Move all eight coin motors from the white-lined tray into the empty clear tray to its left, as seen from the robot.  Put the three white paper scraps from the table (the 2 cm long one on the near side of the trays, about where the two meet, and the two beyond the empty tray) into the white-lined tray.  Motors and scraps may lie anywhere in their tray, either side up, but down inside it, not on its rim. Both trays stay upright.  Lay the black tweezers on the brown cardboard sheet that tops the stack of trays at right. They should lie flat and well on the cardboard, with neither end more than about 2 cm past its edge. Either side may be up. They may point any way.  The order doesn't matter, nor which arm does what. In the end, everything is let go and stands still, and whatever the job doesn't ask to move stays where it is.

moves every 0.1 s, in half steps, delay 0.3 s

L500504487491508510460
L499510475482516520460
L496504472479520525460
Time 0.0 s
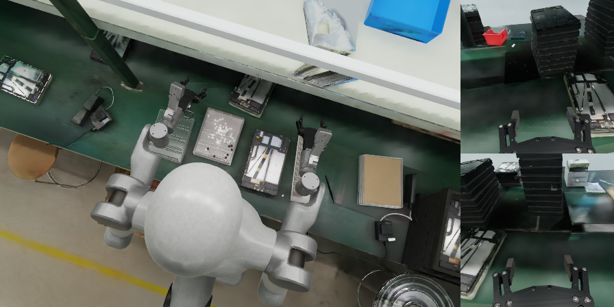C580 R573756329519528594598501480071e535746190 L465759365542530586590498456071e406746236

L497502474479520525475
L497500474481520524487
L499502473480522522500
L499502473480522522500
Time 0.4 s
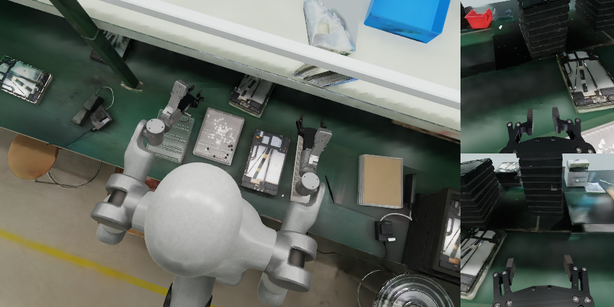C580 R573756329519528594598501480071e535746190 L465762359546548575584503446024e400744240

L499502475481520524500
L501504474481520524500
L501504474481522524500
L500504472479522525500
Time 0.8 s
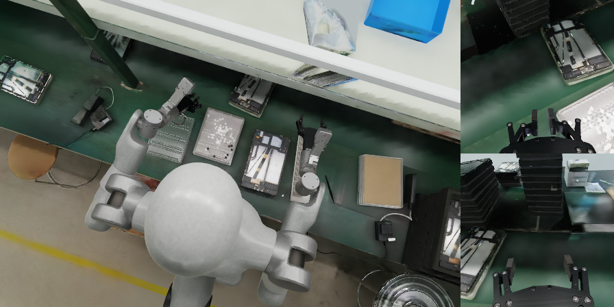C580 R573756329519528594598501480071e535746190 L464764353546567559575507434015e390740252

L491510476481520528500
L488512474479522531500e444364625
L485512478479522531500e472370615
L487506483482520528500
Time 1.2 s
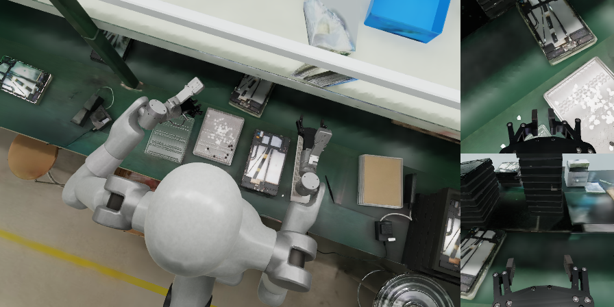C580 R573756329519528594598501480071e535746190 L466766346543581540563505422015e379727270

L496506482484520525500
L498508477486522524500
L500510472489524523500
L510516458495530521500
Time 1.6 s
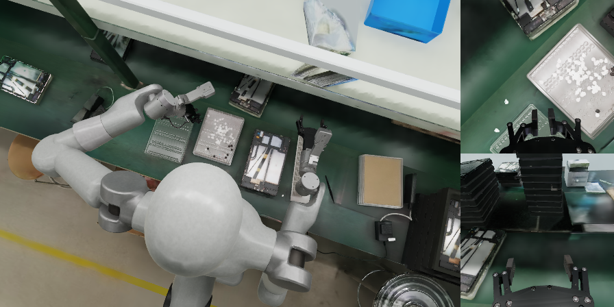C580 R573756329519528594598501480071e535746190 L465769338531593518549501413015e374704292

L513524448500534517500
L510514464499522509500
L512518462497522510500e527482526
L516526451498528511500e541482536
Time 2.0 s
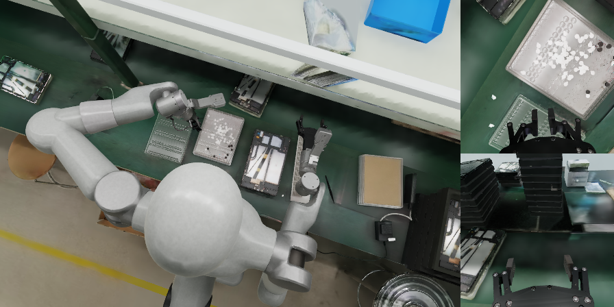C580 R573756329519528594598501480071e535746190 L465773330518598507531501405015e380691305

L515520460499522509500
L514518463501520508500
L515522460499522509500
L516522458497522510500e548484531
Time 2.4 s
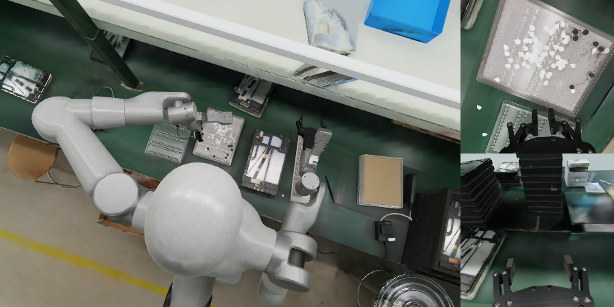C580 R573756329519528594598501480071e535746190 L468778321511599503514501401015e387688311

L509514478500514506500e537476525
L507510485502512506500
L506510483500512504500
L508510480500510504500
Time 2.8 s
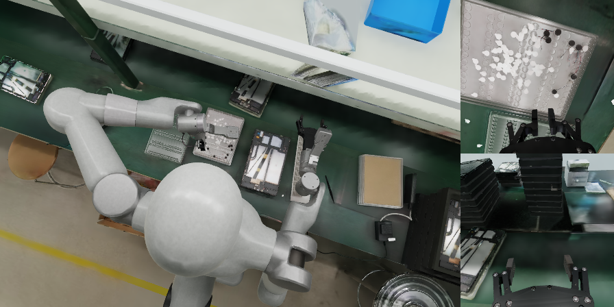C580 R573756329519528594598501480071e535746190 L471782313506600501500501400015e395688316

L505510485500508504500e534474517
L505510485499508503500e537464519
L502504495501508504500
L503506490501506504500
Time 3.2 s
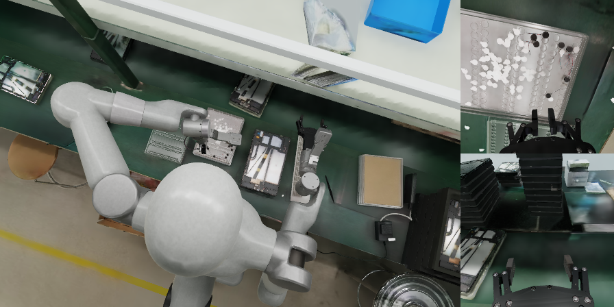C580 R573756329519528594598501480071e535746190 L472784309503600500493500400015e400686319

L505506490501506502500
L503506490e532466512
L500504494e527464509
L496498508
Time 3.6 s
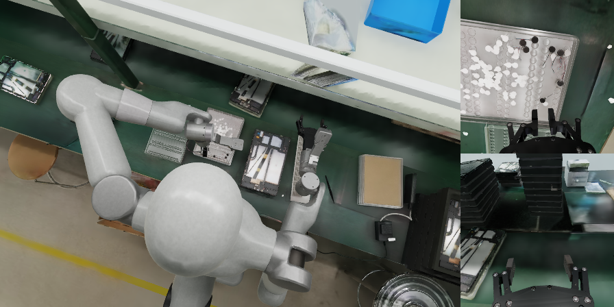C580 R573756329519528594598501480071e535746190 L473785307501600501488501401015e405682321

hold
hold
hold
L501506502
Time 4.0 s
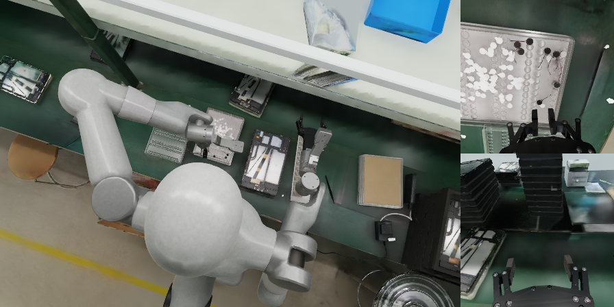C580 R573756329519528594598501480071e535746190 L473786306501600500487500401015e409678322

L499512503
L499516503e524482506
L498516501e528480507
L496512508501502502500
L498514505
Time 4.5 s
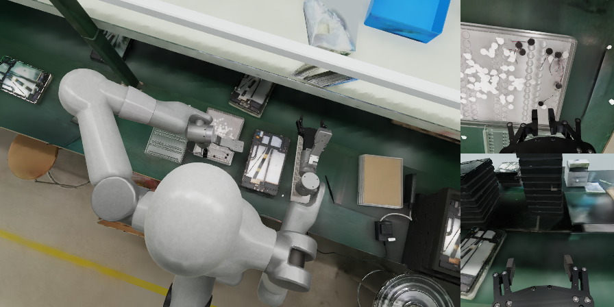C580 R573756329519528594598501480071e535746190 L474787306501600500487500401015e409678323

L499514503
L499516498
L499516498499502503500
L500512500
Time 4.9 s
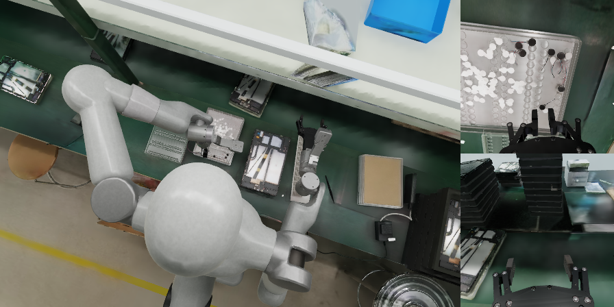C580 R573756329519528594598501480071e535746190 L473790307501600500486500401015e413676323

L500512500
L497514499
L499512498
L499508498
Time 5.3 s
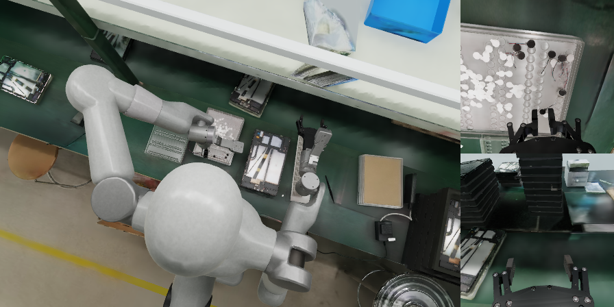C580 R573756329519528594598501480071e535746190 L473792307500600500486500401015e414678324

L500506500
L500506500
L500500500
hold
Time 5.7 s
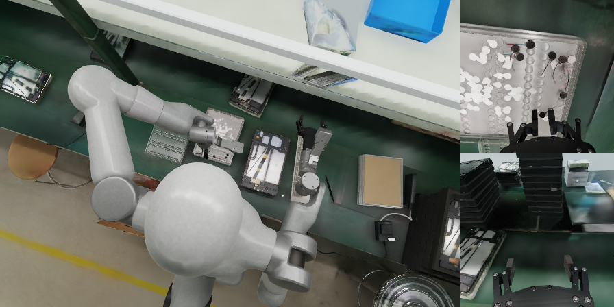C580 R573756329519528594598501480071e535746190 L473794307500600500486500401015e415679324

hold
hold
L500502500500500500493
L500502500500500500493
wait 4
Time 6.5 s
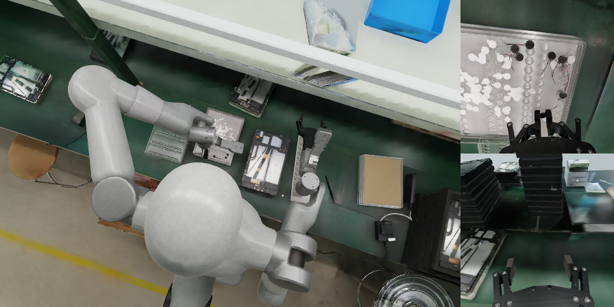C580 R573756329519528594598501480071e535746190 L473794307499600500485500401008e415679324

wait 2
L484476504500500500495
L470450507502500499495
L449458512502492499495
L435480513499486498504
L442494511500488500500
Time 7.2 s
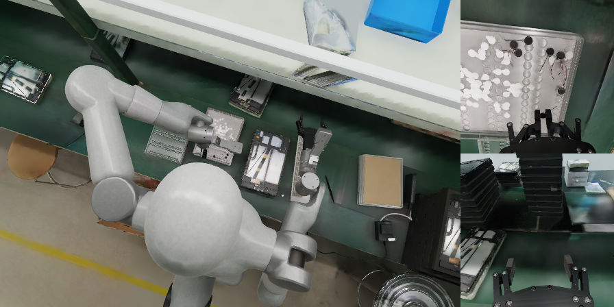C580 R573756329519528594598501480071e535746190 L471792307499600500485500401008e412677323

L444496510500488500500
L436496511500488500500e424506460
L428498514500486500500e414512451
L431500508497484499500
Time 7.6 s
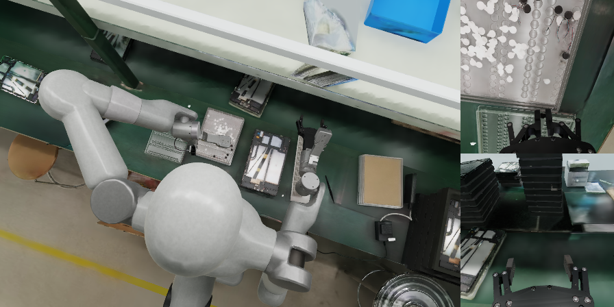C580 R573756329519528594598501480071e535746190 L460788310500600500493500400008e399672318

L430502507498484501500
L432502512500486500500e430514438
L440522509499490498500e442528447
L450538503497492499500
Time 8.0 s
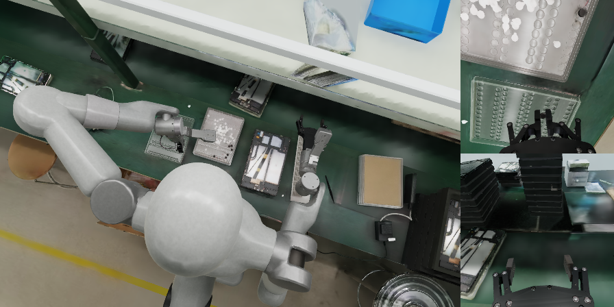C580 R573756329519528594598501480071e535746190 L446788313500600500502500400008e385673309

L458538501
L468528501e482522479
L477526500e482528479
L484526497
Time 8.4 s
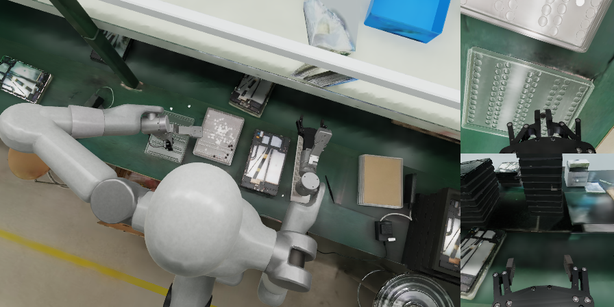C580 R573756329519528594598501480071e535746190 L434793315500600501507501400008e375677301

L489522498
L489516500
L491514499e492518490
L493514498e491520488
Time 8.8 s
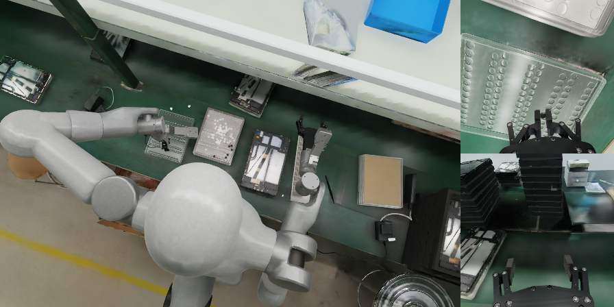C580 R573756329519528594598501480071e535746190 L430798316500600500508500400008e373680299

L492514496
L493512498
L494510500
L497506499
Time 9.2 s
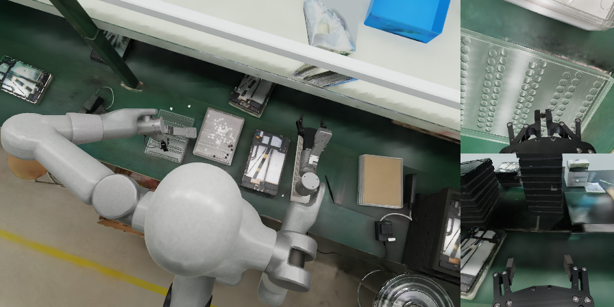C580 R573756329519528594598501480071e535746190 L428801316500600500508500400008e372683297

hold
hold
hold
L502498499500500500514
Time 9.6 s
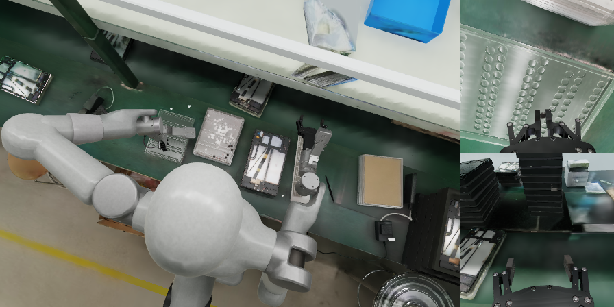C580 R573756329519528594598501480071e535746190 L427803316500600500508500400008e372683297

L500496500500500500507
L518462498
L535428496500502500500
L564422500501504497500
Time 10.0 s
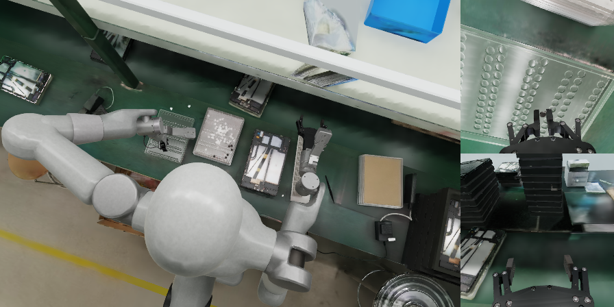C580 R573756329519528594598501480071e535746190 L427803316500600500508500400013e372683297

L578432499501506497500
L584460497501508497500
L580486496502506499500
L576500491
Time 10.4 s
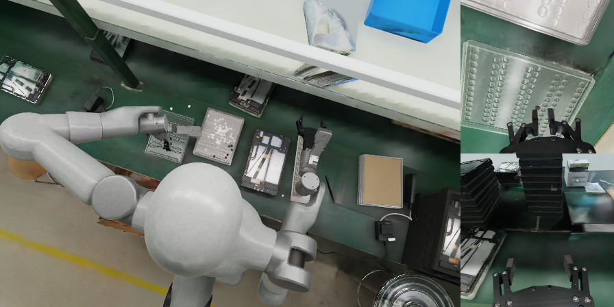C580 R573756329519528594598501480071e535746190 L435791315499600499507499400015e373682299

L545502494
L545502496499504498500
L560500495
L576500491500506500500e568510545
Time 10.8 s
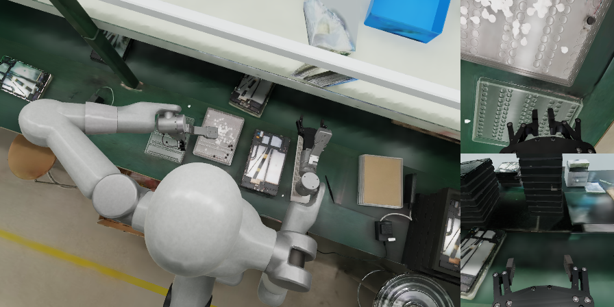C580 R573756329519528594598501480071e535746190 L450788314499600500504500400015e382685308

L547502494e551490535
L545500501
L559500499500502500500
L576500493
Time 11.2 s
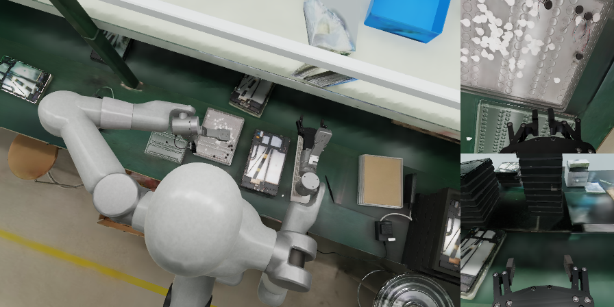C580 R573756329519528594598501480071e535746190 L462788312500600499501499400015e392688314

L545500496e554486525
L547500494500504500500e558476525
L555498503504506500500
L563498498
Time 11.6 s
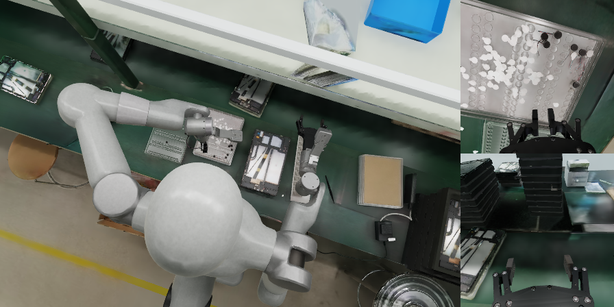C580 R573756329519528594598501480071e535746190 L473788311500600499500499400015e403690319

L548500497e559482515
L539500496e556472514
L531498503501504502500
L526498501
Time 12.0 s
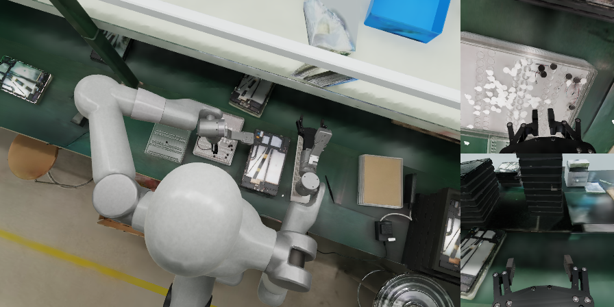C580 R573756329519528594598501480071e535746190 L484789310500600500498500400015e414688323

L522498501
L519498499e538464505
L516500498e542454504
L511496507
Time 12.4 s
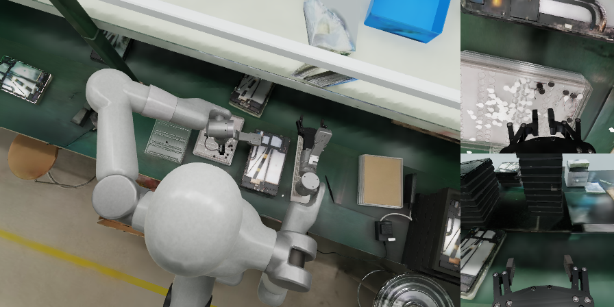C580 R573756329519528594598501480071e535746190 L490789310500600500496500400015e423684325

L512498504
L515500499e532474499
L510498498e532466499
L502496506
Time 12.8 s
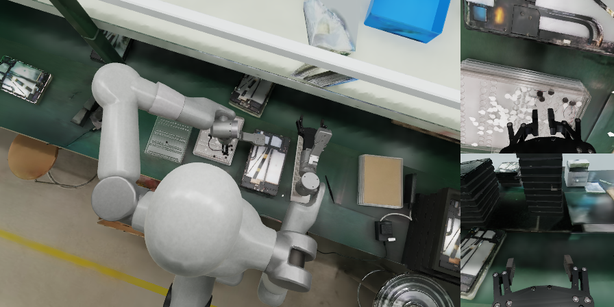C580 R573756329519528594598501480071e535746190 L493789310500600500496500400015e429679325

L499498503
hold
hold
hold
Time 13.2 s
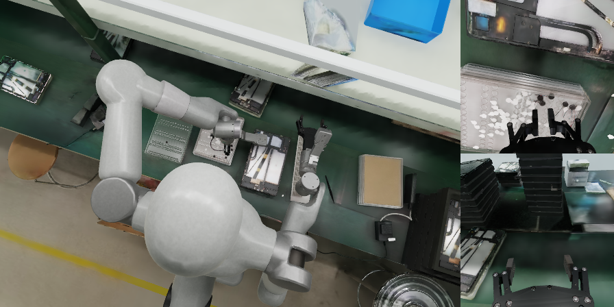C580 R573756329519528594598501480071e535746190 L495789310500600500496500400015e433676325

L500504500500502500500
L502510499
L502512499
L501514497e515494499
L499514498e516494498
L498510501
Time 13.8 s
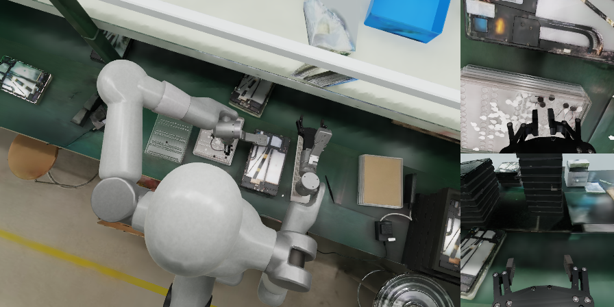C580 R573756329519528594598501480071e535746190 L495790310500600500496500400015e434676325

L498510501
L500512500
L499510498
L499508498
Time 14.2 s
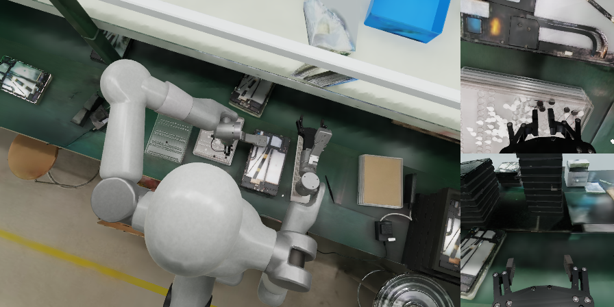C580 R573756329519528594598501480071e535746190 L495792310500600500496500400015e436676325

L499506498
L499506498
L500506500
L500506500
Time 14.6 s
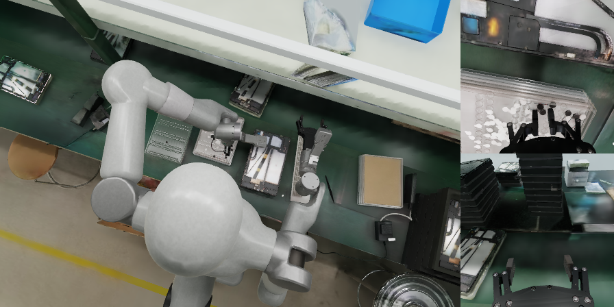C580 R573756329519528594598501480071e535746190 L495794310500600500496500400015e437677325

L500500500
hold
hold
hold
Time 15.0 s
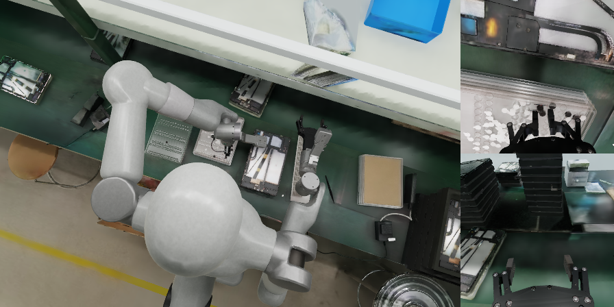C580 R573756329519528594598501480071e535746190 L495794310500600500496500400014e437677325

L500502500500500500494
L500502500500500500494
hold
hold
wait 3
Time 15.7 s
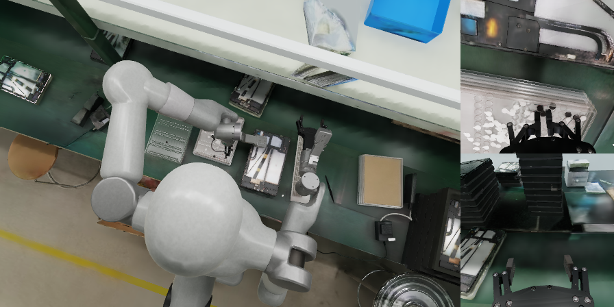C580 R573756329519528594598501480071e535746190 L495794310500600500496500400008e436677325

hold
L484476504500500500495
L470450505500500500495
L449458512502496499495
L436478513502494499504
L445492512
L447494511500496500500
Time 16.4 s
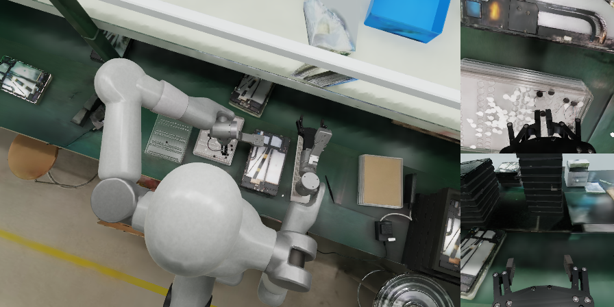C580 R573756329519528594598501480071e535746190 L491789310500600500496500400008e432674325

L438496510
L432498512498494501500e419506487
L432498512500494500500e415512482
L430498507497492499500
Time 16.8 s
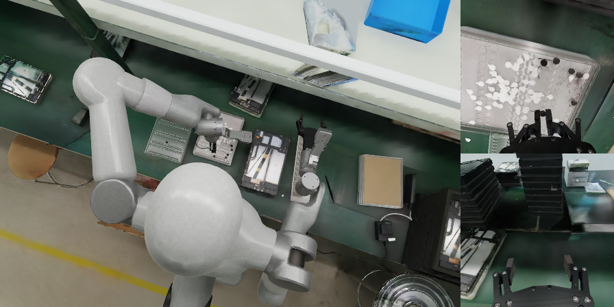C580 R573756329519528594598501480071e535746190 L479788312500600501498501400008e420670324

L430498507497494499500
L432496512500494500500
L429498511500494500500e418512462
L432498512e416518456
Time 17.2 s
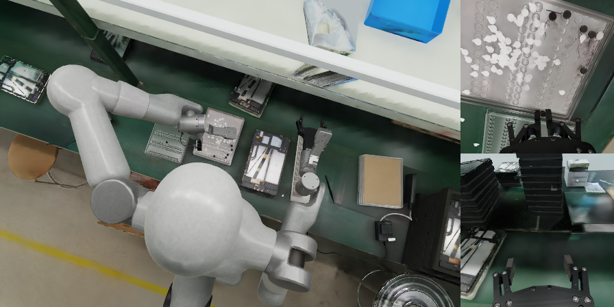C580 R573756329519528594598501480071e535746190 L465788315500600500502500400008e405671320

L432502506497492499500
L431502508498492501500
L434502511500492500500e434514448
L444520510e443530455
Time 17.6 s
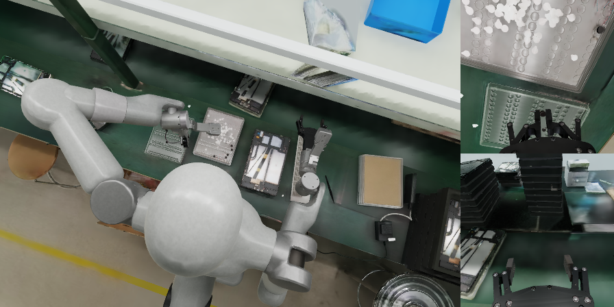C580 R573756329519528594598501480071e535746190 L450788318500600500504500400008e390672313

L454538502
L460538502
L468528501
L479524501e480530482
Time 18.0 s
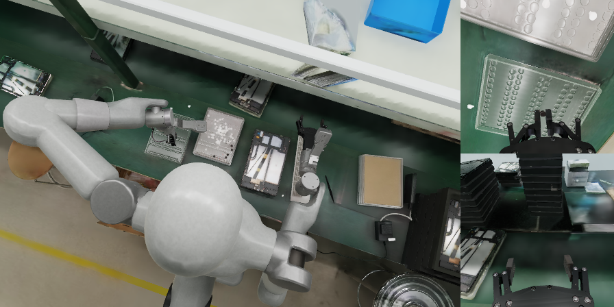C580 R573756329519528594598501480071e535746190 L438791320500600501507501400008e379675305

L484524502e480536482
L486522497
L491518499
L492514503
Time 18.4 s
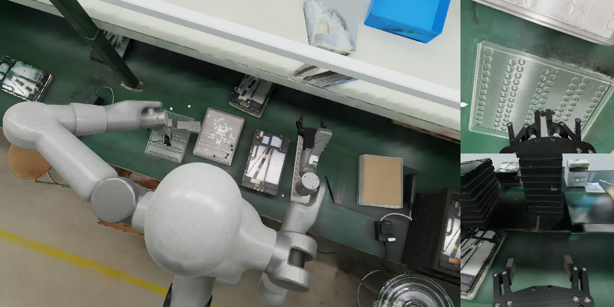C580 R573756329519528594598501480071e535746190 L432797321500600501507501400008e377678303

L492512503e492518490
L494512500e491520488
L492512496
L494510500
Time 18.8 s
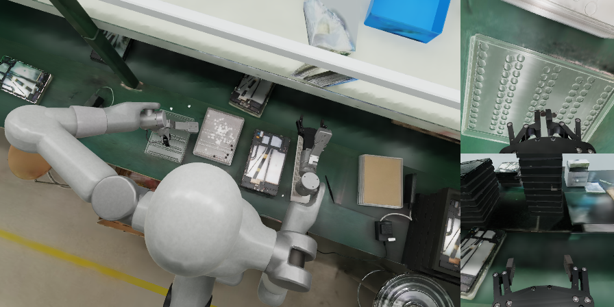C580 R573756329519528594598501480071e535746190 L430801321500600500508500400008e376681302

L496504501
hold
hold
hold
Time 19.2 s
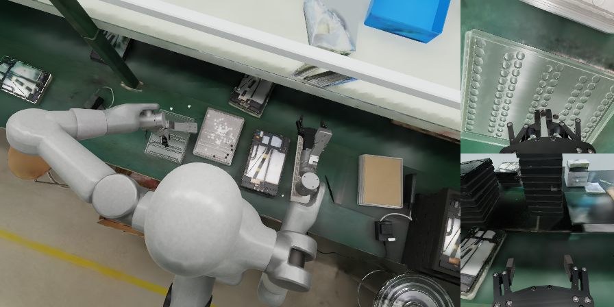C580 R573756329519528594598501480071e535746190 L429803321500600500508500400008e375683300

L502498499500500500514
L502496499500500500507
L518460498500510500500
L535426496500520500500
L561422499501526497500
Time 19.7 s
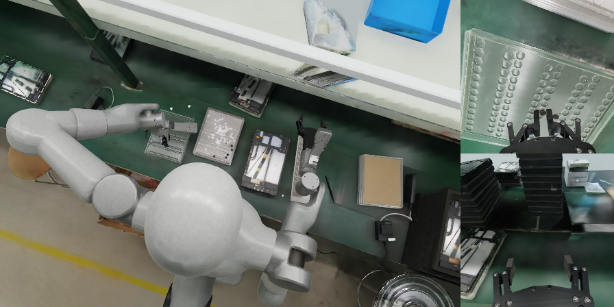C580 R573756329519528594598501480071e535746190 L429803321500600500508500400013e375683300

L575434496501526497500e522488524
L579462494502526499500e538500539
L578488493502524499500
L574500488500524500500
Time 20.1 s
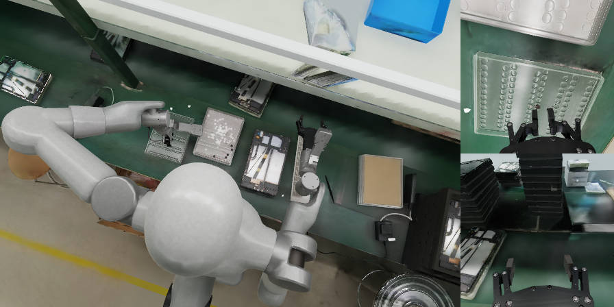C580 R573756329519528594598501480071e535746190 L437791319499600499494499400015e376680302

L545500494500514500500
L545500494500512500500
L561500492500516500500
L578500491501522497500
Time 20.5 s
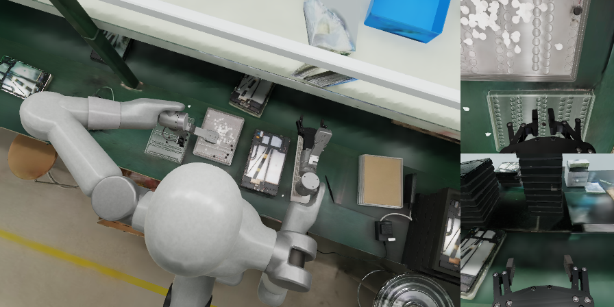C580 R573756329519528594598501480071e535746190 L451788318500600500478500403015e386680311

L547500494499512498500
L546500492500512500500e554490525
L563502492500518500500e573490531
L576500493502522499500
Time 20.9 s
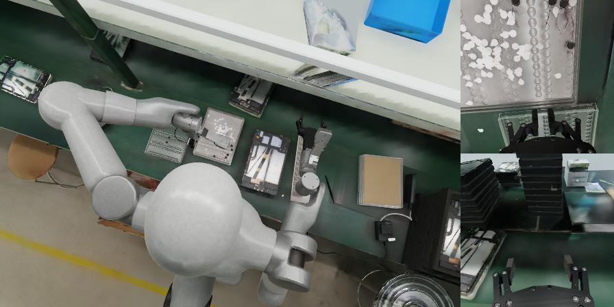C580 R573756329519528594598501480071e535746190 L463788316500600500467500406015e396681317

L546498498500512500500
L547500494500514500500
L559500493500518500500
L567498490500518500500
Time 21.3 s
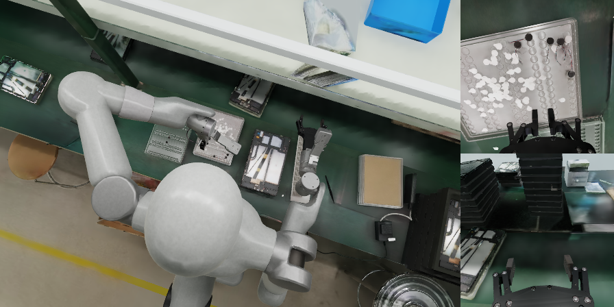C580 R573756329519528594598501480071e535746190 L474788314500600500456500410015e409681322

L552498496502514499500e561486510
L542498497502512499500e551484505
L532498501502510499500
L528500500500508500500
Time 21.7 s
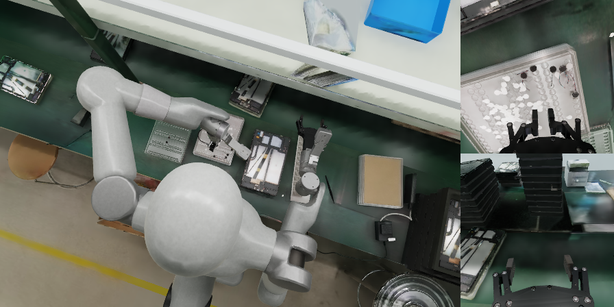C580 R573756329519528594598501480071e535746190 L485789312500600499447499415015e420681325

L523500500
L520498501502504499500
L516498498500504500500e525486499
L516498498500504500500e527484499
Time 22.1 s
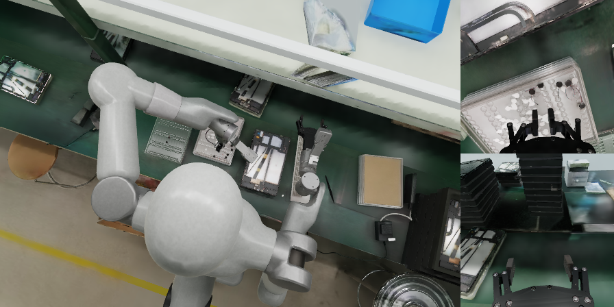C580 R573756329519528594598501480071e535746190 L491789312500600500441500419015e427679325

L517498505502504499500
L515498501502504499500
L511498500
L504498500
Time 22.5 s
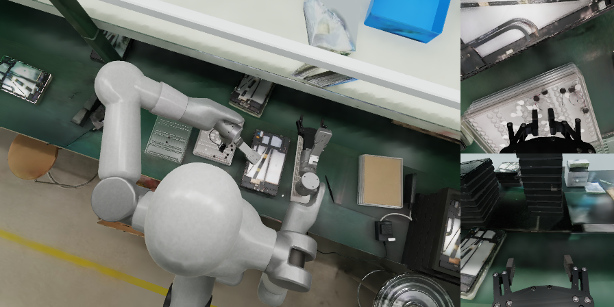C580 R573756329519528594598501480071e535746190 L495789311500600500439500421015e432677325

hold
hold
hold
hold
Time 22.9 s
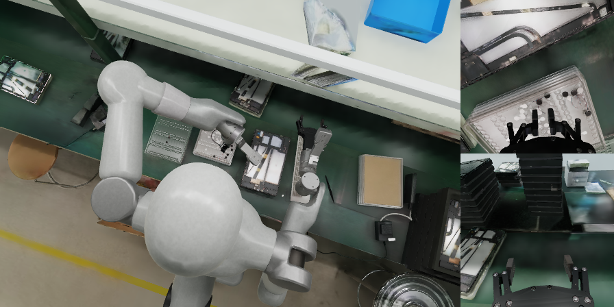C580 R573756329519528594598501480071e535746190 L496789311500600500438500422015e434677325

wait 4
L502506499
L504512499
L506514498
L501514497
L499516498
L499514498
L502514499
L504514499e515500499
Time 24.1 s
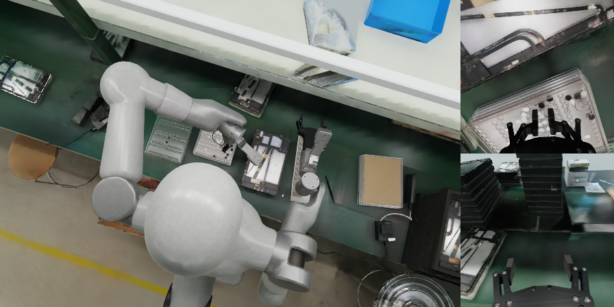C580 R573756329519528594598501480071e535746190 L497791311500600500438500422015e435679325

L501514497e515500499
L500508500
L500506500
L499506498
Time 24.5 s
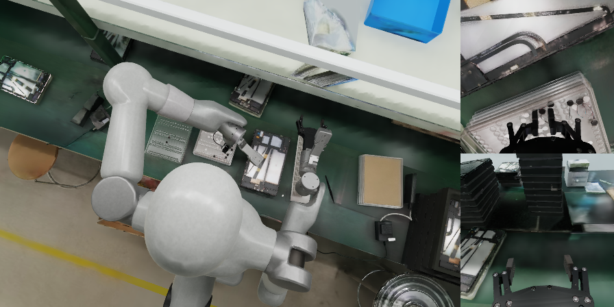C580 R573756329519528594598501480071e535746190 L498793311500600500438500422015e436680325

L499508498
L499508498
L499508498
L500500500
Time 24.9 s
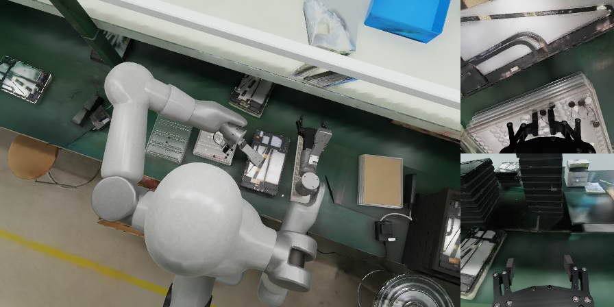C580 R573756329519528594598501480071e535746190 L498794311500600501438501422015e437680325

hold
hold
hold
L500502500500500500494
L500502500500500500494
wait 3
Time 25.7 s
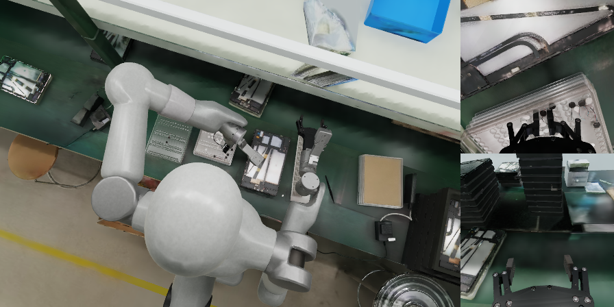C580 R573756329519528594598501480071e535746190 L498794311500600500438501422010e437680325

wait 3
L497496499500500500495
L496492500500500500495
L473470508500498500495
L452452515500496500504
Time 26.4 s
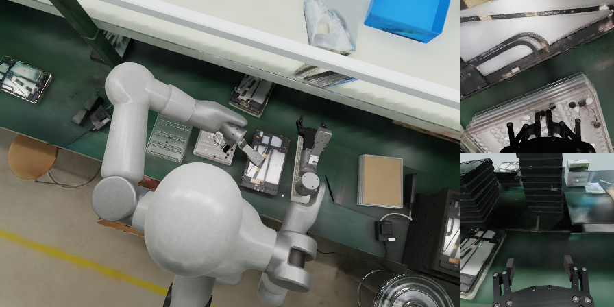C580 R573756329519528594598501480071e535746190 L498794311500600500438501422008e437679325

L437466519501482502500
L430486517500468500500
L453496511500476500500
L454498508498480501500
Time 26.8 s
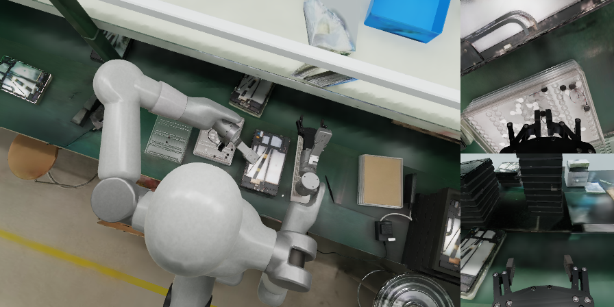C580 R573756329519528594598501480071e535746190 L491789313500600500440500420008e430676325

L442498511499478498500
L429500515500474500500
L428502512498474501500
L430500513500474500500
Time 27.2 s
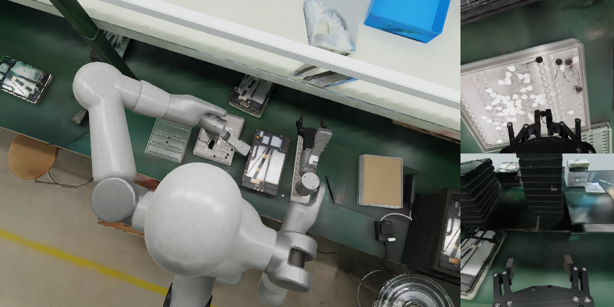C580 R573756329519528594598501480071e535746190 L480788316500600500455500411008e417676324

L430500513500474500500
L430500513500472500500
L427498516500472500500
L431498515500474500500e438492463
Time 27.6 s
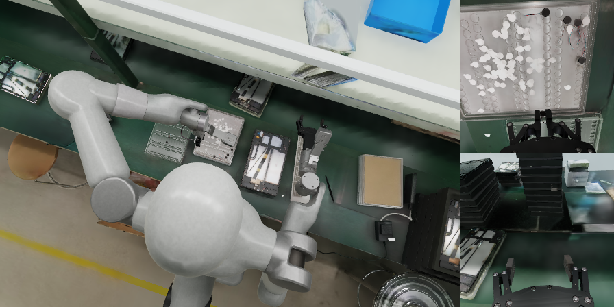C580 R573756329519528594598501480071e535746190 L466788319500600500472500404008e402676320

L432498517500472500500
L432500517500470500500
L443500512500474500500
L448520510500484500500
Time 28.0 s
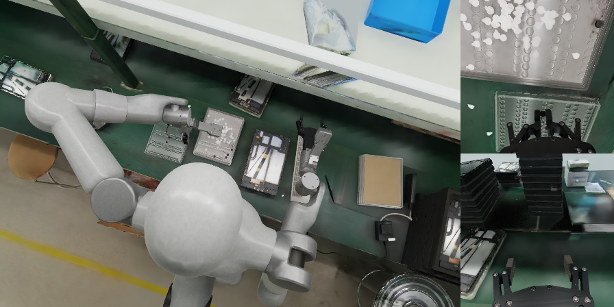C580 R573756329519528594598501480071e535746190 L452788321500600500491500400008e389676313

L451534512500492500500
L451538507498494501500
L467526504e480522480
L477524502e484526485
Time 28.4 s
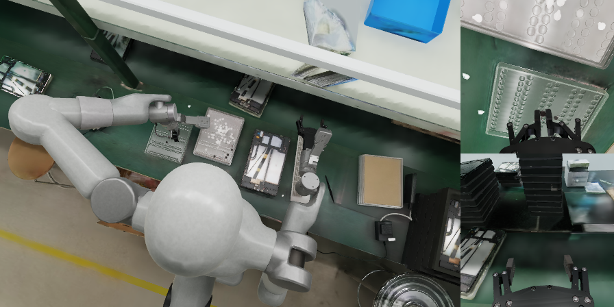C580 R573756329519528594598501480071e535746190 L441790324500600501506501400008e381677306

L484526502
L485524501
L488520502
L489516500
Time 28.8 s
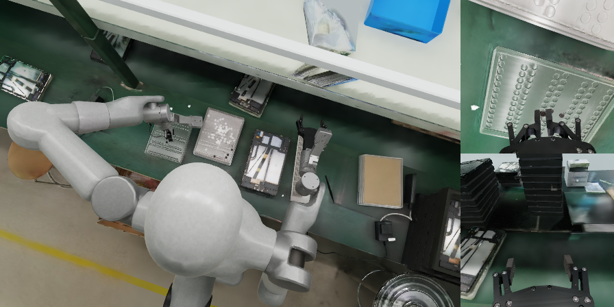C580 R573756329519528594598501480071e535746190 L434796326500600500508500400008e378680304

L490514502e493514494
L492514501e493516492
L491514499
L492512501
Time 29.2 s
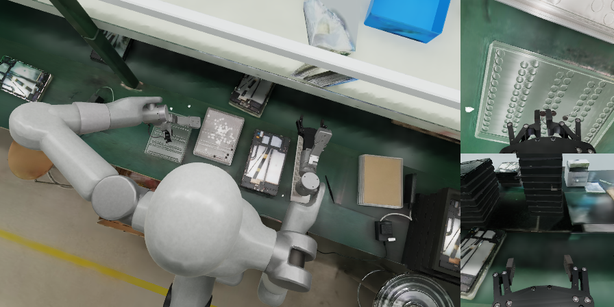C580 R573756329519528594598501480071e535746190 L432800326500600500508500400008e378682304

L494506502
hold
hold
hold
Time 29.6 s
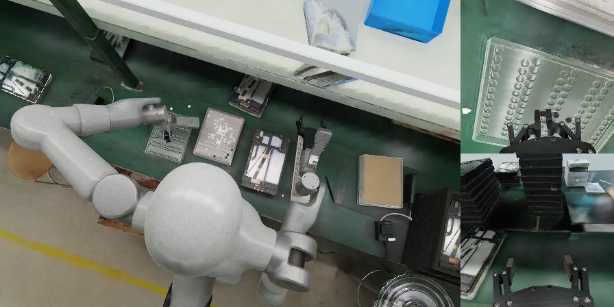C580 R573756329519528594598501480071e535746190 L431803326500600500508500400008e377684303

hold
L500498500500500500514
L500498500500500500506
L517462494500504500500
L534426489500510500500
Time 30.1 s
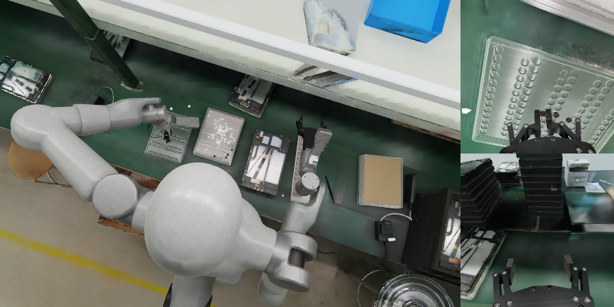C580 R573756329519528594598501480071e535746190 L431803326500600500508500400009e377683303

L562422490504514499500
L581432487504516499500
L585462482501516497500
L579486484501514497500
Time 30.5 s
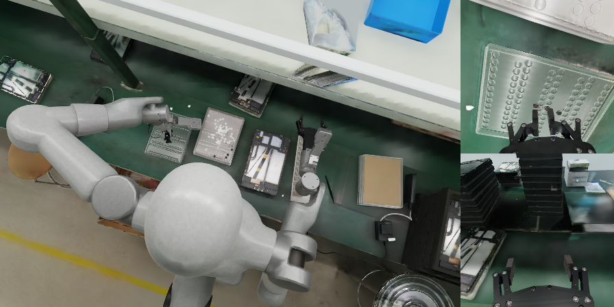C580 R573756329519528594598501480071e535746190 L435794324499600499504499400014e377681303

L571500478500512500500
L546500485500508500500
L548500485500508500500
L560500484500508500500
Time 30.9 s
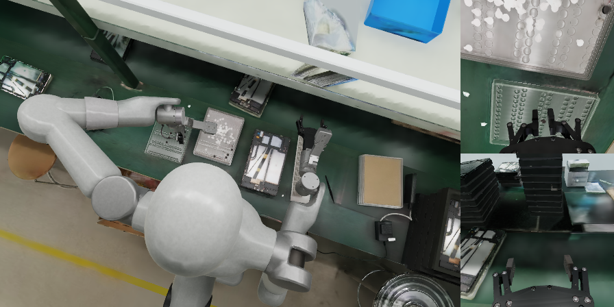C580 R573756329519528594598501480071e535746190 L450788321500600500494500400014e384681309

L575500479499512498500
L546502487502508499500e548492527
L546502485500508500500e553488528
L558498489503510501500
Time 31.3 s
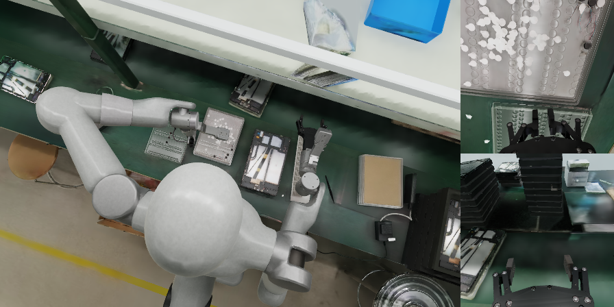C580 R573756329519528594598501480071e535746190 L461788317499600500488500401014e393684315

L573498484502510499500
L548500485499506498500
L546500485499508498500e556484518
L556500484500510500500e573478520
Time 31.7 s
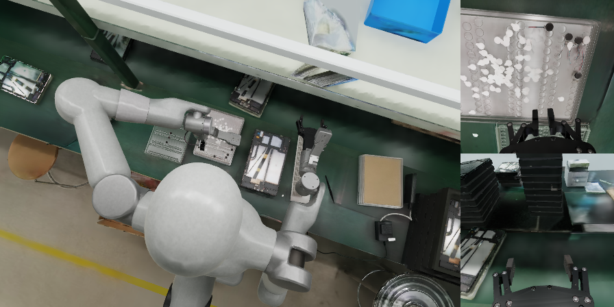C580 R573756329519528594598501480071e535746190 L473788314499600500482500402014e404685320

L562498490503512501500
L548500491502506499500
L539500490502504499500
L533500490500504500500e551474507
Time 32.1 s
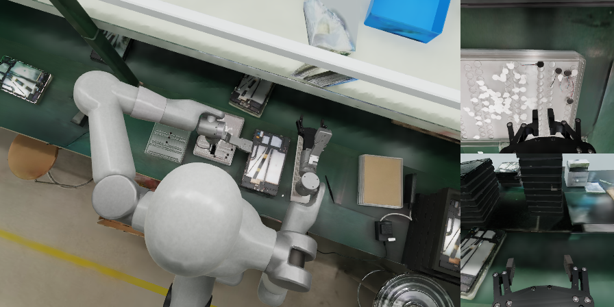C580 R573756329519528594598501480071e535746190 L483789310500600500476500403014e416684324

L529498492500506500500e553460506
L521496505504506500500
L517498500
L516498498e534474500
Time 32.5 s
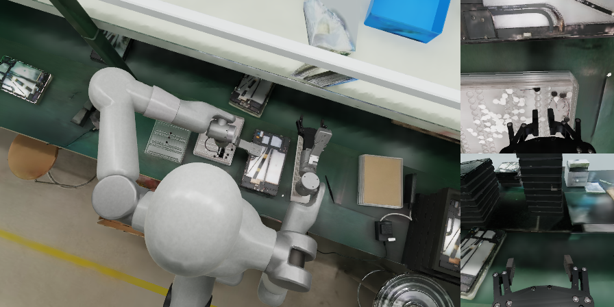C580 R573756329519528594598501480071e535746190 L491789307500600499473499404014e425684325

L516500496500502500500e540464498
L515498505
L513498500501504502500
L510498498e526476497
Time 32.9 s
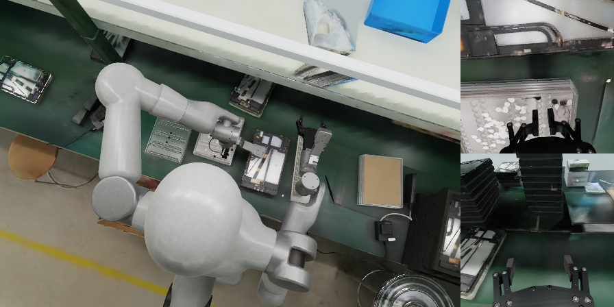C580 R573756329519528594598501480071e535746190 L495789306500600499471499404014e432679325

L505498502e518476498
L500496506
hold
hold
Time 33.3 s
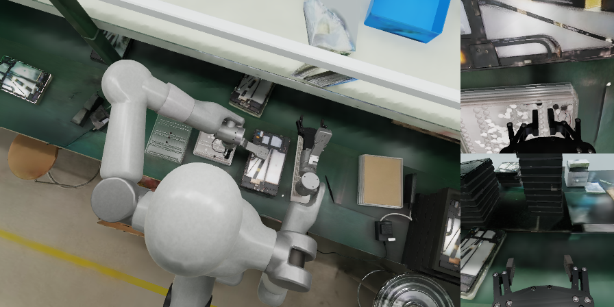C580 R573756329519528594598501480071e535746190 L497789306500600499469499405014e437676325

hold
L502504499
L504510499
L504512499
L501514497
L500516500e512496498
L500512500e512494498
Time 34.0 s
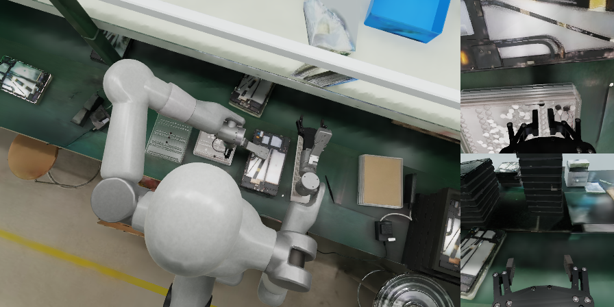C580 R573756329519528594598501480071e535746190 L497790306500600500469500405014e439675325

L503508503
L506510500
L504512499
L499510498
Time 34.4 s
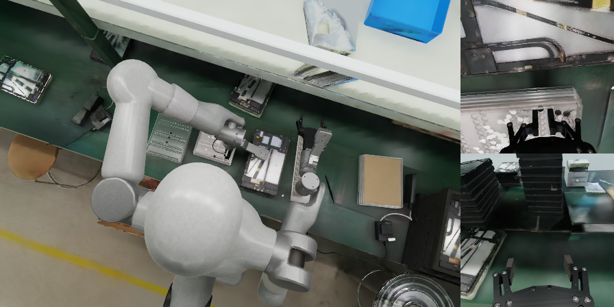C580 R573756329519528594598501480071e535746190 L497792306499600500469500405014e440676324

L500506500
L500506500
L500506500
L499506498
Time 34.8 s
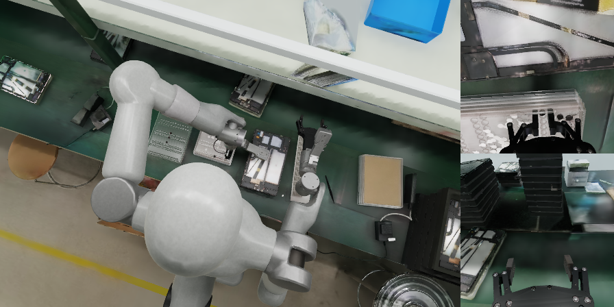C580 R573756329519528594598501480071e535746190 L498794306499600500469500405014e441677324

L500500500
hold
hold
hold
L500502500500500500495
L500502500500500500495
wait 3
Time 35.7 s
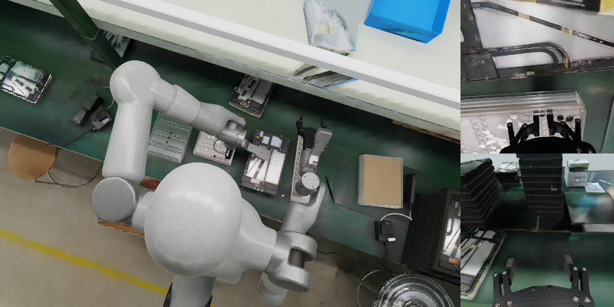C580 R573756329519528594598501480071e535746190 L498794306499600500469500405010e442677324

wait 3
L496496501500500500495
L494490500500500500495
L474468510500500500495
L454450519502498499495
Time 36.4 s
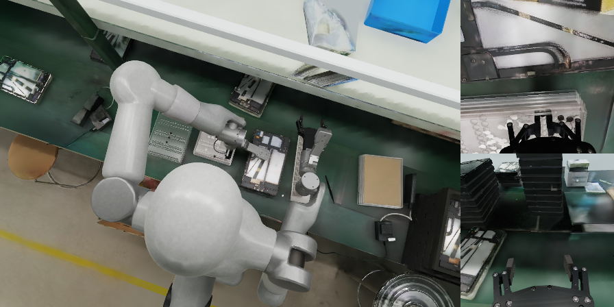C580 R573756329519528594598501480071e535746190 L498794306500600500469500405008e441676324

L445464529502482499495
L442484528502466499504
L435496526500464500500
L432498523498468501500
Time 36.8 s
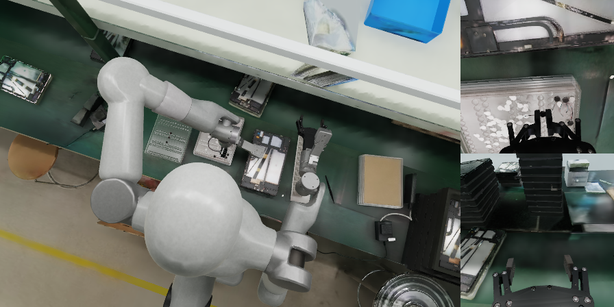C580 R573756329519528594598501480071e535746190 L492789308500600500472500404008e434672325

L444498521500476500500
L446498522500476500500
L439498525500470500500
L445498524500474500500
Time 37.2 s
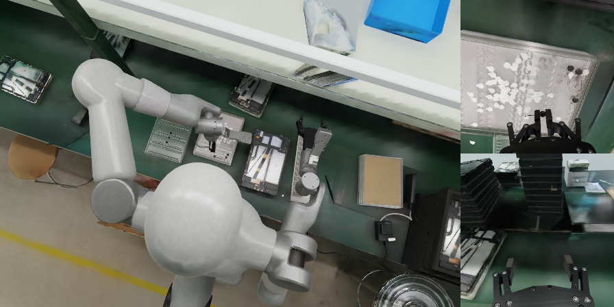C580 R573756329519528594598501480071e535746190 L479788313500600500494500400008e420672324

L444496523500476500500e428512477
L439496525500472500500e419516472
L446500520499474498500
L447498517499474498500
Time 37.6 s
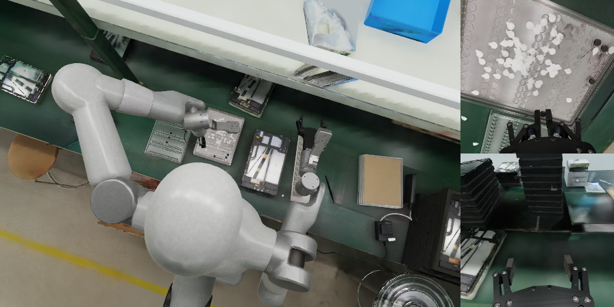C580 R573756329519528594598501480071e535746190 L468788318499600500512500401008e408672321

L438498523500470500500
L444498523500474500500
L445500524502472499500e444514463
L439502526502466499500e439520456
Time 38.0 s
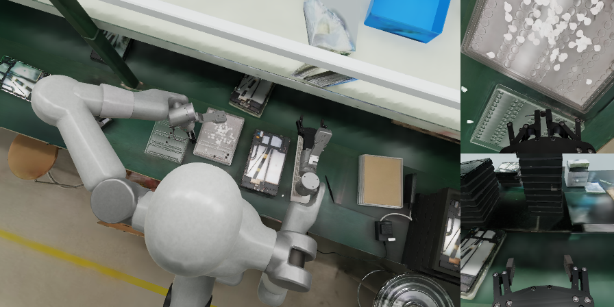C580 R573756329519528594598501480071e535746190 L456788322500600500531500405008e394674316

L459502515500476500500
L464518513500490500500
L461534514500494500500
L454540513498494501500
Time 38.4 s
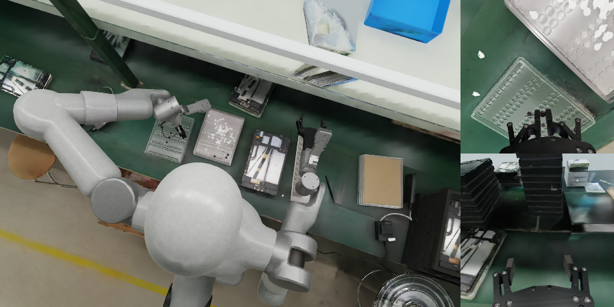C580 R573756329519528594598501480071e535746190 L445788327500600501549501413008e384676309

L471526508
L481522505e490520489
L485524506e490524491
L485524501
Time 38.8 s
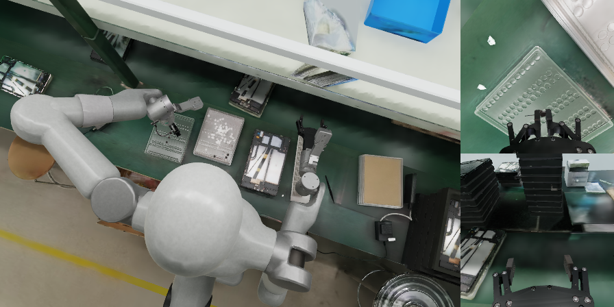C580 R573756329519528594598501480071e535746190 L437794330500600501552501415008e381678307

L490518502
L492514503
L492514503
L492512503
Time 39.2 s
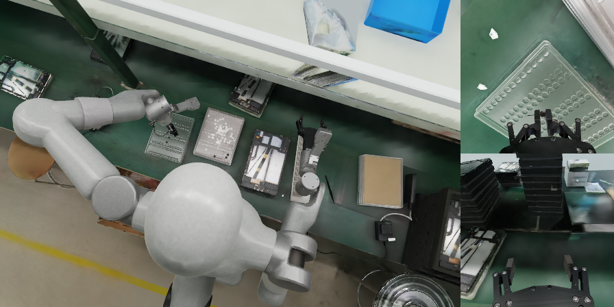C580 R573756329519528594598501480071e535746190 L434799331500600500553500415008e380681306

L492512501
L492512501
L496508501e496512495
Le493510494
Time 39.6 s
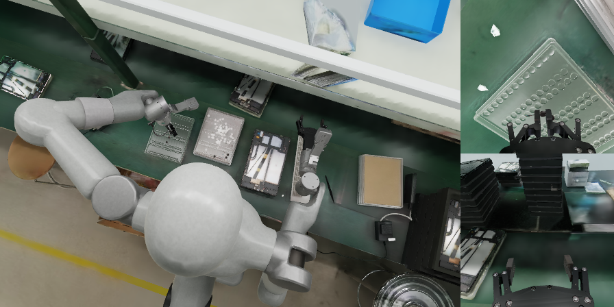C580 R573756329519528594598501480071e535746190 L433801331500600500553500415008e380682306

hold
hold
hold
hold
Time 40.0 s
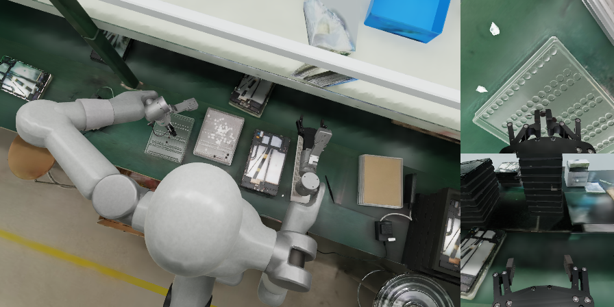C580 R573756329519528594598501480071e535746190 L432803331500600500553500415008e380684306

L500496500500498500514
L500496500500498500506
L516460490497490499500
L533424479497480497500
L555422476500476494500
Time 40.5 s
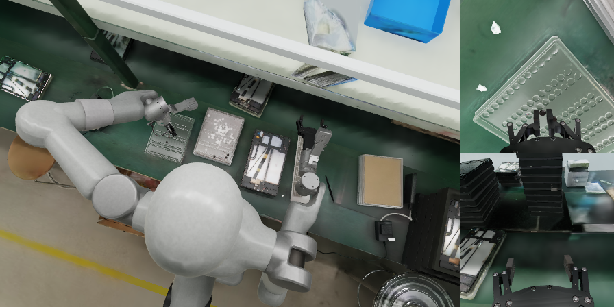C580 R573756329519528594598501480071e535746190 L432803331500600500553500415014e380683305

L564436466498474494500
L565466461499476496500
L563488464501480497500
L563498458499480498500
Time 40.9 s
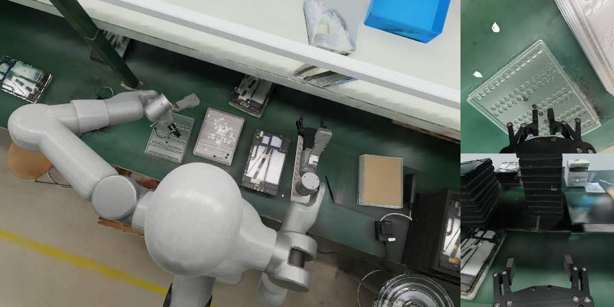C580 R573756329519528594598501480071e535746190 L439791326502600497566497425014e378681304

L540500470497488499500
L540502470497488499500
L552502466499482498500
L563502456499482498500
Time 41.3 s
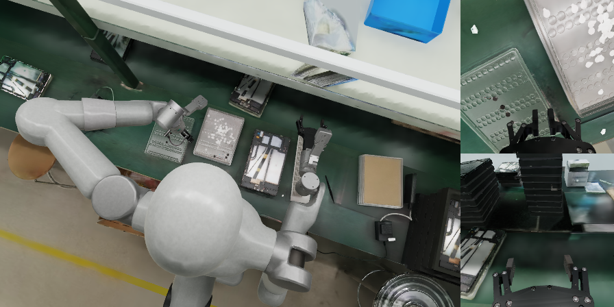C580 R573756329519528594598501480071e535746190 L451788319504600497577495437014e382682308

L541500468499488498500e521528511
L543500465497488499500e521534510
L552502462497480499500
L557502458497482497500
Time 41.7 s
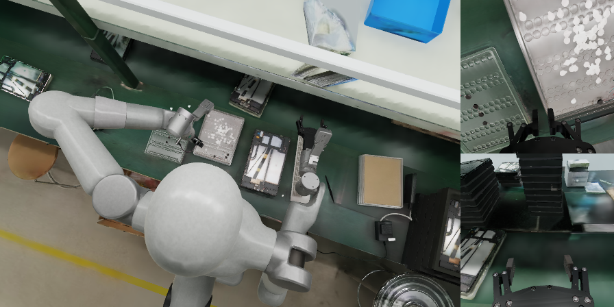C580 R573756329519528594598501480071e535746190 L461788313505600498585494447014e388685312

L543502467497488499500
L533502473500490500500
L530500476499490498500e518534502
L523500477497492499500e509536497
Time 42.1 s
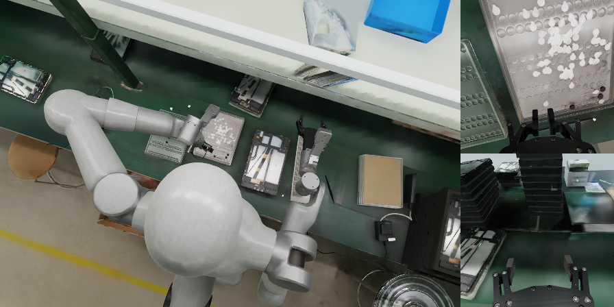C580 R573756329519528594598501480071e535746190 L471788306507600497591493458014e394690315

L520500480497494499500
L518500485497496499500
L515500488500496500500
L513502489500494500500
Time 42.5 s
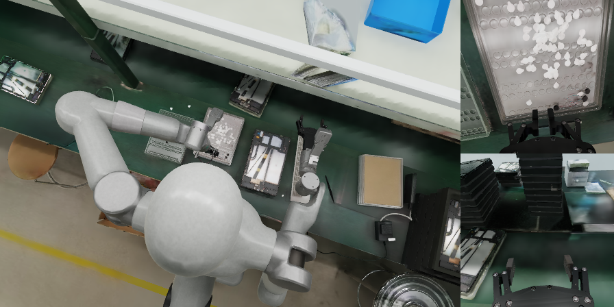C580 R573756329519528594598501480071e535746190 L476788302508600498593492465014e397696316

L513500489
L513500489498496501500
L509500490
L504500492
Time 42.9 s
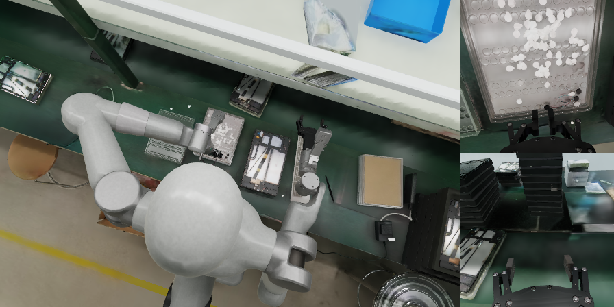C580 R573756329519528594598501480071e535746190 L479789300508600498594492468014e399699316

hold
hold
hold
L503504501501500502500
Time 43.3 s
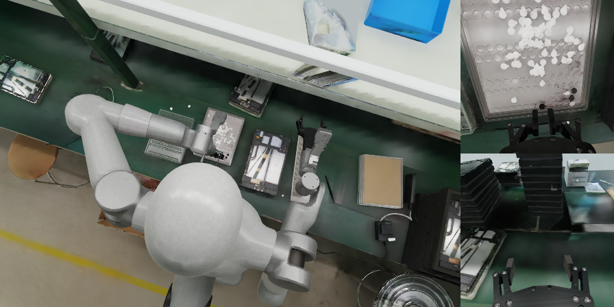C580 R573756329519528594598501480071e535746190 L480789299508600497595492470014e401701316

L507508506501500504500
L505510509502500506500
L505508507
L503510501502500506500
L500514500503500508500
L499512498
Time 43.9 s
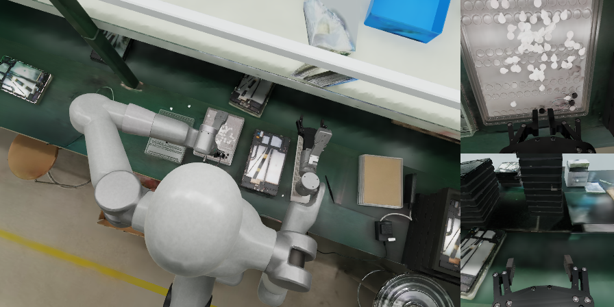C580 R573756329519528594598501480071e535746190 L481790300506600499595494470014e403702316

L497512497
L496512495
L499512496
L499508498
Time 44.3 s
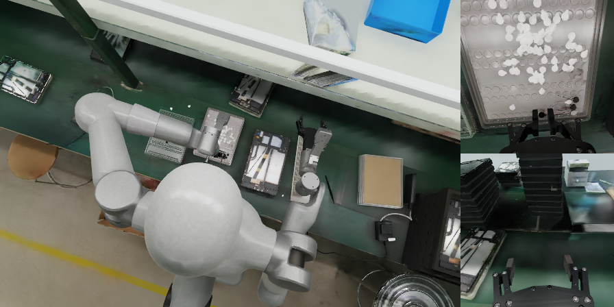C580 R573756329519528594598501480071e535746190 L481792300502600500595498470014e406703317

L500506500
L500506500
L500506500
L502506499
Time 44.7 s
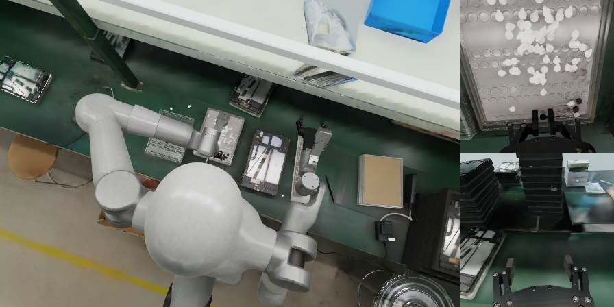C580 R573756329519528594598501480071e535746190 L481794300502600500595498470014e406704317

L502506499
L500500500
hold
hold
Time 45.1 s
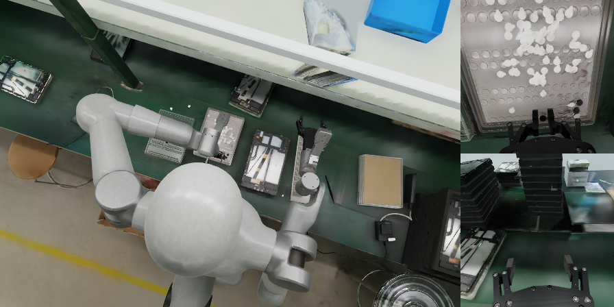C580 R573756329519528594598501480071e535746190 L481794300502600500595498470014e406704317

hold
L500502500500500500495
L500502500500500500495
hold
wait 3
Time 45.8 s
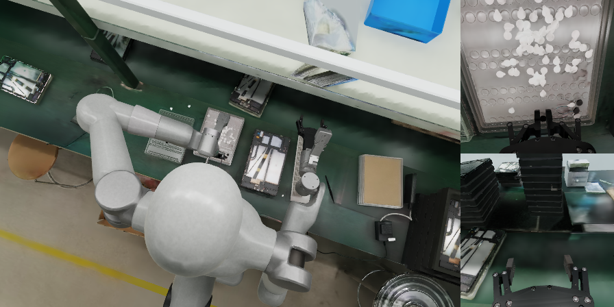C580 R573756329519528594598501480071e535746190 L481794300502600500595498470008e406704317

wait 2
L501496504500500500495
L502490506500500500495
L483468513497500492495
L466450519495500487495
L443464525500496494495
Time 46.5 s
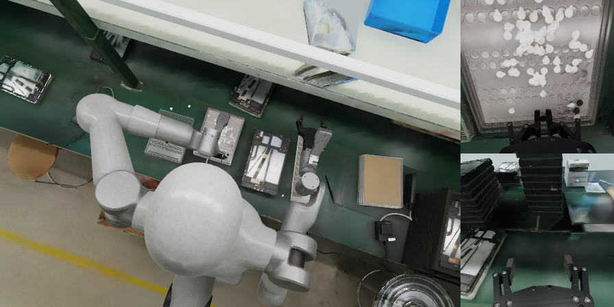C580 R573756329519528594598501480071e535746190 L481794300502600500595498470008e405704316

L434486522503494501504
L440496516501494504500
L440498516501496504500
L434498518501496504500
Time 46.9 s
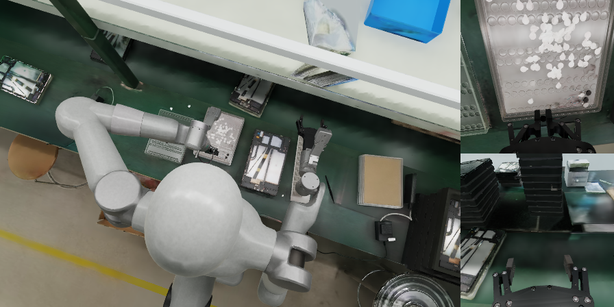C580 R573756329519528594598501480071e535746190 L473788303507600498595493471008e394699313

L427498521501496504500
L455496512
L455498512501496504500
L442500515501496504500
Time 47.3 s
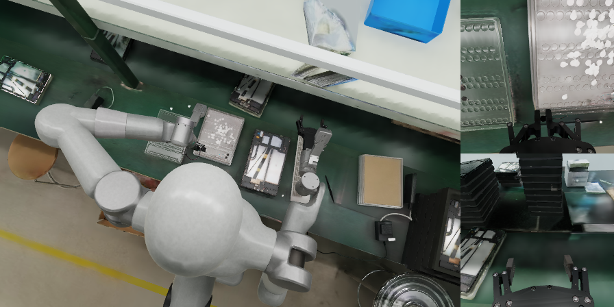C580 R573756329519528594598501480071e535746190 L460788307504600499596496473008e383694307

L427502521502494506500
L455500512
L466518511
L460534513
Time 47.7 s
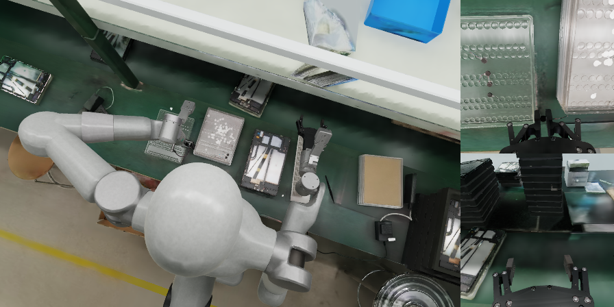C580 R573756329519528594598501480071e535746190 L449788310501600500597498475008e376691301

L450538510
L463528505
L474526503
L482526502e497514492
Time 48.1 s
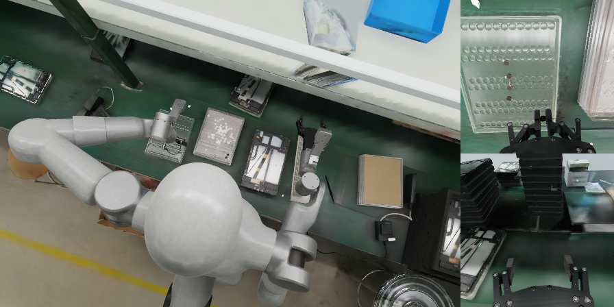C580 R573756329519528594598501480071e535746190 L440792313501600501597499476008e372689296

L485524501e497516492
L489520500
L489516500
L492512501
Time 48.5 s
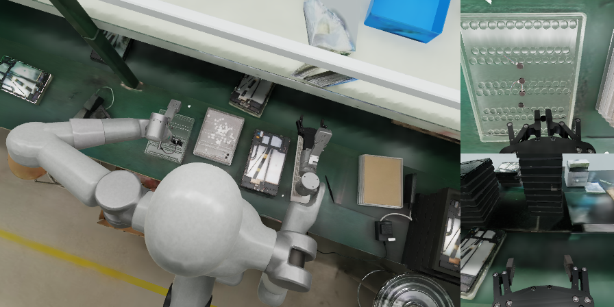C580 R573756329519528594598501480071e535746190 L435798314501600500597500476008e371690294

L492512501
L492514501
L494512500
L497506499
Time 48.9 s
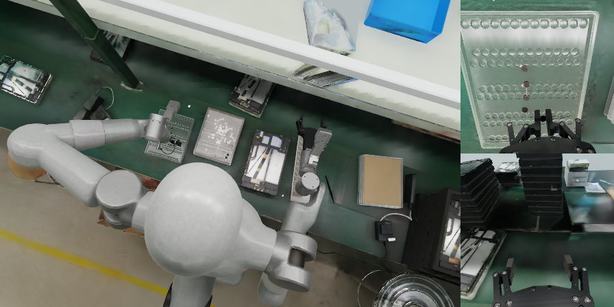C580 R573756329519528594598501480071e535746190 L434801314501600500597499477008e370691293

hold
hold
hold
L499500498501500502514
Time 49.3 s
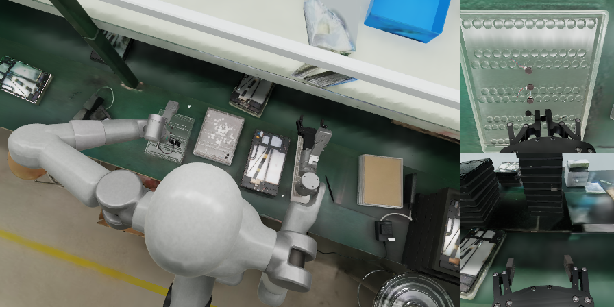C580 R573756329519528594598501480071e535746190 L433803314500600500597500477008e371692293

L500498500501500502506
L518464496499500498500
L533432492498502494500
L554424495500502494500
L566432493500502496500
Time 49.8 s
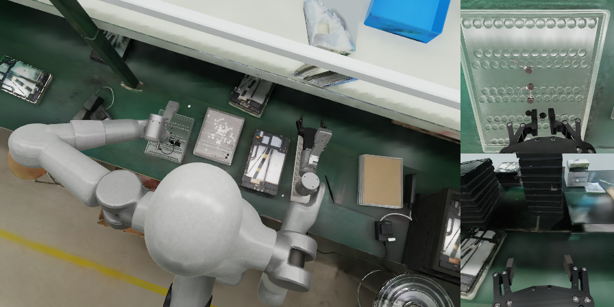C580 R573756329519528594598501480071e535746190 L433802314500600500597500477015e371691294

L576458491502504495500
L576484491502504495500
L570496487
L569498485
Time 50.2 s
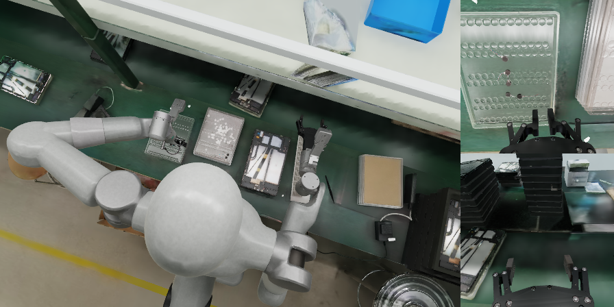C580 R573756329519528594598501480071e535746190 L443789311503600499597497476014e372690295

L569500485499504498500e547538536
L568500483e547536530
L568502483
L571500485499502496500
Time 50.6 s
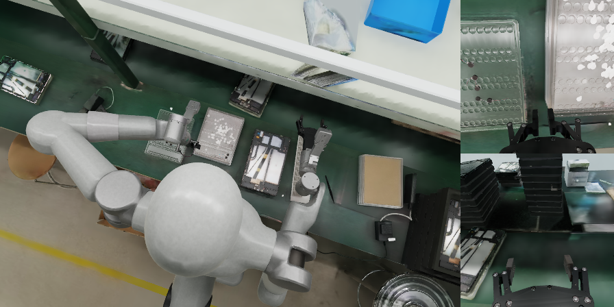C580 R573756329519528594598501480071e535746190 L458788309504600499596495474014e381695304

L569500485
L567500486499502498500
L567500484
L558500485499502498500
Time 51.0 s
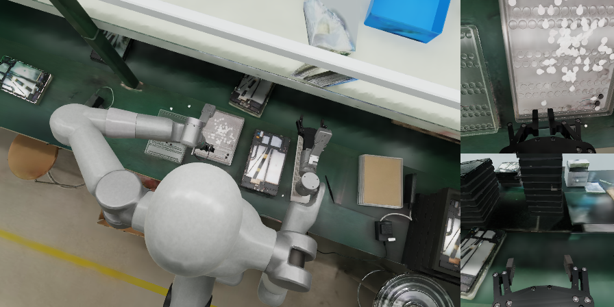C580 R573756329519528594598501480071e535746190 L472788306506600498596494473014e391702310

L541500489
L531500493
L530500493
L526500495499502498500
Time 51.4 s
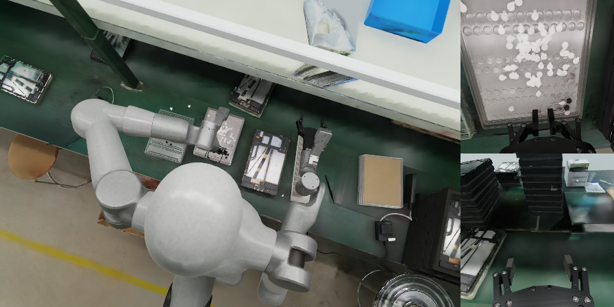C580 R573756329519528594598501480071e535746190 L484788303507600498595492471014e402706314

L520500497
L516500496
L516498496
L514500497
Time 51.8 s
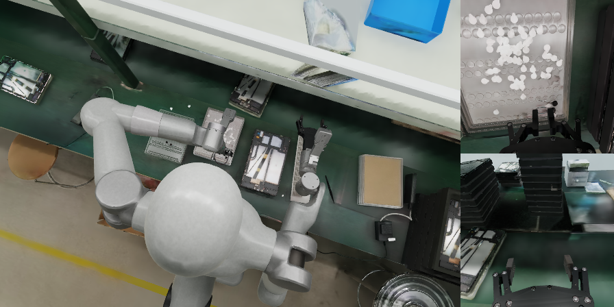C580 R573756329519528594598501480071e535746190 L490789302508600498595492470014e408708316

L514500497
L512500498
L508498497
hold
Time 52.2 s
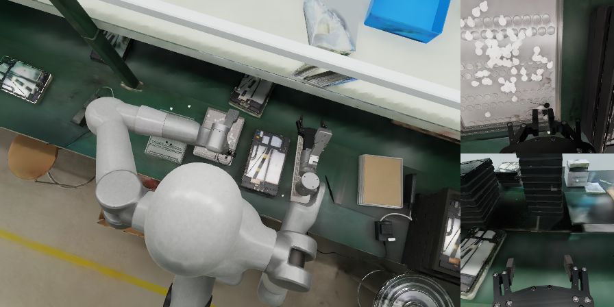C580 R573756329519528594598501480071e535746190 L493789301508600498595491470014e411709316

hold
hold
L499504503501500502500
L500510506502500506500
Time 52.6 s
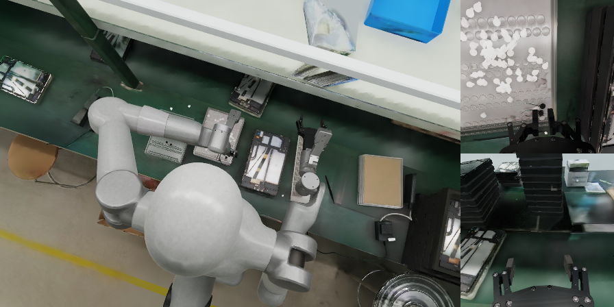C580 R573756329519528594598501480071e535746190 L494789301508600498595491470014e412709316

L500512506503500508500
L501514504503500508500
L499514503503500508500
L498512501
L502510499
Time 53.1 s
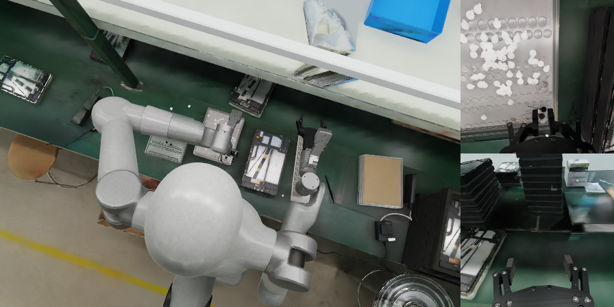C580 R573756329519528594598501480071e535746190 L494790301505600499595495470014e415710317

L506512500
L506508500
L502506499
L500506500
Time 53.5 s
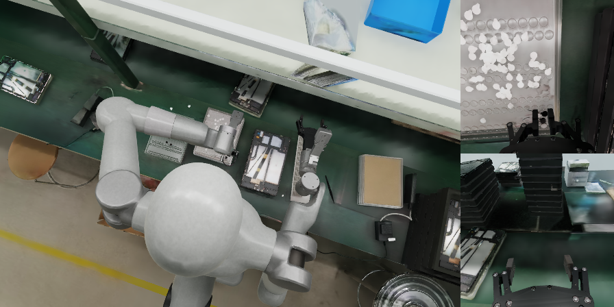C580 R573756329519528594598501480071e535746190 L494793301502600500595498470014e417711317

L500506500
L500506500e506494504
L500506500e506492504
L500500500
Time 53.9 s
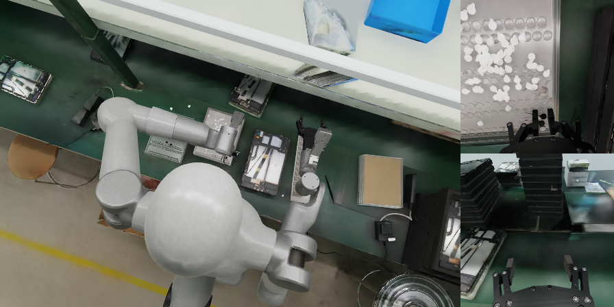C580 R573756329519528594598501480071e535746190 L495794301502600500595498470014e418711317

hold
hold
hold
L500500500500500500495
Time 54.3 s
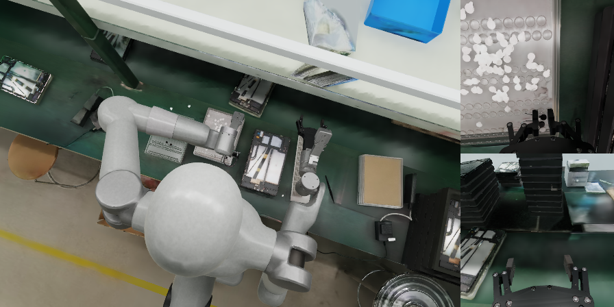C580 R573756329519528594598501480071e535746190 L495794301502600500595498470014e418711317

L500502500500500500495
hold
hold
hold
hold
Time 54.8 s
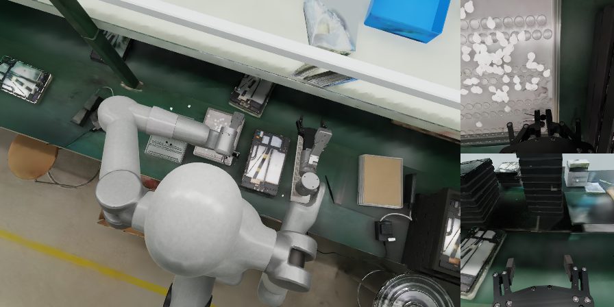C580 R573756329519528594598501480071e535746190 L495794301502600500595498470008e418711317

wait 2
L496494501500500500495
L492490503500500500495
L472470510497500492495
L455452517495500487495
L436466523497496492495
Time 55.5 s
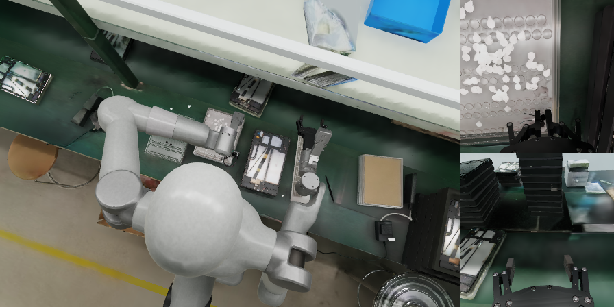C580 R573756329519528594598501480071e535746190 L495794301502600500595498470007e417710317

L430486519500496500504
L436496517
L437498519501498504500
L432498523501496504500
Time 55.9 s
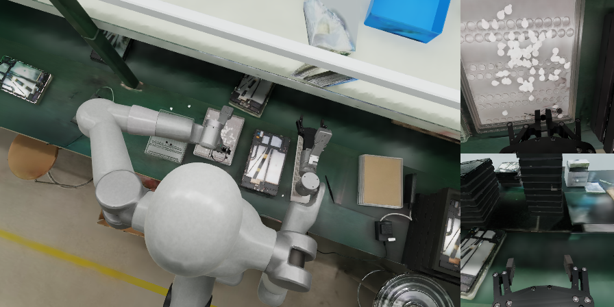C580 R573756329519528594598501480071e535746190 L485788304507600498595492471007e403707315

L428498524501496504500
L454498515
L456498514501498504500
L442498517
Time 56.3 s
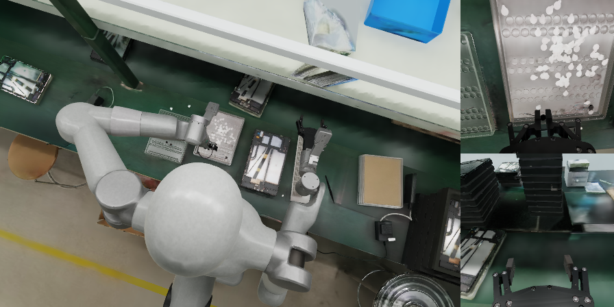C580 R573756329519528594598501480071e535746190 L472788308505600498596495473008e392702310

L428500524501496504500
L456500514
L458500513503498501500
L442500517503498503500
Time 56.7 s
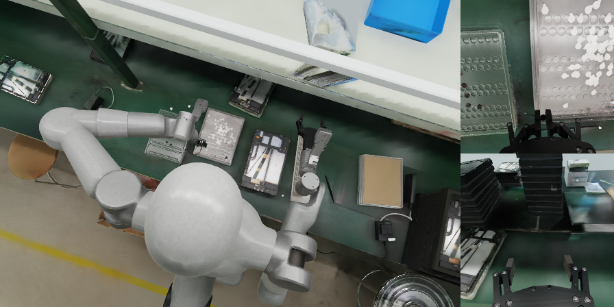C580 R573756329519528594598501480071e535746190 L461788311503600499596497474008e384698306

L424502524502496506500
L458500513
L462518512
L460534513
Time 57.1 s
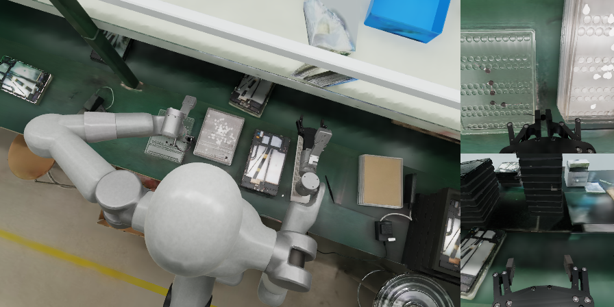C580 R573756329519528594598501480071e535746190 L450788314501600500597499476008e377694301

L450540510
L464530507
L474526503
L480526503
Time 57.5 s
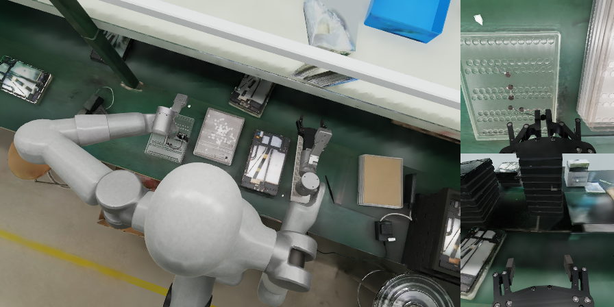C580 R573756329519528594598501480071e535746190 L442792318501600501597499476008e373692296

L483524500
L487518500
L489516500
L492514501
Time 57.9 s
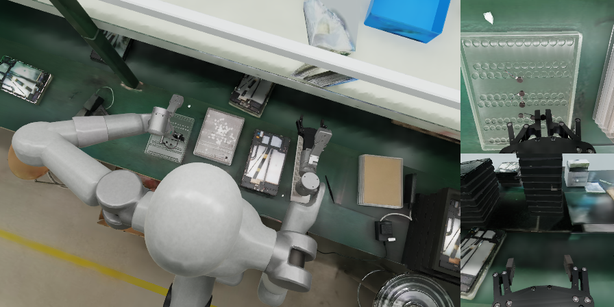C580 R573756329519528594598501480071e535746190 L437798319501600501597499476008e372693295

L492514501
L492514501
L491512499
L495506498
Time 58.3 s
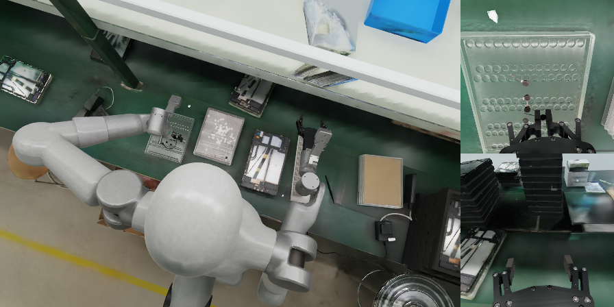C580 R573756329519528594598501480071e535746190 L435801319501600501597500477008e372693295

hold
hold
hold
hold
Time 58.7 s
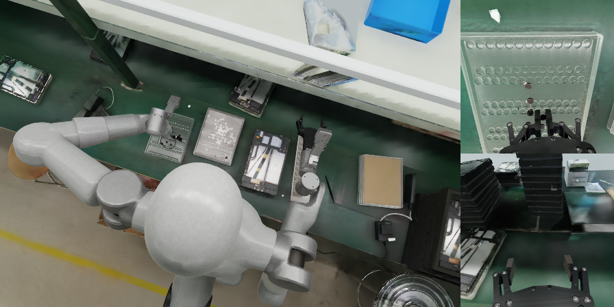C580 R573756329519528594598501480071e535746190 L434803320500600500597500476008e372694295

hold
L500500500500498500514
L500498500500498500507
L515464494
L530432489499500496500
L555424488500500494500
L563430485502498495500
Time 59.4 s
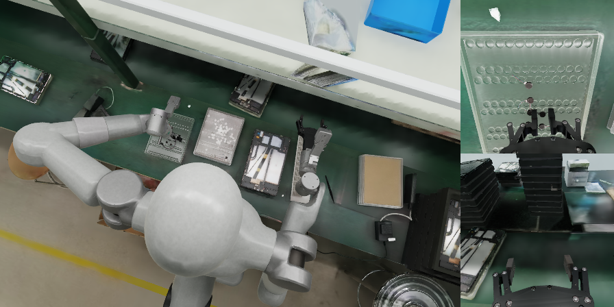C580 R573756329519528594598501480071e535746190 L434802319500600500597500477015e372693295

L573458479502500493500
L573484479
L566496478
L568498475499500498500
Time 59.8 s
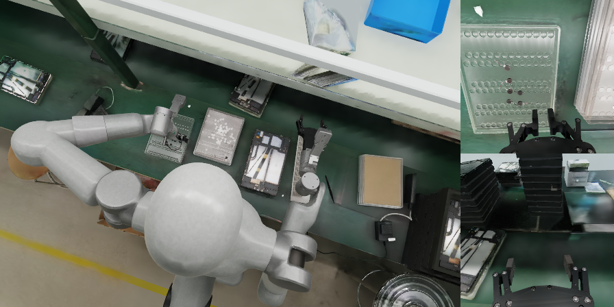C580 R573756329519528594598501480071e535746190 L445789315503600499598497478014e373692296

L569500473
L567500473499500496500e544538527
L568502475e547538523
L567502473
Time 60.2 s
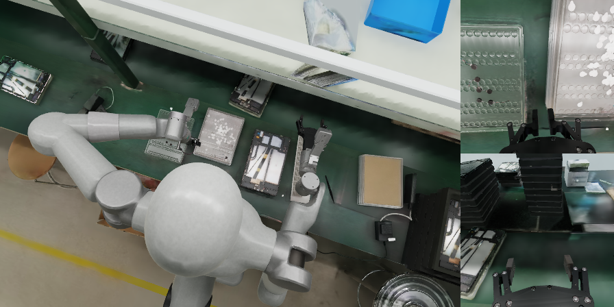C580 R573756329519528594598501480071e535746190 L458788311504600499598496479014e380697303

L567500473499500498500
L567500473
L564502477499500496500
L556502479
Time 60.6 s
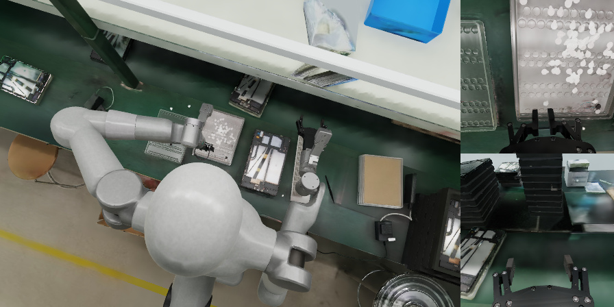C580 R573756329519528594598501480071e535746190 L472788305506600499598494479014e391704309

L539500486
L534500488
L528500490
L524500489
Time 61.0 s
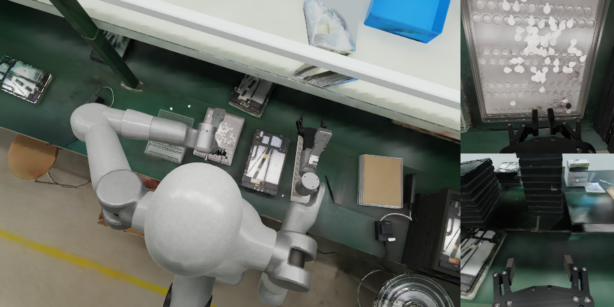C580 R573756329519528594598501480071e535746190 L483788301508600499598492479014e401709312

L520500491
L517500494
L515500494499498498500e516494509
L513500495e514492510
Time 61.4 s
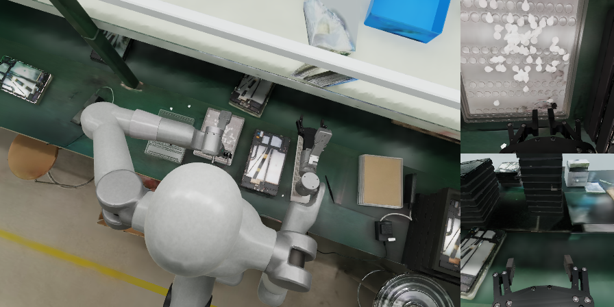C580 R573756329519528594598501480071e535746190 L489789299508600499597492479014e406711314

L514498497
L514498497
L506498500
hold
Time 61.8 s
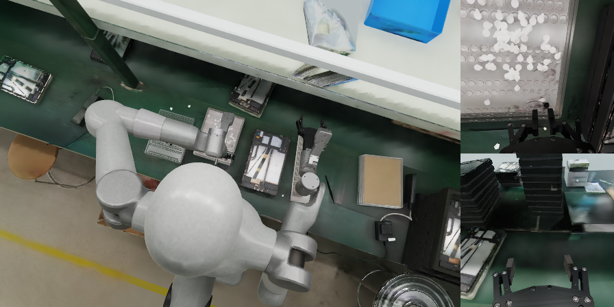C580 R573756329519528594598501480071e535746190 L491789298509600498598491480014e409711315

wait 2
L502504506501500504500
L503510508502500506500
L505512507500500506500
L502508506
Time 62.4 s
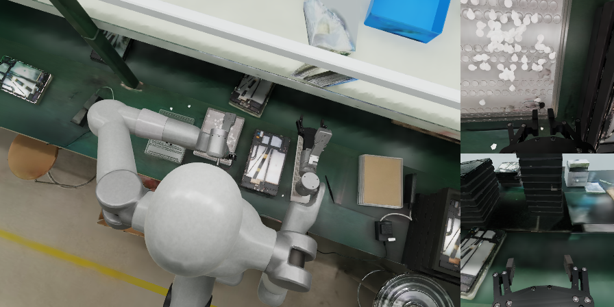C580 R573756329519528594598501480071e535746190 L493789297508600499598492480014e411711315

L501508502501500504500
L500512500502500506500
L500510500502500506500
L502508499
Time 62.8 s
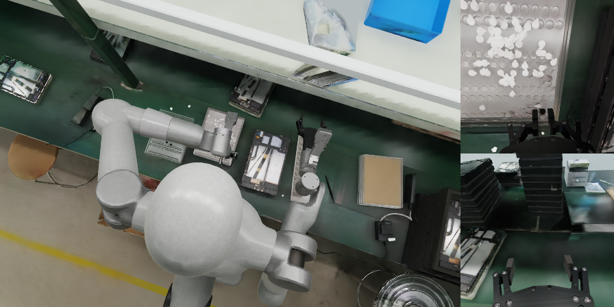C580 R573756329519528594598501480071e535746190 L493791299505600499598495480014e414712316

L504510499
L504510499
L502510499
L501508497
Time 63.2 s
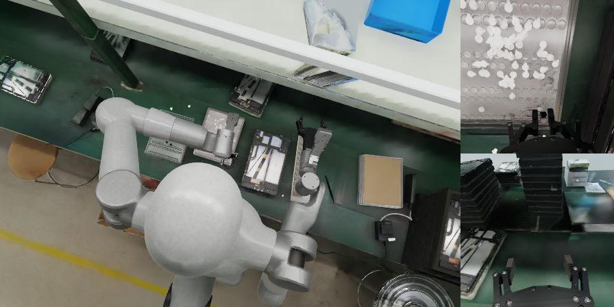C580 R573756329519528594598501480071e535746190 L493793299502600500598498480014e417712316

L501506497
L501504497
L501504497
L501506497
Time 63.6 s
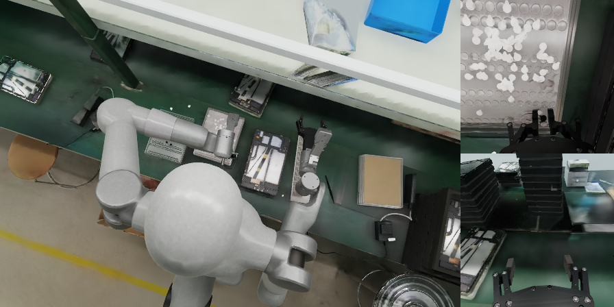C580 R573756329519528594598501480071e535746190 L493794299502600500598499480014e417712316

L500500500
hold
hold
hold
L500502500500500500494
L500502500500500500494
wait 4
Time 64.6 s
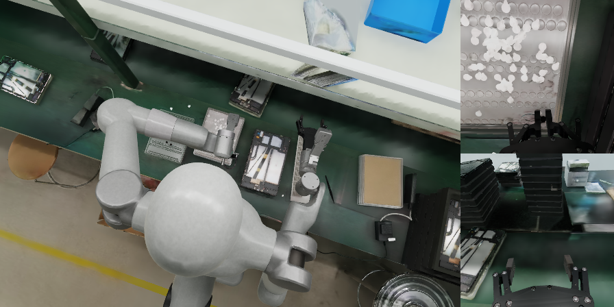C580 R573756329519528594598501480071e535746190 L494794299502600500598498480008e417712316

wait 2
L498496501500500500495
L496490501500500500495
L477468508497500492495
L460450519496500484504
L443464531499498492500
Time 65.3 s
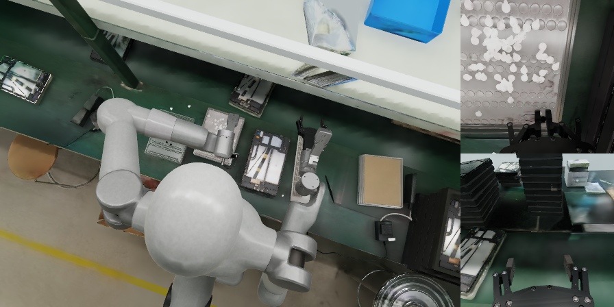C580 R573756329519528594598501480071e535746190 L493794299502600500598498480008e416712316

L435486532
L441496526501500504500
L439496526
L438496529501502504500
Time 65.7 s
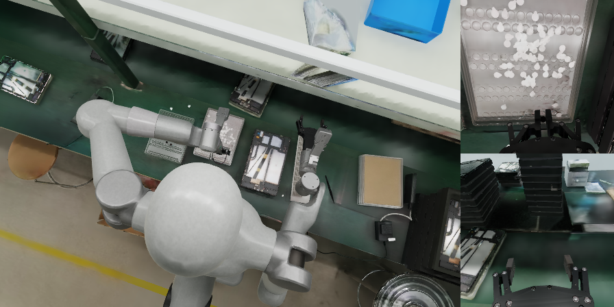C580 R573756329519528594598501480071e535746190 L485788303507600498598492480008e403707314

L431498534
L459498521
L457498522501500504500
L448498526
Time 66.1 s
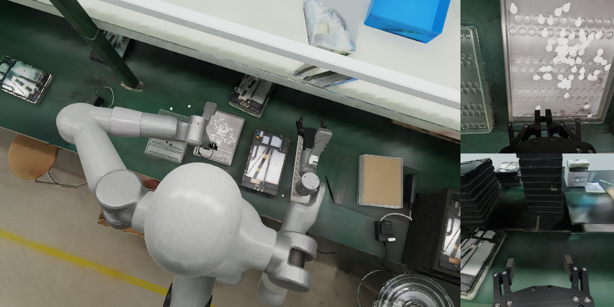C580 R573756329519528594598501480071e535746190 L472788308505600499598495479008e392703310

L433498533503500503500
L457498522
L458498520
L446500526501502502500
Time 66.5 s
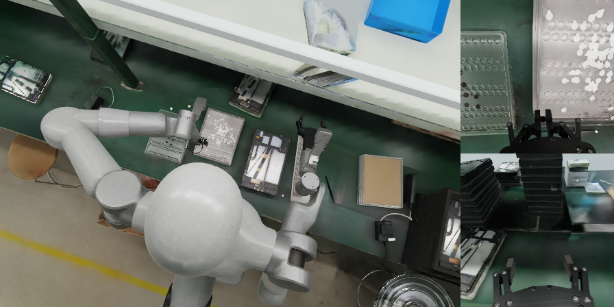C580 R573756329519528594598501480071e535746190 L461788313503600499597497478008e385699306

L431502534502500506500
L459500521
L464518518
L463534520
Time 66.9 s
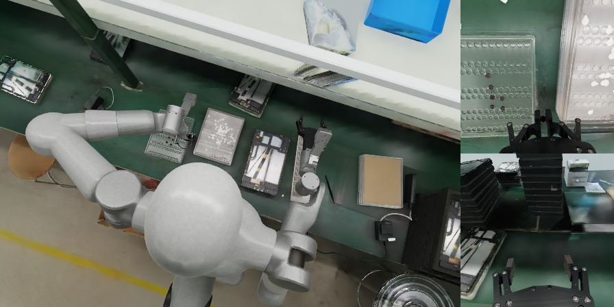C580 R573756329519528594598501480071e535746190 L451788317501600500597498477008e378695301

L453538517
L466528512
L476526509
L485526506
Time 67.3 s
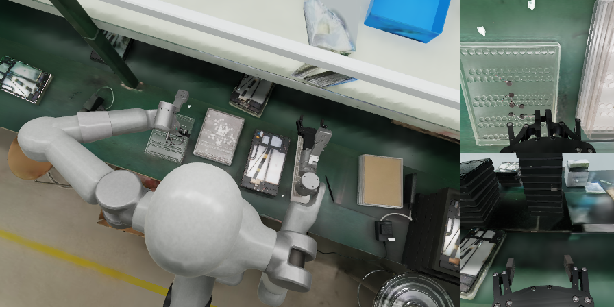C580 R573756329519528594598501480071e535746190 L443792322501600501597499477008e375693298

L486524503
L490520502
L492516503
L494512502
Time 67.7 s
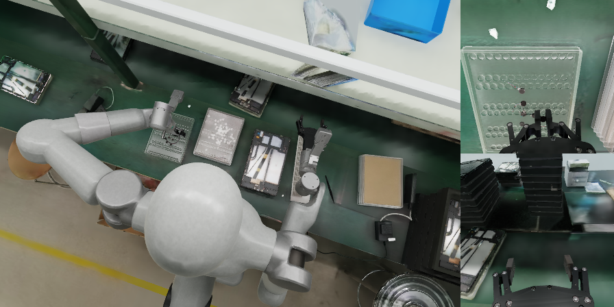C580 R573756329519528594598501480071e535746190 L438798324501600501597500477008e374694297

L494512502
L494514502
L494512502
L498506501
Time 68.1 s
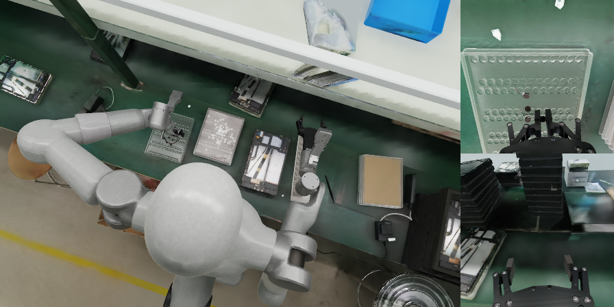C580 R573756329519528594598501480071e535746190 L437801324500600500597500478008e374694297

hold
hold
hold
hold
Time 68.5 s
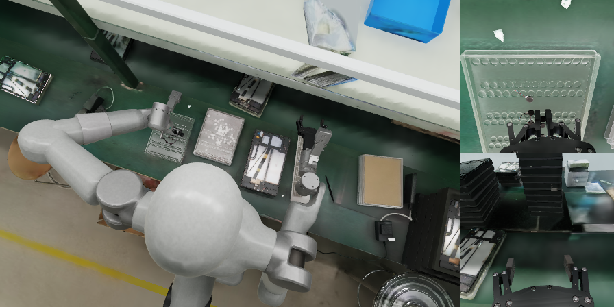C580 R573756329519528594598501480071e535746190 L436803325500600500597500478008e374695297

L500500500500500500514
L500498500501500502507
L514464493499502498500
L532432484
L551422481500502494500
L563430475502504493500
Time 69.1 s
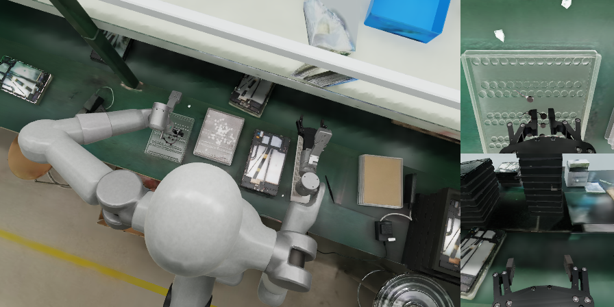C580 R573756329519528594598501480071e535746190 L436802324500600500597500477016e374695297

L567460473502504495500
L570484470
L565496468499502498500
L564498466499504496500
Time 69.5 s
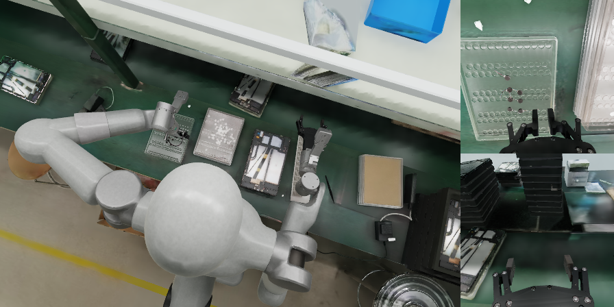C580 R573756329519528594598501480071e535746190 L446789319503600499597497476014e374693298

L566500465
L563500464
L565500463497504499500
L565500463
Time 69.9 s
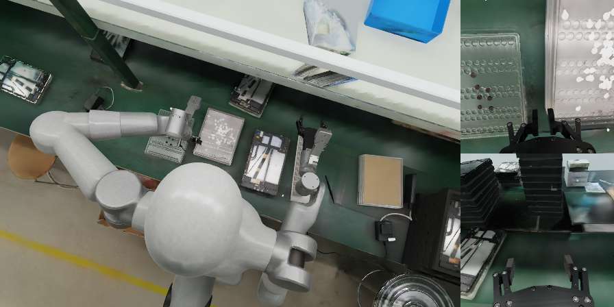C580 R573756329519528594598501480071e535746190 L459788313505600500597495475014e381697304

L565500468499502496500e550534520
L564500466e551532517
L560502467499502498500
L554500472
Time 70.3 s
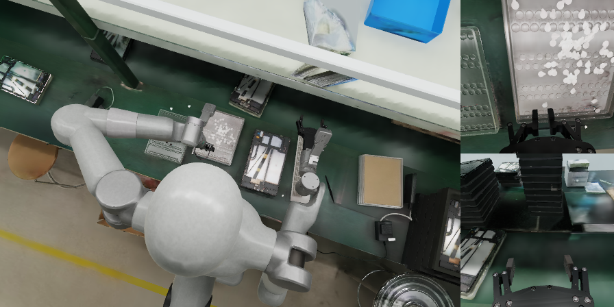C580 R573756329519528594598501480071e535746190 L472788306506600498596494473014e392703310

L537502480499502498500
L530502483
L525502487
L523500487
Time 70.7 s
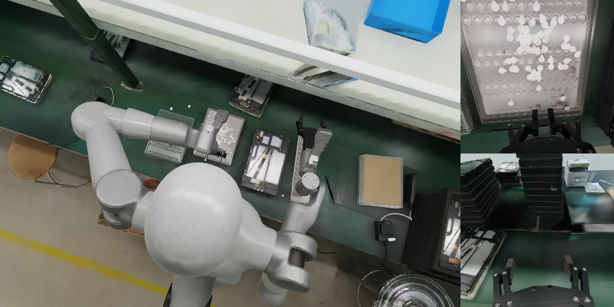C580 R573756329519528594598501480071e535746190 L483788300507600498596492472014e402708313

L518500491500502500500e523494511
L514500493e519492512
L514498497
L512498493
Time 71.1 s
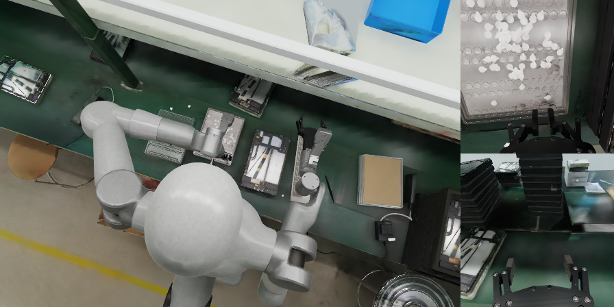C580 R573756329519528594598501480071e535746190 L489789297508600498596492472014e407710314

L512500493
L511500494
L505500496
hold
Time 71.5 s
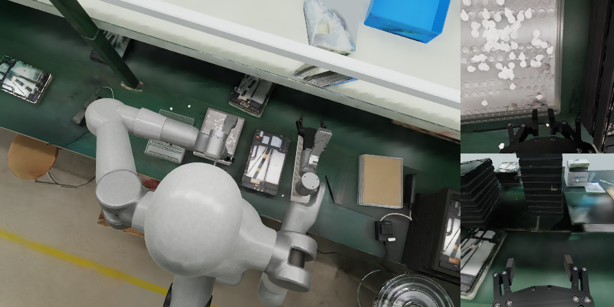C580 R573756329519528594598501480071e535746190 L491789296508600498595491471014e410710316

hold
hold
L500504504501500502500
L501510508501502504500
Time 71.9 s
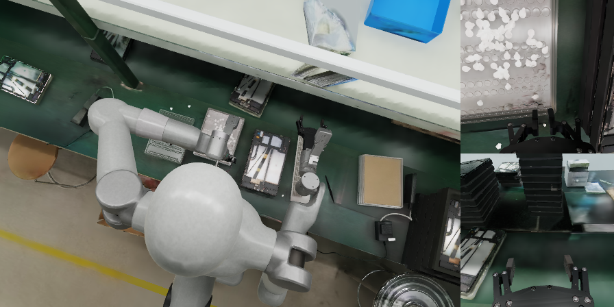C580 R573756329519528594598501480071e535746190 L493789295508600498595491471014e412710316

L501512508502502506500
L502506506
L501508504502500506500
L501512504503500508500
L503510501
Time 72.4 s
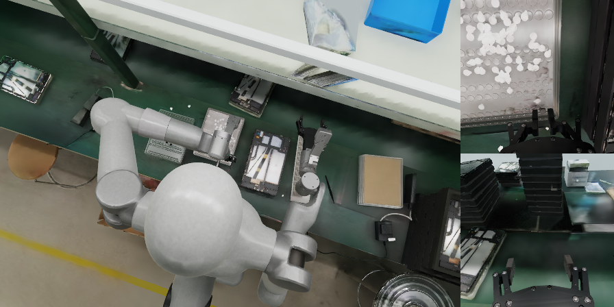C580 R573756329519528594598501480071e535746190 L492790296505600498595494470014e414711316

L503508497e513492506
L502510495e510494505
L504504499
L503504501
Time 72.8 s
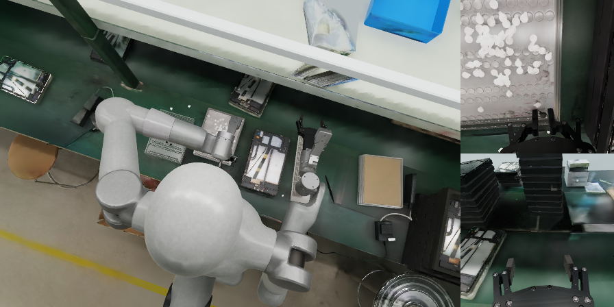C580 R573756329519528594598501480071e535746190 L493792296502600499595498470014e416711317

L503504501
L503506501
L503504501
L500504500
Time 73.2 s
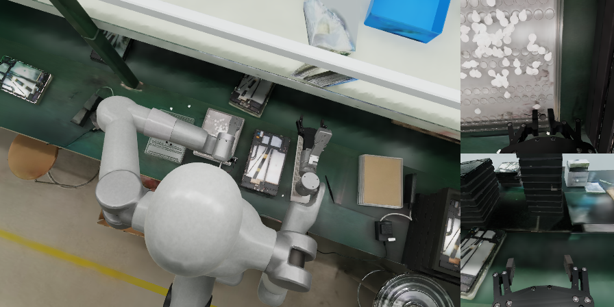C580 R573756329519528594598501480071e535746190 L493794296502600500595498470014e417711317

L500500500
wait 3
L500500500500500500494
L500502500500500500494
hold
hold
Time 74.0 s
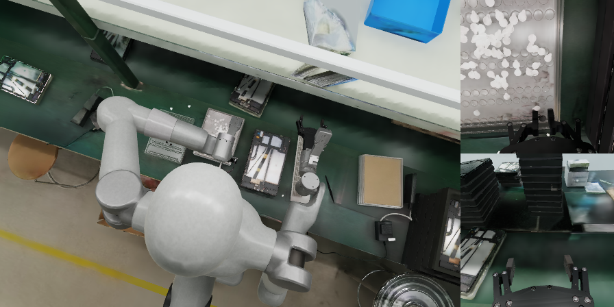C580 R573756329519528594598501480071e535746190 L493794296502600500595498470013e418711317

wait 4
L500494504500500500495
L496490508500500500495
L480468520497500492495
L462450531494500485504
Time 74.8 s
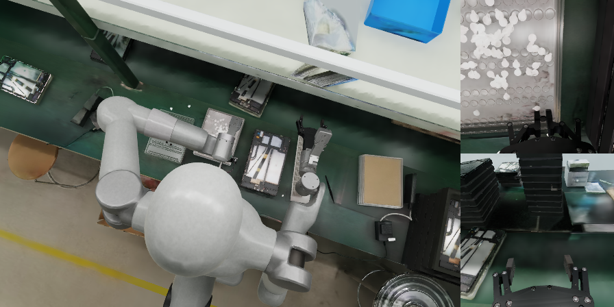C580 R573756329519528594598501480071e535746190 L493794296502600500595498470009e416711317

L445464542499504492500
L440486539503510501500
L443494536503512503500
L442496538501510504500
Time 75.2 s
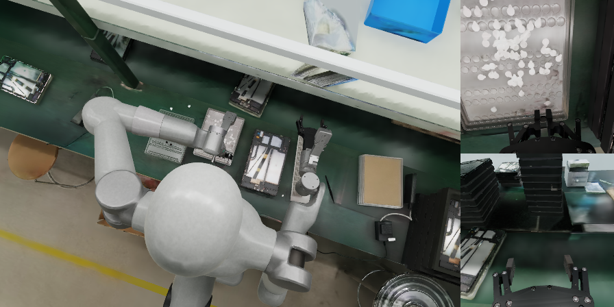C580 R573756329519528594598501480071e535746190 L487789300507600497595492469009e407707316

L438496540501508504500
L437496542503508503500
L459496528
L460496525501506502500
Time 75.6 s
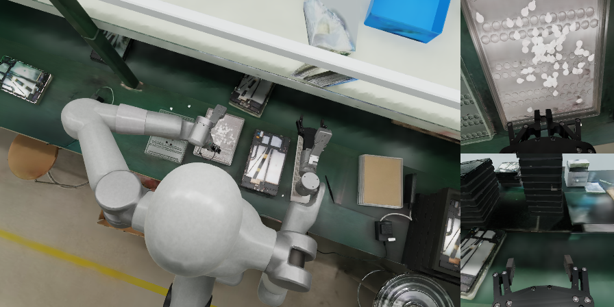C580 R573756329519528594598501480071e535746190 L475788307505600497592494461009e396702313

L448498532501510502500
L435498543503508503500
L459498528
L459498528503504501500
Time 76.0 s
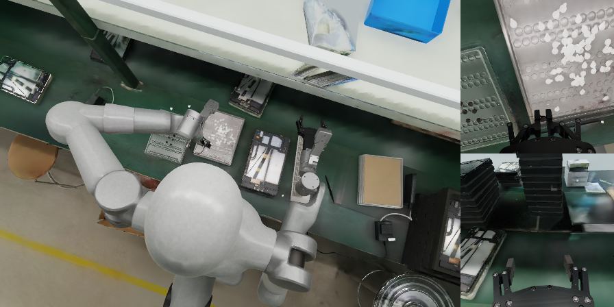C580 R573756329519528594598501480071e535746190 L465788313503600498589496455009e388697310

L448498534503510503500e473474484
L434500541502510506500e471472479
L461498527
L464516524
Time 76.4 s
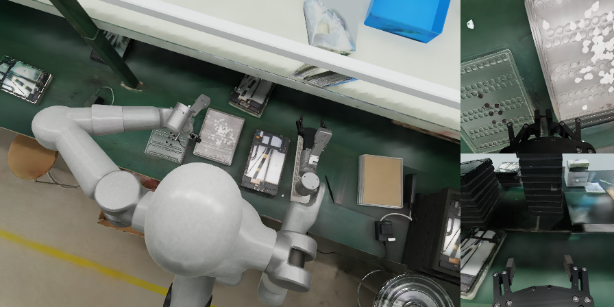C580 R573756329519528594598501480071e535746190 L455788319502600499587498450009e382694306

L462532525502502499500
L455538523
L469528514
L478526510
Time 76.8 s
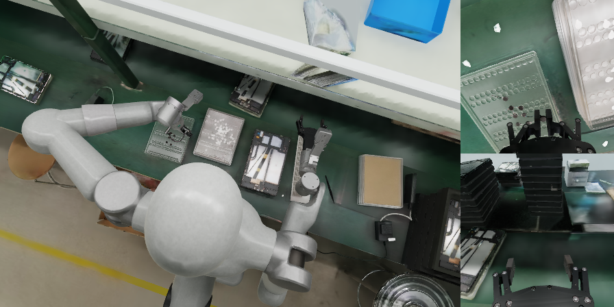C580 R573756329519528594598501480071e535746190 L447790325501600500584500446009e378691303

L484526508
L488524507
L493518505
L494514502
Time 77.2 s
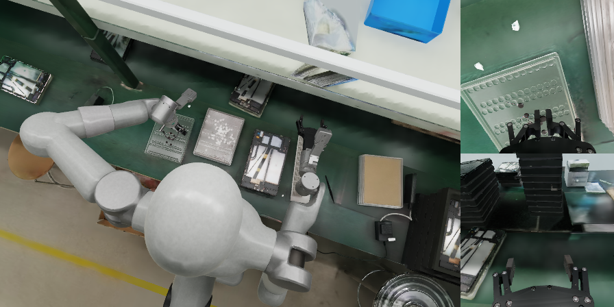C580 R573756329519528594598501480071e535746190 L440796328500600500584500446009e377692301

L494512502
L495512504
L495512504
L497512503
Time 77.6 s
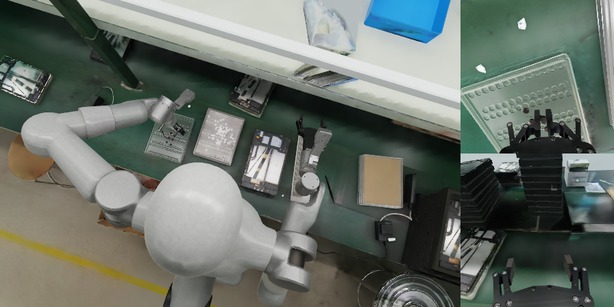C580 R573756329519528594598501480071e535746190 L438800329500600500584500446009e377693301

L499508503
hold
hold
hold
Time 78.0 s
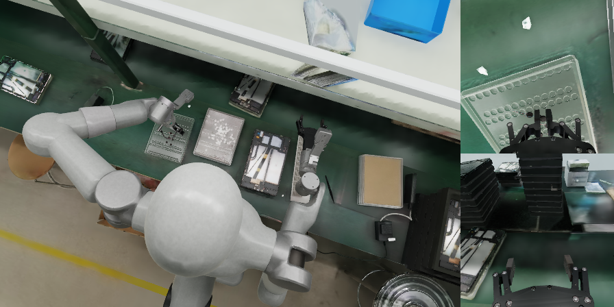C580 R573756329519528594598501480071e535746190 L437803330500600500584500446009e377694301

hold
R513508476485496501460 L502496499500502500518
R523516453470492500460 L502492499500502500518
R532512441465490498461 L500480506500500500513
R532512441466490500480 L497468514
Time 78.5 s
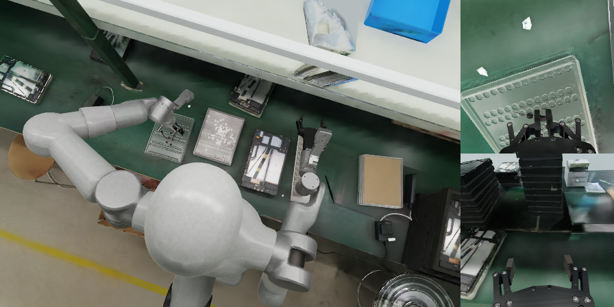C580 R573757328518530594598501481065e537746190 L437803330500600500584500446010e378694301

R534512443465490498492 L493462528
R532514443465490498500 L492460535
R533510445465490498500 L493470534502490499500
R533510445465490498500 L495480527502484499500
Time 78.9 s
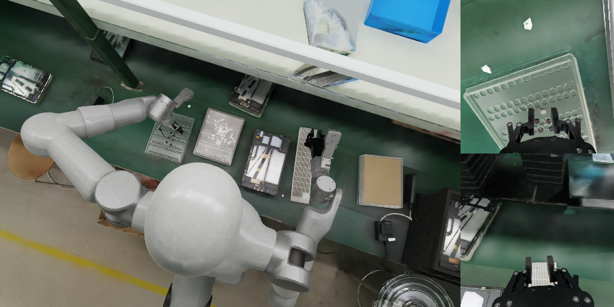C580 R578761317511553584599499488021e547743187 L437799331500600499584500446025e377692301

R534508447467490497500 L493486528503482501500
R535512445467490497500 L492486531502482499500
R537514444465490498500e634382476 L493486532502482499500
R541520438461488497500e638354481 L492488535500482500500
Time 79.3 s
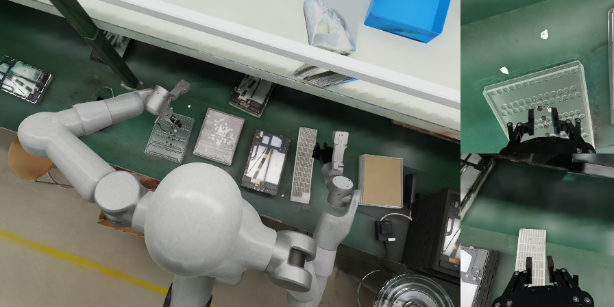C580 R584765305505573568600497496021e562736185 L436794336500600499588500452025e376691301

R540522436458488496500e622348502 L493492534500484500500
R543518442459488494500 L493494532503484501500
R534518447462488495500 L492500535503486501500
R531516450463490497500 L491504539502490499500
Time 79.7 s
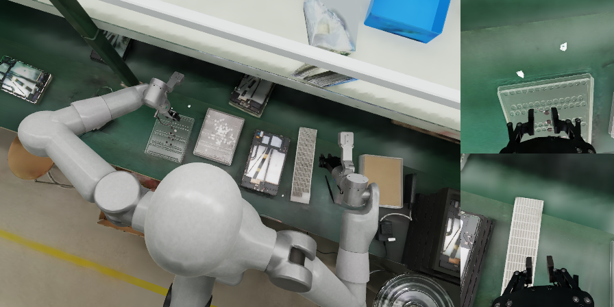C580 R589767294498587549600500504021e584716183 L434793342500600499593500464025e377690302

R533522445466494495500e538410533 L492510537
R536526442475496494500e519440517 L494512530
R527526445480498497500 L495514521
R519524453482500498500 L497510516
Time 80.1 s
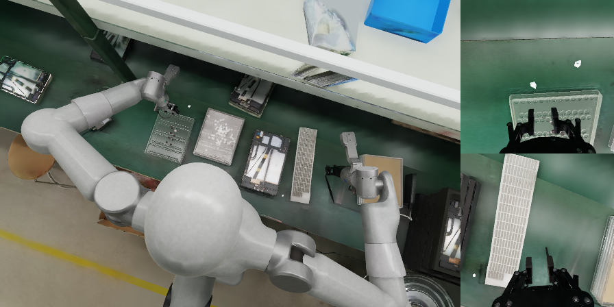C580 R595771284497597525599500511021e598694188 L432793349500600500596500472025e379691303

R515520465485500499500 L498508511
R512516470487500499500 L499506509
R512514474489500498500 L498506507
R509514478491500499500 L498504507
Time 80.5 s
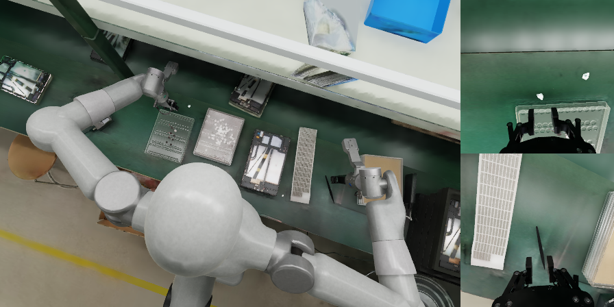C580 R600775275499599512599500512021e601686190 L431796353500600500596500472025e381692305

R506510483491500499500 L500504506
R508506486493500498500 L500502506
R509508484493500498500 L500502504
R506510483492502501500 L500502504
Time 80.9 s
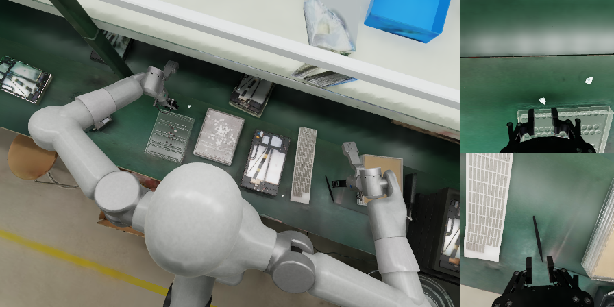C580 R602777270499600506599500512021e602683192 L430797354500600500596500472025e382693306

R503508486494500500500 L501502504
R503506490
R500504496
hold
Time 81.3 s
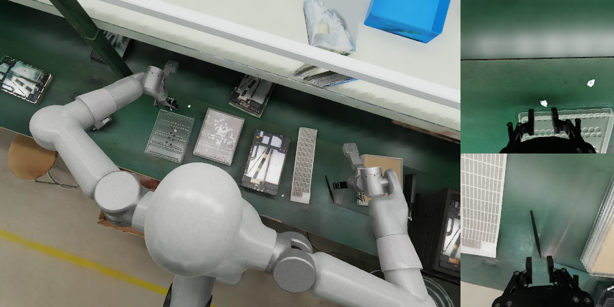C580 R603778268500600501599500511021e602681194 L430798355500600500596500472025e382693306

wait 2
L502506499500500500491
L504512499500500500491
L506514498500500500494
L503514497
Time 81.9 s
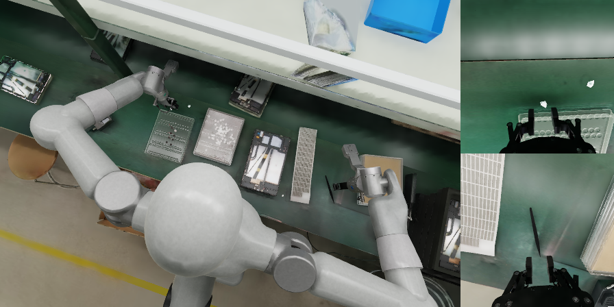C580 R603779267500600500599500512021e603681194 L430798355500600500596500472024e382693306

L501514497
L499516498
L499512498
L499510498
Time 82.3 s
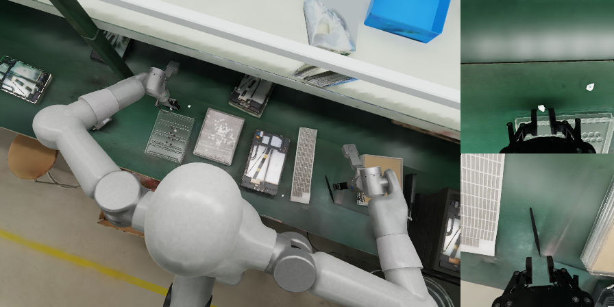C580 R603779267500600500599500512021e603681194 L431800355500600500596500472017e383694307

L498512501
L497512499
L499510498
L499506498
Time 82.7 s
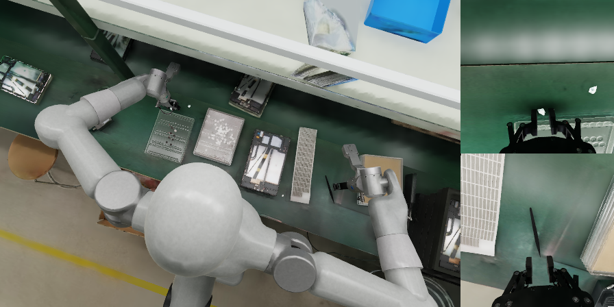C580 R603779267500600500599500512021e603681194 L431803355500600500596500472017e384695307

L499504498
L497504499
L498506501
L500506500
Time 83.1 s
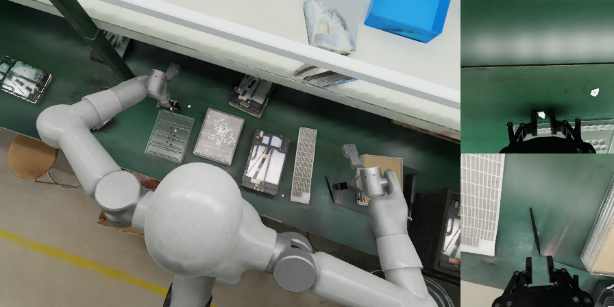C580 R603779267500600500599500512021e603681194 L431804355500600500596500472017e385696307

L499506498
L500500500
hold
hold
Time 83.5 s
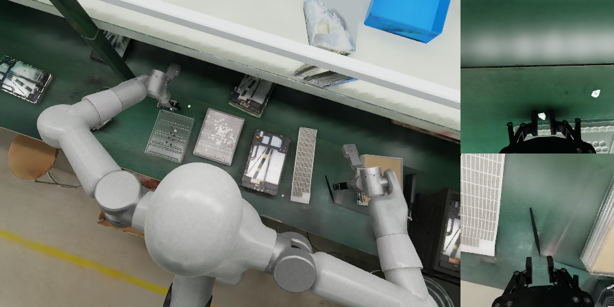C580 R603779267500600500599500512021e603681194 L431805355500600500596500472016e385696308

hold
L500502500
L500504500
L500504500500500500491
L499504498500500500492
L497504499
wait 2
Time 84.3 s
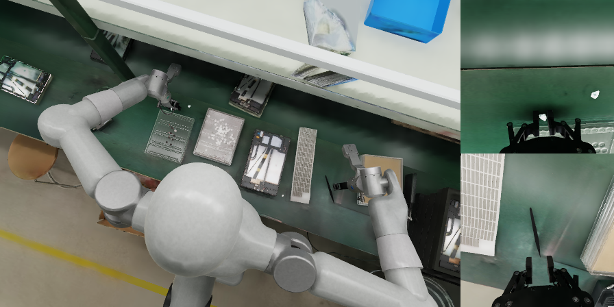C580 R603779267500600500599500512021e603681194 L432805355500600500596500472011e385696308

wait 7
L511462494
L524422489
L545408490502506499500
L557418486502510499500
L558450483501524497500
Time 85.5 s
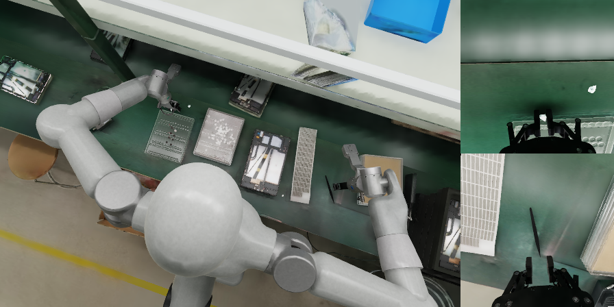C580 R603779267500600500599500512021e603681194 L433801353499600499596500472009e385695308

L553476487501536497500
L556492479500540500500
L565494478502540499500
L568496475501540497500
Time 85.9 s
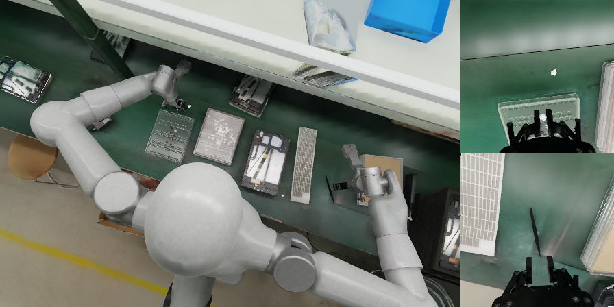C580 R603779267500600500599500512021e603681194 L443788350500600500592500461009e385691309

L566498476499540498500
L565500474498540501500
L567500473500540500500
L565500474499540498500
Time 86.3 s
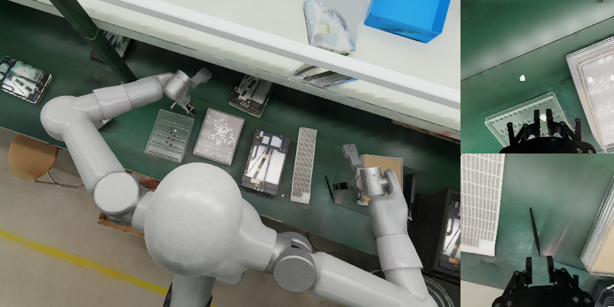C580 R603779267500600500599500512021e603681194 L455787346500600501577501436009e390692312

L562500473499538498500e548484525
L538500482500522500500e536468523
L525496493503524501500
L531500491500532500500
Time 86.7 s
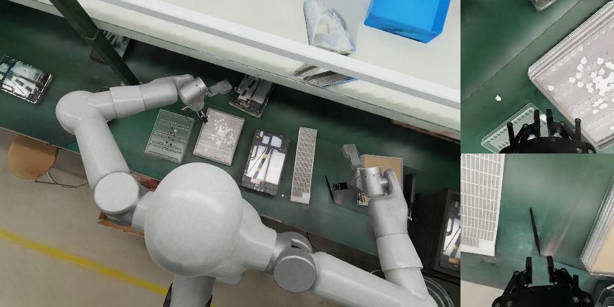C580 R603779267500600500599500512021e603681194 L468788340500600500555500417009e398694317

L524502491500522500500
L518510491500506500500e526478512
L514516493e529472515
L515512499
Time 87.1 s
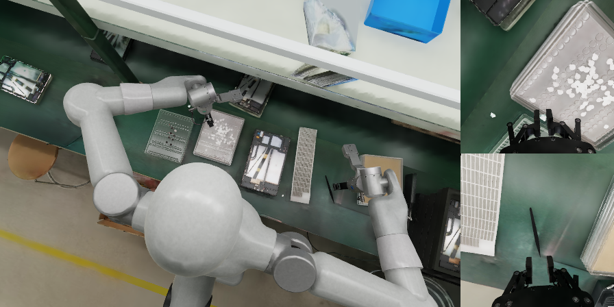C580 R603779267500600500599500512021e603681194 L474788338500600501538501408009e405691320

L510512498
L511512496
L509512495e527474509
L509510495e532464512
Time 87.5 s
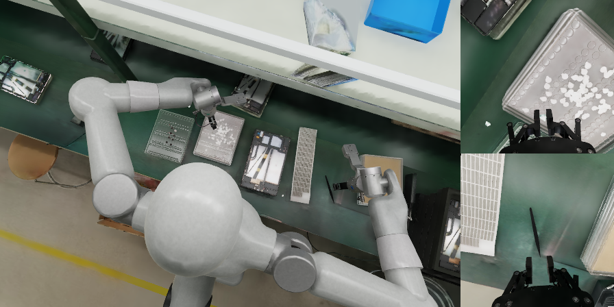C580 R603779267500600500599500512021e603681194 L478790337500600501537500407009e410688322

L506506504
L507506502
L504502499
Le507488502
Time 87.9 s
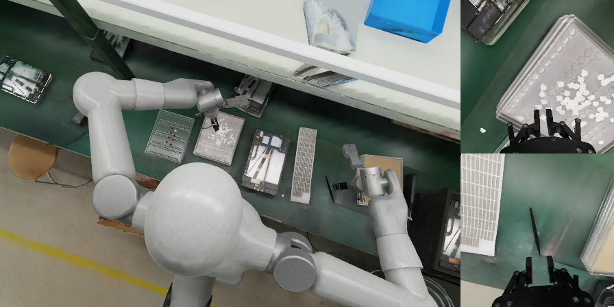C580 R603779267500600500599500512021e603681194 L480793336500600500537500407009e414685323

Le507486502
hold
hold
hold
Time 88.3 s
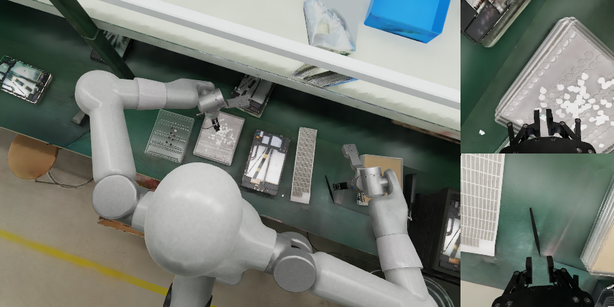C580 R603779267500600500599500512021e603681194 L480794336500600500537501407009e416684324

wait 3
R499530496500494500500 L500498500500500500515
R498558494500488500500 L500496500500500500515
R499556485496488500500 L500496500500500500510
R499558485496486500500 L481480513e496462500
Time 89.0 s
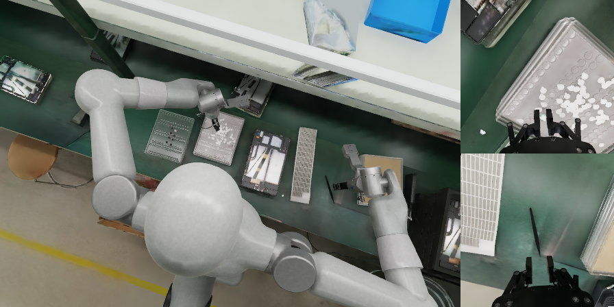C580 R603780268500600501599500513021e603680195 L480793336500600501537501407011e416683324

R498568488498484501500 L465462526e482446498
R498554484496488500500 L467466531
R500524487496496500500 L459484532500492500500
R500506496 L445494537500488500500
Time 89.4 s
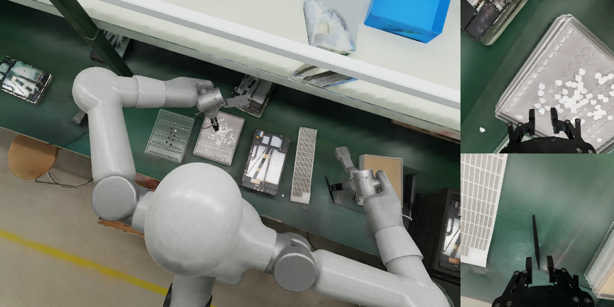C580 R603791267500600502598500522021e605678201 L479791336500600499537499407023e415680324

L445496542503486501500e473482491
L446498539503488501500e476484492
L442498545503488501500
Re501490508 L440500545502488499500
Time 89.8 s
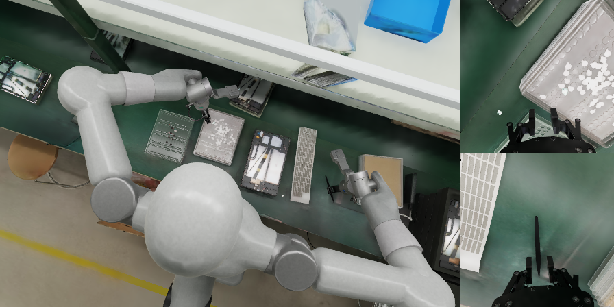C580 R603796266500600500597500525021e606677206 L470787343500600500542500409023e409675322

Re501490508 L446512539500490500500
R505494507 L451520535500490500500
R503496508 L459522528499492503500
L470516517
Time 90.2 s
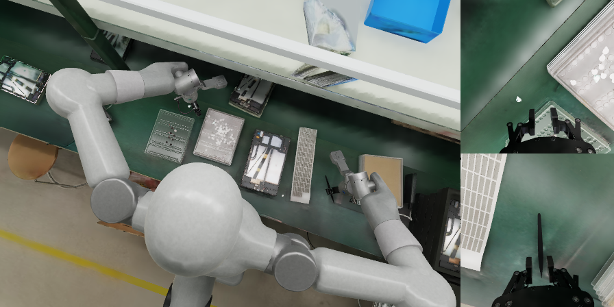C580 R602797264499600499597501525021e606676206 L459787351500600500548500412023e404674321

L483520511e493520498
L488526507e493524498
L490526502
L492520503
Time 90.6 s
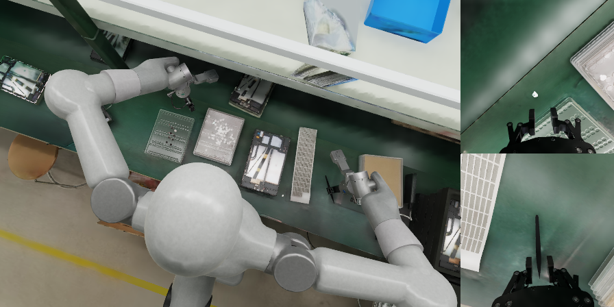C580 R603796265500600500597500525021e606676207 L452791356500600500552500414023e403675320

L493516505
L492516503
L492516503
L492516503
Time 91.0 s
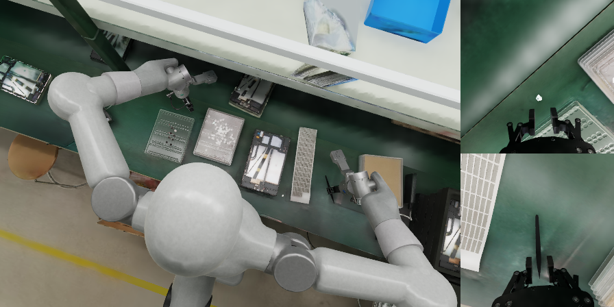C580 R603796265500600500597500525021e606676207 L451795356500600500552500415023e403678320

L494512502
L496508500e492512496
L497504499e492510496
hold
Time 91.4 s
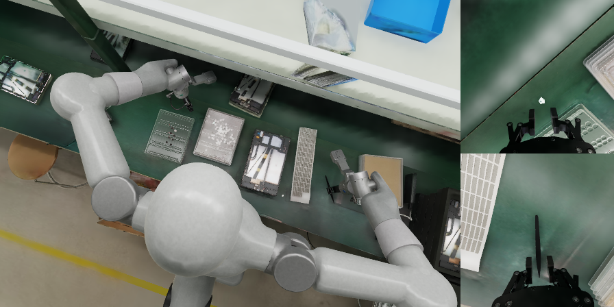C580 R603796265500600500597500525021e606676207 L450797357500600500552500415023e403680320

hold
hold
hold
hold
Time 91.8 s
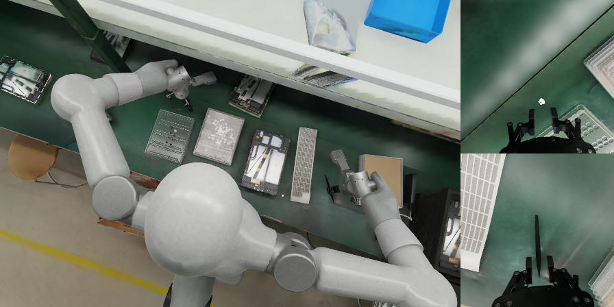C580 R603796265500600500597500525021e606676207 L450798357500600500552500415023e403681320

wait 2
L501506502500498500494
L504512500500498500494
L508514499
L510512498
L506514500
L504514499
L502512499
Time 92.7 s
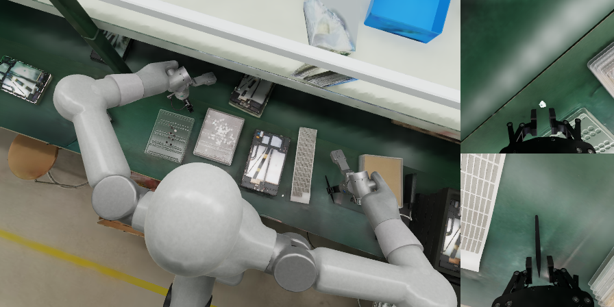C580 R603796265500600500597500525021e606676207 L450800357499600500553500415018e404683321

L502510499
L502512499
L501510497
L501508497
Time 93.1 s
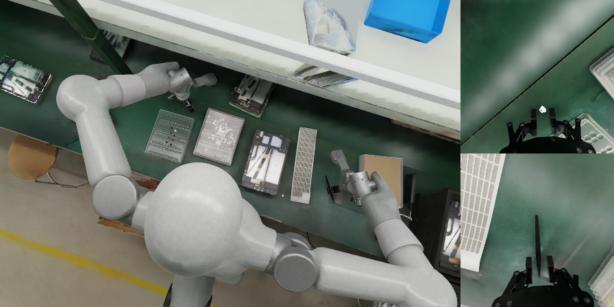C580 R603796265500600500597500525021e606676207 L451803357499600500553500415018e405684321

L501506497
L501506497
L502506499
L502506499
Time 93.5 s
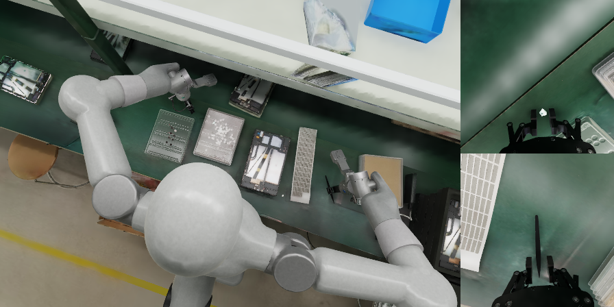C580 R603796265500600500597500525021e606676207 L451804357499600500553500415018e405685321

L500500500
hold
hold
hold
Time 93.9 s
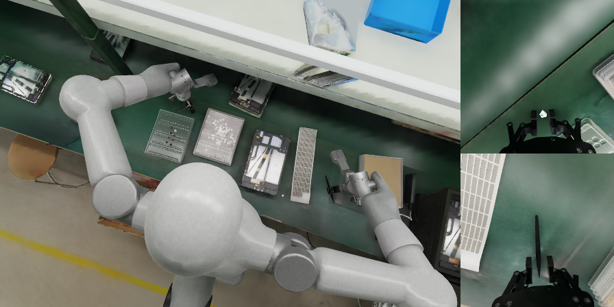C580 R603796265500600500597500525021e606676207 L451805358500600500553500415017e406685321

L500502500
L500504500
L500504500500500500490
L500504500500500500490
L499504498500500500495
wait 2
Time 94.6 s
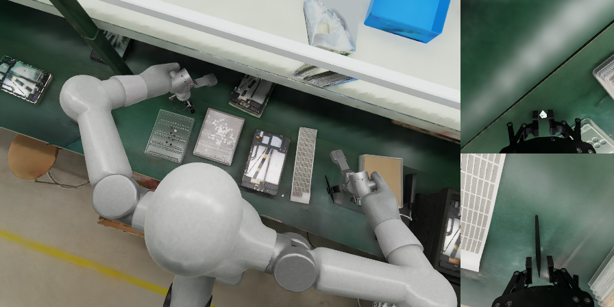C580 R603796265500600500597500525021e606676207 L451805358500600500553500415011e406686321

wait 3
R500506500
R500512500
R500516496
R500518494
R500518494
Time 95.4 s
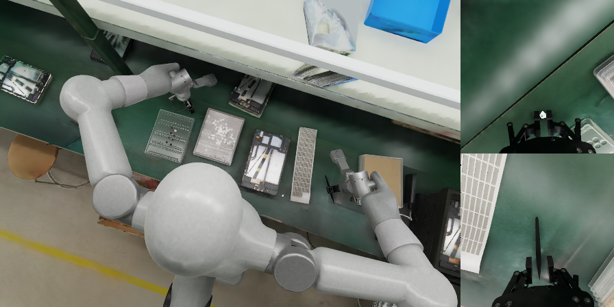C580 R603797266500600501597500525021e606675208 L451805358500600500553500415009e406686321

R502514495
R502512495
R501514497
R501512497e500490523
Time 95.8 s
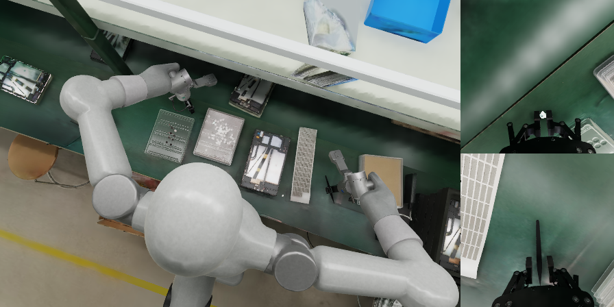C580 R603800266500600500597500525021e606675211 L451805358500600500553500415009e406686321

R501512497e501488525
R504510500
R503508501
R500508496
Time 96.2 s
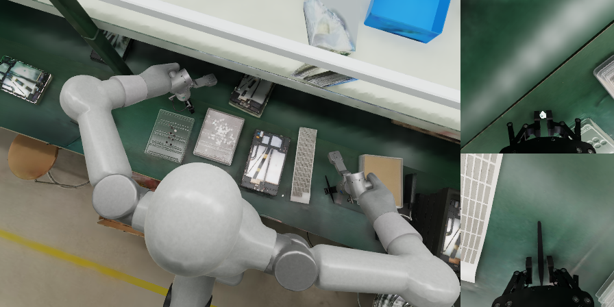C580 R602802265499600500597501525021e606674214 L451805358500600500553500415009e406686321

R501506497
R502506499
R502506499
R501506497
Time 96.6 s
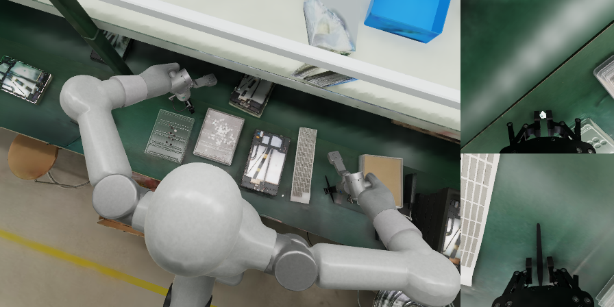C580 R603804265500600500597500525021e606674216 L451805358500600500553500415009e406686321

R500500500
hold
hold
hold
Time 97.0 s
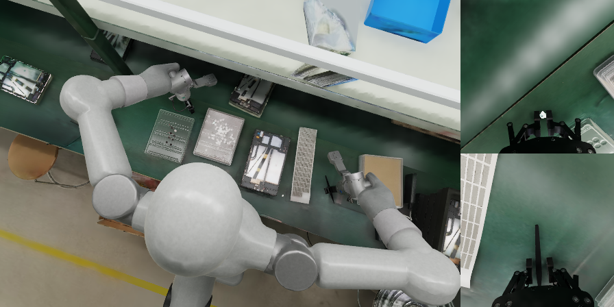C580 R603804266500600500597500525020e606674217 L451805358500600500553500415009e406686321

R499502498
R499504498
R499504498500500500485
R499504498500500500485
R499504498500500500491
hold
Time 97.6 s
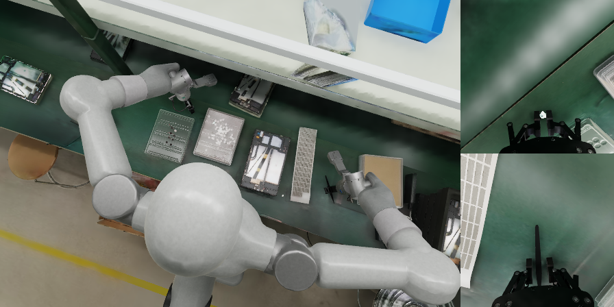C580 R603804266500600500597500525017e606674217 L451805358500600500553500415009e406686321

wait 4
R502462499 L506476493
R504422500 L512450487
R509402514 L522428485
R515402522507504502500 L528424483
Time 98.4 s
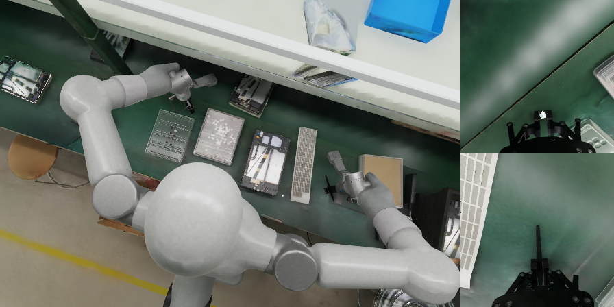C580 R603803265500600499597500526008e606674215 L451805357499600500553500415009e405685321

R537432525507504502500 L535438474501504497500
R557462528509504501500 L541454466501506497500
R556482514 L532472471502506499500
R557492509 L531486474502508499500e517476506
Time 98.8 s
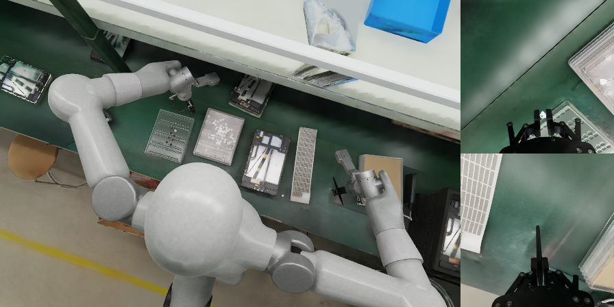C580 R606787264500600497597501526008e604679198 L454792353499600500553500415009e402679320

R567498509 L534494466500508500500e524478508
R579500507 L537494463500510500500
R549500501 L525496476500508500500
R551500500 L527498475500506500500
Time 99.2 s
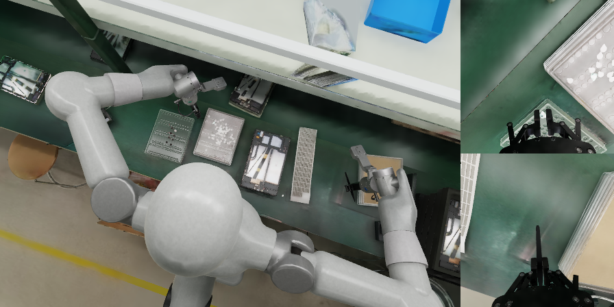C580 R617783268500600501597500525008e604679198 L461788346500600500549500413009e403676320

R561502503 L533498469501508497500
R578502503 L541498460499510498500
R549502499 L526500473500506500500e524490506
R547506500 L527506475500506500500e526494507
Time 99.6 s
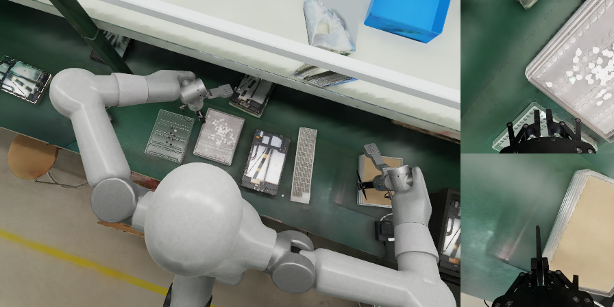C580 R629783269499600501597500525008e605674205 L466787341499600501544501410009e406675321

R553512504 L526508473500508500500
R558512502 L529510468499508498500
R540510498 L523506477
R525518497 L515510484
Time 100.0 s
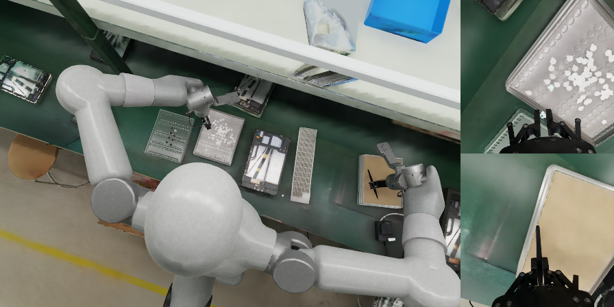C580 R640783270500600501597500525008e606670213 L472788335499600501540501408009e410674323

R515524499 L511512490
R512524498 L507514491
R510520498 L506512493
R508516499 L506510493
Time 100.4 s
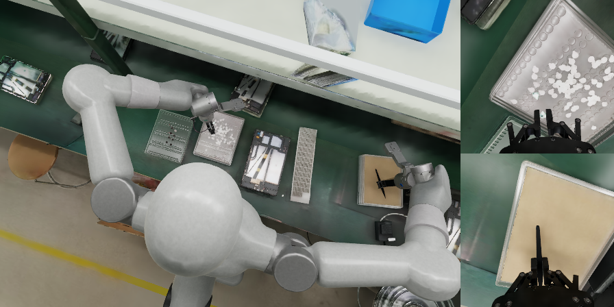C580 R647786271500600501597500525008e606671221 L476790331500600501537501407009e413676323

R506514500 L504508494
R507514502 L505508496
R509514501 L505508496
R506512500 L505506496
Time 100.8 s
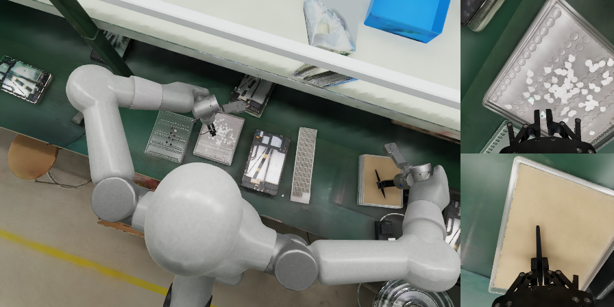C580 R649789271500600500597500525008e606673225 L477792330500600501537501407009e415677324

R502506499 L503504497
hold
hold
hold
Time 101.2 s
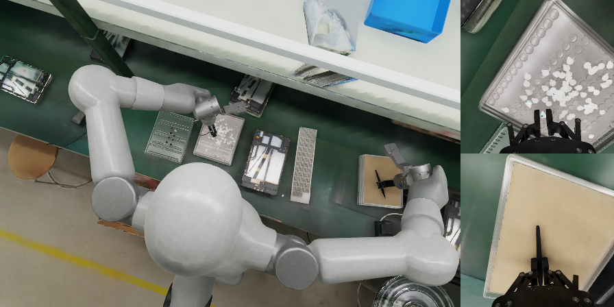C580 R650791271500600500597500525008e606674227 L477793329500600501537500407009e415678324

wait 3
R503498501500500500510 L500496500500500500521
R501496502500500500510 L500492500500500500521
R497470499500500500508 L491474476500500500515
R494444496 L485456452
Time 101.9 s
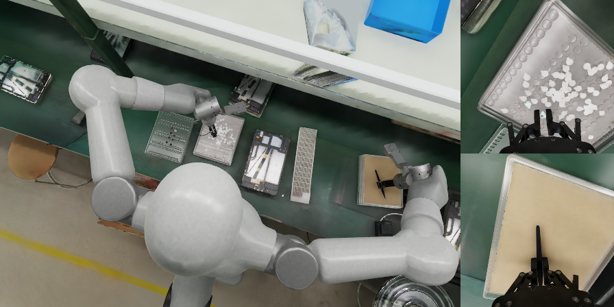C580 R650791271500600500597500525008e606674226 L477793329500600501537500407012e415678324

R486438497 L482466439500496500500
R477442496 L478486435500492500500
R474450493 L478496435500492500500
R475456496 L478496435500492500500e469520492
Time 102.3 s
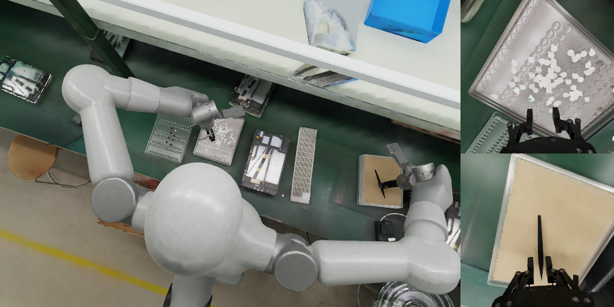C580 R650785269501600499597500525017e606671222 L475788322500600500538500408029e412676323

R475462496 L477498432500492500500e467528491
R475464496 L479500425497492499500
R484478502 L479500427497494499500
R491490510 L478500427497494499500
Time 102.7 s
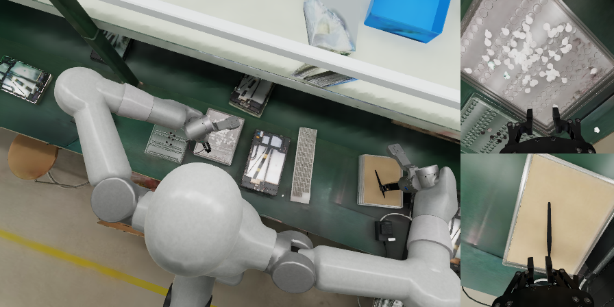C580 R645776266501600499597499525017e606669211 L471787310499600502544502410029e408676322

R497498503 L475500426498492501500e477534489
L475500426495492504500e487538494
L478500423490492508500
L482498432491494510500
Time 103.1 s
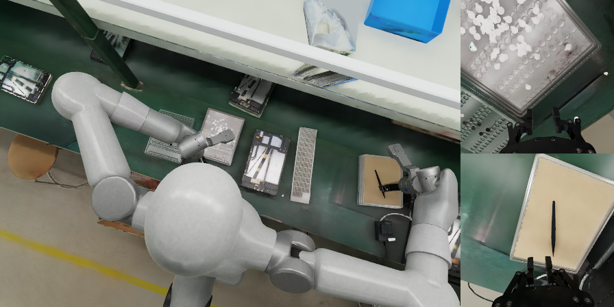C580 R643772266501600501597499525017e605671205 L466787296500600502549501413029e404680321

L482508434493494509500
L482518440493494509500
L482520445493496509500
L489512466496498506500
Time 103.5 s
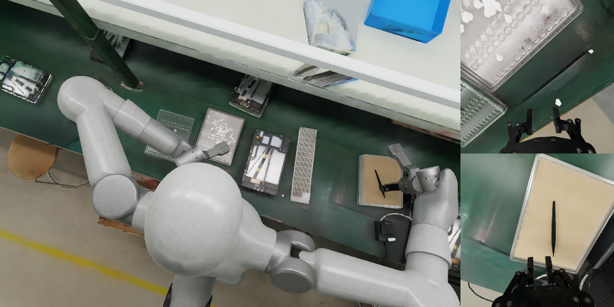C580 R643772266501600501597499525017e605671205 L462787282494600497555500416029e405686321

L494518479497500499500
L498524488500500494500
L493522488500500494500
L494518489500500494500
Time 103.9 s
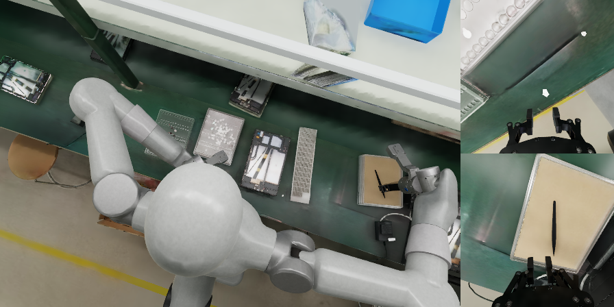C580 R643772266500600500597499525017e605671205 L459791273490599493557500418029e409692321

L497516491
L497514491499500496500
L500514494498500494500e476518487
L497512492e473520484
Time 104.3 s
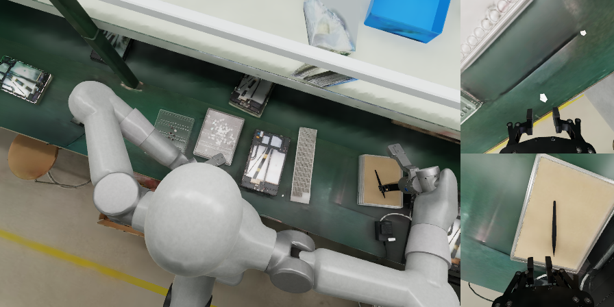C580 R643772266500600500597499525017e605671205 L459795271494600494557498418029e406695320

L498510494499498496500
L499506498
hold
hold
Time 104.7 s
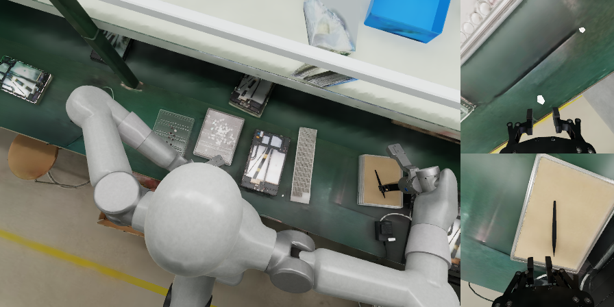C580 R643772266500600500597500525017e605671205 L458798270497600493557496418029e403697318

hold
hold
L503506501502500499490
L504510500506500498490
L506514498506500498493
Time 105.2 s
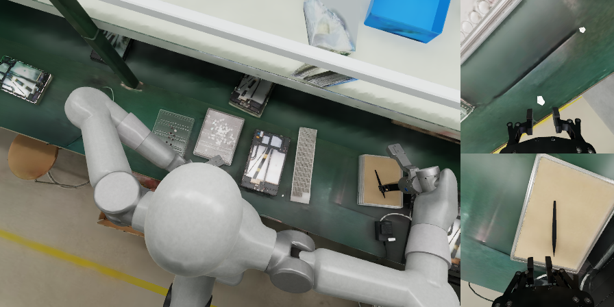C580 R643772266500600500597500525017e605671205 L458798270498600493557495418029e403698317

L503512497504500500500
L502512499506500500500
L502514499508502497500e497524491
L499510498e491520488
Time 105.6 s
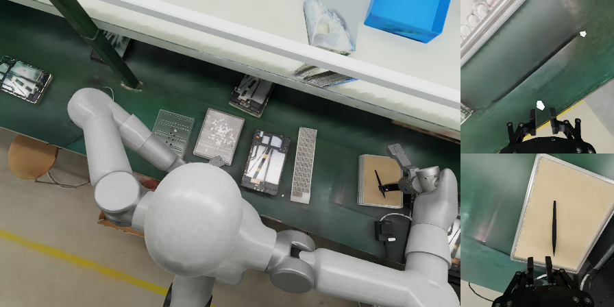C580 R643772266500600500597500525017e605671205 L459800270499600496557497418020e403700317

L497510499
L501510502
L500510500
L502508499
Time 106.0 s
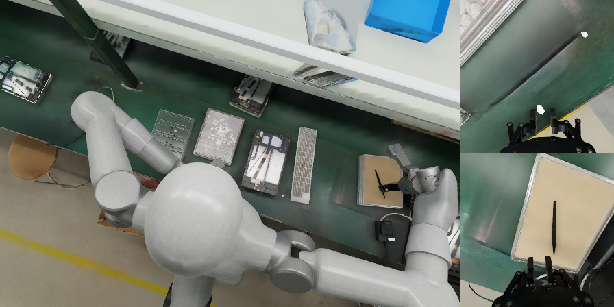C580 R643772266500600500597500525017e605671205 L459802270500600499557499418020e404704316

L502506499
hold
L500502500e493510492
L500504500e491510493
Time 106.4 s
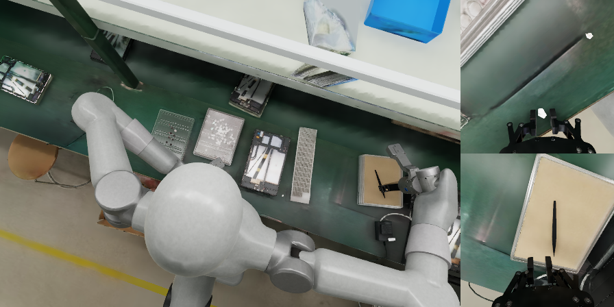C580 R643772266500600500597500525017e605671205 L459804270500600500557500418020e403705316

L500500500
hold
hold
hold
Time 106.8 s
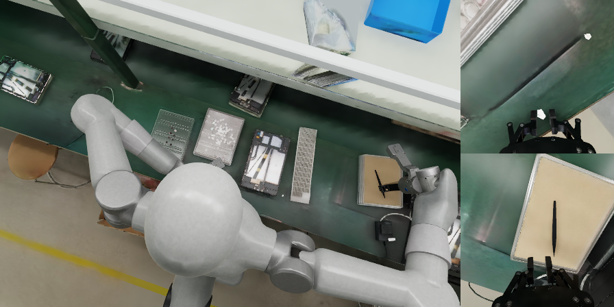C580 R643772266500600500597500525017e605671205 L459804270500600499557499418018e403706315

L500502500
L500504500
L500504500500500500490
L500504500500500500490
L499504503500500500494
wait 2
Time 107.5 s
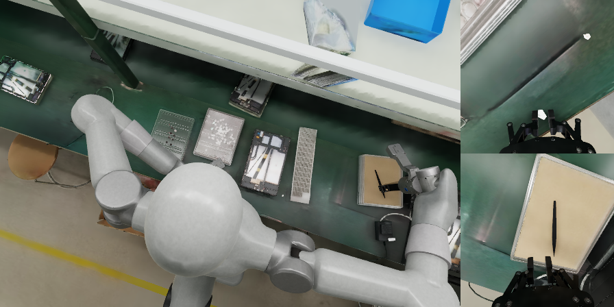C580 R643772266500600500597500525017e605671205 L460805270500600499557499418013e402706315

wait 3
L501478508497500497500
L504454516492500496500
L512426534495500508500
L518410549500500517500
L533434567507508502500
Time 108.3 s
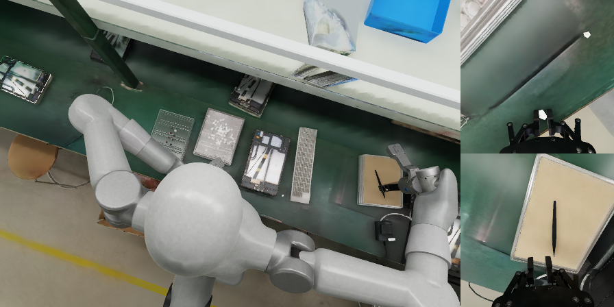C580 R643772266500600500597500525017e605671205 L459802270501600497557497418011e401703315

L534466575512514487500
L524480572512512487500
L522488571506510493500e495460504
L522496573501510497500e507464508
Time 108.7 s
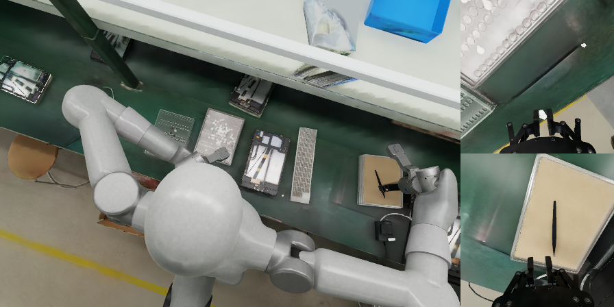C580 R643772266500600500597500525017e605671205 L462789279496600496554499416011e402694318

L523498579502512499500
L517496553504508499500
L519498553504508499500
L520502554500512500500
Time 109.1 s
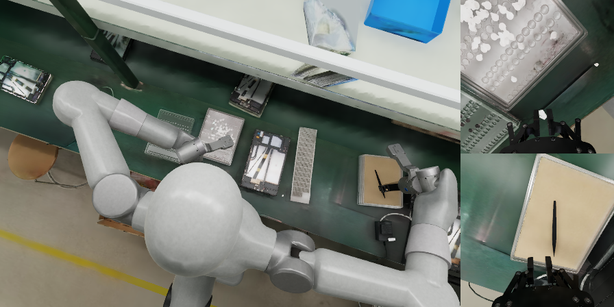C580 R643772266500600500597500525017e605671205 L466787293500600499546499411011e400687319

L520500561502512499500
L518500549502510499500
L513508536
L511514524
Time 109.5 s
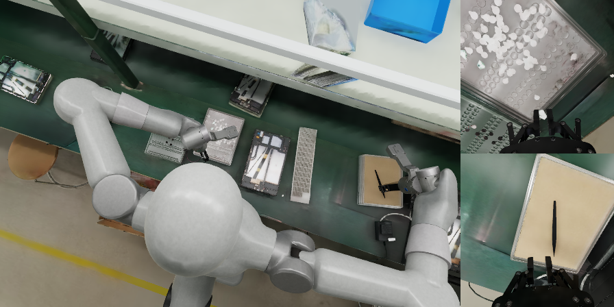C580 R643772266500600500597500525017e605671205 L470788304500600500540500408011e402685320

L507516514
L506512511
L506510511
L505510509
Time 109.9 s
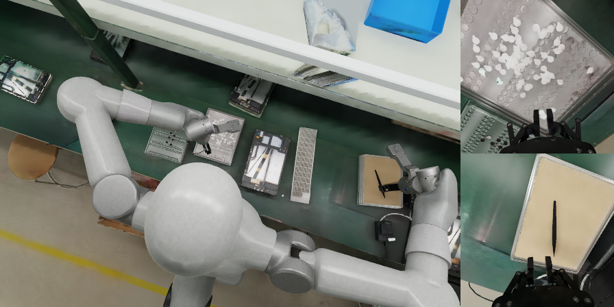C580 R643772266500600500597500525017e605671205 L472790311500600500537500407011e404685321

L505510509
L505510509e513492506
L505506507e513488506
L500502506
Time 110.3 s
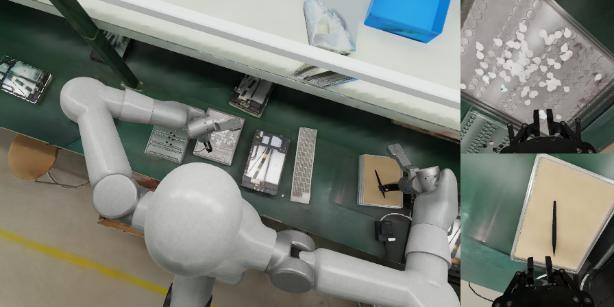C580 R643772266500600500597500525017e605671205 L473792313500600500537500407011e405686321

hold
hold
hold
hold
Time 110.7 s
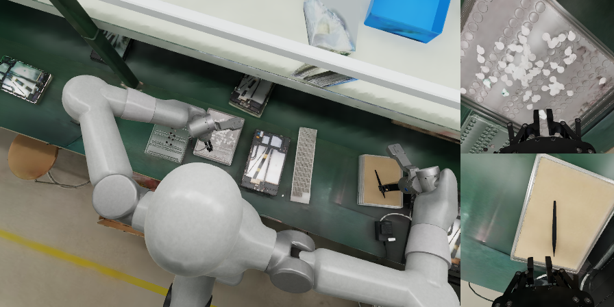C580 R643772266500600500597500525017e605671205 L473793314500600500537500407011e407686321

hold
L503496501500500500510
L502494499500500500510
L499468503500500500507
L498444507
L496430529
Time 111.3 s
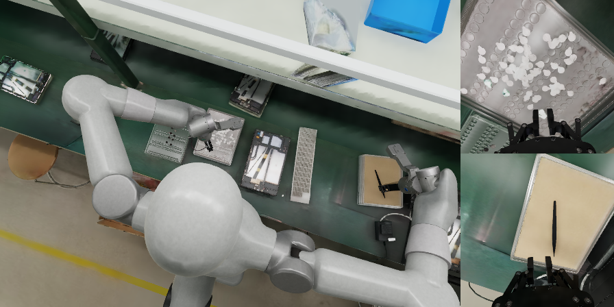C580 R643772266500600500597500525017e605671205 L473793314500600500537500407016e407685321

L491428544
L490436548e481446490
L491446544e488448491
L492470531
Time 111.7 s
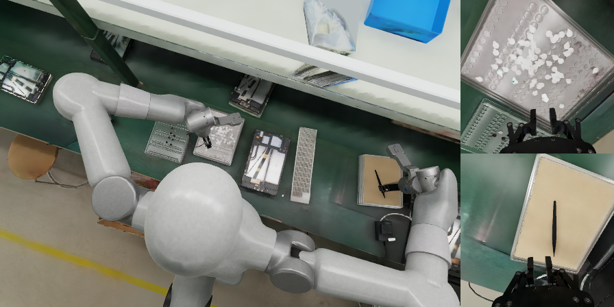C580 R643772266500600500597500525017e605671205 L472782317499600500536500407020e404679321

L497490514
hold
hold
hold
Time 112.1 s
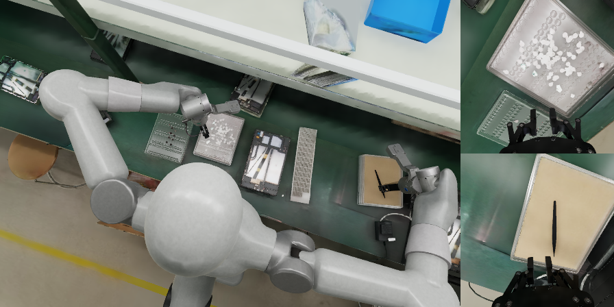C580 R643772266500600500597500525017e605671205 L471774324500600500537500407020e402671319

hold
hold
hold
hold
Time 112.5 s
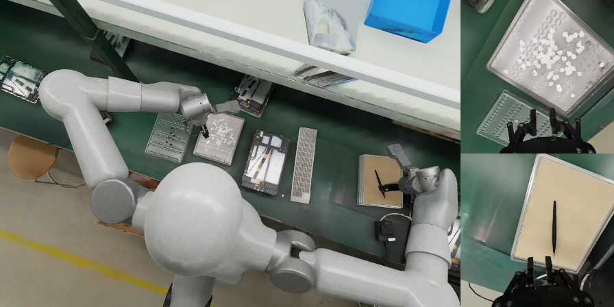C580 R643772266500600500597500525017e605671205 L471774324500600500537500407020e402671319

hold
hold
hold
hold
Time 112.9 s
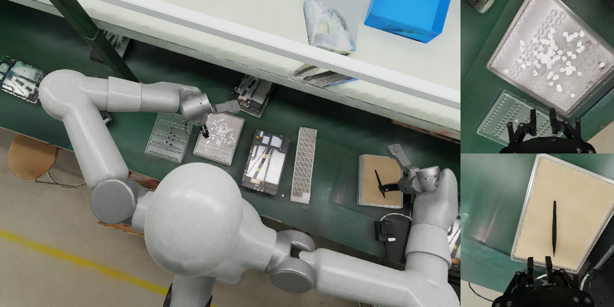C580 R643772266500600500597500525017e605671205 L471774324500600500537500407020e401671319

hold
hold
hold
hold
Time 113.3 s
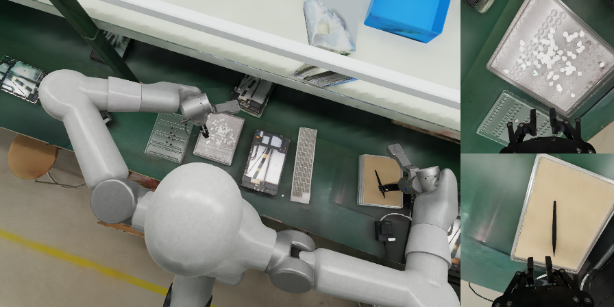C580 R643772266500600500597500525017e605671205 L471774324500600500537500407020e401671319

done
